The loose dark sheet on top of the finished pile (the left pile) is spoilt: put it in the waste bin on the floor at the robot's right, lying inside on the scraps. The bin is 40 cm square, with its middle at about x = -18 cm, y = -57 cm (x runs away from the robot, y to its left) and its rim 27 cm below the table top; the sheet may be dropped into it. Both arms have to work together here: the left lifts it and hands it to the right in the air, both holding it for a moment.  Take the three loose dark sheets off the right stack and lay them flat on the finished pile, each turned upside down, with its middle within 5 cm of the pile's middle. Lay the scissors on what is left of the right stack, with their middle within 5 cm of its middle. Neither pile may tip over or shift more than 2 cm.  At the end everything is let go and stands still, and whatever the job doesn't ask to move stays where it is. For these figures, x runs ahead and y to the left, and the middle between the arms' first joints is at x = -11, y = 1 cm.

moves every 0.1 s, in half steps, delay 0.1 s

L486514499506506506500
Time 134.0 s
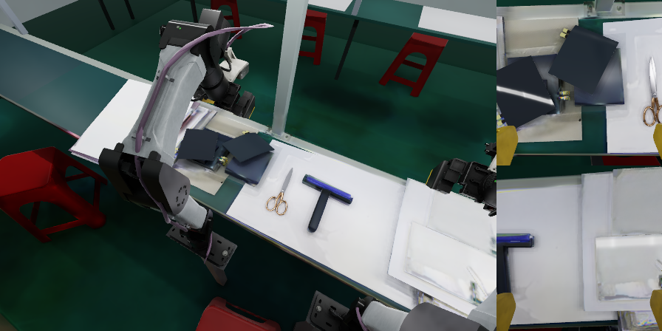C555 R611605305523589541586501449094 L488606373520590540588501452094

L472528499509512513500
L452546496517522523491
L438544499527528529491
L452524503526524522494
L455522509529528525493
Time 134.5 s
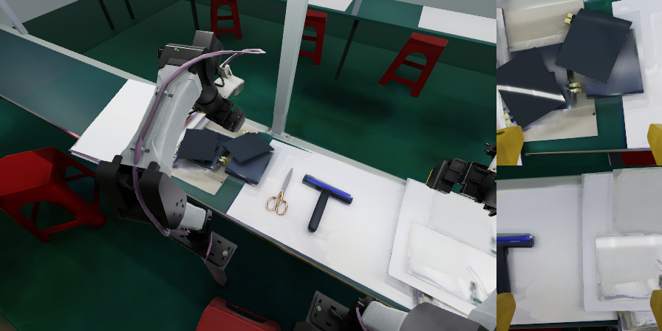C555 R611605305523589541586501449094 L480617370514590541581513443086

L451528515531532529494
L458526511524526523500
L455526509526528527493
L453526514531532529493
L459524508524526523500
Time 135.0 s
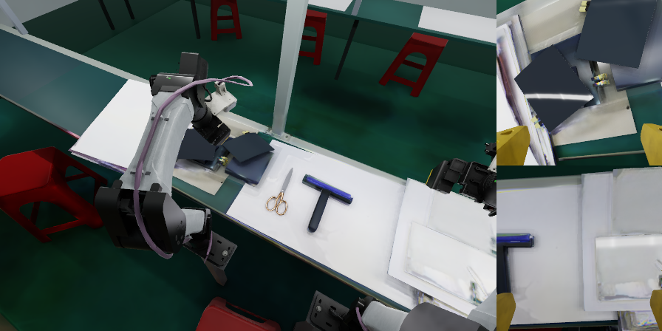C555 R611605305523589541586501449094 L471625371509586550569531434074

L457526509525528525494
L457526517530534527494
L465524510525528521500
L465524510527532524494
L463524515530538527494
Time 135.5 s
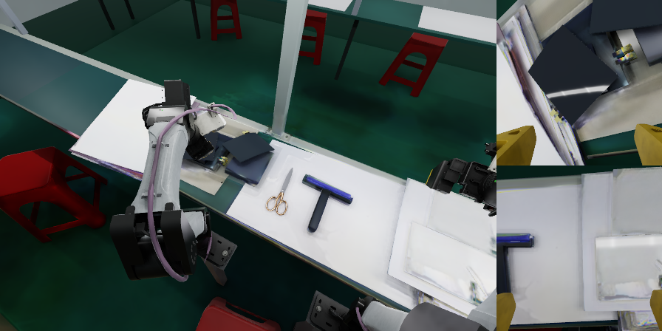C555 R611605305523589541586501449094 L462634370504583556556545430067

L470520512525530521500
L467524511527534524493
L464522517530538527493
L471518513526532522500
L473518512524534523494
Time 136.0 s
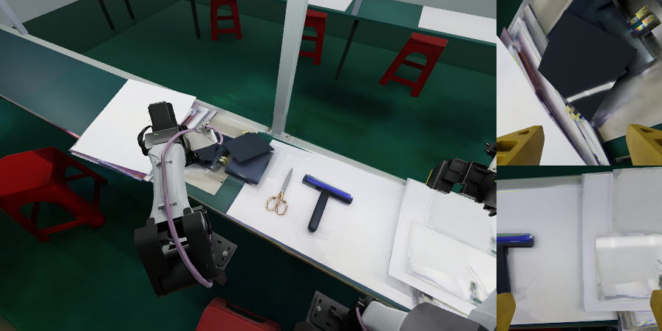C555 R611605305523589541586501449094 L452644369501577564538559429057

L478510519528536523494
L473518512526532522500
L486506512521526518500
L492498515522526515494
L491498514521524514494
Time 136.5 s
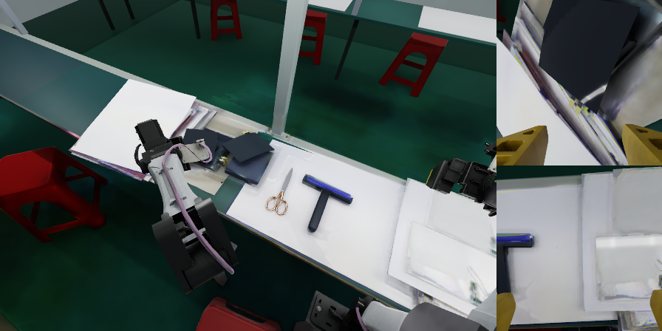C555 R611605305523589541586501449094 L446650370502570572519570431049

L487506509517520511500
L492506507514518509500
L496502509514518509500
L498502508513516507500
L497504506510514506500
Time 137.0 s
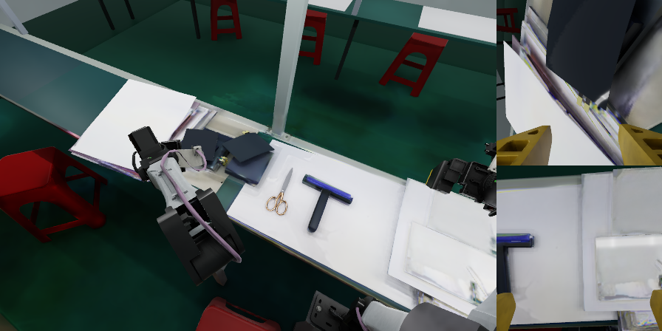C555 R611605305523589541586501449094 L443652370503566576509575435046

L496506505510514506500
L497504504509512504500
L502500504508510502500
L507496505506508499500
L509494504505506497500
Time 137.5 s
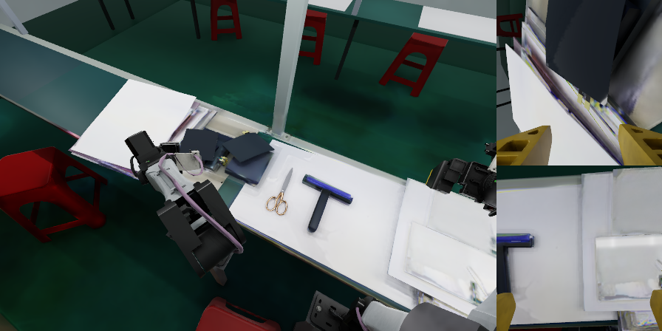C555 R611605305523589541586501449094 L441654371503564577504577436046

L508496502504506498500
L508498502503504496500
L507498501
L504498500
hold
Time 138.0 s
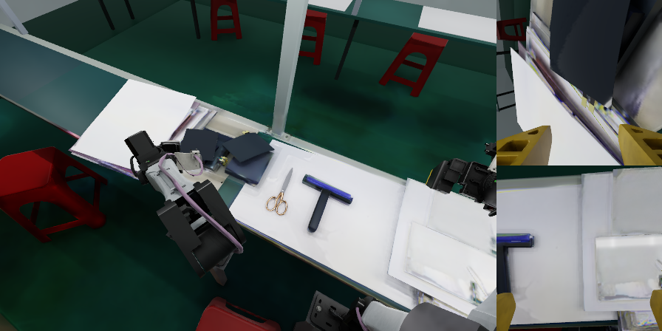C555 R611605305523589541586501449094 L442653371505562578503578437046

hold
hold
hold
L499516503509500500500
L498530508518500499500
L497546515529500498500
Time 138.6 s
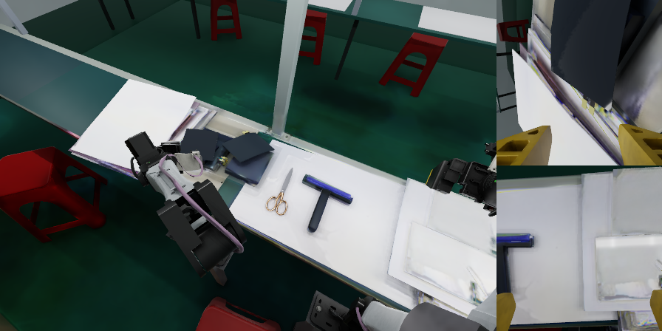C555 R611605305523589541586501449094 L442657371506561579504579439046

L493544529540500499500
L488528541549500503494
L483506548554500507494
L476474552553500514500
L472448558549498519500
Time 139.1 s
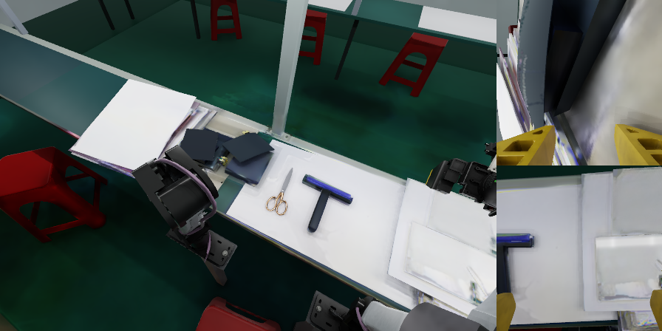C555 R611605305523589541586501449094 L444673373510548587510587451040

L481456549535498515500
L485462544529496512500
L489470533521496509500
L488474529515496508500
L487476527513494507500
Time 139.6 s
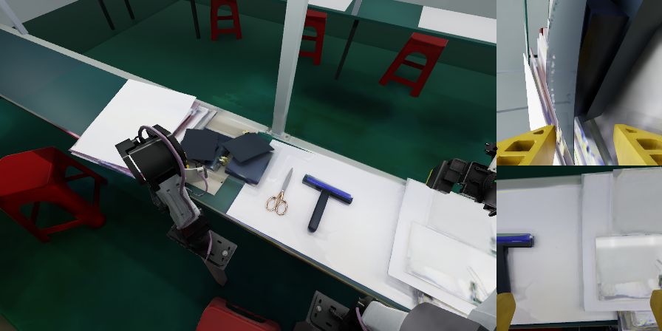C555 R611605305523589541586501449094 L443670378509536593506593464040

L488486529509494504500
L488490529508494502500
L484488529507492505500
L484484525507492505500
L483486518506492503500
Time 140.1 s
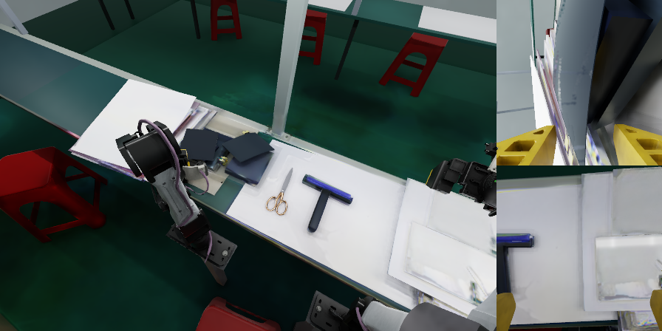C555 R611605305523589541586501449094 L443669381510534594506594466040

L485488515504494503500
L486492512504494503500
L486492512504494503500
L488492511504494503500
L490494510
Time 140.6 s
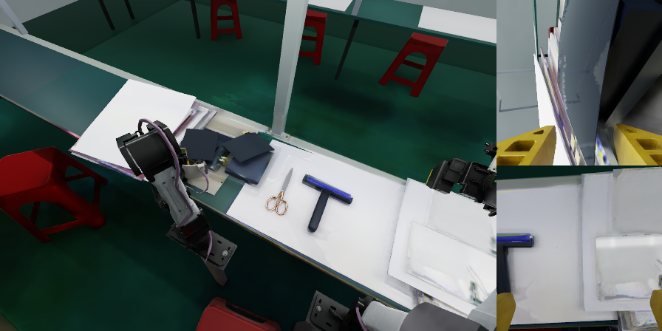C555 R611605305523589541586501449094 L443669382508532594506594467040

L492496507
L496498505
L498500501
hold
hold
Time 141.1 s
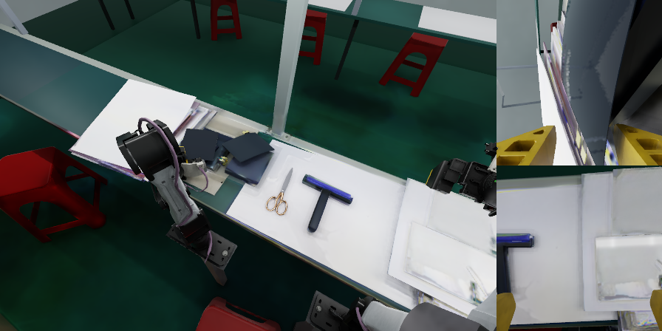C555 R611605305523589541586501449094 L441668383506531595505595468040

hold
hold
R491506500503492494500 L503508496499500498482
R483510502509486486500 L503514496499500498482
R471514504514476475495 L503512496500500500475
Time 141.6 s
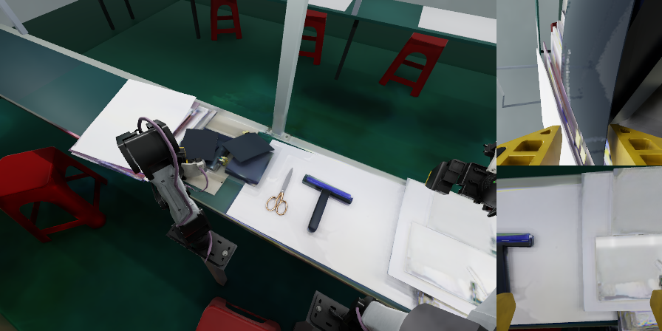C555 R610608304522589540587501451094 L441669383506532595506595468023

R465506510520468466495 L503504496501500502484
R465502515524462460494 L501482497508500502487
R471500518526462459500 L504478495508500498494
R474502523525462457494 L509462491510502497500
R474502523526460456500 L515458485506502494500
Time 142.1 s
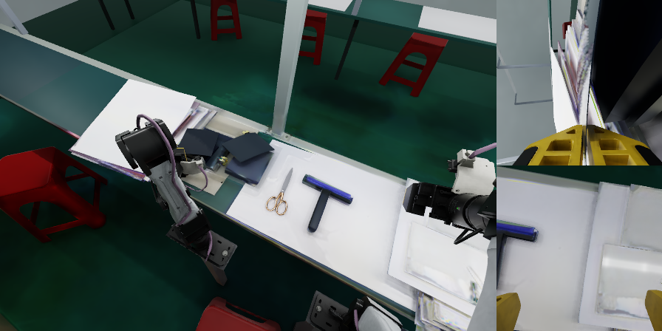C555 R601613303527580553594489468086 L440664385505523597504597476002

R475500525526462459494 L527444479502502495500
R477494524527464461500 L535432477499504494500
R482488526523470467500 L533454477493504490499
R479488525522472470500 L546490468481510485499
R476490522521470471500 L558518464471516479499
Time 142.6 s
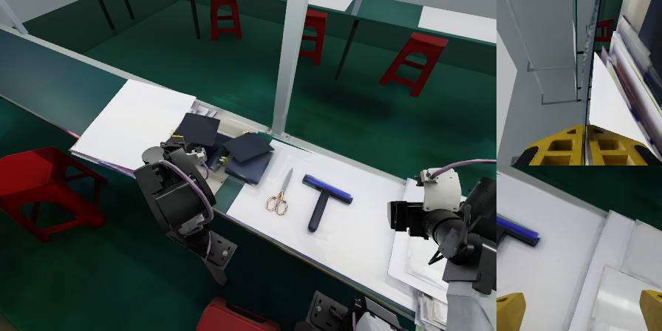C555 R595617304530568567595472486080 L445645382507512599499599488001

R475492520520472473500 L564510463474518482499
R474494519520472473493 L574502460481524485499
R474492519522472472493 L580508459478528485499
R472494520520472473500 L584508457478530485499
R471494518520472473500 L587502455479534486499
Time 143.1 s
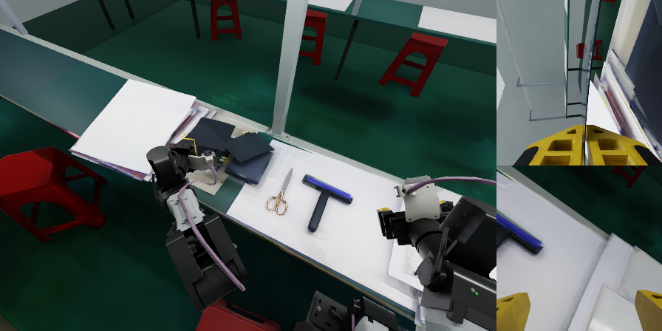C555 R590620305528557577591458498073 L457642376519518597502598481001

R471490518522470472500 L588500453482534487499
R470490516522470472500 L589502450483534489499
R478484514518478479500 L566506462484526491499
R476484515518478479493 L565504460485526492499
R475486513519476476493 L569498459486526491499
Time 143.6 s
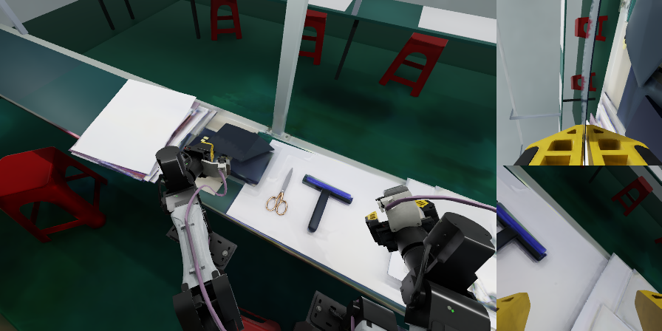C555 R585623306523548585584446508072 L473640368538522590502597476001

R470494512519474476500 L584486453492530493499
R474490512516478480500 L561488462492522493499
R474486512516478480500 L553492464490518494499
R473486512518476479500 L553492464490516494499
R469492510519474476500 L570486458493522495499
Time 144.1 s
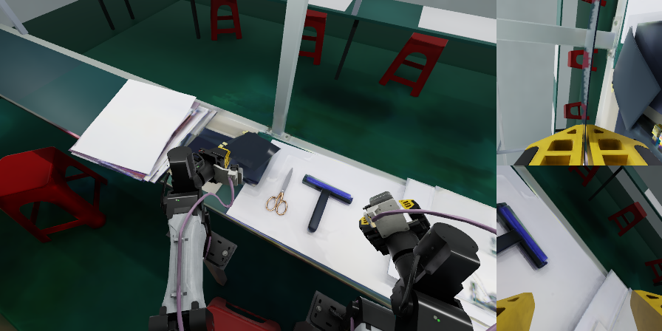C555 R581625307517540590576436514067 L487639361556524579500596471002

R473490510516478480500 L551484468495516496499
R473488510518476479493 L543484475495510496499
R471488509520476478493 L543482475495510496499
R466492509521472475500 L564476463496520493499
R473488508516478480500 L544474476499512494499
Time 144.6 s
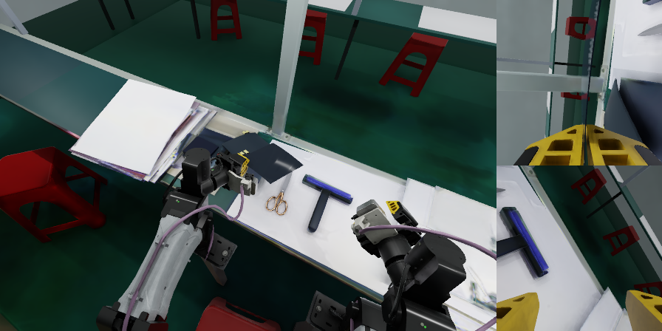C555 R576628308509532594564426520061 L504638351574527562494594466002

R473486508518476479500 L543474483499508494499
R470488507518476479500 L549470485501508493499
R464494506519472476500 L565462474501518490499
R471490504517478482500 L549458485505510488499
R472488506517478482493 L545452491506508486499
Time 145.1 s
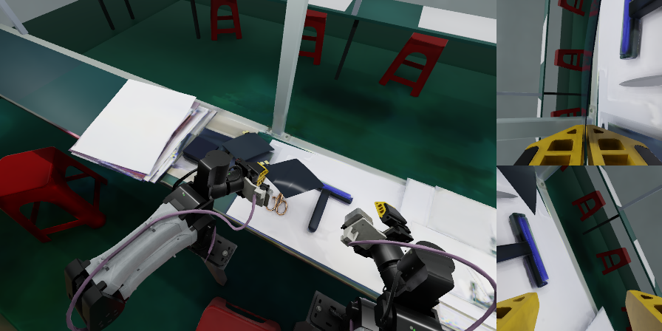C555 R571630309500527596553418523061 L517639342583531546487591461002

R472486506517478482493 L545450491508508485499
R472488504517478482500 L550450487506512486499
R474488503516480483500 L545450487506510486499
R477486503515484485500 L536448494507508483499
R481486503514486488500 L529450496508506485499
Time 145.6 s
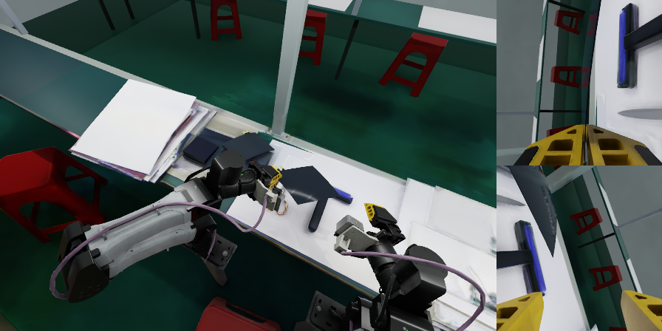C555 R568631309493522597544413523054 L525638339587531539485591461002

R486486503511490492500 L520454498508502485499
R483488502512488489500 L513456500509502486499
R480490502514486488500 L505460504507498487499
R478494501513482486500 L501464506506498490499
R476494502513482486500 L501468506506498490499
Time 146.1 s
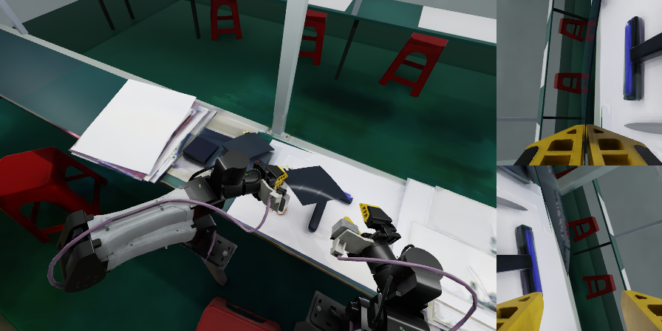C555 R566632309488519597538410522054 L528636338589528537487592462002

R476492502514482483500 L501468506507498492499
R480488502513484486500 L502470504505498493499
R485486501512488489500 L501478502503498494499
R489484501511492494500 L499488503
R491486500509494495500
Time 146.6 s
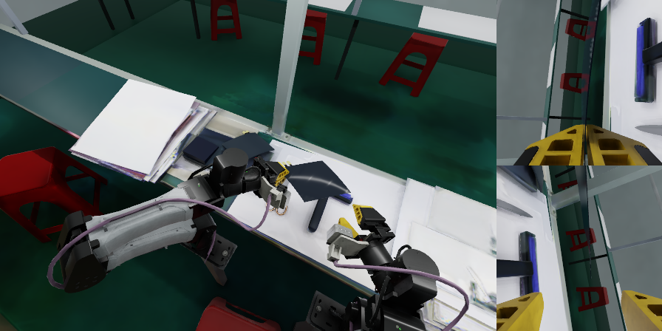C555 R563633310482517597529407522054 L528632339589523538491593464002

R494488501508496498500
R494486501508496498500 L499504498
R496490500506498499500 L499504498
R496492500 L500504500
R497496499 L500506500
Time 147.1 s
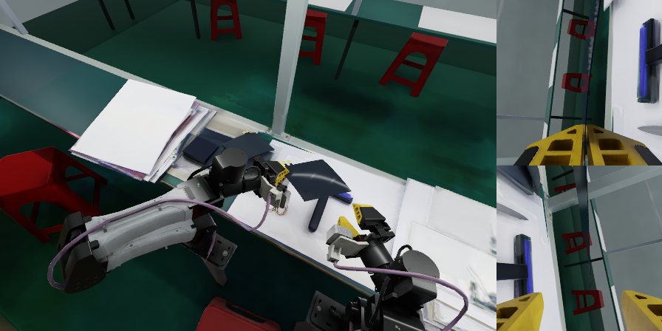C555 R562632310481514597528406519054 L528631339590523538492593464002

L500506500
L500506500
L500506500
L500506500
L500506500
L500506500
R502504517501494502500 L500506500
R505504534503488501500 L500506500
R506506558505478502500 L500504500
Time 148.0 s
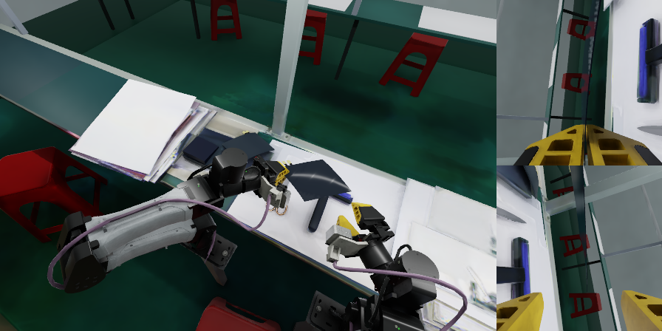C555 R562633312478515597528406521054 L528631339589523538492593464002

R506494570513472500500
R495476571523472497500
R486456567532474492500
R479442559535482488500
R474440557533488489500 L502502495
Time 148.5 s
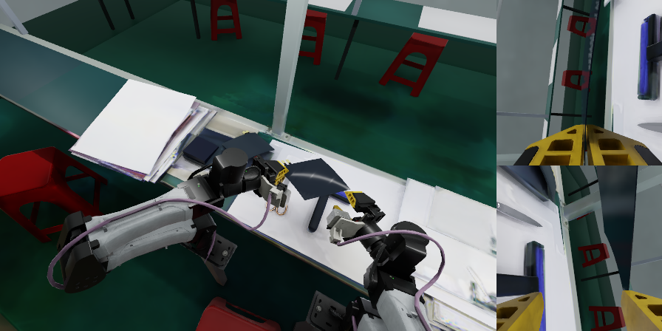C555 R564642324467519593531409529054 L527632341588523542493593464002

R477440546527492490500 L505502488500508500499
R490438540525498491500 L505506484499510503499
R503436530526502493460 L506512481498512505499
R502442524522500495460 L505516479497514506499
R502450520518500495466 L504514482498512505499
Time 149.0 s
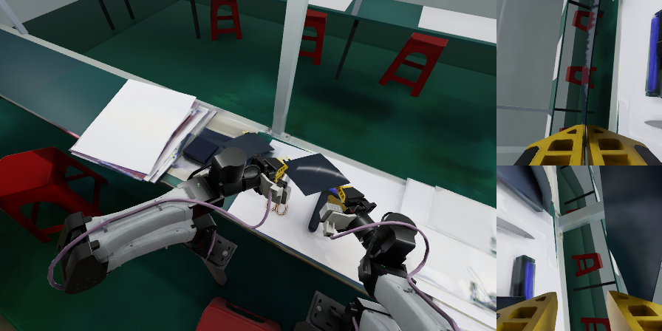C555 R560640328464515592528407526024 L528630341588521543495593465001

R502456517514500497486 L502510487500508504499
R501458515514498497500 L501508490499506503499
R502458517514500497500 L498510501
R503460514514500497500 L495514507499494507499
R504464512512500496500 L493518508499494507499
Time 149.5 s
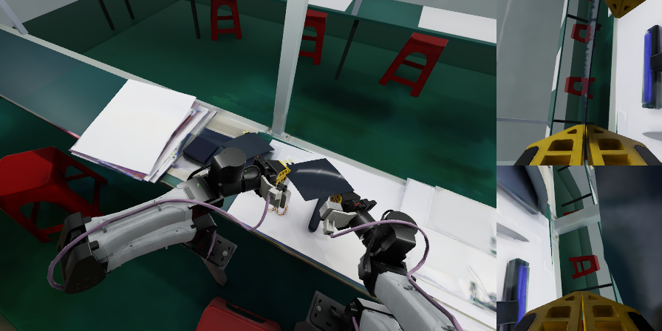C555 R560638330463513592527407524000 L529629338591519537495594465001

R504470507512500496500 L493522508498494508499
R503478505510500497500 L493522508498494508499
R502484504508500498500 L494526506497494511539
R501486502506500499500 L494526506497496511539
L496506509499494503524
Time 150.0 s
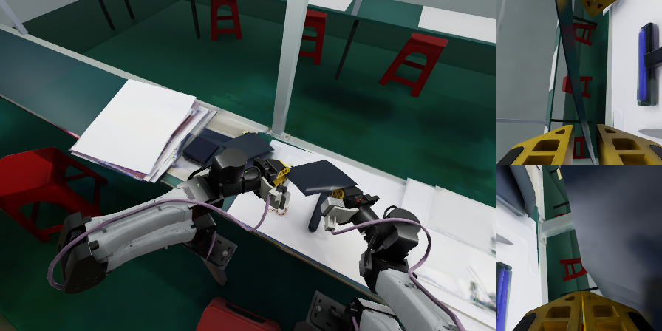C555 R560632331464506593525404516000 L528634337590526536488592463027

R498538492486500503500 L502462517506492486500
R497550490480500504500 L507446517509492479500
R497550490480500504500 L507446517509494479500
R505544475482500505500 L487442505509494479500
R512532459488500502500 L464440492508496482500
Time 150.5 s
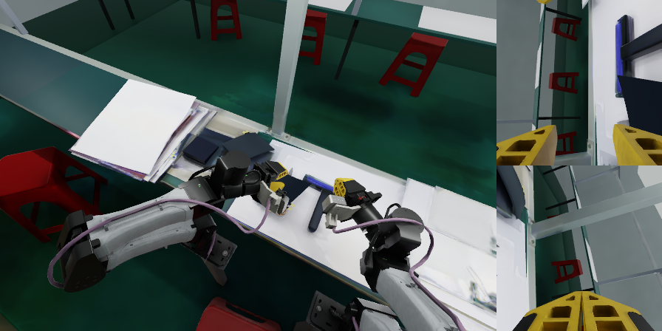C555 R560632331464506593525405516000 L527638338588531536484591461039

R537514451491508500500 L437442489500490484500
R555504450490514499500 L424452489490488490500
R545512462488510499500 L442474490485492497500
R549522473481512503500 L457492496477492499500
R556522481480516504500 L467498497471490497500
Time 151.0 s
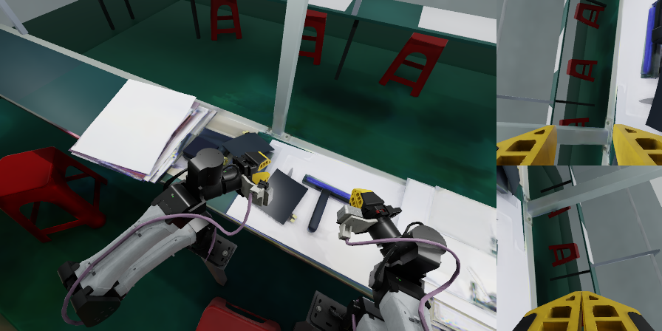C555 R571630322475507597526404514000 L514628339585523547497592461039

R567512485483522502500 L467488502472488495500
R574496490487524498500 L465472507475484491505
R578488492488526495500 L467468511475484488505
R574488494489524497500 L473472510475486488500
R576490489489526497500 L474478512474486489500
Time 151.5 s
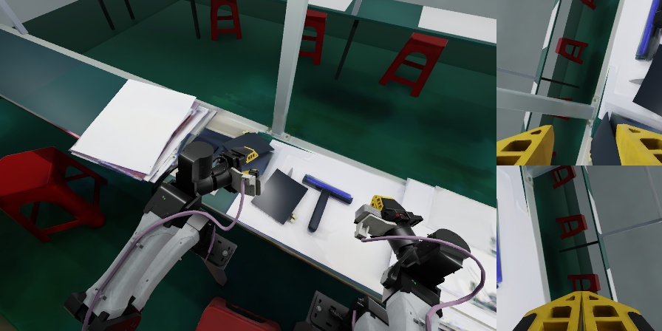C555 R585632320493515599530406517000 L506626343578529556506586449043

R582496483487532498500 L475478513471486488500
R575494482489530497500 L479478511475486488500
R574492474489532497500 L480476513475486488500
R578494467489534497500 L480476513475486488500
R569494467490530499500 L481476515478486489500
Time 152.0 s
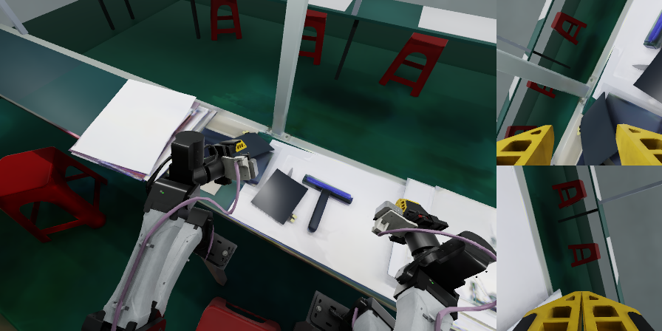C555 R601632315516523596534407516000 L498623348568536564520575437043

R568494461490532499500 L480476518477484487500
R567492452490532499500 L480476518475484488500
R560492456492530498500 L480476518478484489500
R559494450493532499500 L478476519478482489506
R556494445493532499500 L478478519477482487506
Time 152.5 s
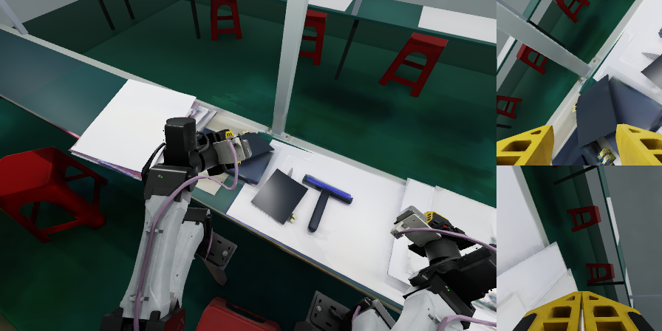C555 R614633306535529589539409514000 L492621353559544568533564431046

R556490445493530499500 L479478520480482488500
R554488439495530498500 L478476523478482489500
R552488436495530498500 L478476523478480489500
R548492438495530498500 L476476522478480489500
R546490434493530499500 L472478524479476491500
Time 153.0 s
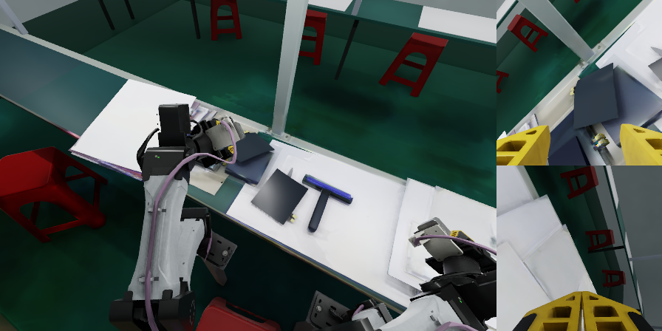C555 R624634294553532578543410507000 L487618358552550569545553428048

R544488431495530498500 L470482525479474491500
R543488429495530498500 L470482525479476491500
R540490426495530498500 L467480527477474492500
R536492424494530501500 L466480530477472492500
R534490425494530501500 L469480526480474493500
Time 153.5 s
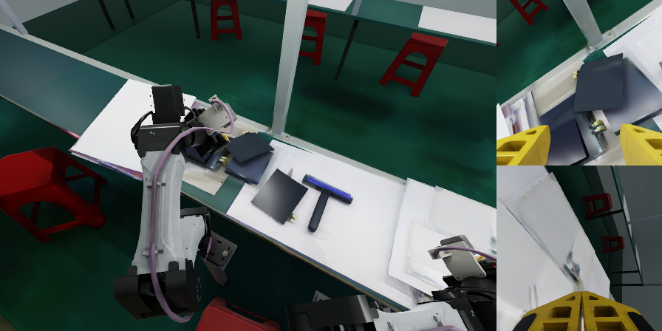C555 R632635280569535564546411500000 L481615363543559568558540429048

R528490421494530501500 L469482526480474493506
R524490419494530501500 L466482525478472494506
R522494418495528503500 L469480526478474494500
R517492418495528503500 L466482525478472494500
R512494416493528504500 L465484523478472494500
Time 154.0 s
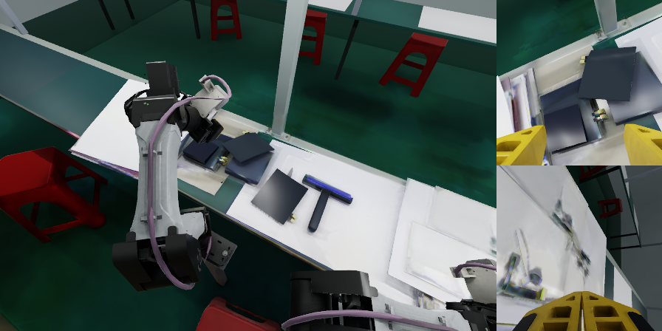C555 R638636261582539543547412490000 L474612370534569564571526435054

R509494416493528504500 L465486523478472494500
R504494414493526504500 L467482523480472493500
R498494412494526506500 L468482524478472494500
R495494412496526505500 L467484523477472492500
R495492444497514504500 L476490515484480495500
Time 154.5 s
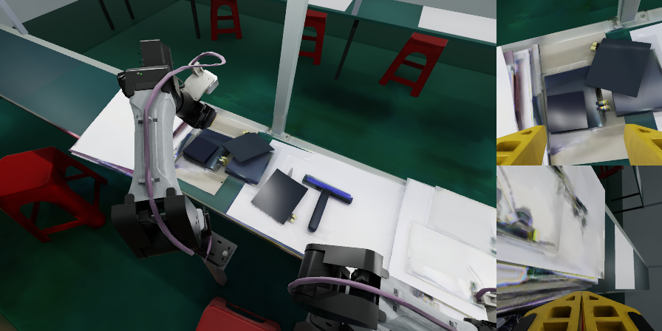C555 R638637243587543524547414482000 L468610374526576560581516444054

R492492447497512504500 L477492512484480495505
R488492440497514504500 L475490513481478494505
R483492423497520504500 L469484523480474493500
R488488445496512502500 L475488518484480495500
R486490449496510502500 L475492513484480495500
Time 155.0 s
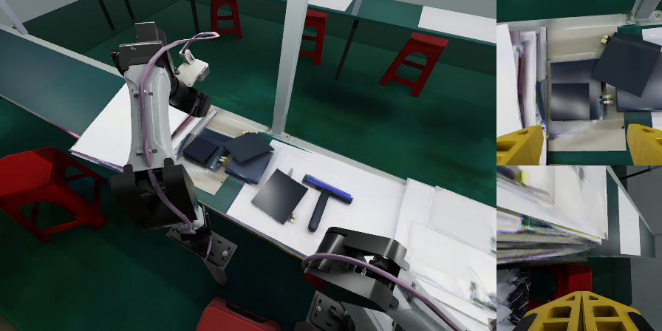C555 R635639226588548506548416473000 L463608379520582553589507455058

R481490444497510504500 L475492513481478494500
R475492425498516505500 L470488521478474494500
R483490448499510503500 L476492515484480495500
R485494451499508503500 L487500505488486495500
R480498447499510503500 L494502494492492498500
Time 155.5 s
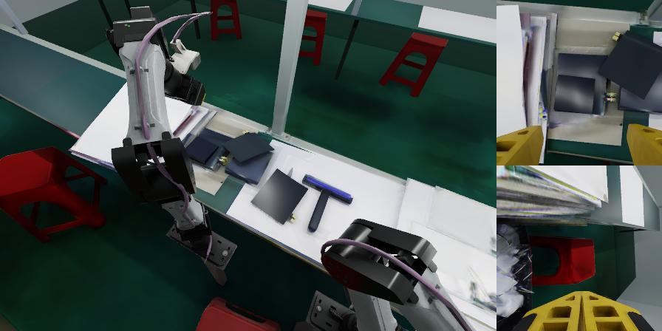C555 R631640214586551495547418468000 L459606383516587547594501465058

R476500426498516505500 L496500497496496497500
R482496446497510504500 L496498502
R486502449497508504500 L497498504
R482512441497512506500 L497498504
R478520426498516508500 L500498504
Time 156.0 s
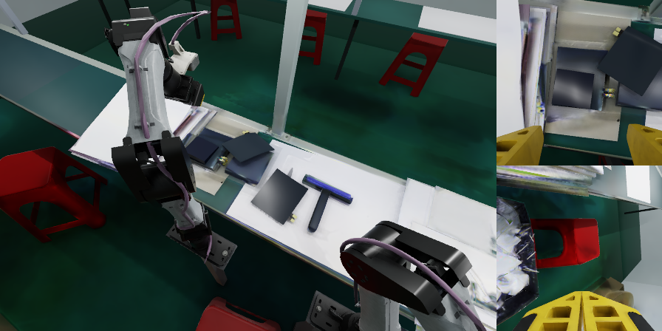C555 R627643202582555486547420462000 L458606382516588546594500466058

R485508442494512506500
R488514443491512505500
R488526440490512507500
R483546430492516511500
R487536446493512508500
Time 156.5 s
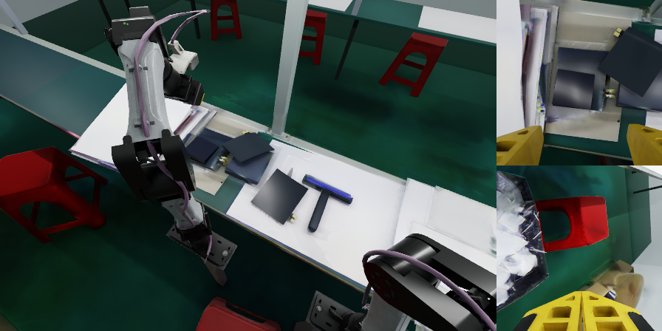C555 R622651190576561477548424455000 L458606382516588546594500467058

R490544460493510508500
R492556468494508510500
R491582471498508513500
R491564480499506510500
R496560484496504509500
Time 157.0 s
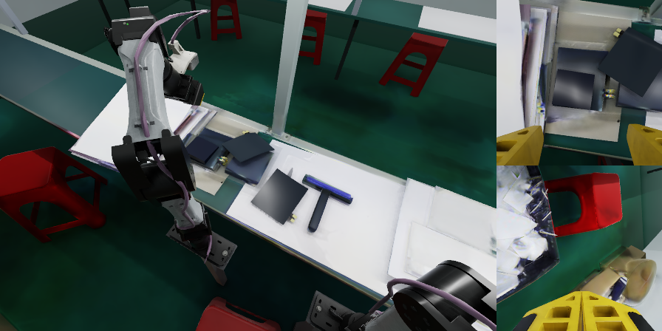C555 R620664185569567473550429451000 L458606382516588546594500467058

R500562487493502508500
R500584491497502511500
R500566496499500510500
R503560494496498509500
R507560492493498508500
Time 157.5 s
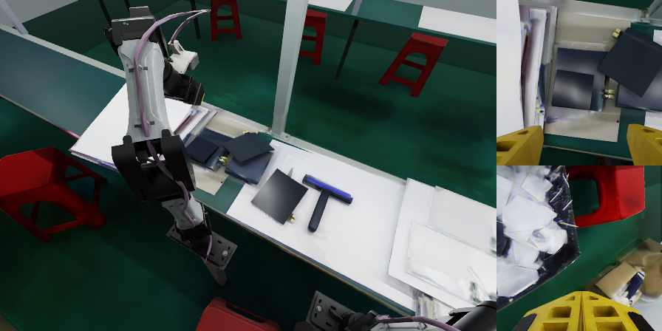C555 R619677183564572471553432449000 L458606382516587546594500466058

R505578497497498511500
R504566503499498510500
R505552497497498506500
R505540493493498504500
R505542497496498505500
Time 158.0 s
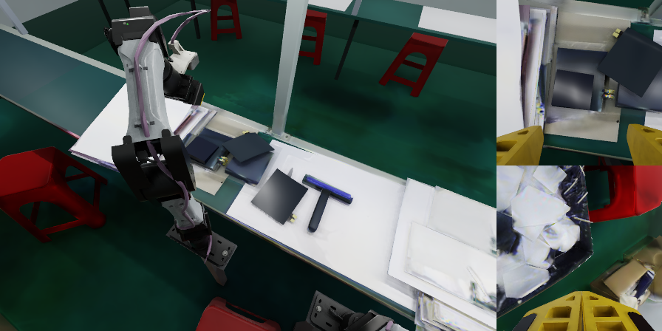C555 R619689183559575471557436448000 L458606382516587546594500466058

R504540503
R504534503500498504500
R504528503
R503526505
R505524504500498504500
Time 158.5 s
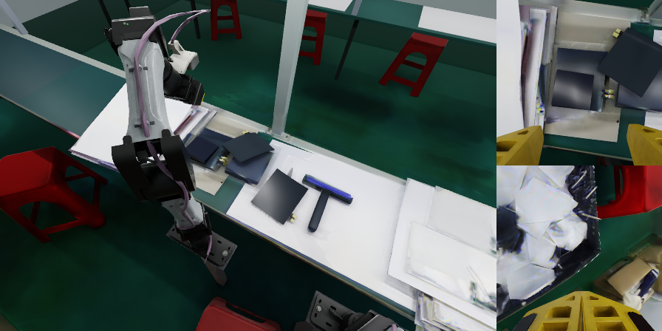C555 R619695183557577470558437448000 L458606382516587546594500466058

R505524504
R505524504
R504520503
R504514503503498501540
R506508503503496501540
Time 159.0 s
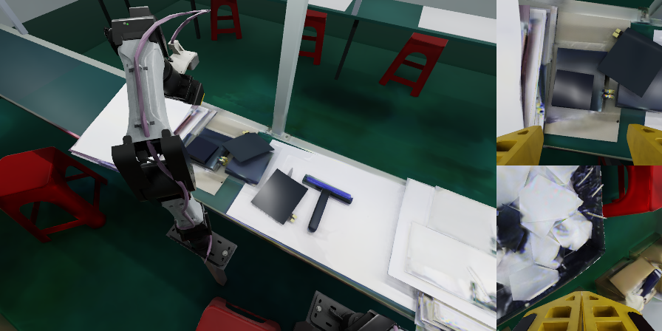C555 R619699183556578470559438448016 L458606382516587546594500466058

R506506503503496501534
R506506503503496501511
R505506504503496501505
R503508505
R502508508
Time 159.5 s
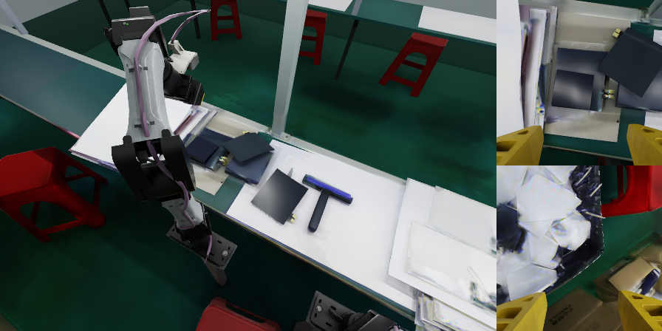C555 R619699182556577470559438449050 L458606382516587546594500466058

R502506508
R503502505
hold
hold
hold
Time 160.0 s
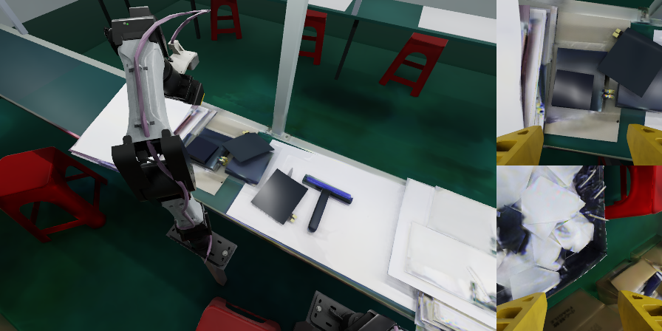C555 R619700183555578471560439449050 L458606382516587546594500466058

R500470504499498498500 L505504493497500499500
R499440507498496496500 L509510488495500496500
R500440504 L509510488495500496500
R500428504495496496500 L513516482492500493500
R492432515502494499500 L516520475491500491500
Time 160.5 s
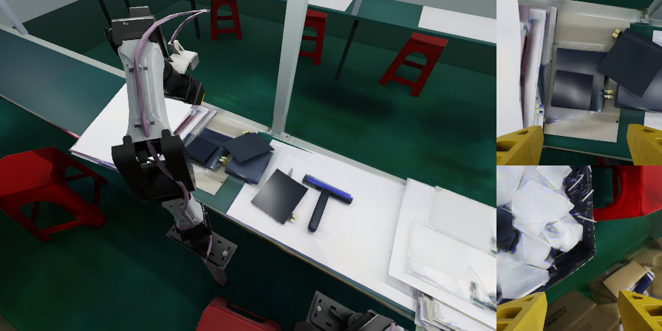C555 R621691183558576471560436452050 L458606382517587546594499467058

R490420519504494500500 L521526471488500491500
R493434513 L519520472489500492500
R495434512502496499500 L521516471491502491500
R491434516504494500500 L521516468491502491500
R491418516504494500500 L524520464490502490500
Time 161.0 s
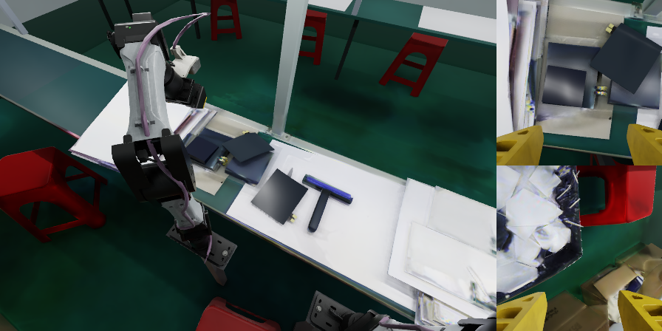C555 R621679185560575473561435455050 L460609380520588542594494467058

R493428508 L521518468491502491500
R494434519502494499500 L521516468491502491500
R493440538504490500500 L523518467491502491500
R497426545503486501500 L526520463488502491500
R501436531499490498500 L523518467491500491500
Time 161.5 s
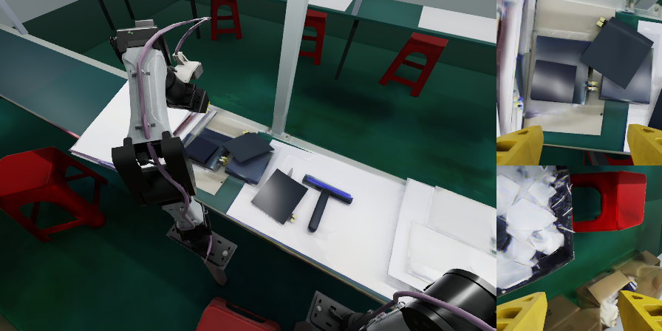C555 R621664189563575477563434458050 L463612377525589538593489466058

R508444544500486500495 L522516470491500491500
R509454563503482501495 L523518467490500490500
R513446575503478501500 L525520466490502490500
R511450553499484498500 L521516468491502491500
R512458555499482498495 L521516468488502491500
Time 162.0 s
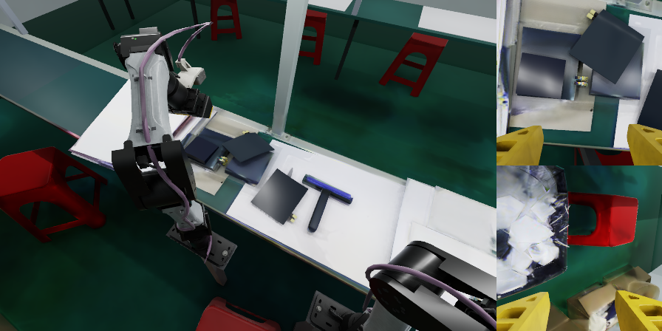C555 R623655198565574484567434466046 L465614375528589535593484467058

R513468566500480500495 L523516467488502491500
R517464582500476500500 L526522463487502489500
R512466560499484498500 L522520465488502491500
R511470558499486498495 L522518465491502491496
R513476561500484500495 L523516467490502490500
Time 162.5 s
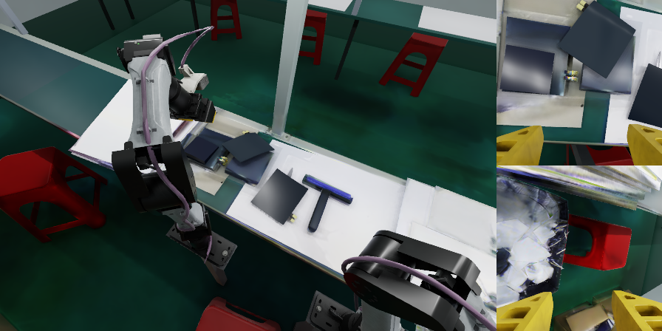C555 R627650212567574495571434476040 L468617372532590531592479467058

R519474578500480500500 L526520463488502491500
R512478552498490501500 L521516468491500491500
R510480549497492499495 L521516468488500491500
R512480552496490500495 L522516465490500490500
R517480570496484500500 L524520464487502489500
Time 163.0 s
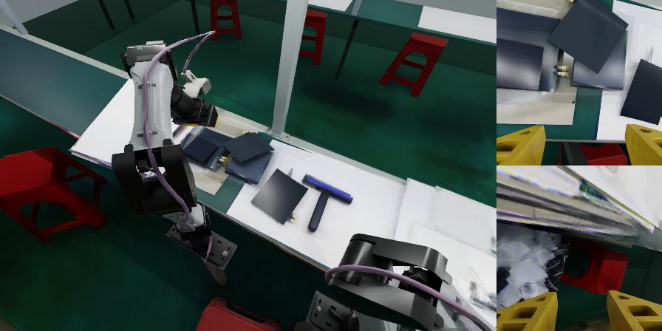C555 R631647228566575507575435489032 L470619369536589527591474467055

R510482549497490499500 L522518465488502491500
R507482546497492499495 L523516467488502491500
R507480551496490500495 L524516464488502491500
R510478569495482498500 L527520461487502489500
R507480546496490497500 L522516465490502490500
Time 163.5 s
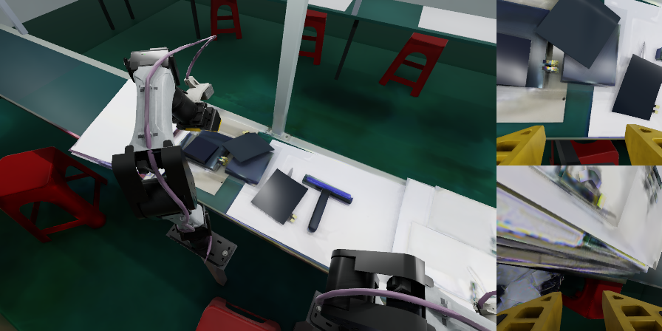C555 R633647242563576517577436501028 L473621367539589524589469468055

R503482544496490497495 L522516465488502491500
R501482552495486498495 L524518464488502491500
R502480567495480498500 L525520462487502489500
R498478572496476497500 L526522459486502487500
R494482569495476498500 L527522458486502487500
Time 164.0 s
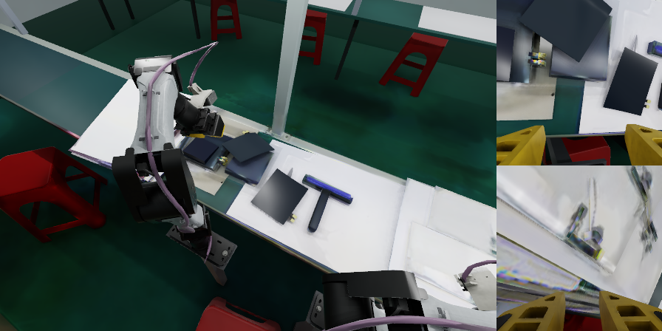C555 R633646259556577529576438518023 L475625363544588519587463468055

R491484559496480500500 L527520461487502489500
R487488559496478500492 L528520460486502487495
R483490561496476500492 L529520462486500487495
R484490554496480500500 L526520463487500489500
R480492556496476500500 L526522463489502488500
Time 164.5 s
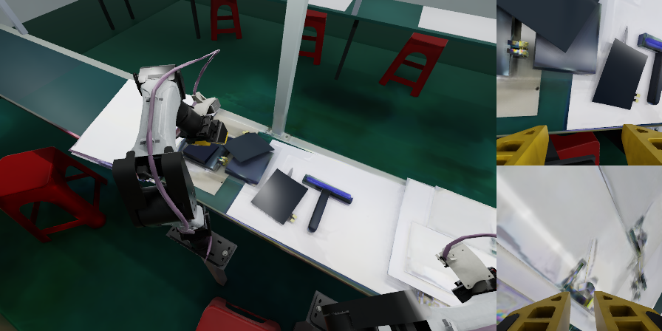C555 R628645275546579540571440536016 L479628359549586513585456471051

R477492558494474501500 L526522463488502486500
R478490548496478500500 L524520464489502488500
R473492551496476500494 L527520465488502486500
R467494552496474500494 L527520462488502486500
R471494547495476498500 L525518466489502488500
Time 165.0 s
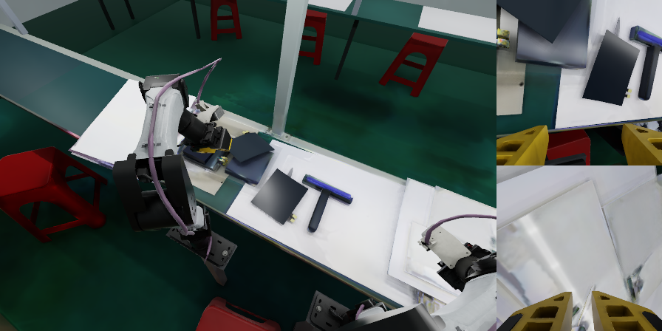C555 R623646286535581547565443550012 L482632356553584510582451472051

R468496547495474498500 L526520463489502488500
R465494549495472498500 L528522464488500486500
R469494544495474498500 L524520464489500488500
R464496547495474498500 L525520466488500486500
R460498549495472498500 L525520466488502486500
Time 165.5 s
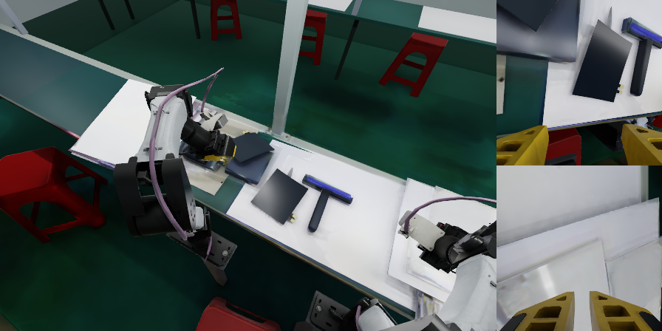C555 R613647299520584551553447566010 L485636352558581506579445474051

R463498545495474498500 L525520466489502488500
R460498544494474497500 L525520466489502488495
R457500546495472496500 L525520466491502487495
R457500543495474496500 L523520467489500488500
R456502544495474496500 L523522467489500488500
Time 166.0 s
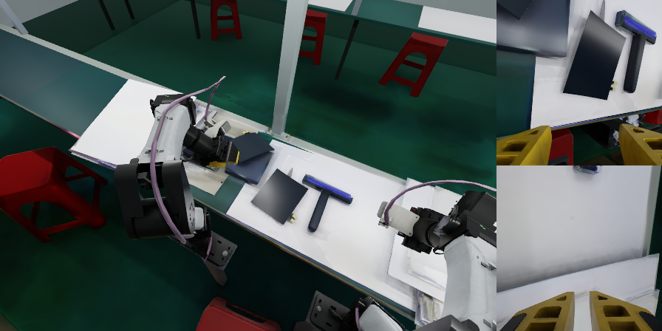C555 R602649309507586551539450578010 L488639349562578502576440475047

R455502547495474496500 L521520468491500487500
R455500547497474495500 L521520468491500487500
R452502546497476495490 L521520468491502487500
R450504547499476494490 L522520470491502487500
R447504549499476494500 L521522471491502487500
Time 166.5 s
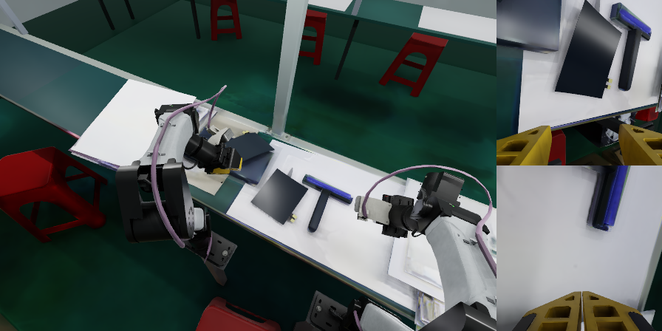C555 R589653318494588547521455587000 L491643346566575499573435477047

R446506547499478494500 L519522472491500487500
R446506547499478494500 L519522472493500488500
R443506546499478494500 L520522473493500488500
R464502535501488493500 L516514475494502489500
R462502534501488493500 L514514479494500489500
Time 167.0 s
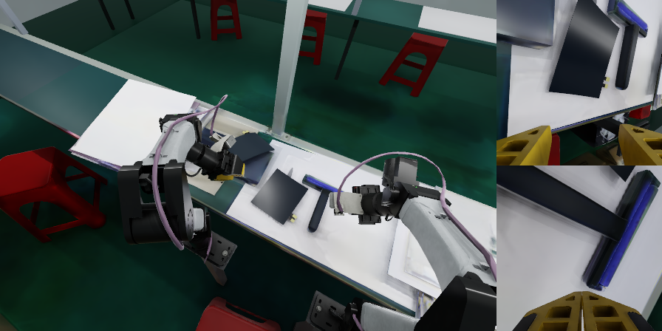C555 R572657326483590539499460592000 L494648343570571497569431478047

R455504535501488493500 L514518479494500489500
R440510544499482494500 L515524474494500489500
R459506533502490495500 L514518476493500490500
R462506534502490495500 L514516479494502489500
R456504537502488495500 L514516479494502489500
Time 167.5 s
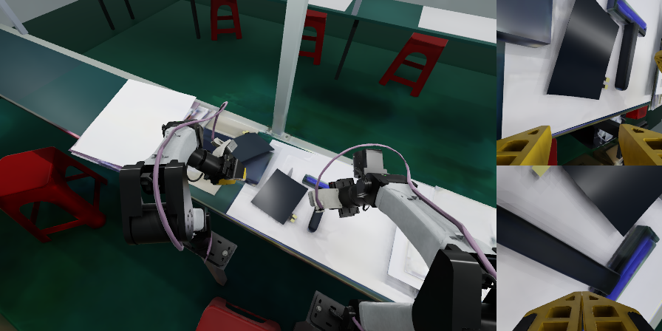C555 R561661331479592534486463592000 L495651343573568497566428478047

R443508542499482494500 L514522476494502489500
R454506536502486495500 L514520475493502490500
R466504530502490495500 L513518477493502490500
R475502525502494495500 L512514480493500490500
R474502528502494495500 L511514478493500490500
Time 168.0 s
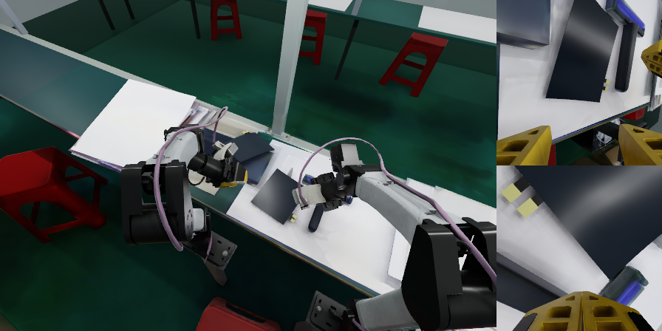C555 R549664336476593528474466590000 L496654342575566498564426478047

R477502524503494496500 L510514476492502493500
R484500520503496496500 L510512476492502493500
R489498517503498496500 L511510478492502493500
R489496517503498496500 L510510476492500493500
R489498517503498496500 L510510476490500494500
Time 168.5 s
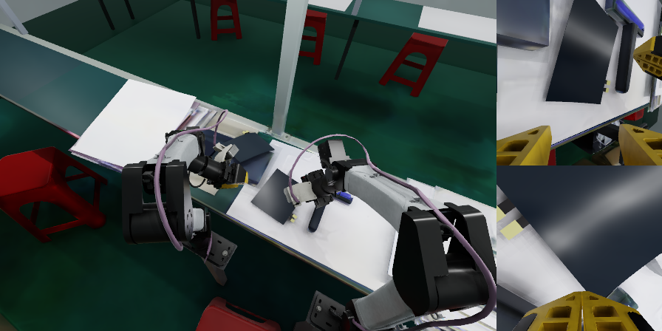C555 R545665339475593526469466589000 L497655342576565498563426477047

R490498515503498496500 L508510477490500494500
R491500514500498496500 L508508477490502494500
R496496514 L508508477490502494500
R501496511 L507508476490500494500
R505496504 L507506476490500494500
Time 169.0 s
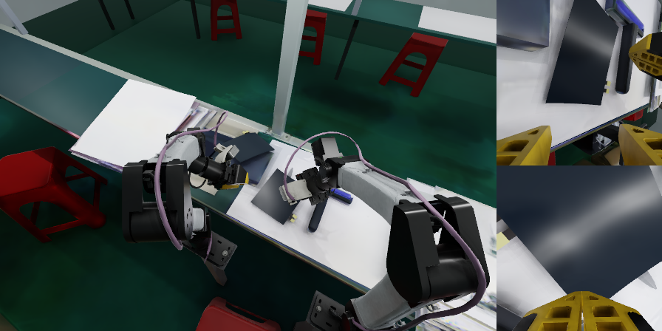C555 R541666341474593525466467588000 L497656342576564498562425477047

R507496501 L507506476490500494500
R507496501 L507504476490500494500
R507496501 L505502479491502496500
R505496502 L504500486495502498500
R504496503 L502498492
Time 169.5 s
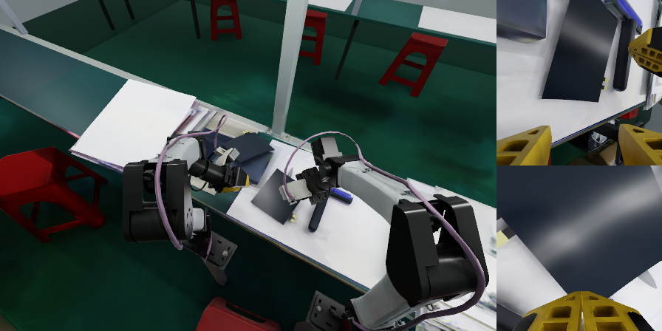C555 R542666341475594525466467588000 L498657339578563496561423480047

R503498501 L502498495
L500500496
hold
hold
hold
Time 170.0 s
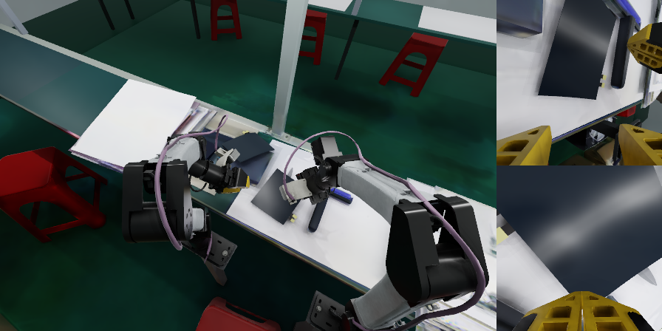C555 R542666341476594525466468588000 L498657339578562495561423481046

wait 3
R498510501
R496524500
R495538498
R494548494
R495554491
R497542495
R498536496
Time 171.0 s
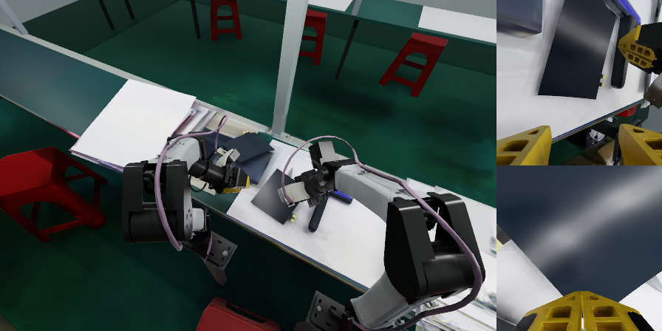C555 R541670341476593526466467588000 L498657339578562495561423481046

R499534498
R500534496
R501536493
R500536491
R500536491
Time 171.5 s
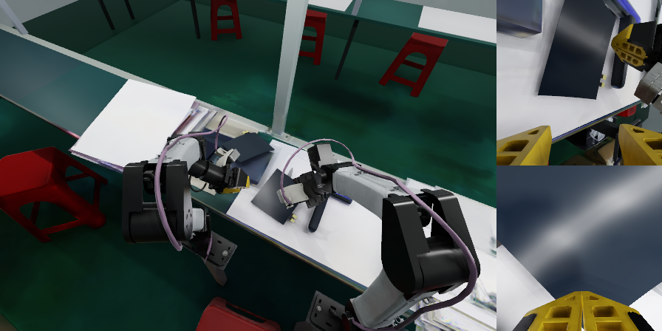C555 R541672342476593527467466588000 L498657339578562495561423480046

R500536491
R501532490
R501526490
R501522490
R501522490
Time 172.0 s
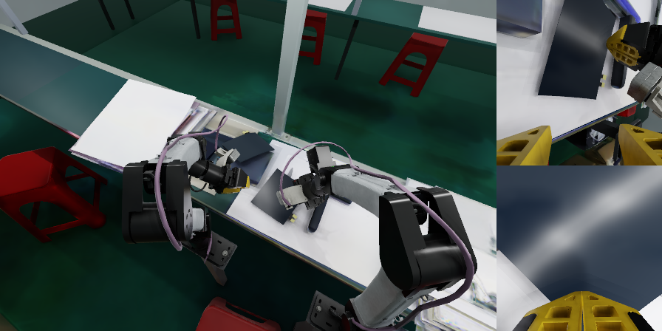C555 R541674342476593527467465588000 L498657339578562495561423480046

R501522490
R501522490
R501520490
R501512493
R499504498
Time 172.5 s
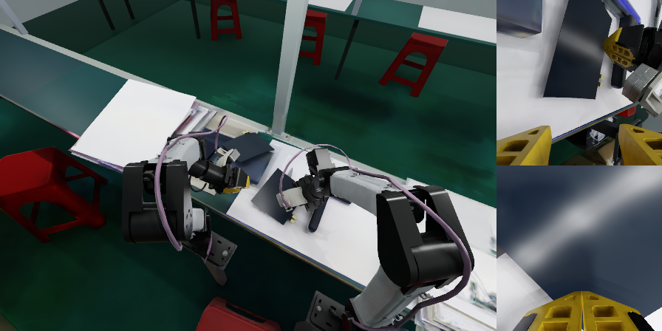C555 R541677340476594525466467588000 L498657339578562495561423480046

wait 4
R500502500
R500504500
R500508500
R500510500
R502508499
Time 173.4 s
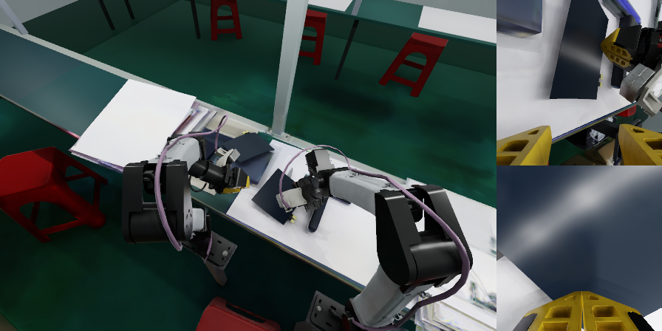C555 R541678341476594526466467588000 L498657339578562495561423480046

R501506497
R501506497
R500506496
R502506495
R502506495
R502504495
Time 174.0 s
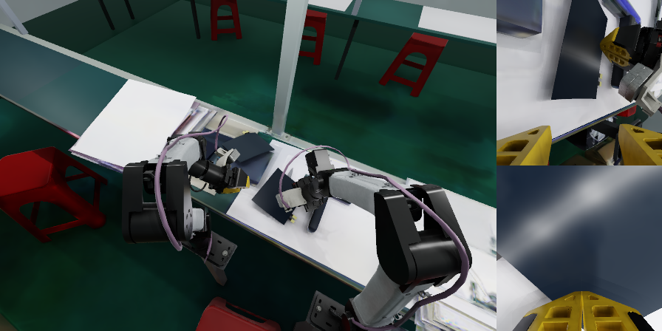C555 R541678341476593527466466588000 L498657339578562495561423480046

R502504495
R502504495
R502504495
R502504495
R502504495
R502504495
R502504495
R502504495
R502504495
R502504495 L506516499497496499495
R502504495 L511534499496492500495
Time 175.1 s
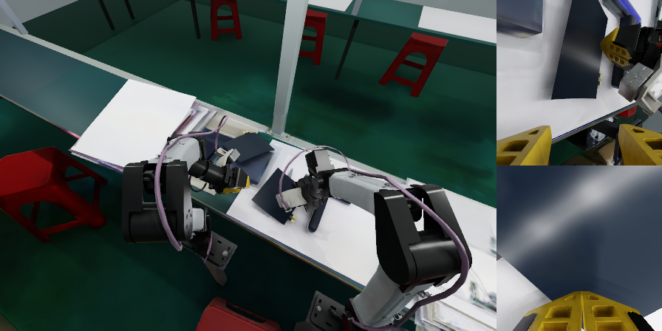C555 R541678341476593527466466588000 L498657339578563495561423480044

R502504495 L520554498493488499493
R502504495 L522562506493484499495
R502504495 L517544516497484499500
R502504495 L517536523499484498500
R502504495 L519530526501484497500
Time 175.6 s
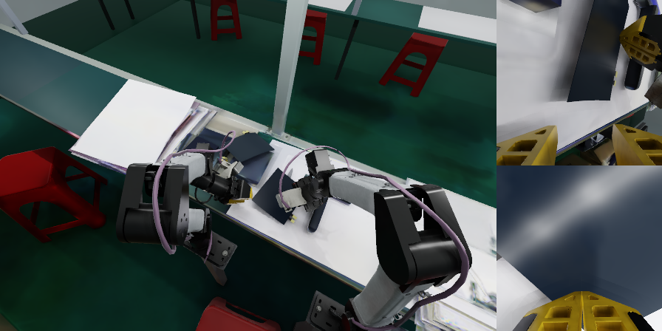C555 R541678341476593527466466588000 L501668335577563495562423486038

R502504495 L522532520498486496500
R502504495 L524522519497488495495
R502504495 L525512521497490495495
R502504495 L526502522500490496500
R502504495 L518500517500492496500
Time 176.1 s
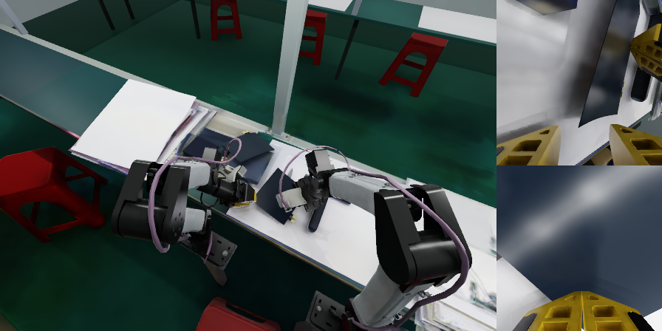C555 R541678341476593527466466588000 L505673335578562496562422489033

R502504495 L516500517500492496500
R502504495 L516498517500492496500
R502504495 L520498512500494496500
R502504495 L520498512500494496500
R502504495 L514498513501494497500
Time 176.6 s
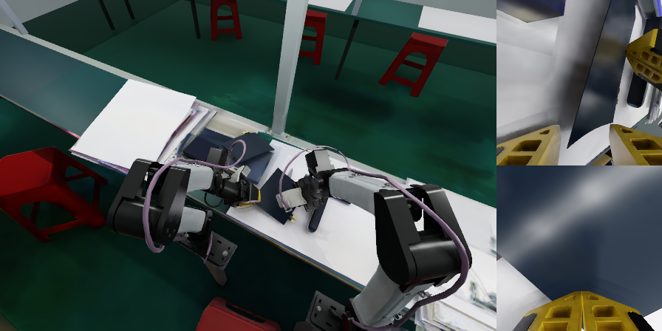C555 R541678341476593527466466588000 L509673335579561497560421491033

R502504495 L507496517502494499500
R502504495 L504496516
R502504495 L502496512
R502504495 L502496512
R502504495 L501496511
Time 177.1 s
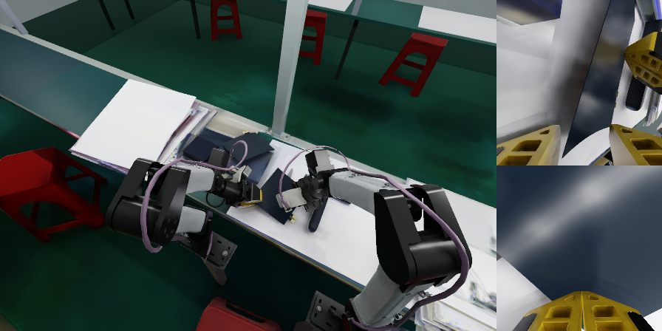C555 R541678341476593527466466588000 L510674336580560497560420492033

R502504495 L503496510
R502504495 L502496508
R502504495 L501496506
R502504495 L500498504
R502504495 L502498504
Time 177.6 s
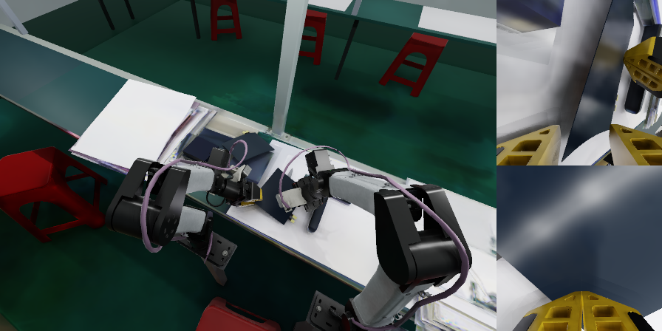C555 R541678341476593527466466588000 L510673337580560499560420492033

R502504495 L502498504
R502504495
R502504495
R502504495
R502504495 L496502502500500500487
R502504495 L495504503500500500487
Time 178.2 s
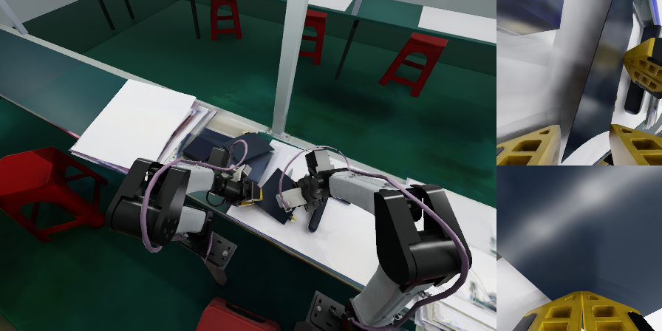C555 R541678341476593527466466588000 L510673337580560499560420492030

R502504495 L494504501500500500480
R502504495 L496504500502502499487
R502504495 L496502502502502499495
R502504495 L496502502
R502504495 L497502499
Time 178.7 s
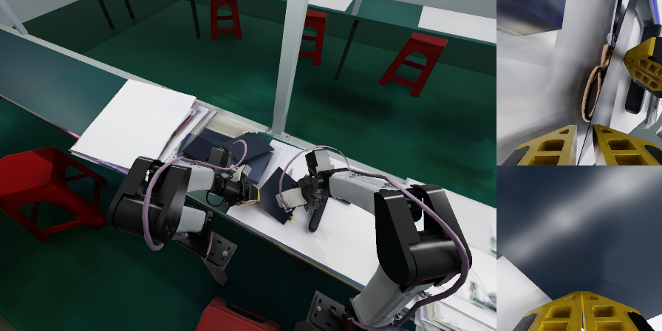C555 R541678341476593527466466588000 L510674337580560499560420492011

R501504493 L497502499
R501504493 L497492499502502492490
R501504493 L497482499506504481490
R508484485 L497468499508504473492
R515464474 L496464497509504470494
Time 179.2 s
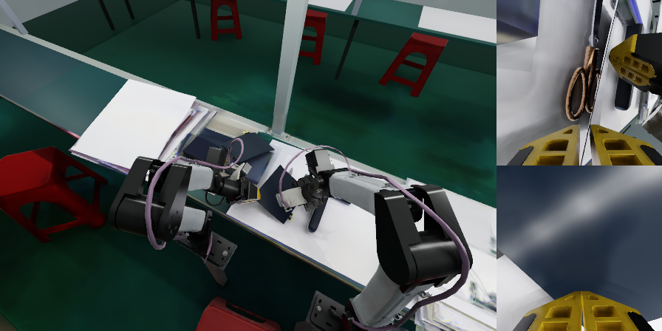C555 R541677342476593528466464587000 L510670338585552498551415486006

R531444461503502505514 L495466496504502478500
R541424458513504511507 L496468493501502486500
R542414477524504514500 L499472489498504492500
R539404493534506520500 L501466488499504494500
R537406493540506524506 L503460489496504493499
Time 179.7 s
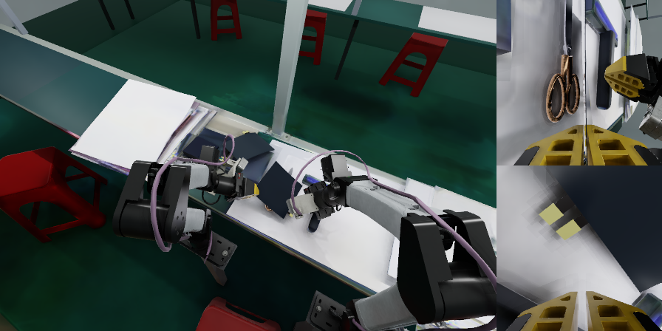C555 R549670333474591531472462588005 L509664339590543500543411483001

R526426497534502520506 L503466489498504492499
R524422503541502521509 L511462492495506491499
R526418506547502524506 L519456490491508491499
R536412499553506526509 L531446495490512490499
R538404502559506525506 L542440498485514490499
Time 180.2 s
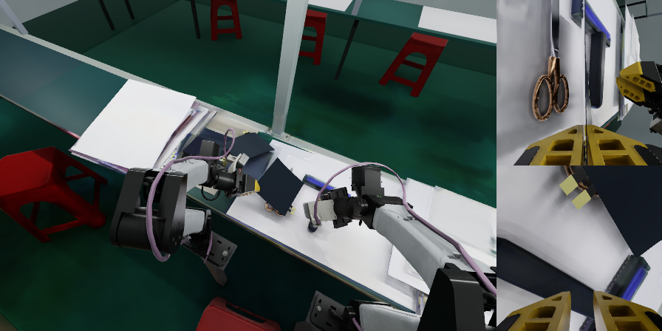C555 R556663327467582546484447584017 L510659339590543499542411482001

R532406508562504523509 L548442501481514490499
R529412507564502522506 L553446501476516490499
R526414506565500519509 L559446504474518489499
R527412508567500519506 L563444507473520487499
R527410508569500515509 L568442509475520486499
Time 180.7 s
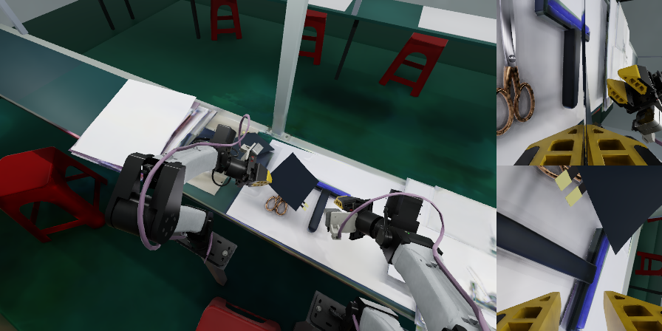C555 R565654322462559571504424565032 L521649342590540483538409486001

R529410507569502515506 L571440509475522486499
R517418511557498508500 L549454503480516488499
R516416512555496505507 L544456501480516488499
R517416511552498504507 L539462497478516489499
R522424504549500503500 L543460495479518491499
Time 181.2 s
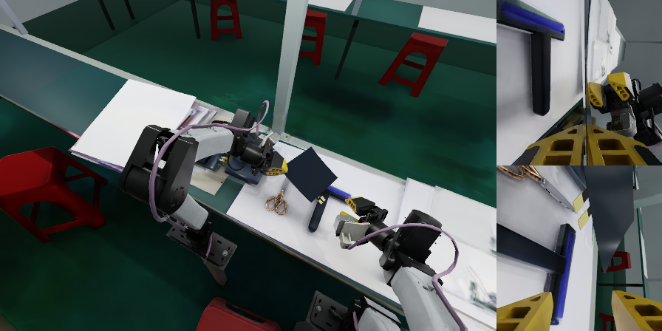C555 R570649321461535585516411544044 L532642346589535471534406491001

R514428506541498501500 L531468490482514492499
R513428507539498497506 L525472487482512492499
R513434507537498496506 L521476489481510494499
R515444503532500496500 L524476489481510494499
R515444503531500495500 L522476490485510492499
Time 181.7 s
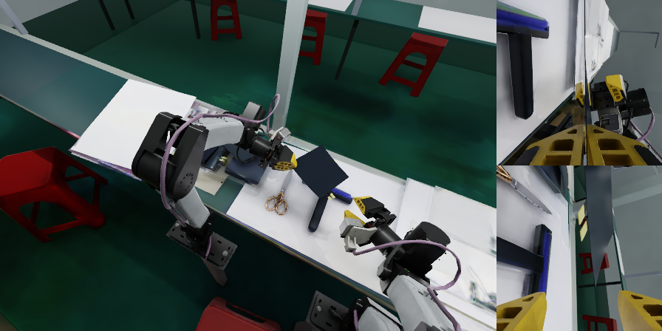C555 R572646320462522590521407531050 L537638347588532465532405493001

R514442504530500493500 L519476490485510492499
R513444502528500494500 L518478491486510494499
R513448502528500494500 L518478491486510494499
R514450501526500493500 L517478489486510494499
R511452503523500492500 L511484487487508493499
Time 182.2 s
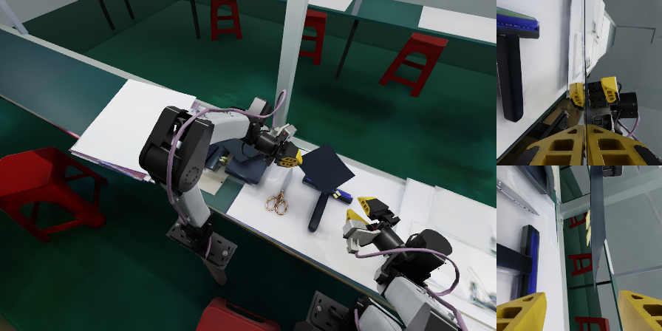C555 R574644320463513592525406523050 L540636348587530461530405496001

R509450504521500489500 L506486486488508495499
R506456503519500490500 L503488485488506495499
R506462503515500490500 L504488486491506496499
R505466502513500491500 L504490486493506495499
R506466503513500491500 L504490486493506495499
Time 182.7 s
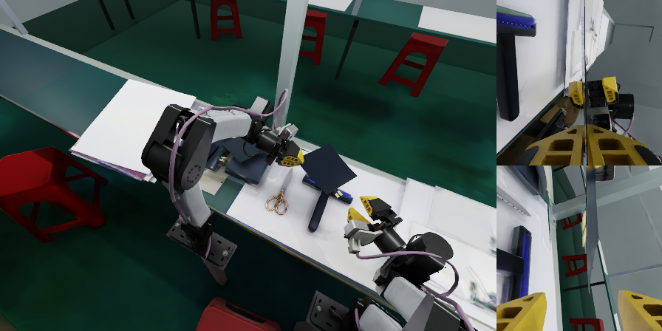C555 R574642320463509592525405520050 L541635348587529459530405497001

R506468503511500492500 L503490489493504495499
R506476503510500493500 L502492492495502496499
R506482503506500494500 L501496497
R505488504
R504492503
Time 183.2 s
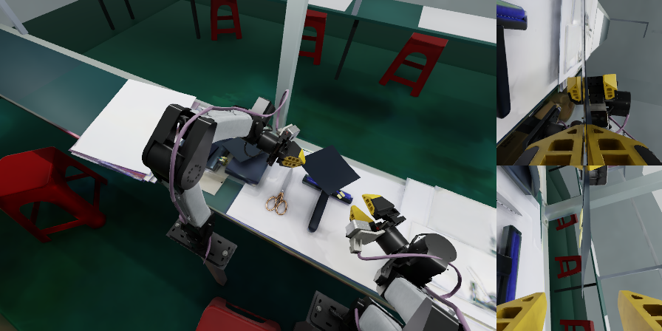C555 R574638320463506593521403515050 L541634346586525457528404500001

hold
hold
R500504500
R501504502 L499504498
R501504502 L498504496
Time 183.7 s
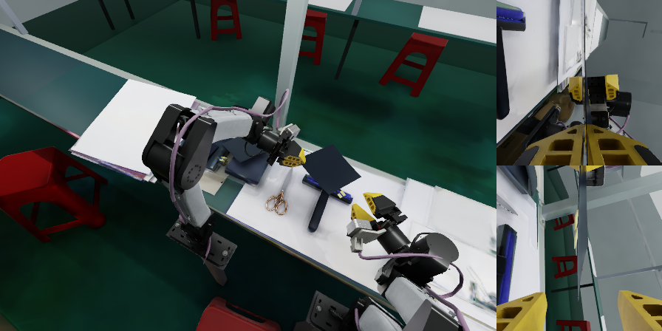C555 R575637320463505593520403514050 L542634346587525457527404500001

L498504496
R500504500
hold
hold
hold
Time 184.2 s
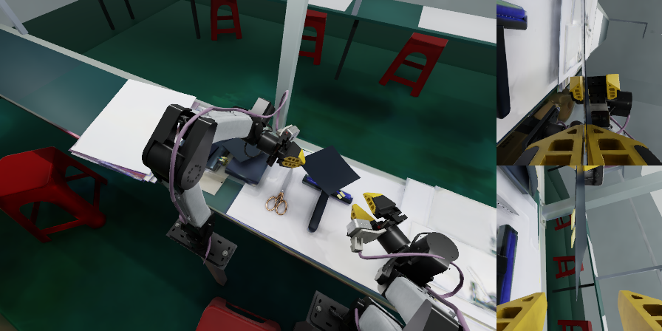C555 R575638320463506593521403514050 L541634346587525457528404500001

hold
R491504514503498501500
R484506529505498504500
R475504546508496507500
R472496554513498507500
R483478541517502502500
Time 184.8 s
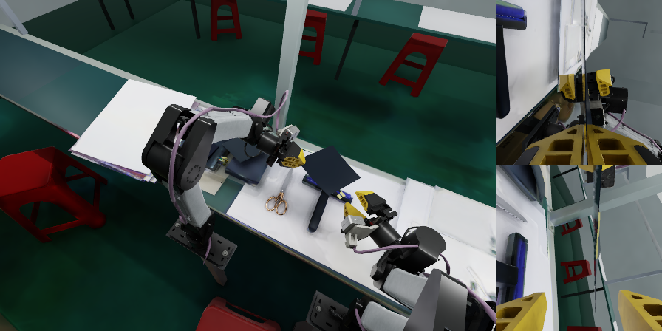C555 R571643325459508591525405519050 L541634346587525457528404500001

R490466540521504498500
R492464536519506497500
R487474534513504500500
R490480528509504500500
R494486523507504501500
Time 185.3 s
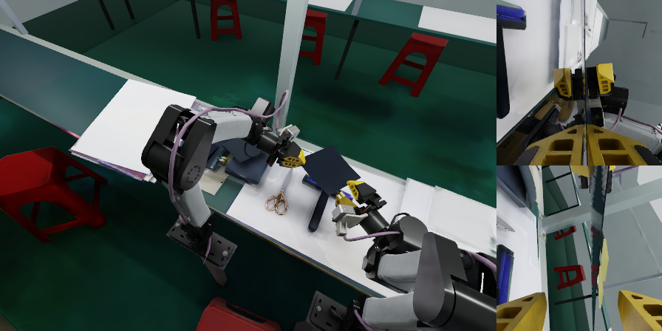C555 R568641332458502591525404514050 L541634346587525457528404500001

R495490521505504502500
R493492520
R492490518
R494490514
R497492511
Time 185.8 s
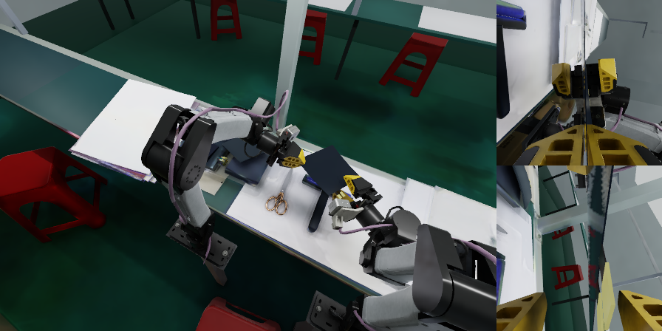C555 R567640336459501591525404512050 L541634346587525457528404500001

R494494510
R495492507
R496492505
R497494504503500501460
R496496502501500502460
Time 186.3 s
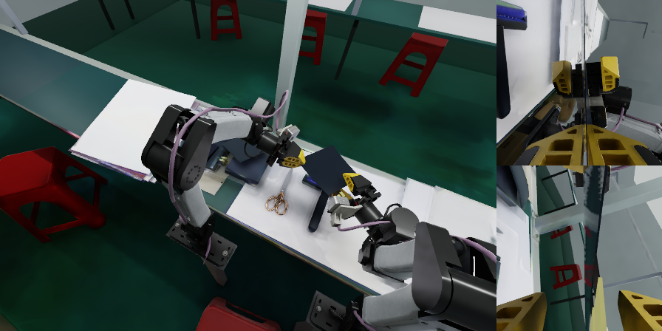C555 R566640337460501592525404512031 L541634346587525457528404500001

R496496502501500502470
R496496502501500502490
R497498499
R497498499
R497498499
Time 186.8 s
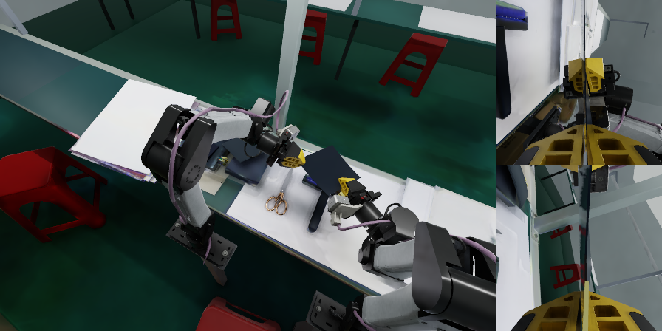C555 R567640338460500592526404512001 L541634346587526457528404499001

R497498499
R497498499
R497498499
hold
R497498499
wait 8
L500498500498502501539
L500498500498502501539
L501498502500502500525
R509504500 L503496505
R509506500 L503498505
R506506499 L503500505
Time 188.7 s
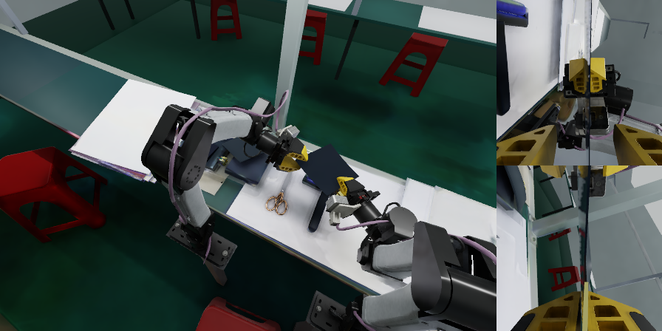C555 R565639338459499591525404510001 L541634345586526456529404501039

R513506482 L480498513
R519506464 L457492525
R535502451496508500500 L434484533503496501500
R545492449493512499500 L417482531504492503500
R546492455491514500500 L417484515503492505500
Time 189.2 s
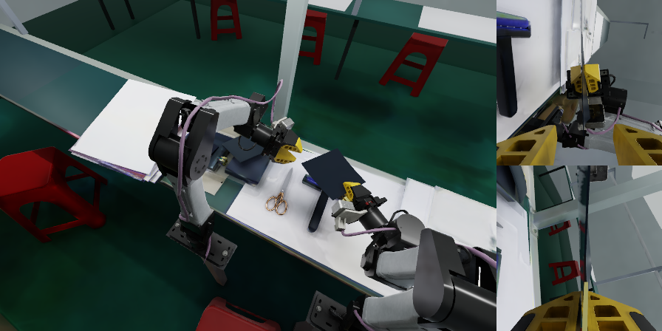C555 R571638332465499594525404509001 L534631353588526460527404496039

R554500462483520502500 L417484511507486510500
R561514465474526507500 L417486515512482514500
R557520471473526510500 L427490512514482517500
R562520476472528511500 L431484512520480516505
R564522484472528511500 L438482511523480517505
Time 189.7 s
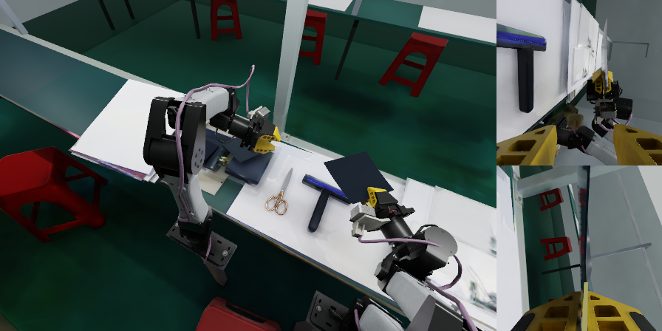C555 R583633325481504598524403509001 L520627360592531474530405493041

R565512485475530509500 L441486513521478518500
R545512491481522508500 L456496508513484516500
R537512489484518509500 L464504506509486516500
R535510488486518508500 L467506506506488515500
R537498489488518504500 L465504507506486515500
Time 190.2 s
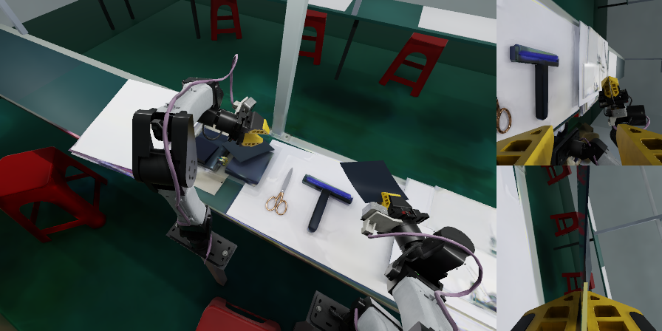C555 R591635323494513599529405514001 L513624363592537487535407485043

R534492491492516502500 L469502505505486513500
R530494493492514502500 L472502504505488513500
R527498492492512502500 L475502504504490512500
R525494491494512501500 L475504504504490512500
R525490491496512500500 L475502504504490512500
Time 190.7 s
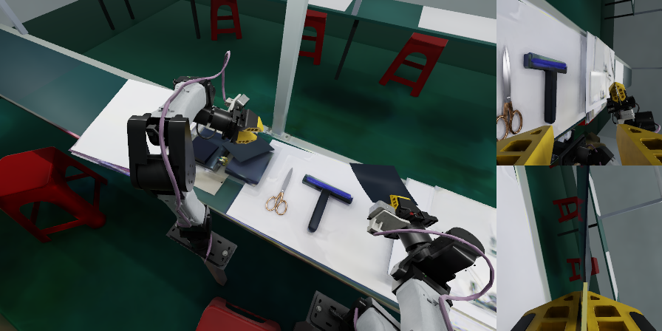C555 R596635321502518598531406517001 L509623365591540494539409484043

R521490493497510499500 L477500503506490511500
R516490496497508499500 L482500501506492511500
R511490499 L486502499503494510500
R509488500 L490504499500496509500
R510488501 L490504499499496507500
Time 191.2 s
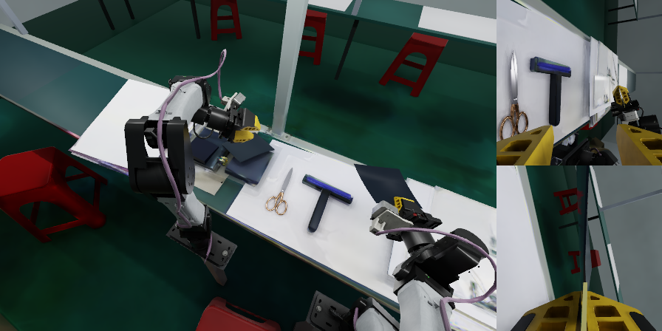C555 R598635320506520598532407517001 L507623365591542497541410483043

R508488502 L490504499499496507500
R505490502 L490504499499496507500
R504496500 L492502498499496507500
L494500497
L496500497
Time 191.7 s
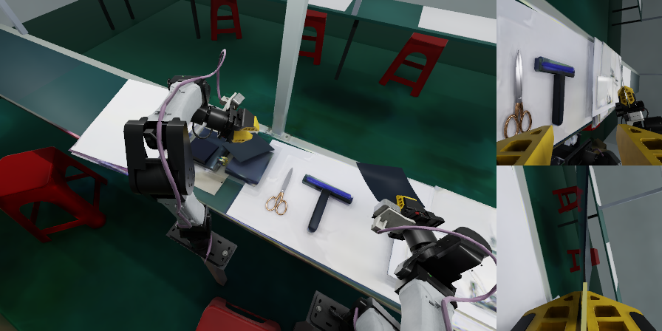C555 R599634320507520598532407517001 L506623365590544499544412483043

hold
hold
hold
hold
R525496482497512499500 L476492511508492507505
R550492466494526501500 L452484524517484516505
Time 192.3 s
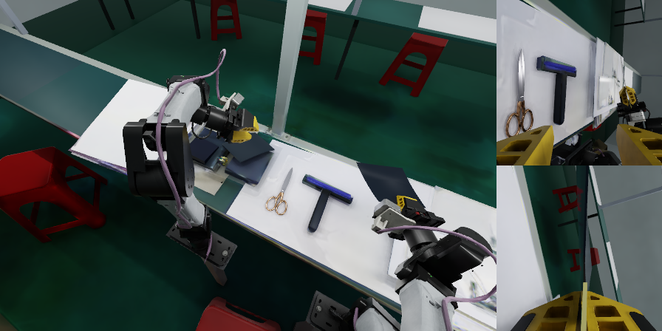C555 R599634320508520598532407517001 L506623365589545499545412484044

R552492465492528502500 L450482525520484516500
R551500459488530504500 L447478524525486521500
R553510451486532508500 L445482520526490527500
R549516451488530507500 L450486520521492527500
R548514447488532507500 L447484520522494529500
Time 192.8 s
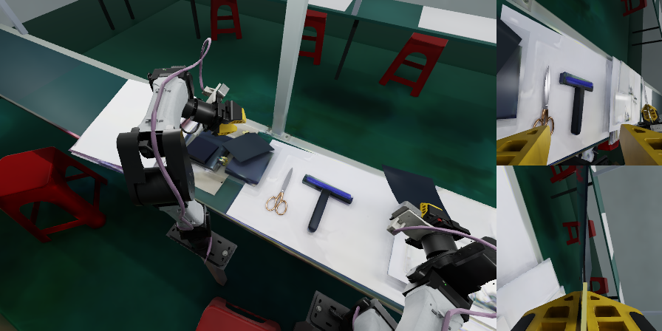C555 R612631310531524592534407513001 L494619371581555518558421480048

R547516443489532508500 L448486517523496533500
R545512444490530507500 L449488516520498532500
R545512440492530507500 L451486515519500535506
R543514436492530507500 L449486514517500536506
R541514437494530506500 L451490515516500534500
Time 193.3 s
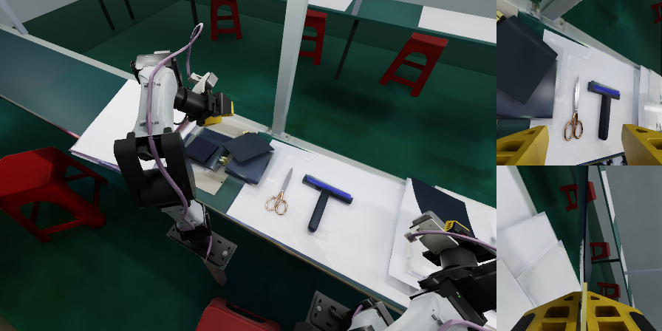C555 R622632299548529583539409510001 L485615374570566527571434476052

R540512435494530506500 L449494516513502536500
R539512433494530506500 L451496515512502539500
R538510432496530505500 L452496517512504539500
R536510428496530505500 L449498519510504540500
R534514427497530506500 L447500520510502540500
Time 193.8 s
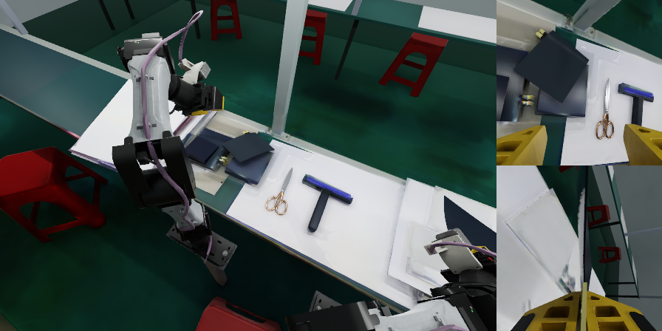C555 R631633284565533568543410503001 L476610376554576535584454471053

R531514431497530506500 L448500521509502538500
R527514428497530506500 L447500520509502538505
R524514423495530507500 L444496523508502541505
R523514424495530507500 L446496522509504538500
R516516423495530507500 L445496525510504540500
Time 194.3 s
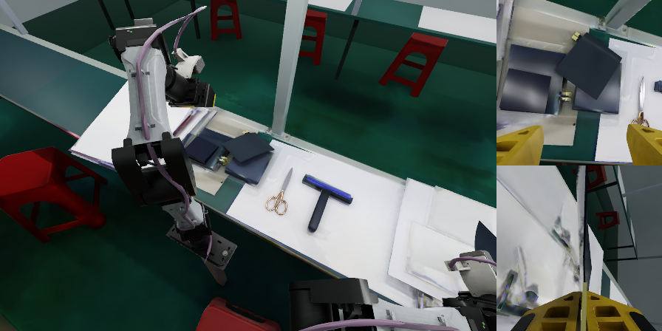C555 R638634266580536548545411494001 L467607379534584541592478469058

R510518422498530508500 L444496523508502541500
R507520421498530508500 L445494525510502540500
R503520421499530510500 L460498524507502530500
R500518420498528508500 L473502521503504519500
R498518420499528510500 L484504520504504512500
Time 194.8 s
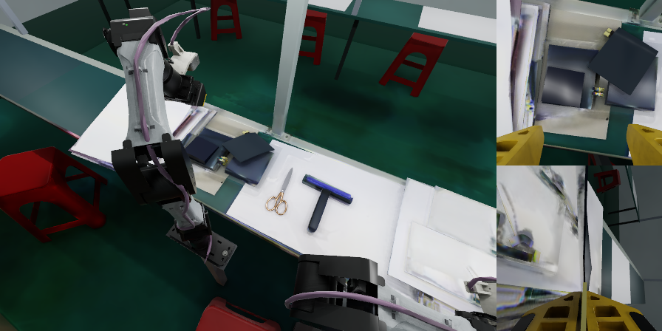C555 R639636250587540530545412486001 L460606379519587544595495468058

R490520419499528510500 L488504520504504507500
R487520421499528510500 L492504518503502505500
R482522421499528510500 L492504518503502505500
R488516448498518508500 L493504517
R483516448499516507500 L496502514
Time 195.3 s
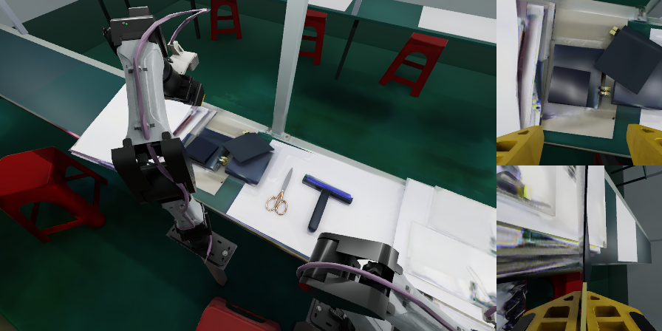C555 R637640232589545510546415476001 L459606381517588545595498468058

R479518441500518509500 L499500510
R473522424501524511500 L500500504
R481518449502514508500
R482520453502512508500
R480524450502514508500
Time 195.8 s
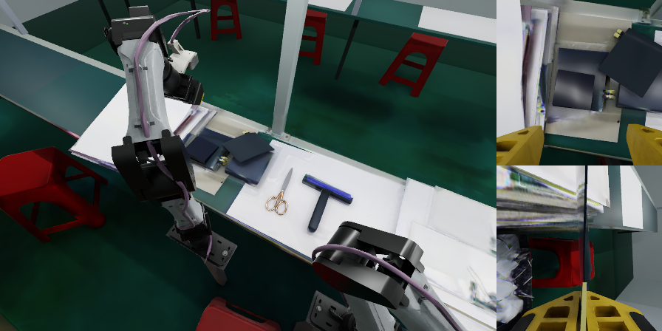C555 R633643217586550494546417469001 L458606382516587546594500467058

R474530435501520511500
R482524453501514506500
R484530454499514507500
R485536447498516508500
R479548432498522513500
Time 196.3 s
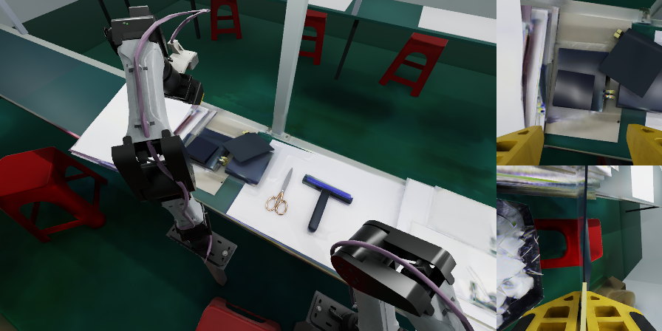C555 R628648206582555484547420462001 L458606382516587546594500467058

R483538448498516508500
R488546457496514509500
R491558462496512509500
R487578459499514514500
R485570472499512512500
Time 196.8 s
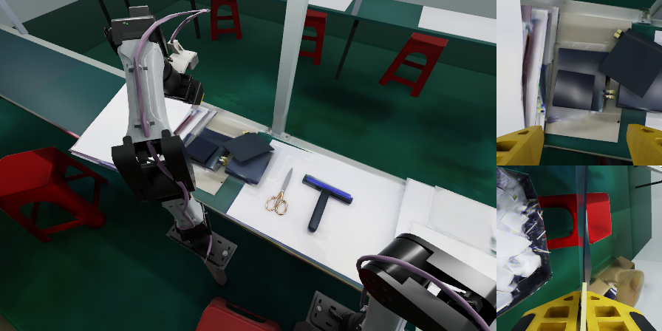C555 R625658195574562474548424456001 L458606382516587546594500467058

R487574484499508512500
R492580493499506512500
R494598497503506514500
R493580504501504511500
R497574506499502510500
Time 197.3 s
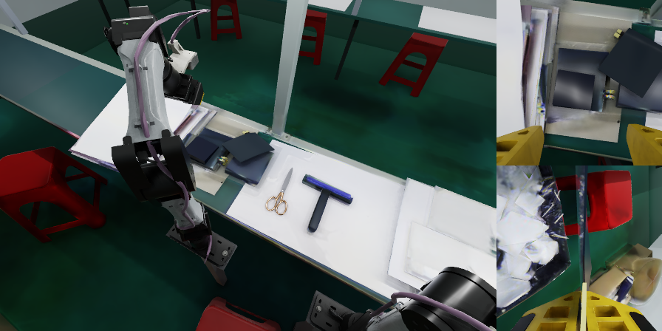C555 R623674191566570471552430451001 L458606382516587546594500467058

R502574508499500510500
R503588510501500511500
R499576514501500511500
R498562513499500507500
R501550511498500505500
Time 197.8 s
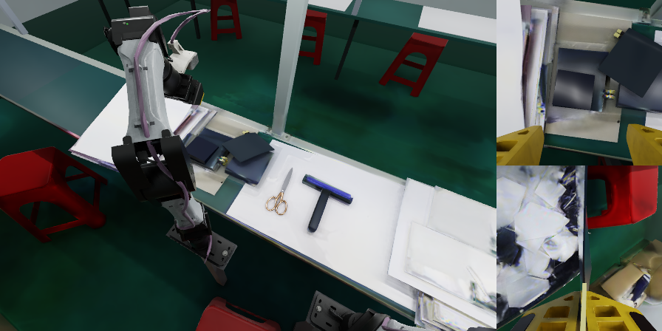C555 R623686190561574471556434450001 L458606382516587546594500467058

R500550513501500506500
R498548517503500505500
R500538516503500505500
R500534516
R500530516
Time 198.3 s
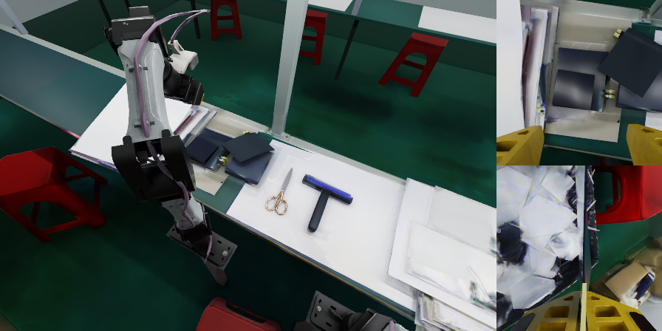C555 R623694190558576470558436450001 L458606382516587546594500467058

R500528516504498503500
R500528516505500504500
R500528516
R501524518
R499520519504498503540
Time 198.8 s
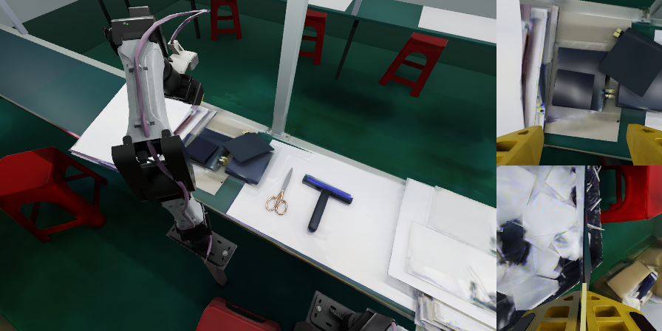C555 R623697190556577469559437450001 L458606382516588546594500467058

R499514519505498502540
R499512519505498502534
R497514520505498502511
R498514522505498502506
R497514520506498503500
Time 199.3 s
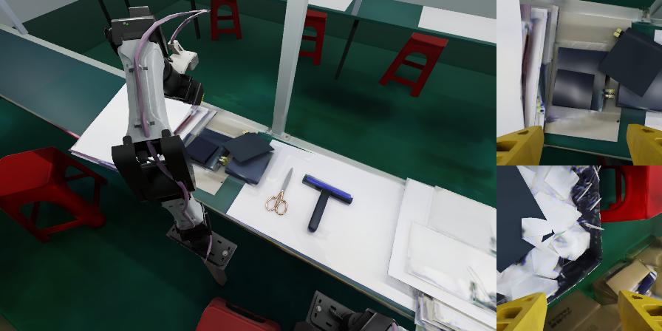C555 R623698190556577469559436450050 L458606382516588546594500467058

R496512518506500503500
R493508513
R492508511
R493506508
R496504505
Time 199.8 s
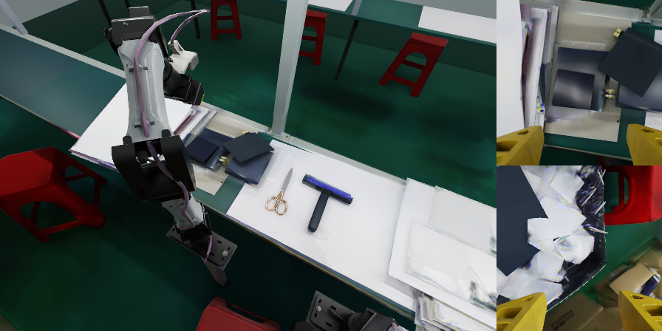C555 R623699192556577471560438449050 L458606382516588546594500467058

R496504502
hold
hold
hold
hold
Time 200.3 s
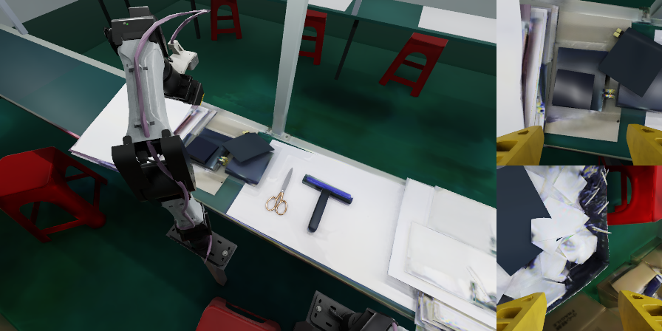C555 R623700192555578471560439449050 L458606382516588546594500467058

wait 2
R501468502499496498500
R500438504498494496500
R504392507496490493500
R504364512496488493500
R499362523502484495500
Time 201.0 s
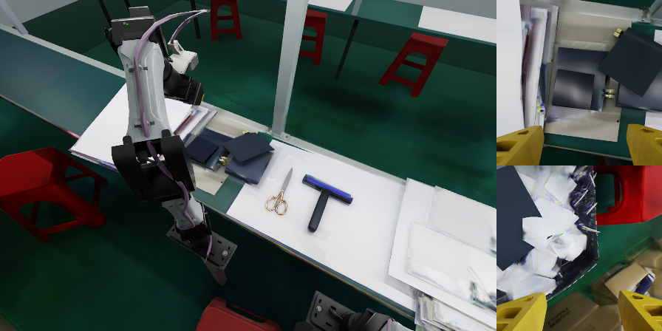C555 R623689192558576470559436452050 L458606382516588546594500467058

R496368530506484499500
R497378549510478501500
R498384567510474501500
R505400597510468501500
R514410619508462502500
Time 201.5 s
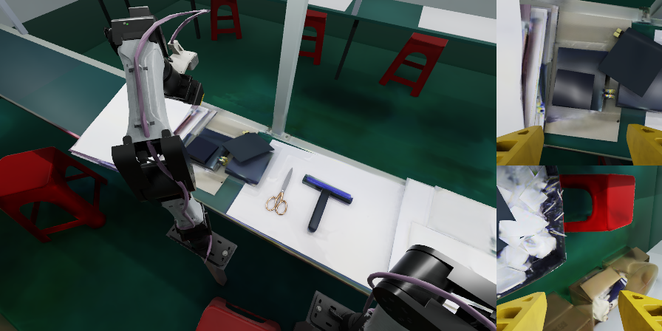C555 R625658197565572473561431461050 L458606382516588546594500467058

R518436622508462502500
R518452609505468502500
R516462593503472501500
R511468562502482499500
R514466556498486496500
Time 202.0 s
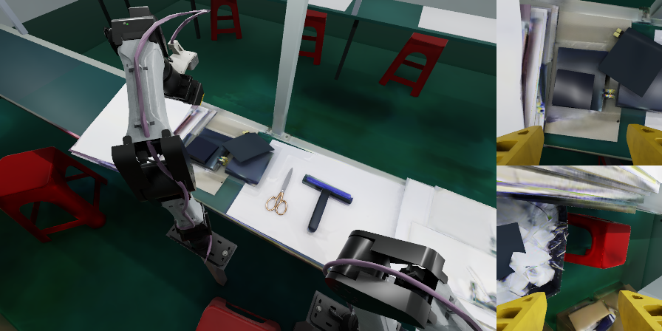C555 R629651218567574491570433474050 L458606382516588546594500467058

R519464560496486493500
R525462575495480491500
R520464553495488491500
R516470551496488493500
R515472558496486493500
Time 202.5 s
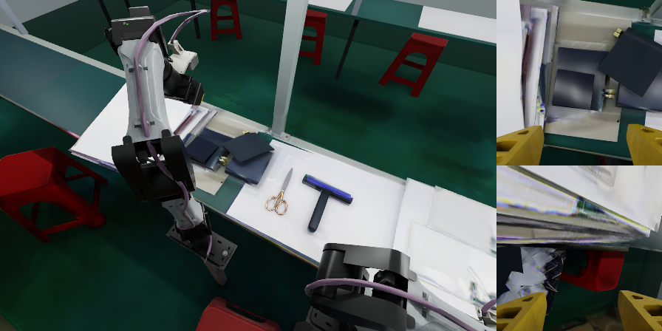C555 R632648232568573500573433485050 L458606382516588546594500467058

R519468574496482493500
R515468553497488490500
R511468551497490490500
R511466558497488490500
R510466577498480488500
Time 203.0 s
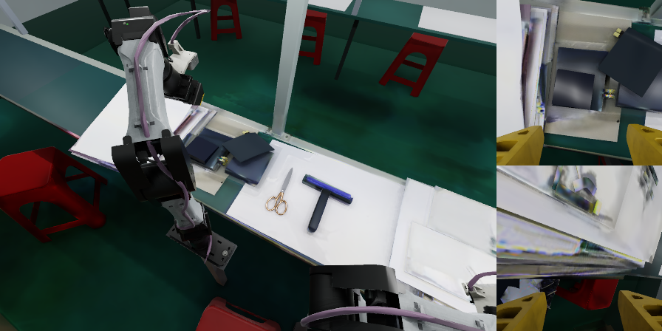C555 R634648246567574509574433496050 L458606382516588546594500467058

R510468556499486489500
R505466552500488487500
R503466560500486487500
R499466578500480487500
R503468555500486487500
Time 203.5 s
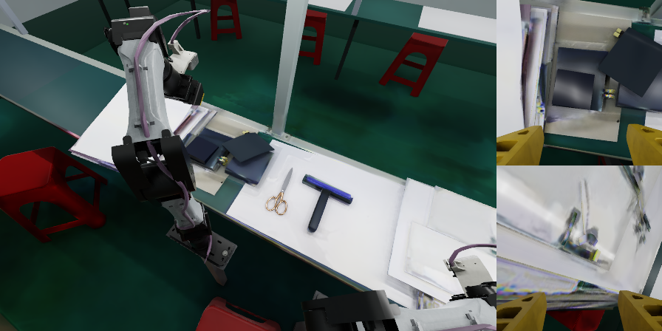C555 R632647264565574520573433511050 L458606382516588546594500467058

R499470553501488486500
R493468558501486486500
R485470578503478485500
R492470557504486486500
R489474551504488486500
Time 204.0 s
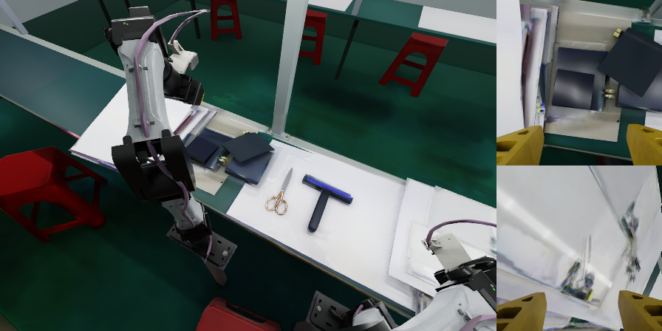C555 R628646276562573529570432523050 L458606382516588546594500467058

R483476557506486486500
R474476573505480484500
R482480555506488486500
R478482548507490487500
R473482551507490487500
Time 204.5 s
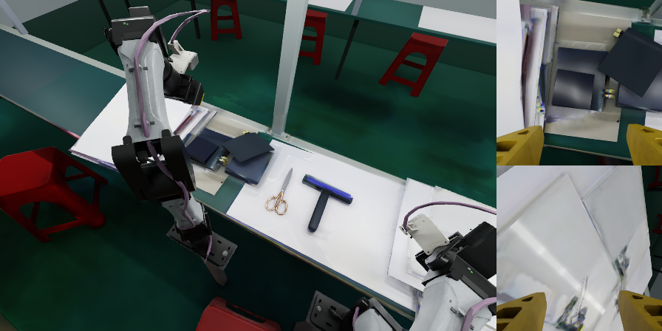C555 R622646289559572537564430533050 L458606382516588546594500467058

R459482563507486487500
R472480549508490489500
R473482542509494488500
R468484542510496490500
R451486556509490491500
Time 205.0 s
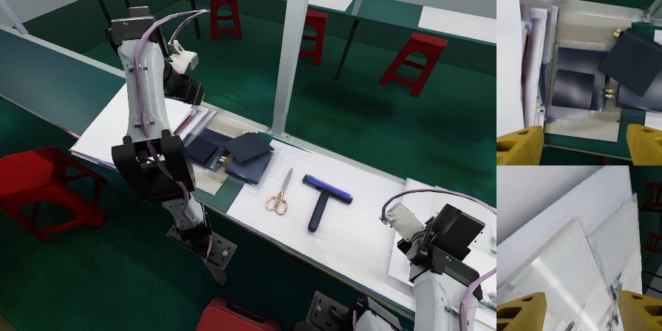C555 R612646299556570544557429541050 L458606382516588546594500467058

R466484543509494491500
R469482539509498491500
R464480542511498492500
R448480555511492492500
R466478543514496492500
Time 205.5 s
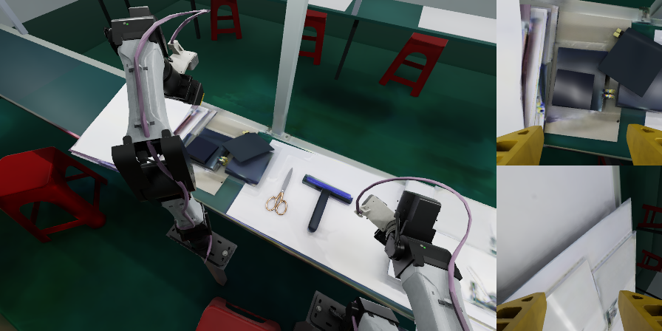C555 R598648310550571550550429550050 L458606382516588546594500467058

R468474542514500492500
R459470547517500493500
R442470556517494493500
R460464549518498495500
R464458551520502494500
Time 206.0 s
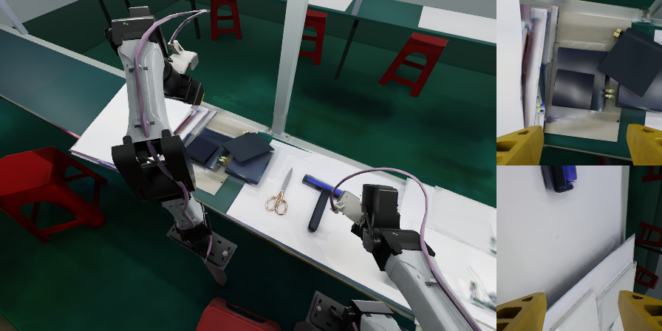C555 R586651316546571553543430557050 L458606382516588546594500467058

R457458555520500496500
R437462561520496496500
R456462549520498498500
R456462549520500498500
R449462553520500498500
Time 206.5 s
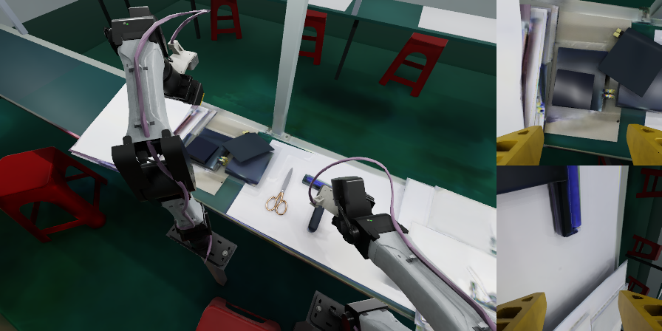C555 R576651323545570556539428558050 L458606382516588546594500467058

R432466559519496497500
R449466548518498499500
R452464546519500501500
R444464548519500501500
R427468555516496500500
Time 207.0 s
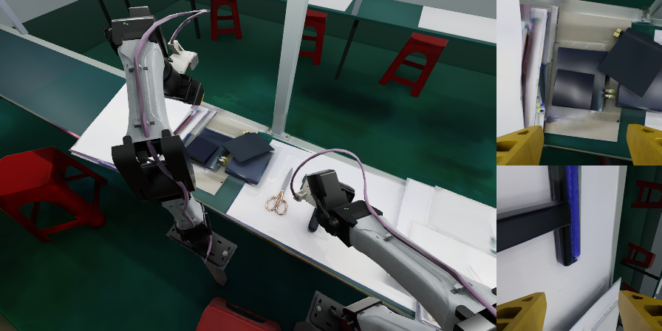C555 R565651329543568559534427560050 L458606382516588546594500467058

R444470544516498500500
R449470544516500500500
R442470545516500500500
R424472552514496501500
R442472540513498502500
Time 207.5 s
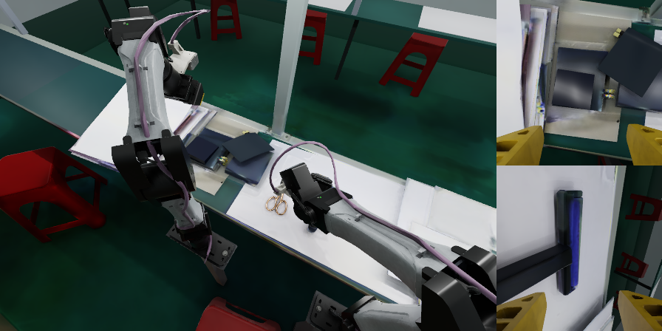C555 R551651337539567563529426561050 L458606382516588546594500467058

R446474538513498502500
R442474540512498501500
R425478547511496499500
R443478538511498499500
R444478535509498500500
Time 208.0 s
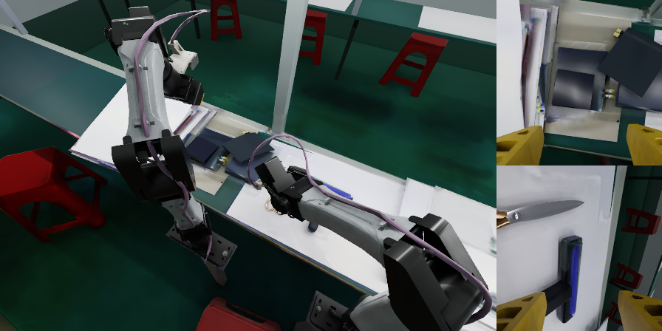C555 R537652344535566566525425561050 L458606382516588546594500467058

R442478536509498500500
R424478545509494500500
R442480536509496500500
R446480534509496500496
R442480536509496500500
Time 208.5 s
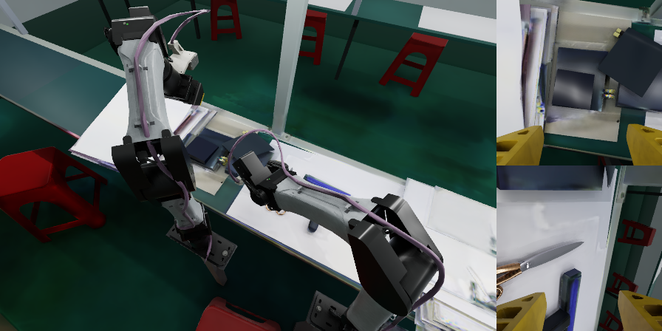C555 R523653350532566568521425563049 L458606382516588546594500467058

R424480545509494500500
R439480535509496500500
R440482532506496499500
R441482534505496497500
R429482541508494498500
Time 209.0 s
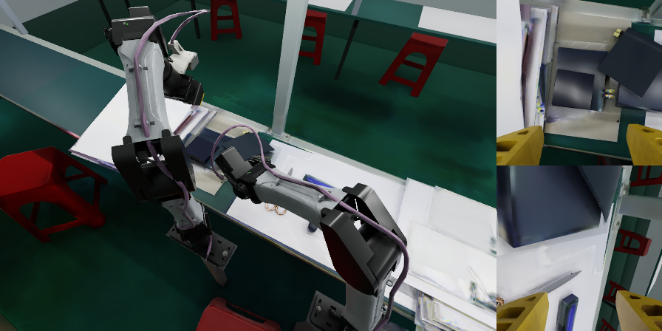C555 R511653355528565570518425563047 L458606382516588546594500467058

R444484530506494499500
R452486526505496497500
R461484525505496497500
R461484528505496497500
R466484521505496497500
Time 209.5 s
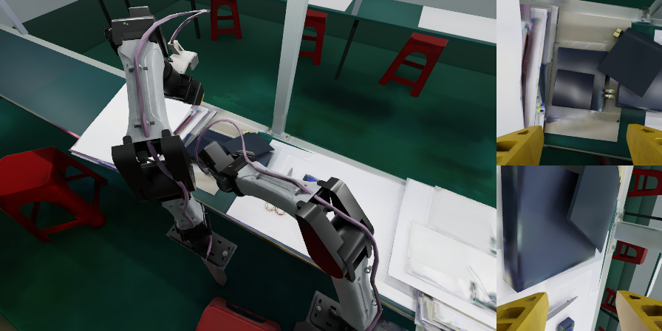C555 R499653361525565572516424563047 L458606382516588546594500467058

R471484518505496497500
R476484515505496497500
R479484516505498497500
R479484516505498497500
R478484514505498497500
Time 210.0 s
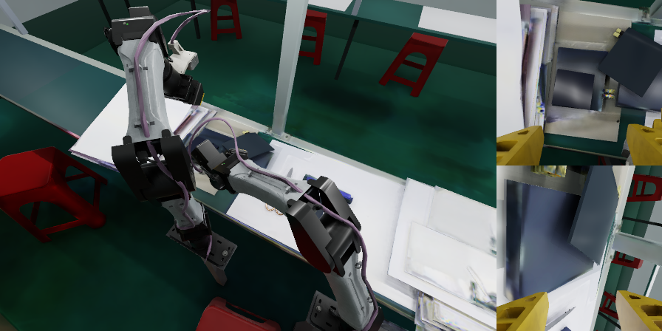C555 R494654363524565572514424563047 L458606382516588546594500467058

R480484513505498497500
R484482513
R490482510
R496482509
R496482509
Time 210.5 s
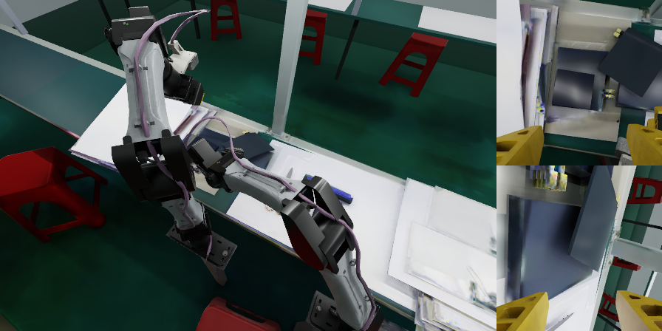C555 R492654364524565572513424564047 L458606382516588546594500467058

R496482509
R496482509506500499500
R497484506
R497490504
R497494504
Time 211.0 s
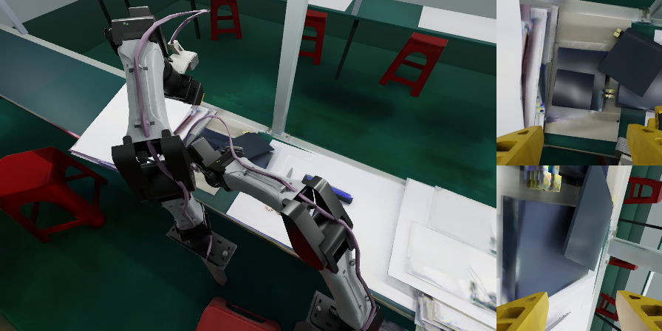C555 R492652365524564573512423563047 L458606382516588546594500467058

R497496504
R499498503
hold
hold
hold
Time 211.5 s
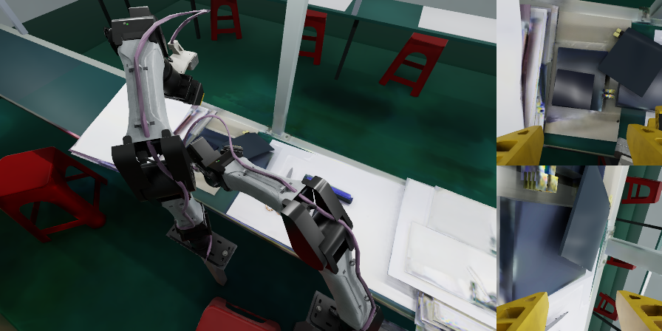C555 R492652365524563574512422562047 L458606382516588546594500467058

hold
hold
hold
R502516508502500499500
R505530513505500497500
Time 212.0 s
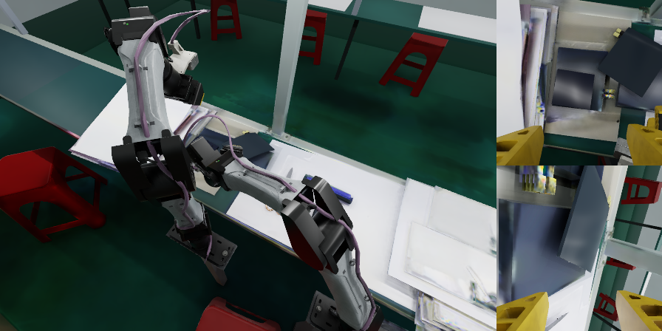C555 R491652365524562574512422561047 L458606382516588546594500467058

R509554525510500497495
R515570528512500493495
R513558525511500494500
R514542531512500496500
R517524536512502498500
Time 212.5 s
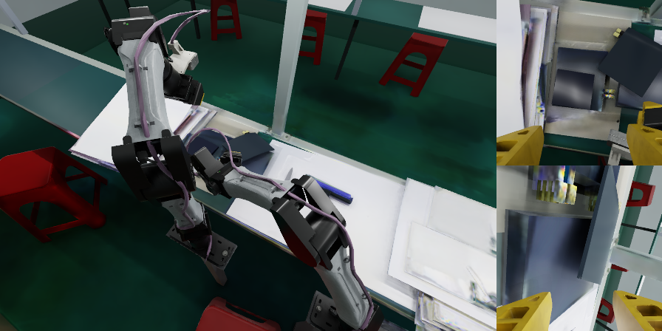C555 R491662368524558578509419558043 L458606382516588546594500467058

R519518535512502501500
R522520532508502498500
R521520527505502497500
R520516524
R517512518
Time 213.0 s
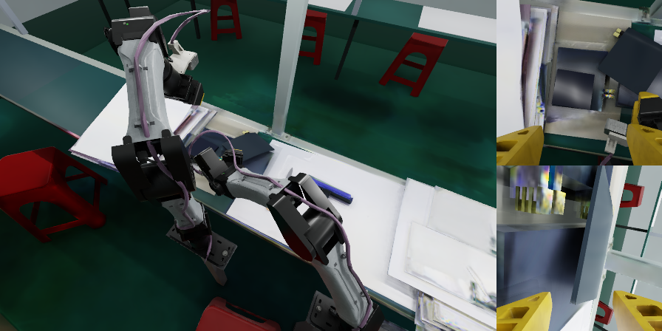C555 R492664373523553581509416553043 L458606382516588546594500467058

R517510518
R518510520501502497500
R520512524
R520512524
R518514517
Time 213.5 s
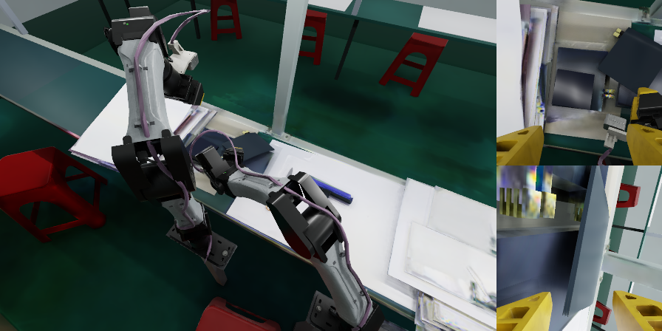C555 R492664376524551582509414551042 L458606382516588546594500467058

R516514512
R513514507
R513514507
R513516507
R513516507
R512514505
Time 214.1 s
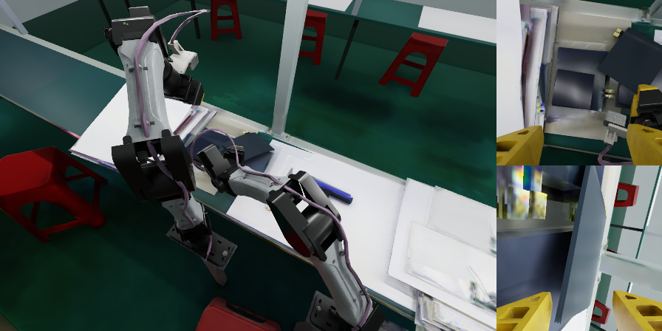C555 R493663377524551583509414550042 L458606382516588546594500467058

R510516501
R508514498
R505514497
R504514495
R504514495
R504514495
R504514495
R504514495
R504514495
R504514495
R504514495
R504512495
R504512495
R504512495
R504512495
R504512495
R504516491498500496477
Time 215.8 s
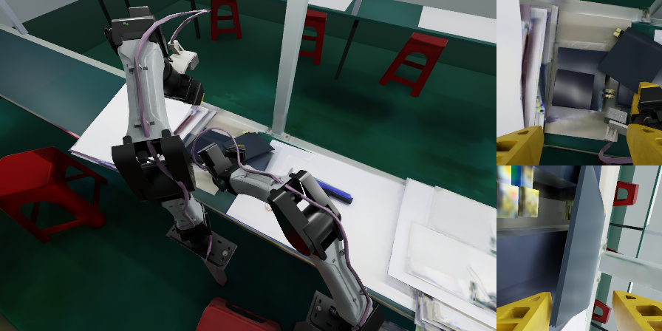C555 R494663378524551583510414550042 L458606382516588546594500467058

R501522486498500496477
R501512488501502497478
R498502492502502499490
R496498493
R494496494
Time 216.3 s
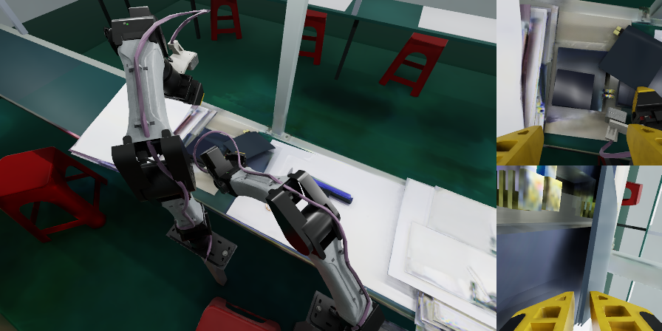C555 R495667377525552582509415552011 L458606382516588546594500467058

R494496494
R494496494
R495484496511500499490
R495470496518500495490
R496450497524500494492
R495430498527498492492
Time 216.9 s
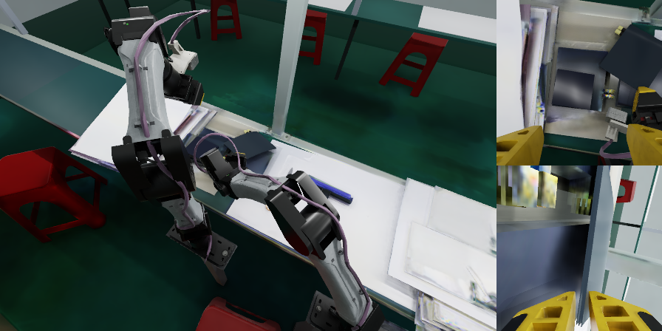C555 R495666377527547584508412547009 L458606382516588546594500467058

R492404498522494495493
R488380499520492498494
R478362501522480504494
R470354503528468510495
R461358503533460514496
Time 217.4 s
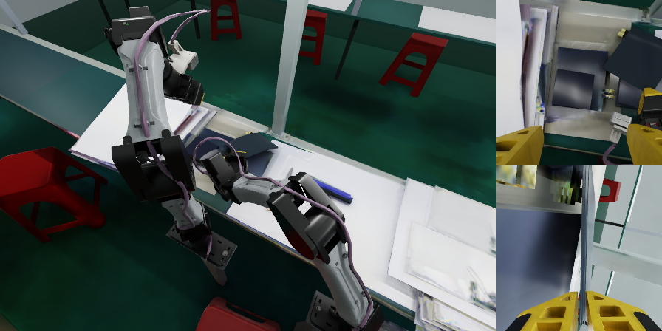C555 R497660375526540588497410543005 L458606382516588546594500467058

R448356510538454520496
R450362518536464524497
R442354520540460528497
R446358518538468529497
R460360515535478527497
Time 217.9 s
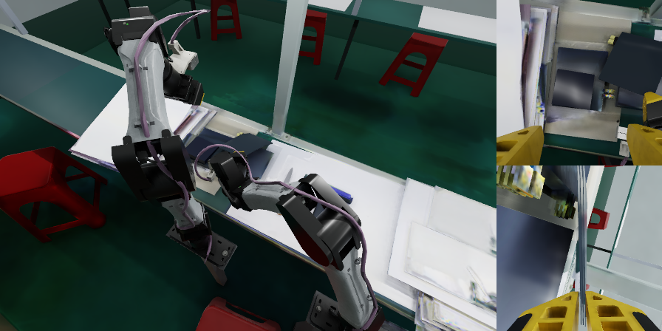C555 R494658374509538592489409539004 L458606382516588546594500467058

R470360516535488527497
R470348516538482529497
R476350515538484527497
R481352515538488527497
R482354517535494527497
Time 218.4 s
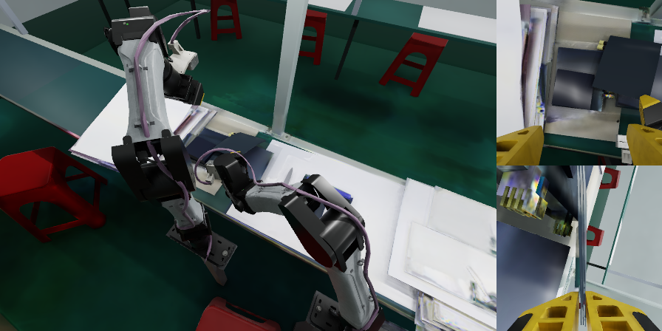C555 R491657374497537593486408536004 L458606382516588546594500467058

R483358514535498527497
R477348512539486527497
R477348512539486527497
R473346510542476527497
R480366509537482526497
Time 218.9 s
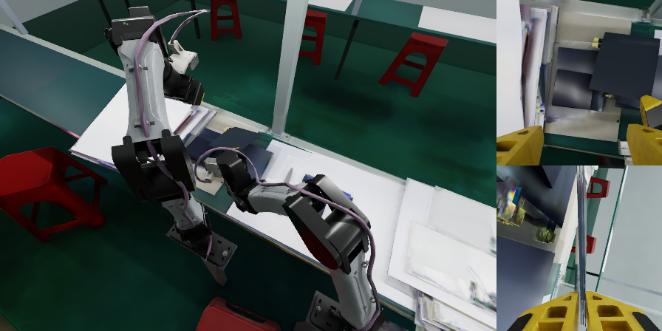C555 R489652374491532594487406531004 L458606382516588546594500467058

R486386508530486522497
R488392507528492522497
R488394507527496520497
R489394506527498520497
R492394507527500520497
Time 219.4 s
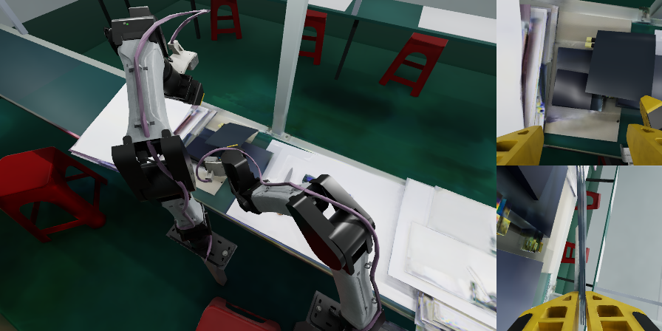C555 R488649375484528595487404526004 L458606382516588546594500467058

R494402506524500519497
R494424506519500515497
R496456505512500509497
R495486503505500504497
R496500502
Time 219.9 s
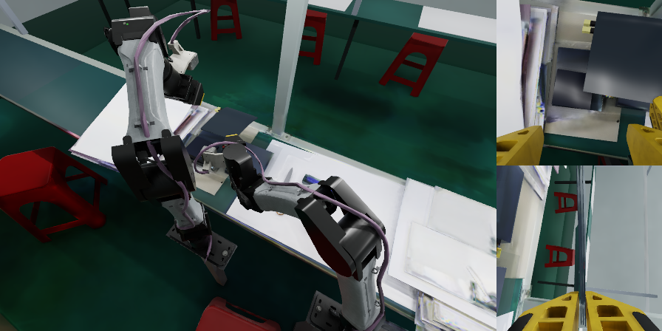C555 R487636375482516597495401516004 L458606382516588546594500467058

R496502502
R496502502
R496502502
R496504502
R498508501
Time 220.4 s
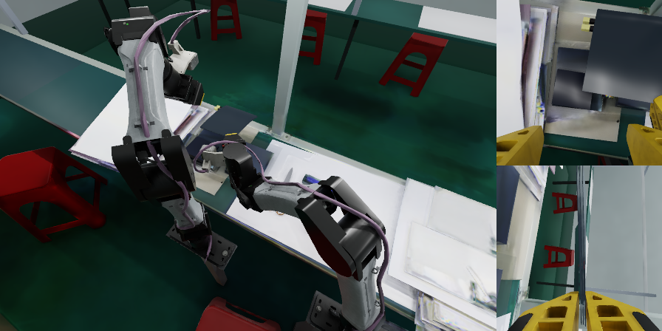C555 R487635376481515597496401515004 L458606382516588546594500467058

R500512500
R500512500
R500512500
R500512500
R500512500494504522497
R500510500490506544497
R500512500482512580497
R500510500476516611497
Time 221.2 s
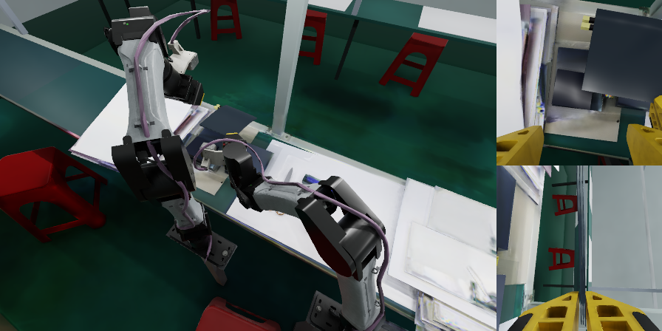C555 R487635376481515597509402517004 L458606382516588546594500467058

R500510500473518631497
R500510500469520641497
R500510500470520646497
R500510500470520650497
R500508500468520651497
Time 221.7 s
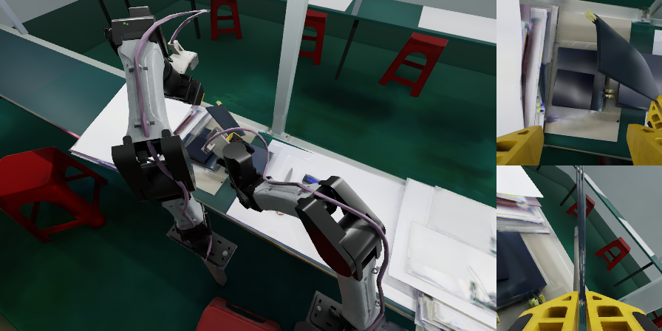C555 R487635376481515597576440524004 L458606382516588546594500467058

R500508500468520651497
R500508500469520653497
R500508500469522653497
R500508500468522651497
R502508499468520651497
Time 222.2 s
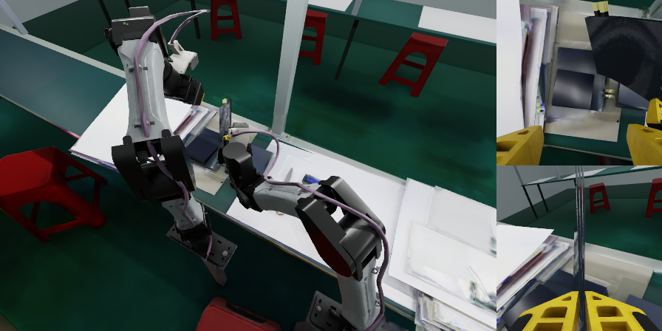C555 R488636376481515597592537512004 L458606382516588546594500467058

R502508499470520650497
R502508499470520650497
R503508501470520643497
R503508501473518635497
R483528493478508594497
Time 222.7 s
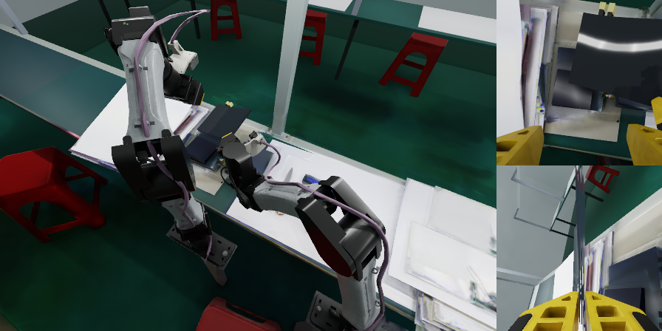C555 R487637375481515597528595491004 L458606382516588546594500467058

R462550489485496556497
R444570485492486527497
R431582478495480512497
R427574474497476506497
R431564478500478504497
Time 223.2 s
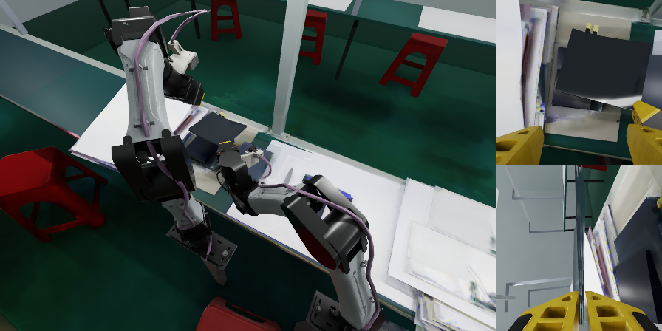C555 R480647374475517595507599484004 L458606382516588546594500467058

R441554484503480505497
R453544489505484504497
R466540491504488503497
R475534495504492503497
R480528497504494503497
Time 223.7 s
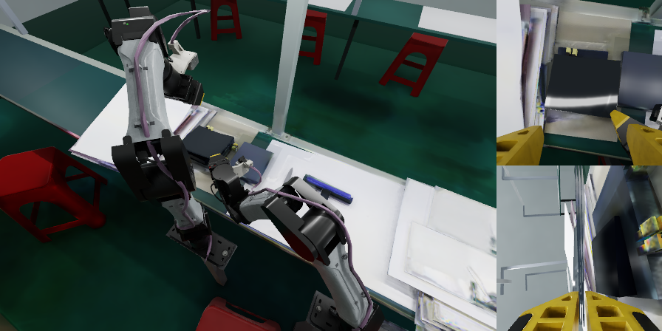C555 R472659372465517592507599484004 L458606382516588546594500467058

R485522497
R488522495
R488520495
R488522495
R488526495
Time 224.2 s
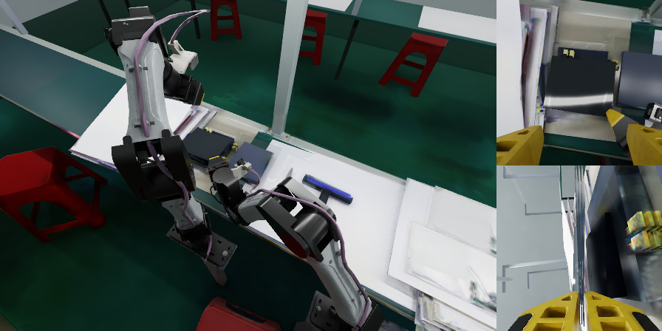C555 R471662372465516592505599485004 L458606382516588546594500467058

R487526493
R488526495
R490518494
R490514494
R492514493
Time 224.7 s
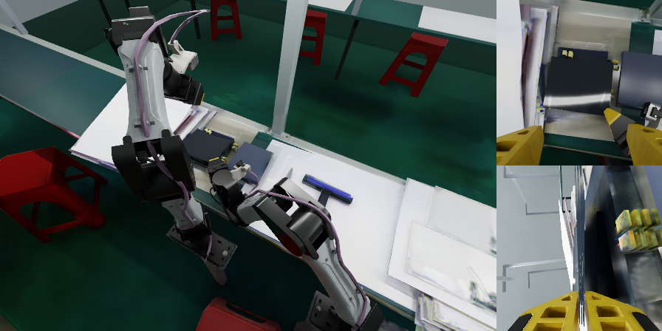C555 R470665373464515592505599486004 L458606382516588546594500467058

R492514493
R493514492
R493514490
R493514492
R494512494
R498512496
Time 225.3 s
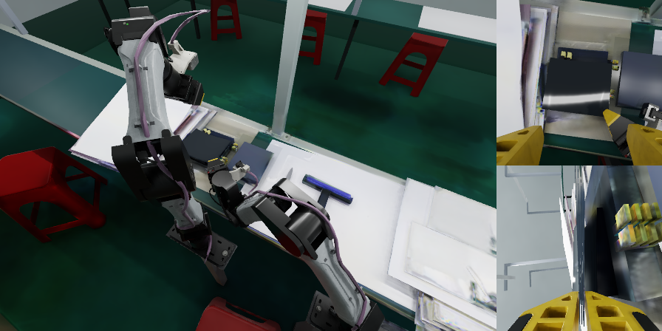C555 R469665372463514592504599487004 L458606382516588546594500467058

R501512497
R501512497
R501510497
R501510497
R501510497
R502510499
R501510497
R501510497
R501510497
R501510497
R501508497
R501508497
R501512497498500496497
R502514499499500494497
R501518497501500493497
R501520497500500491497
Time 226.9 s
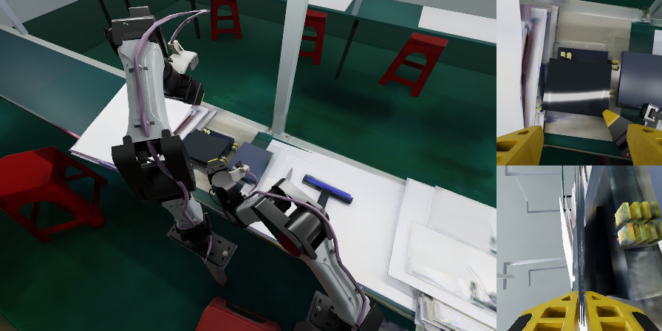C555 R469665372463514592506599488004 L458606382516588546594500467058

R502518499501500493527
R502518499499500494527
R500512500498500496519
R504498503
R504498503
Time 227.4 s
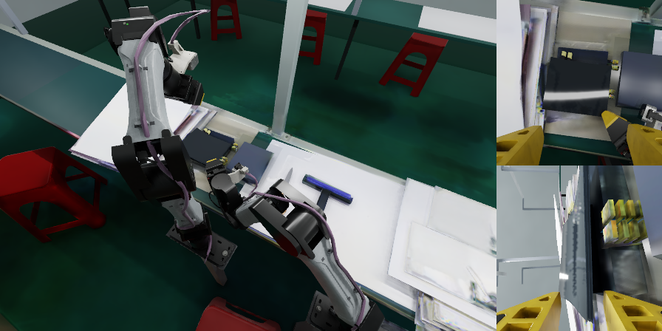C555 R469668371463516592511599488030 L458606382516588546594500467058

R504498503
R505504502495500496500
R506512499492498486500
R510516485485498481500
R518516470481498478500
R529508448471500479500
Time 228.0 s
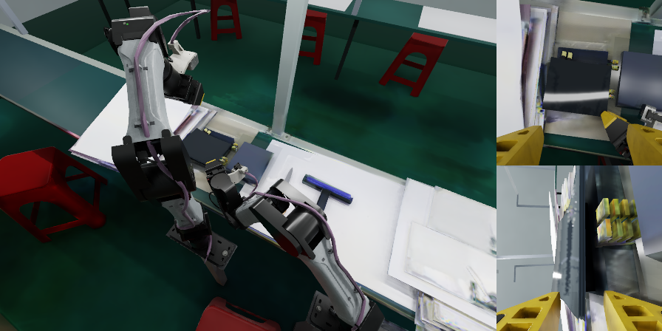C555 R469670370463521590518597485030 L458606382516588546594500467058

R536496433464502481500
R550474437468506488500
R564456445475508491500
R562444464485510497500
R565426477493512504500 L515506494498502501500
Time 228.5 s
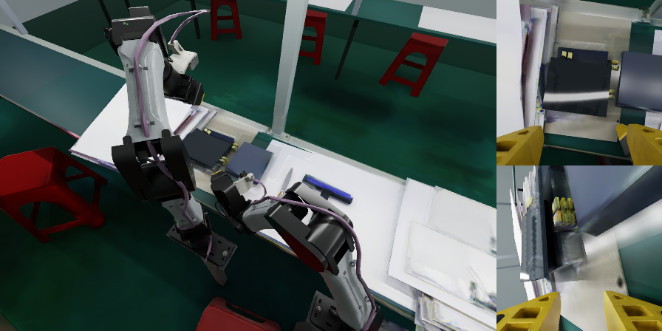C555 R477672357467543584529589465030 L458606382516588546594500467058

R567416482498514508500 L532514487
R579414482500516509500 L542520482496502502500
R562424496504514507500 L529512482
R565428499505516509500 L531508481500496504500
R573434492504518507500 L540514478498494505500
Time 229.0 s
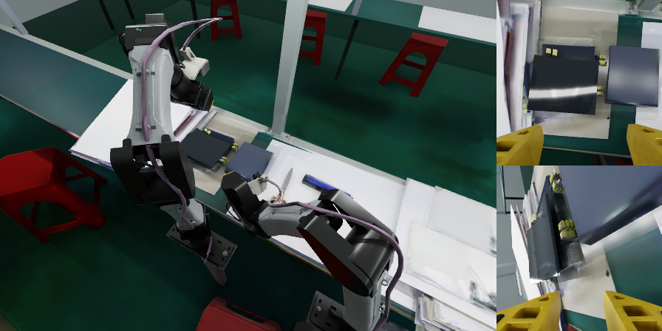C555 R487663351471549582527587458030 L465609380518589542593499463058

R592434485504520507500 L559526470496496505500
R572434495507518508500 L538518477497494504500
R572434495509518509500 L532516480498490505500
R578442492508520507500 L536518483498490505500
R595446483506522506500 L553526476497494506500
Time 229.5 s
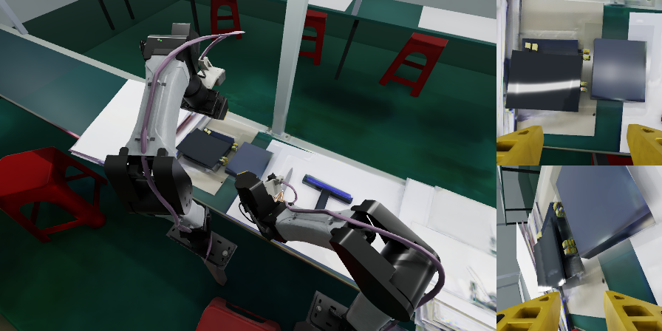C555 R500659346477551583524585454030 L477614374517591538592499460058

R574446494507518505500 L535518481498492505500
R576446493508520507500 L532516483500488504500
R580452489507520505500 L536518483500488504500
R598456479506522503500 L550526475498492505500
R576456489507518505500 L533518482500492504500
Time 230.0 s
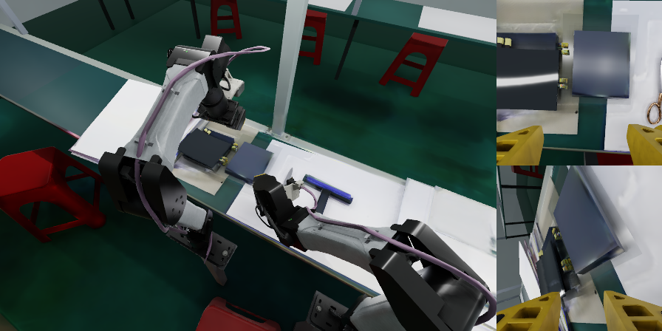C555 R514655341484553583519585450030 L489620369517593533590499457058

R576456489509518504500 L531520486500488504494
R580462484506520503500 L534522484500488504494
R597464477506522503500 L549530478498492505500
R574462485507518505500 L533522485498492505500
R573466483507518505500 L530524488498488505500
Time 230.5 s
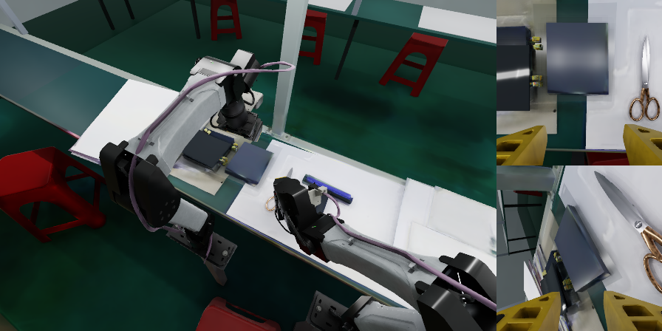C555 R527652337491553584514584448030 L499624364516594530589499455053

R578472481506516503500 L535534490495488507500
R595474474504520503500 L550546482491492509500
R570472483506514503500 L535538488493492508500
R565472481505512502500 L530538488496490509500
R569478476505512502500 L532540487496490509500
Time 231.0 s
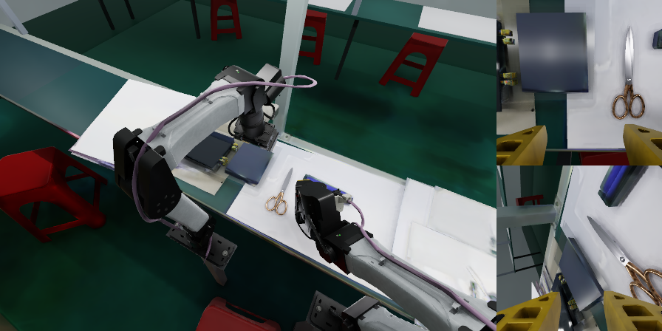C555 R541649333499553585507584447030 L508630359514596524589498455053

R589478470504516500500 L542550482492492511500
R566478478504512500500 L530542488494492510500
R563480477504510500500 L527546490494490510495
R568484475502510499500 L527548488492490511495
R588482469504514498500 L535562481489494513500
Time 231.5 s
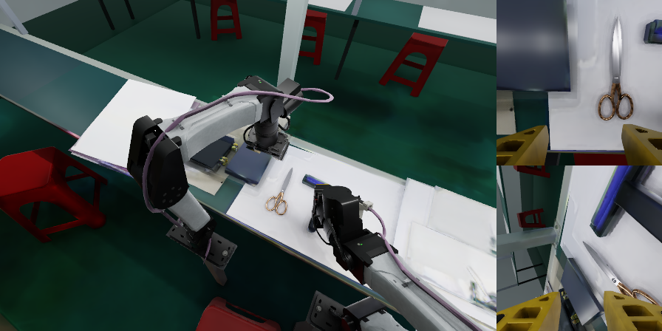C555 R555648328506555583500583445030 L517638355511598518590499456049

R563480477505508497500 L525550487492494511500
R557482476504506498505 L520552487490492510500
R564486475502506499505 L521556484489492508500
R578482472504510498500 L527566479485494510500
R557482476505506497500 L519558481485496510500
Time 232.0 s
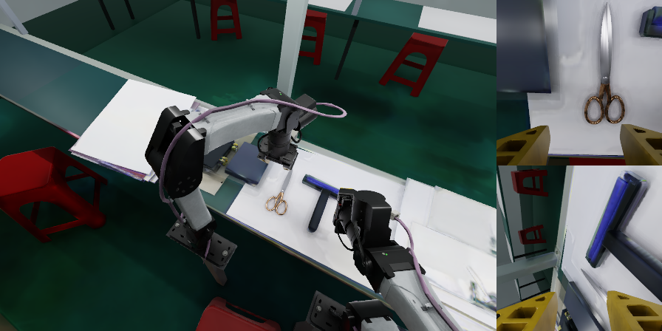C555 R571647323515556581493583444034 L524648352505599511590500456048

R540484481505502497500 L516548483487496509500
R534486484505500497500 L512540484490496507500
R540484485505504497500 L511538483490496507500
R536482487507502496500 L508536485491496509500
R527480490506500494500 L501534486491496509500
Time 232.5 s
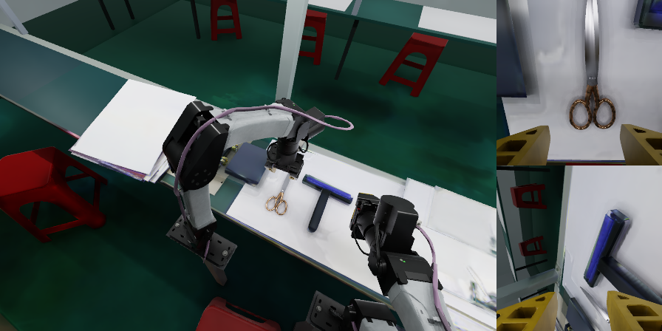C555 R579647319518558579490581443034 L529655350503600505590499456048

R524476494509500495500 L500530487491496509500
R520474496511500494500 L498526488493498508500
R523472497512502493500 L498524488493498508500
R523470497512502493500 L498524488494498510500
R523470497511502492500 L498524488494498510500
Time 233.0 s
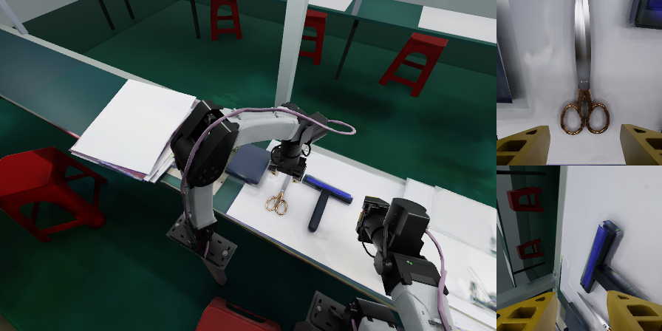C555 R582648318518559578488580442034 L530658349503600502590498456048

R518472499510502493500 L494520489496496509500
R513472502511500492500 L493512492497496506500
R509470504512500493500 L491508496497496506500
R510468506512500493500 L490508494498498508500
R512468505512500493500 L488508495498498508500
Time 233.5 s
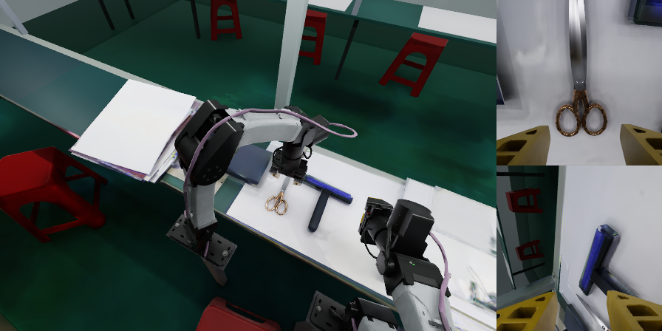C555 R583648317518560578488580441034 L531660348502600500590498457048

R512468505512502493500 L488508495498498508500
R510470506512502493500 L488506495499498507500
R506474506511500494500 L489506497499498507500
R506480506509500495500 L492504498
R505486504505500497500 L493502499
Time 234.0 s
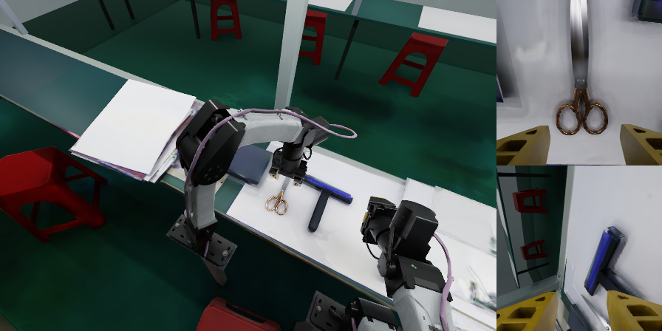C555 R584646317519557580490582444034 L531661347500600499591499458048

R503492505 L496502500
R502494504
R501496502
hold
hold
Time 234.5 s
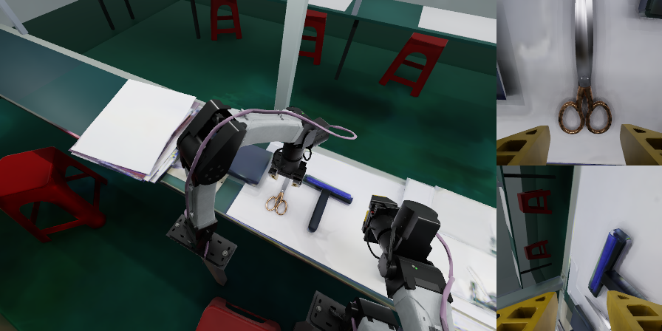C555 R585644317520555581490583446034 L530661347498600499591501458048

hold
L502520499
L502540499
L504562498
L507568501
L514556506503500494500
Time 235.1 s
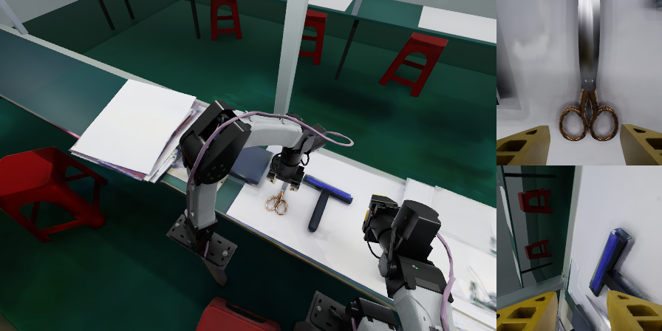C555 R585644317520555581490584446034 L528669346495600497590503457048

L518544508504500491500
L519536510504500491500
L516532509503500494500
L514528506
L511522503
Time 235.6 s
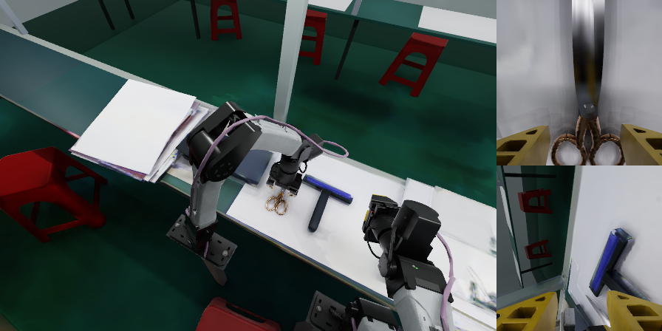C555 R585644317520555581490584446034 L529677346496600498590502457048

L508520502
L506520503
L506522503
L506520503
L506514503
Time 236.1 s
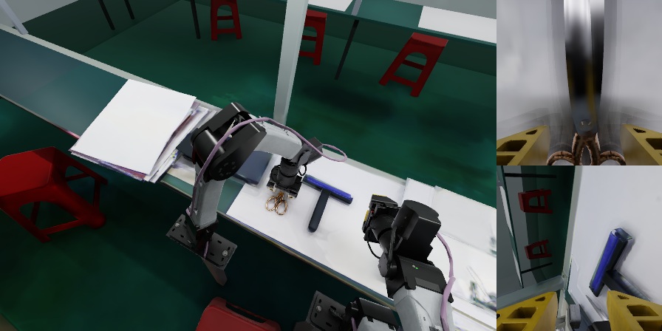C555 R585644317520555581490584446034 L530680346497600499590502457048

L506508503
L505506504
L504506503
L506506503
L504506503
L504506503
L504506503
L503506501
L503506501
L501506502
L503506501
L503506501
L503506501
L503506501
L501506502
L503506501
L503502501
L503500501
L503500501501500497460
L501500502501500497460
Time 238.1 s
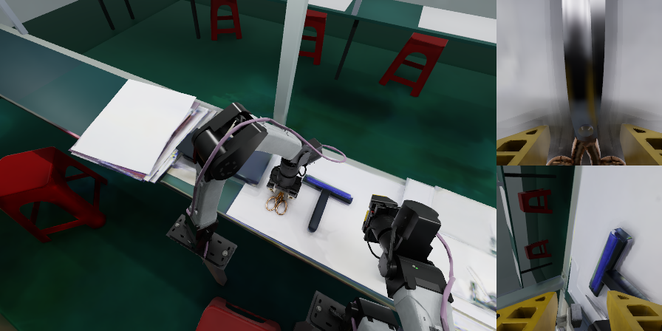C555 R585644317520555581490584446034 L531680347499600499590501457029

L497500499500500500472
L495500498499500503485
L495500498499500503485
L495500498498500501485
L495488498
L495476498
L496442497
L496408497
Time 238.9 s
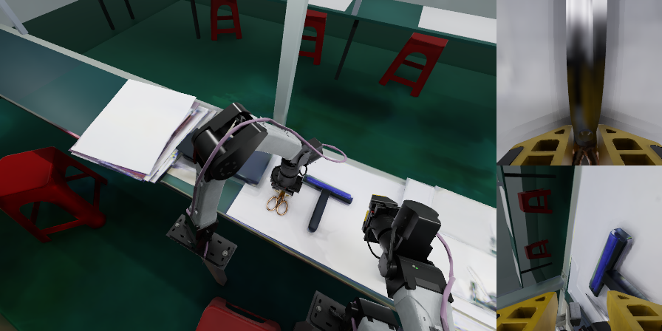C555 R585644317520555581490584446034 L531680346498600499590501457016

L484388525
L471382552505500493490
L449410566503502494490
L437442568
L439462565502508499490
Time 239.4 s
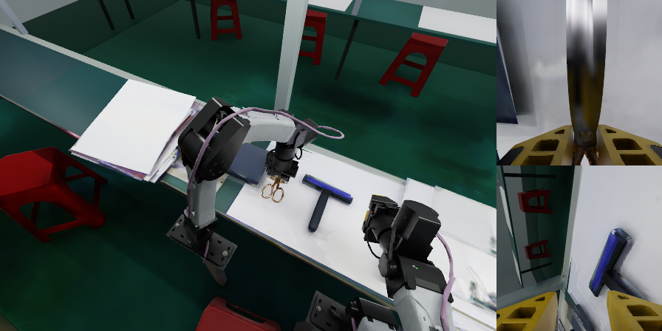C555 R585644317520555581490584446034 L523667355497600498592502461016

L465466544503510496490
L470466550504512495490
L468466558505512493490
L461468571505510493490
L451476578505508493490
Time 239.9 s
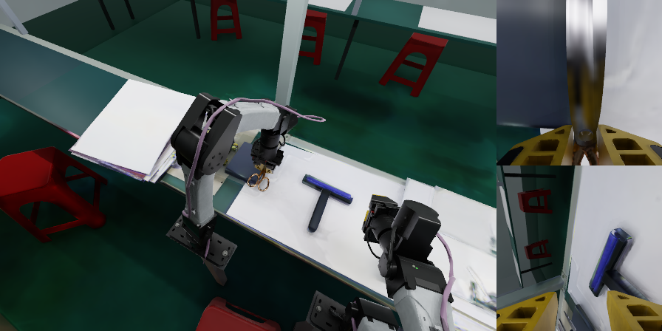C555 R585644317520555581490584446034 L514666363496600497592502460016

L451484574504510495490
L469488553503512496490
L482498539504512495490
L491504534504510495490
L494512531506508494490
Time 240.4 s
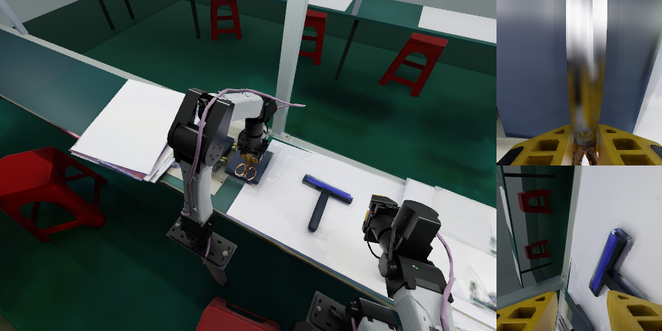C555 R585644317520555581490584446034 L504667373497600497592502460016

L492522527504506495490
L494518519504506495490
L501510515504506495490
L505500513504504495529
L507496512504504495529
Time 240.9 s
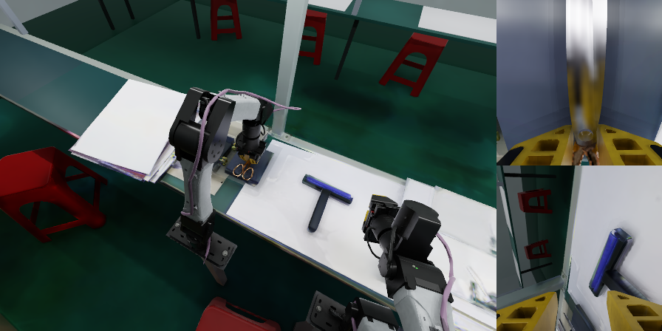C555 R585644317520555581490584446034 L502671375497600498591501459018

L506494511503504496522
L505494509
L505494509
L505494509
L505478509
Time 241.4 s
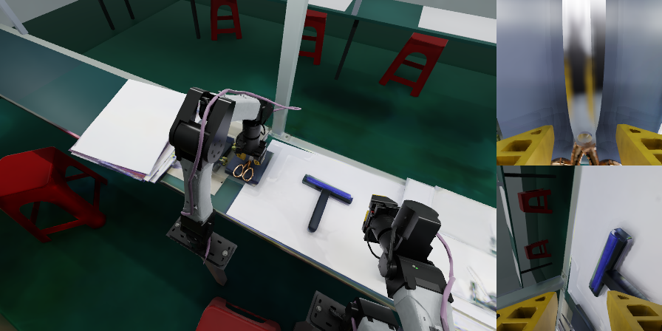C555 R585644317520555581490584446034 L502671376498600498591501458043

L505460509
L497430506506500494500
L488406504511500492500
L476382497518498491500
L469360496525500487500
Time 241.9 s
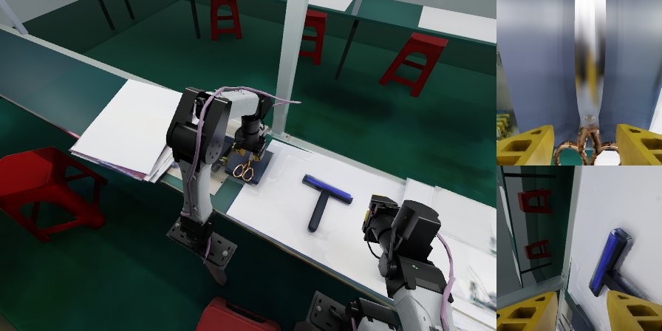C555 R585644317520555581490584446034 L501665377499600500590501457043

L466352496528500485500
L460354494530502484500
L460356490528502485505
L459358488529502487505
L461358487530504484505
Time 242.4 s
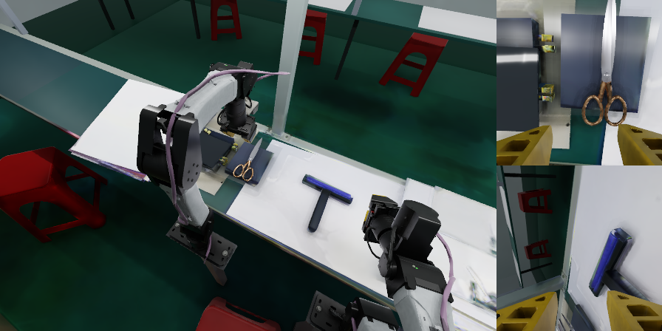C555 R585644317520555581490584446034 L492636377507598520592502460047

L464358488530504484500
L477400487520504487500
L495442487511506492500
L506478486503506494500
L508486489502506495500
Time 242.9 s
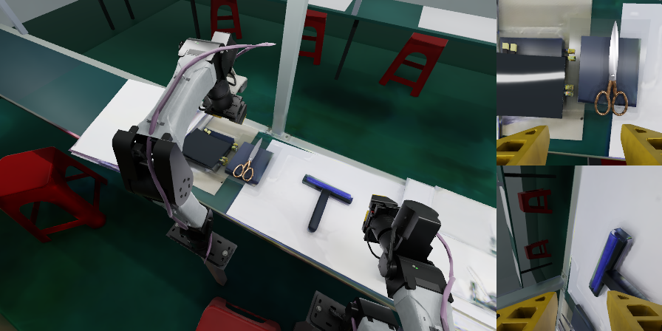C555 R585644317520555581490584446034 L487621377511594531592502460049

L508484493504504495500
L507484496506504494500
L505484497506502494500
L506484499507502496500
L504486500505500497500
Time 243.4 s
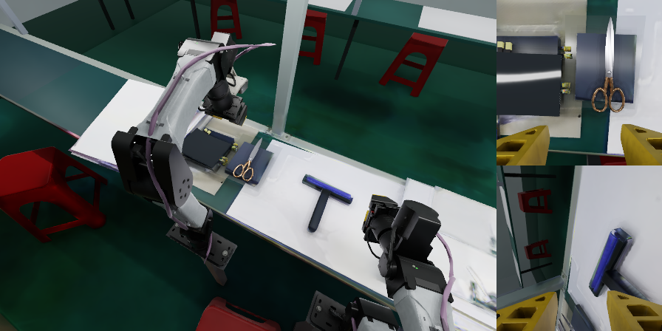C555 R585644317520555581490584446034 L487620376513594531591501459049

L502492504
L500494504
L500496504
L502498504
hold
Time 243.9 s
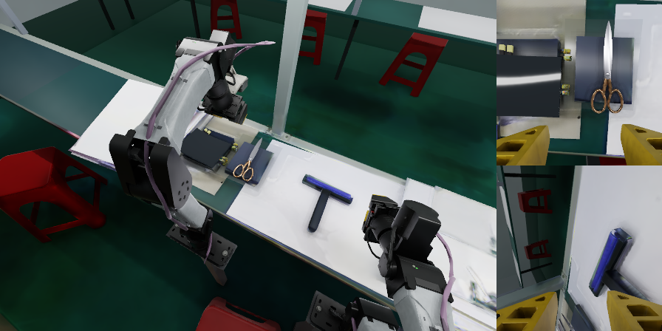C555 R585644317520555581490584446034 L487619376514594532591500458049

hold
hold
hold
hold
hold
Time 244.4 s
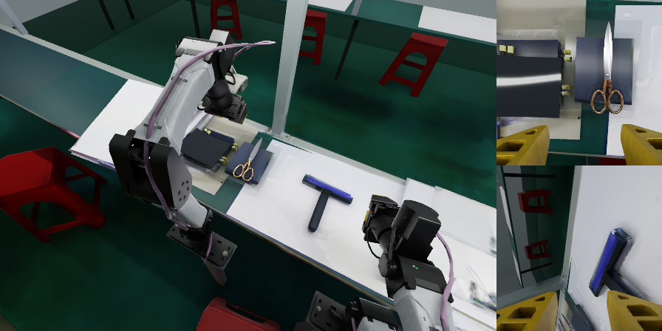C555 R585644317520555581490584446034 L487618376514594532591501458049

hold
hold
hold
hold
hold
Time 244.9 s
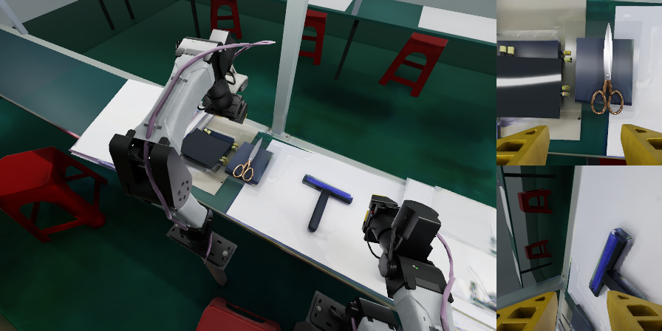C555 R585644317520555581490584446034 L487618376514593533591501458049

hold
hold
hold
hold
hold
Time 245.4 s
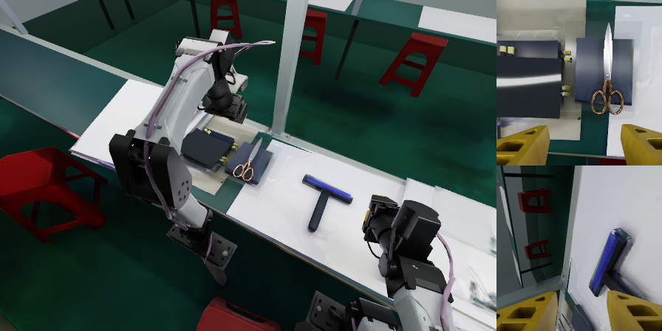C555 R585644317520555581490584446034 L487618376514593533591501458049

done
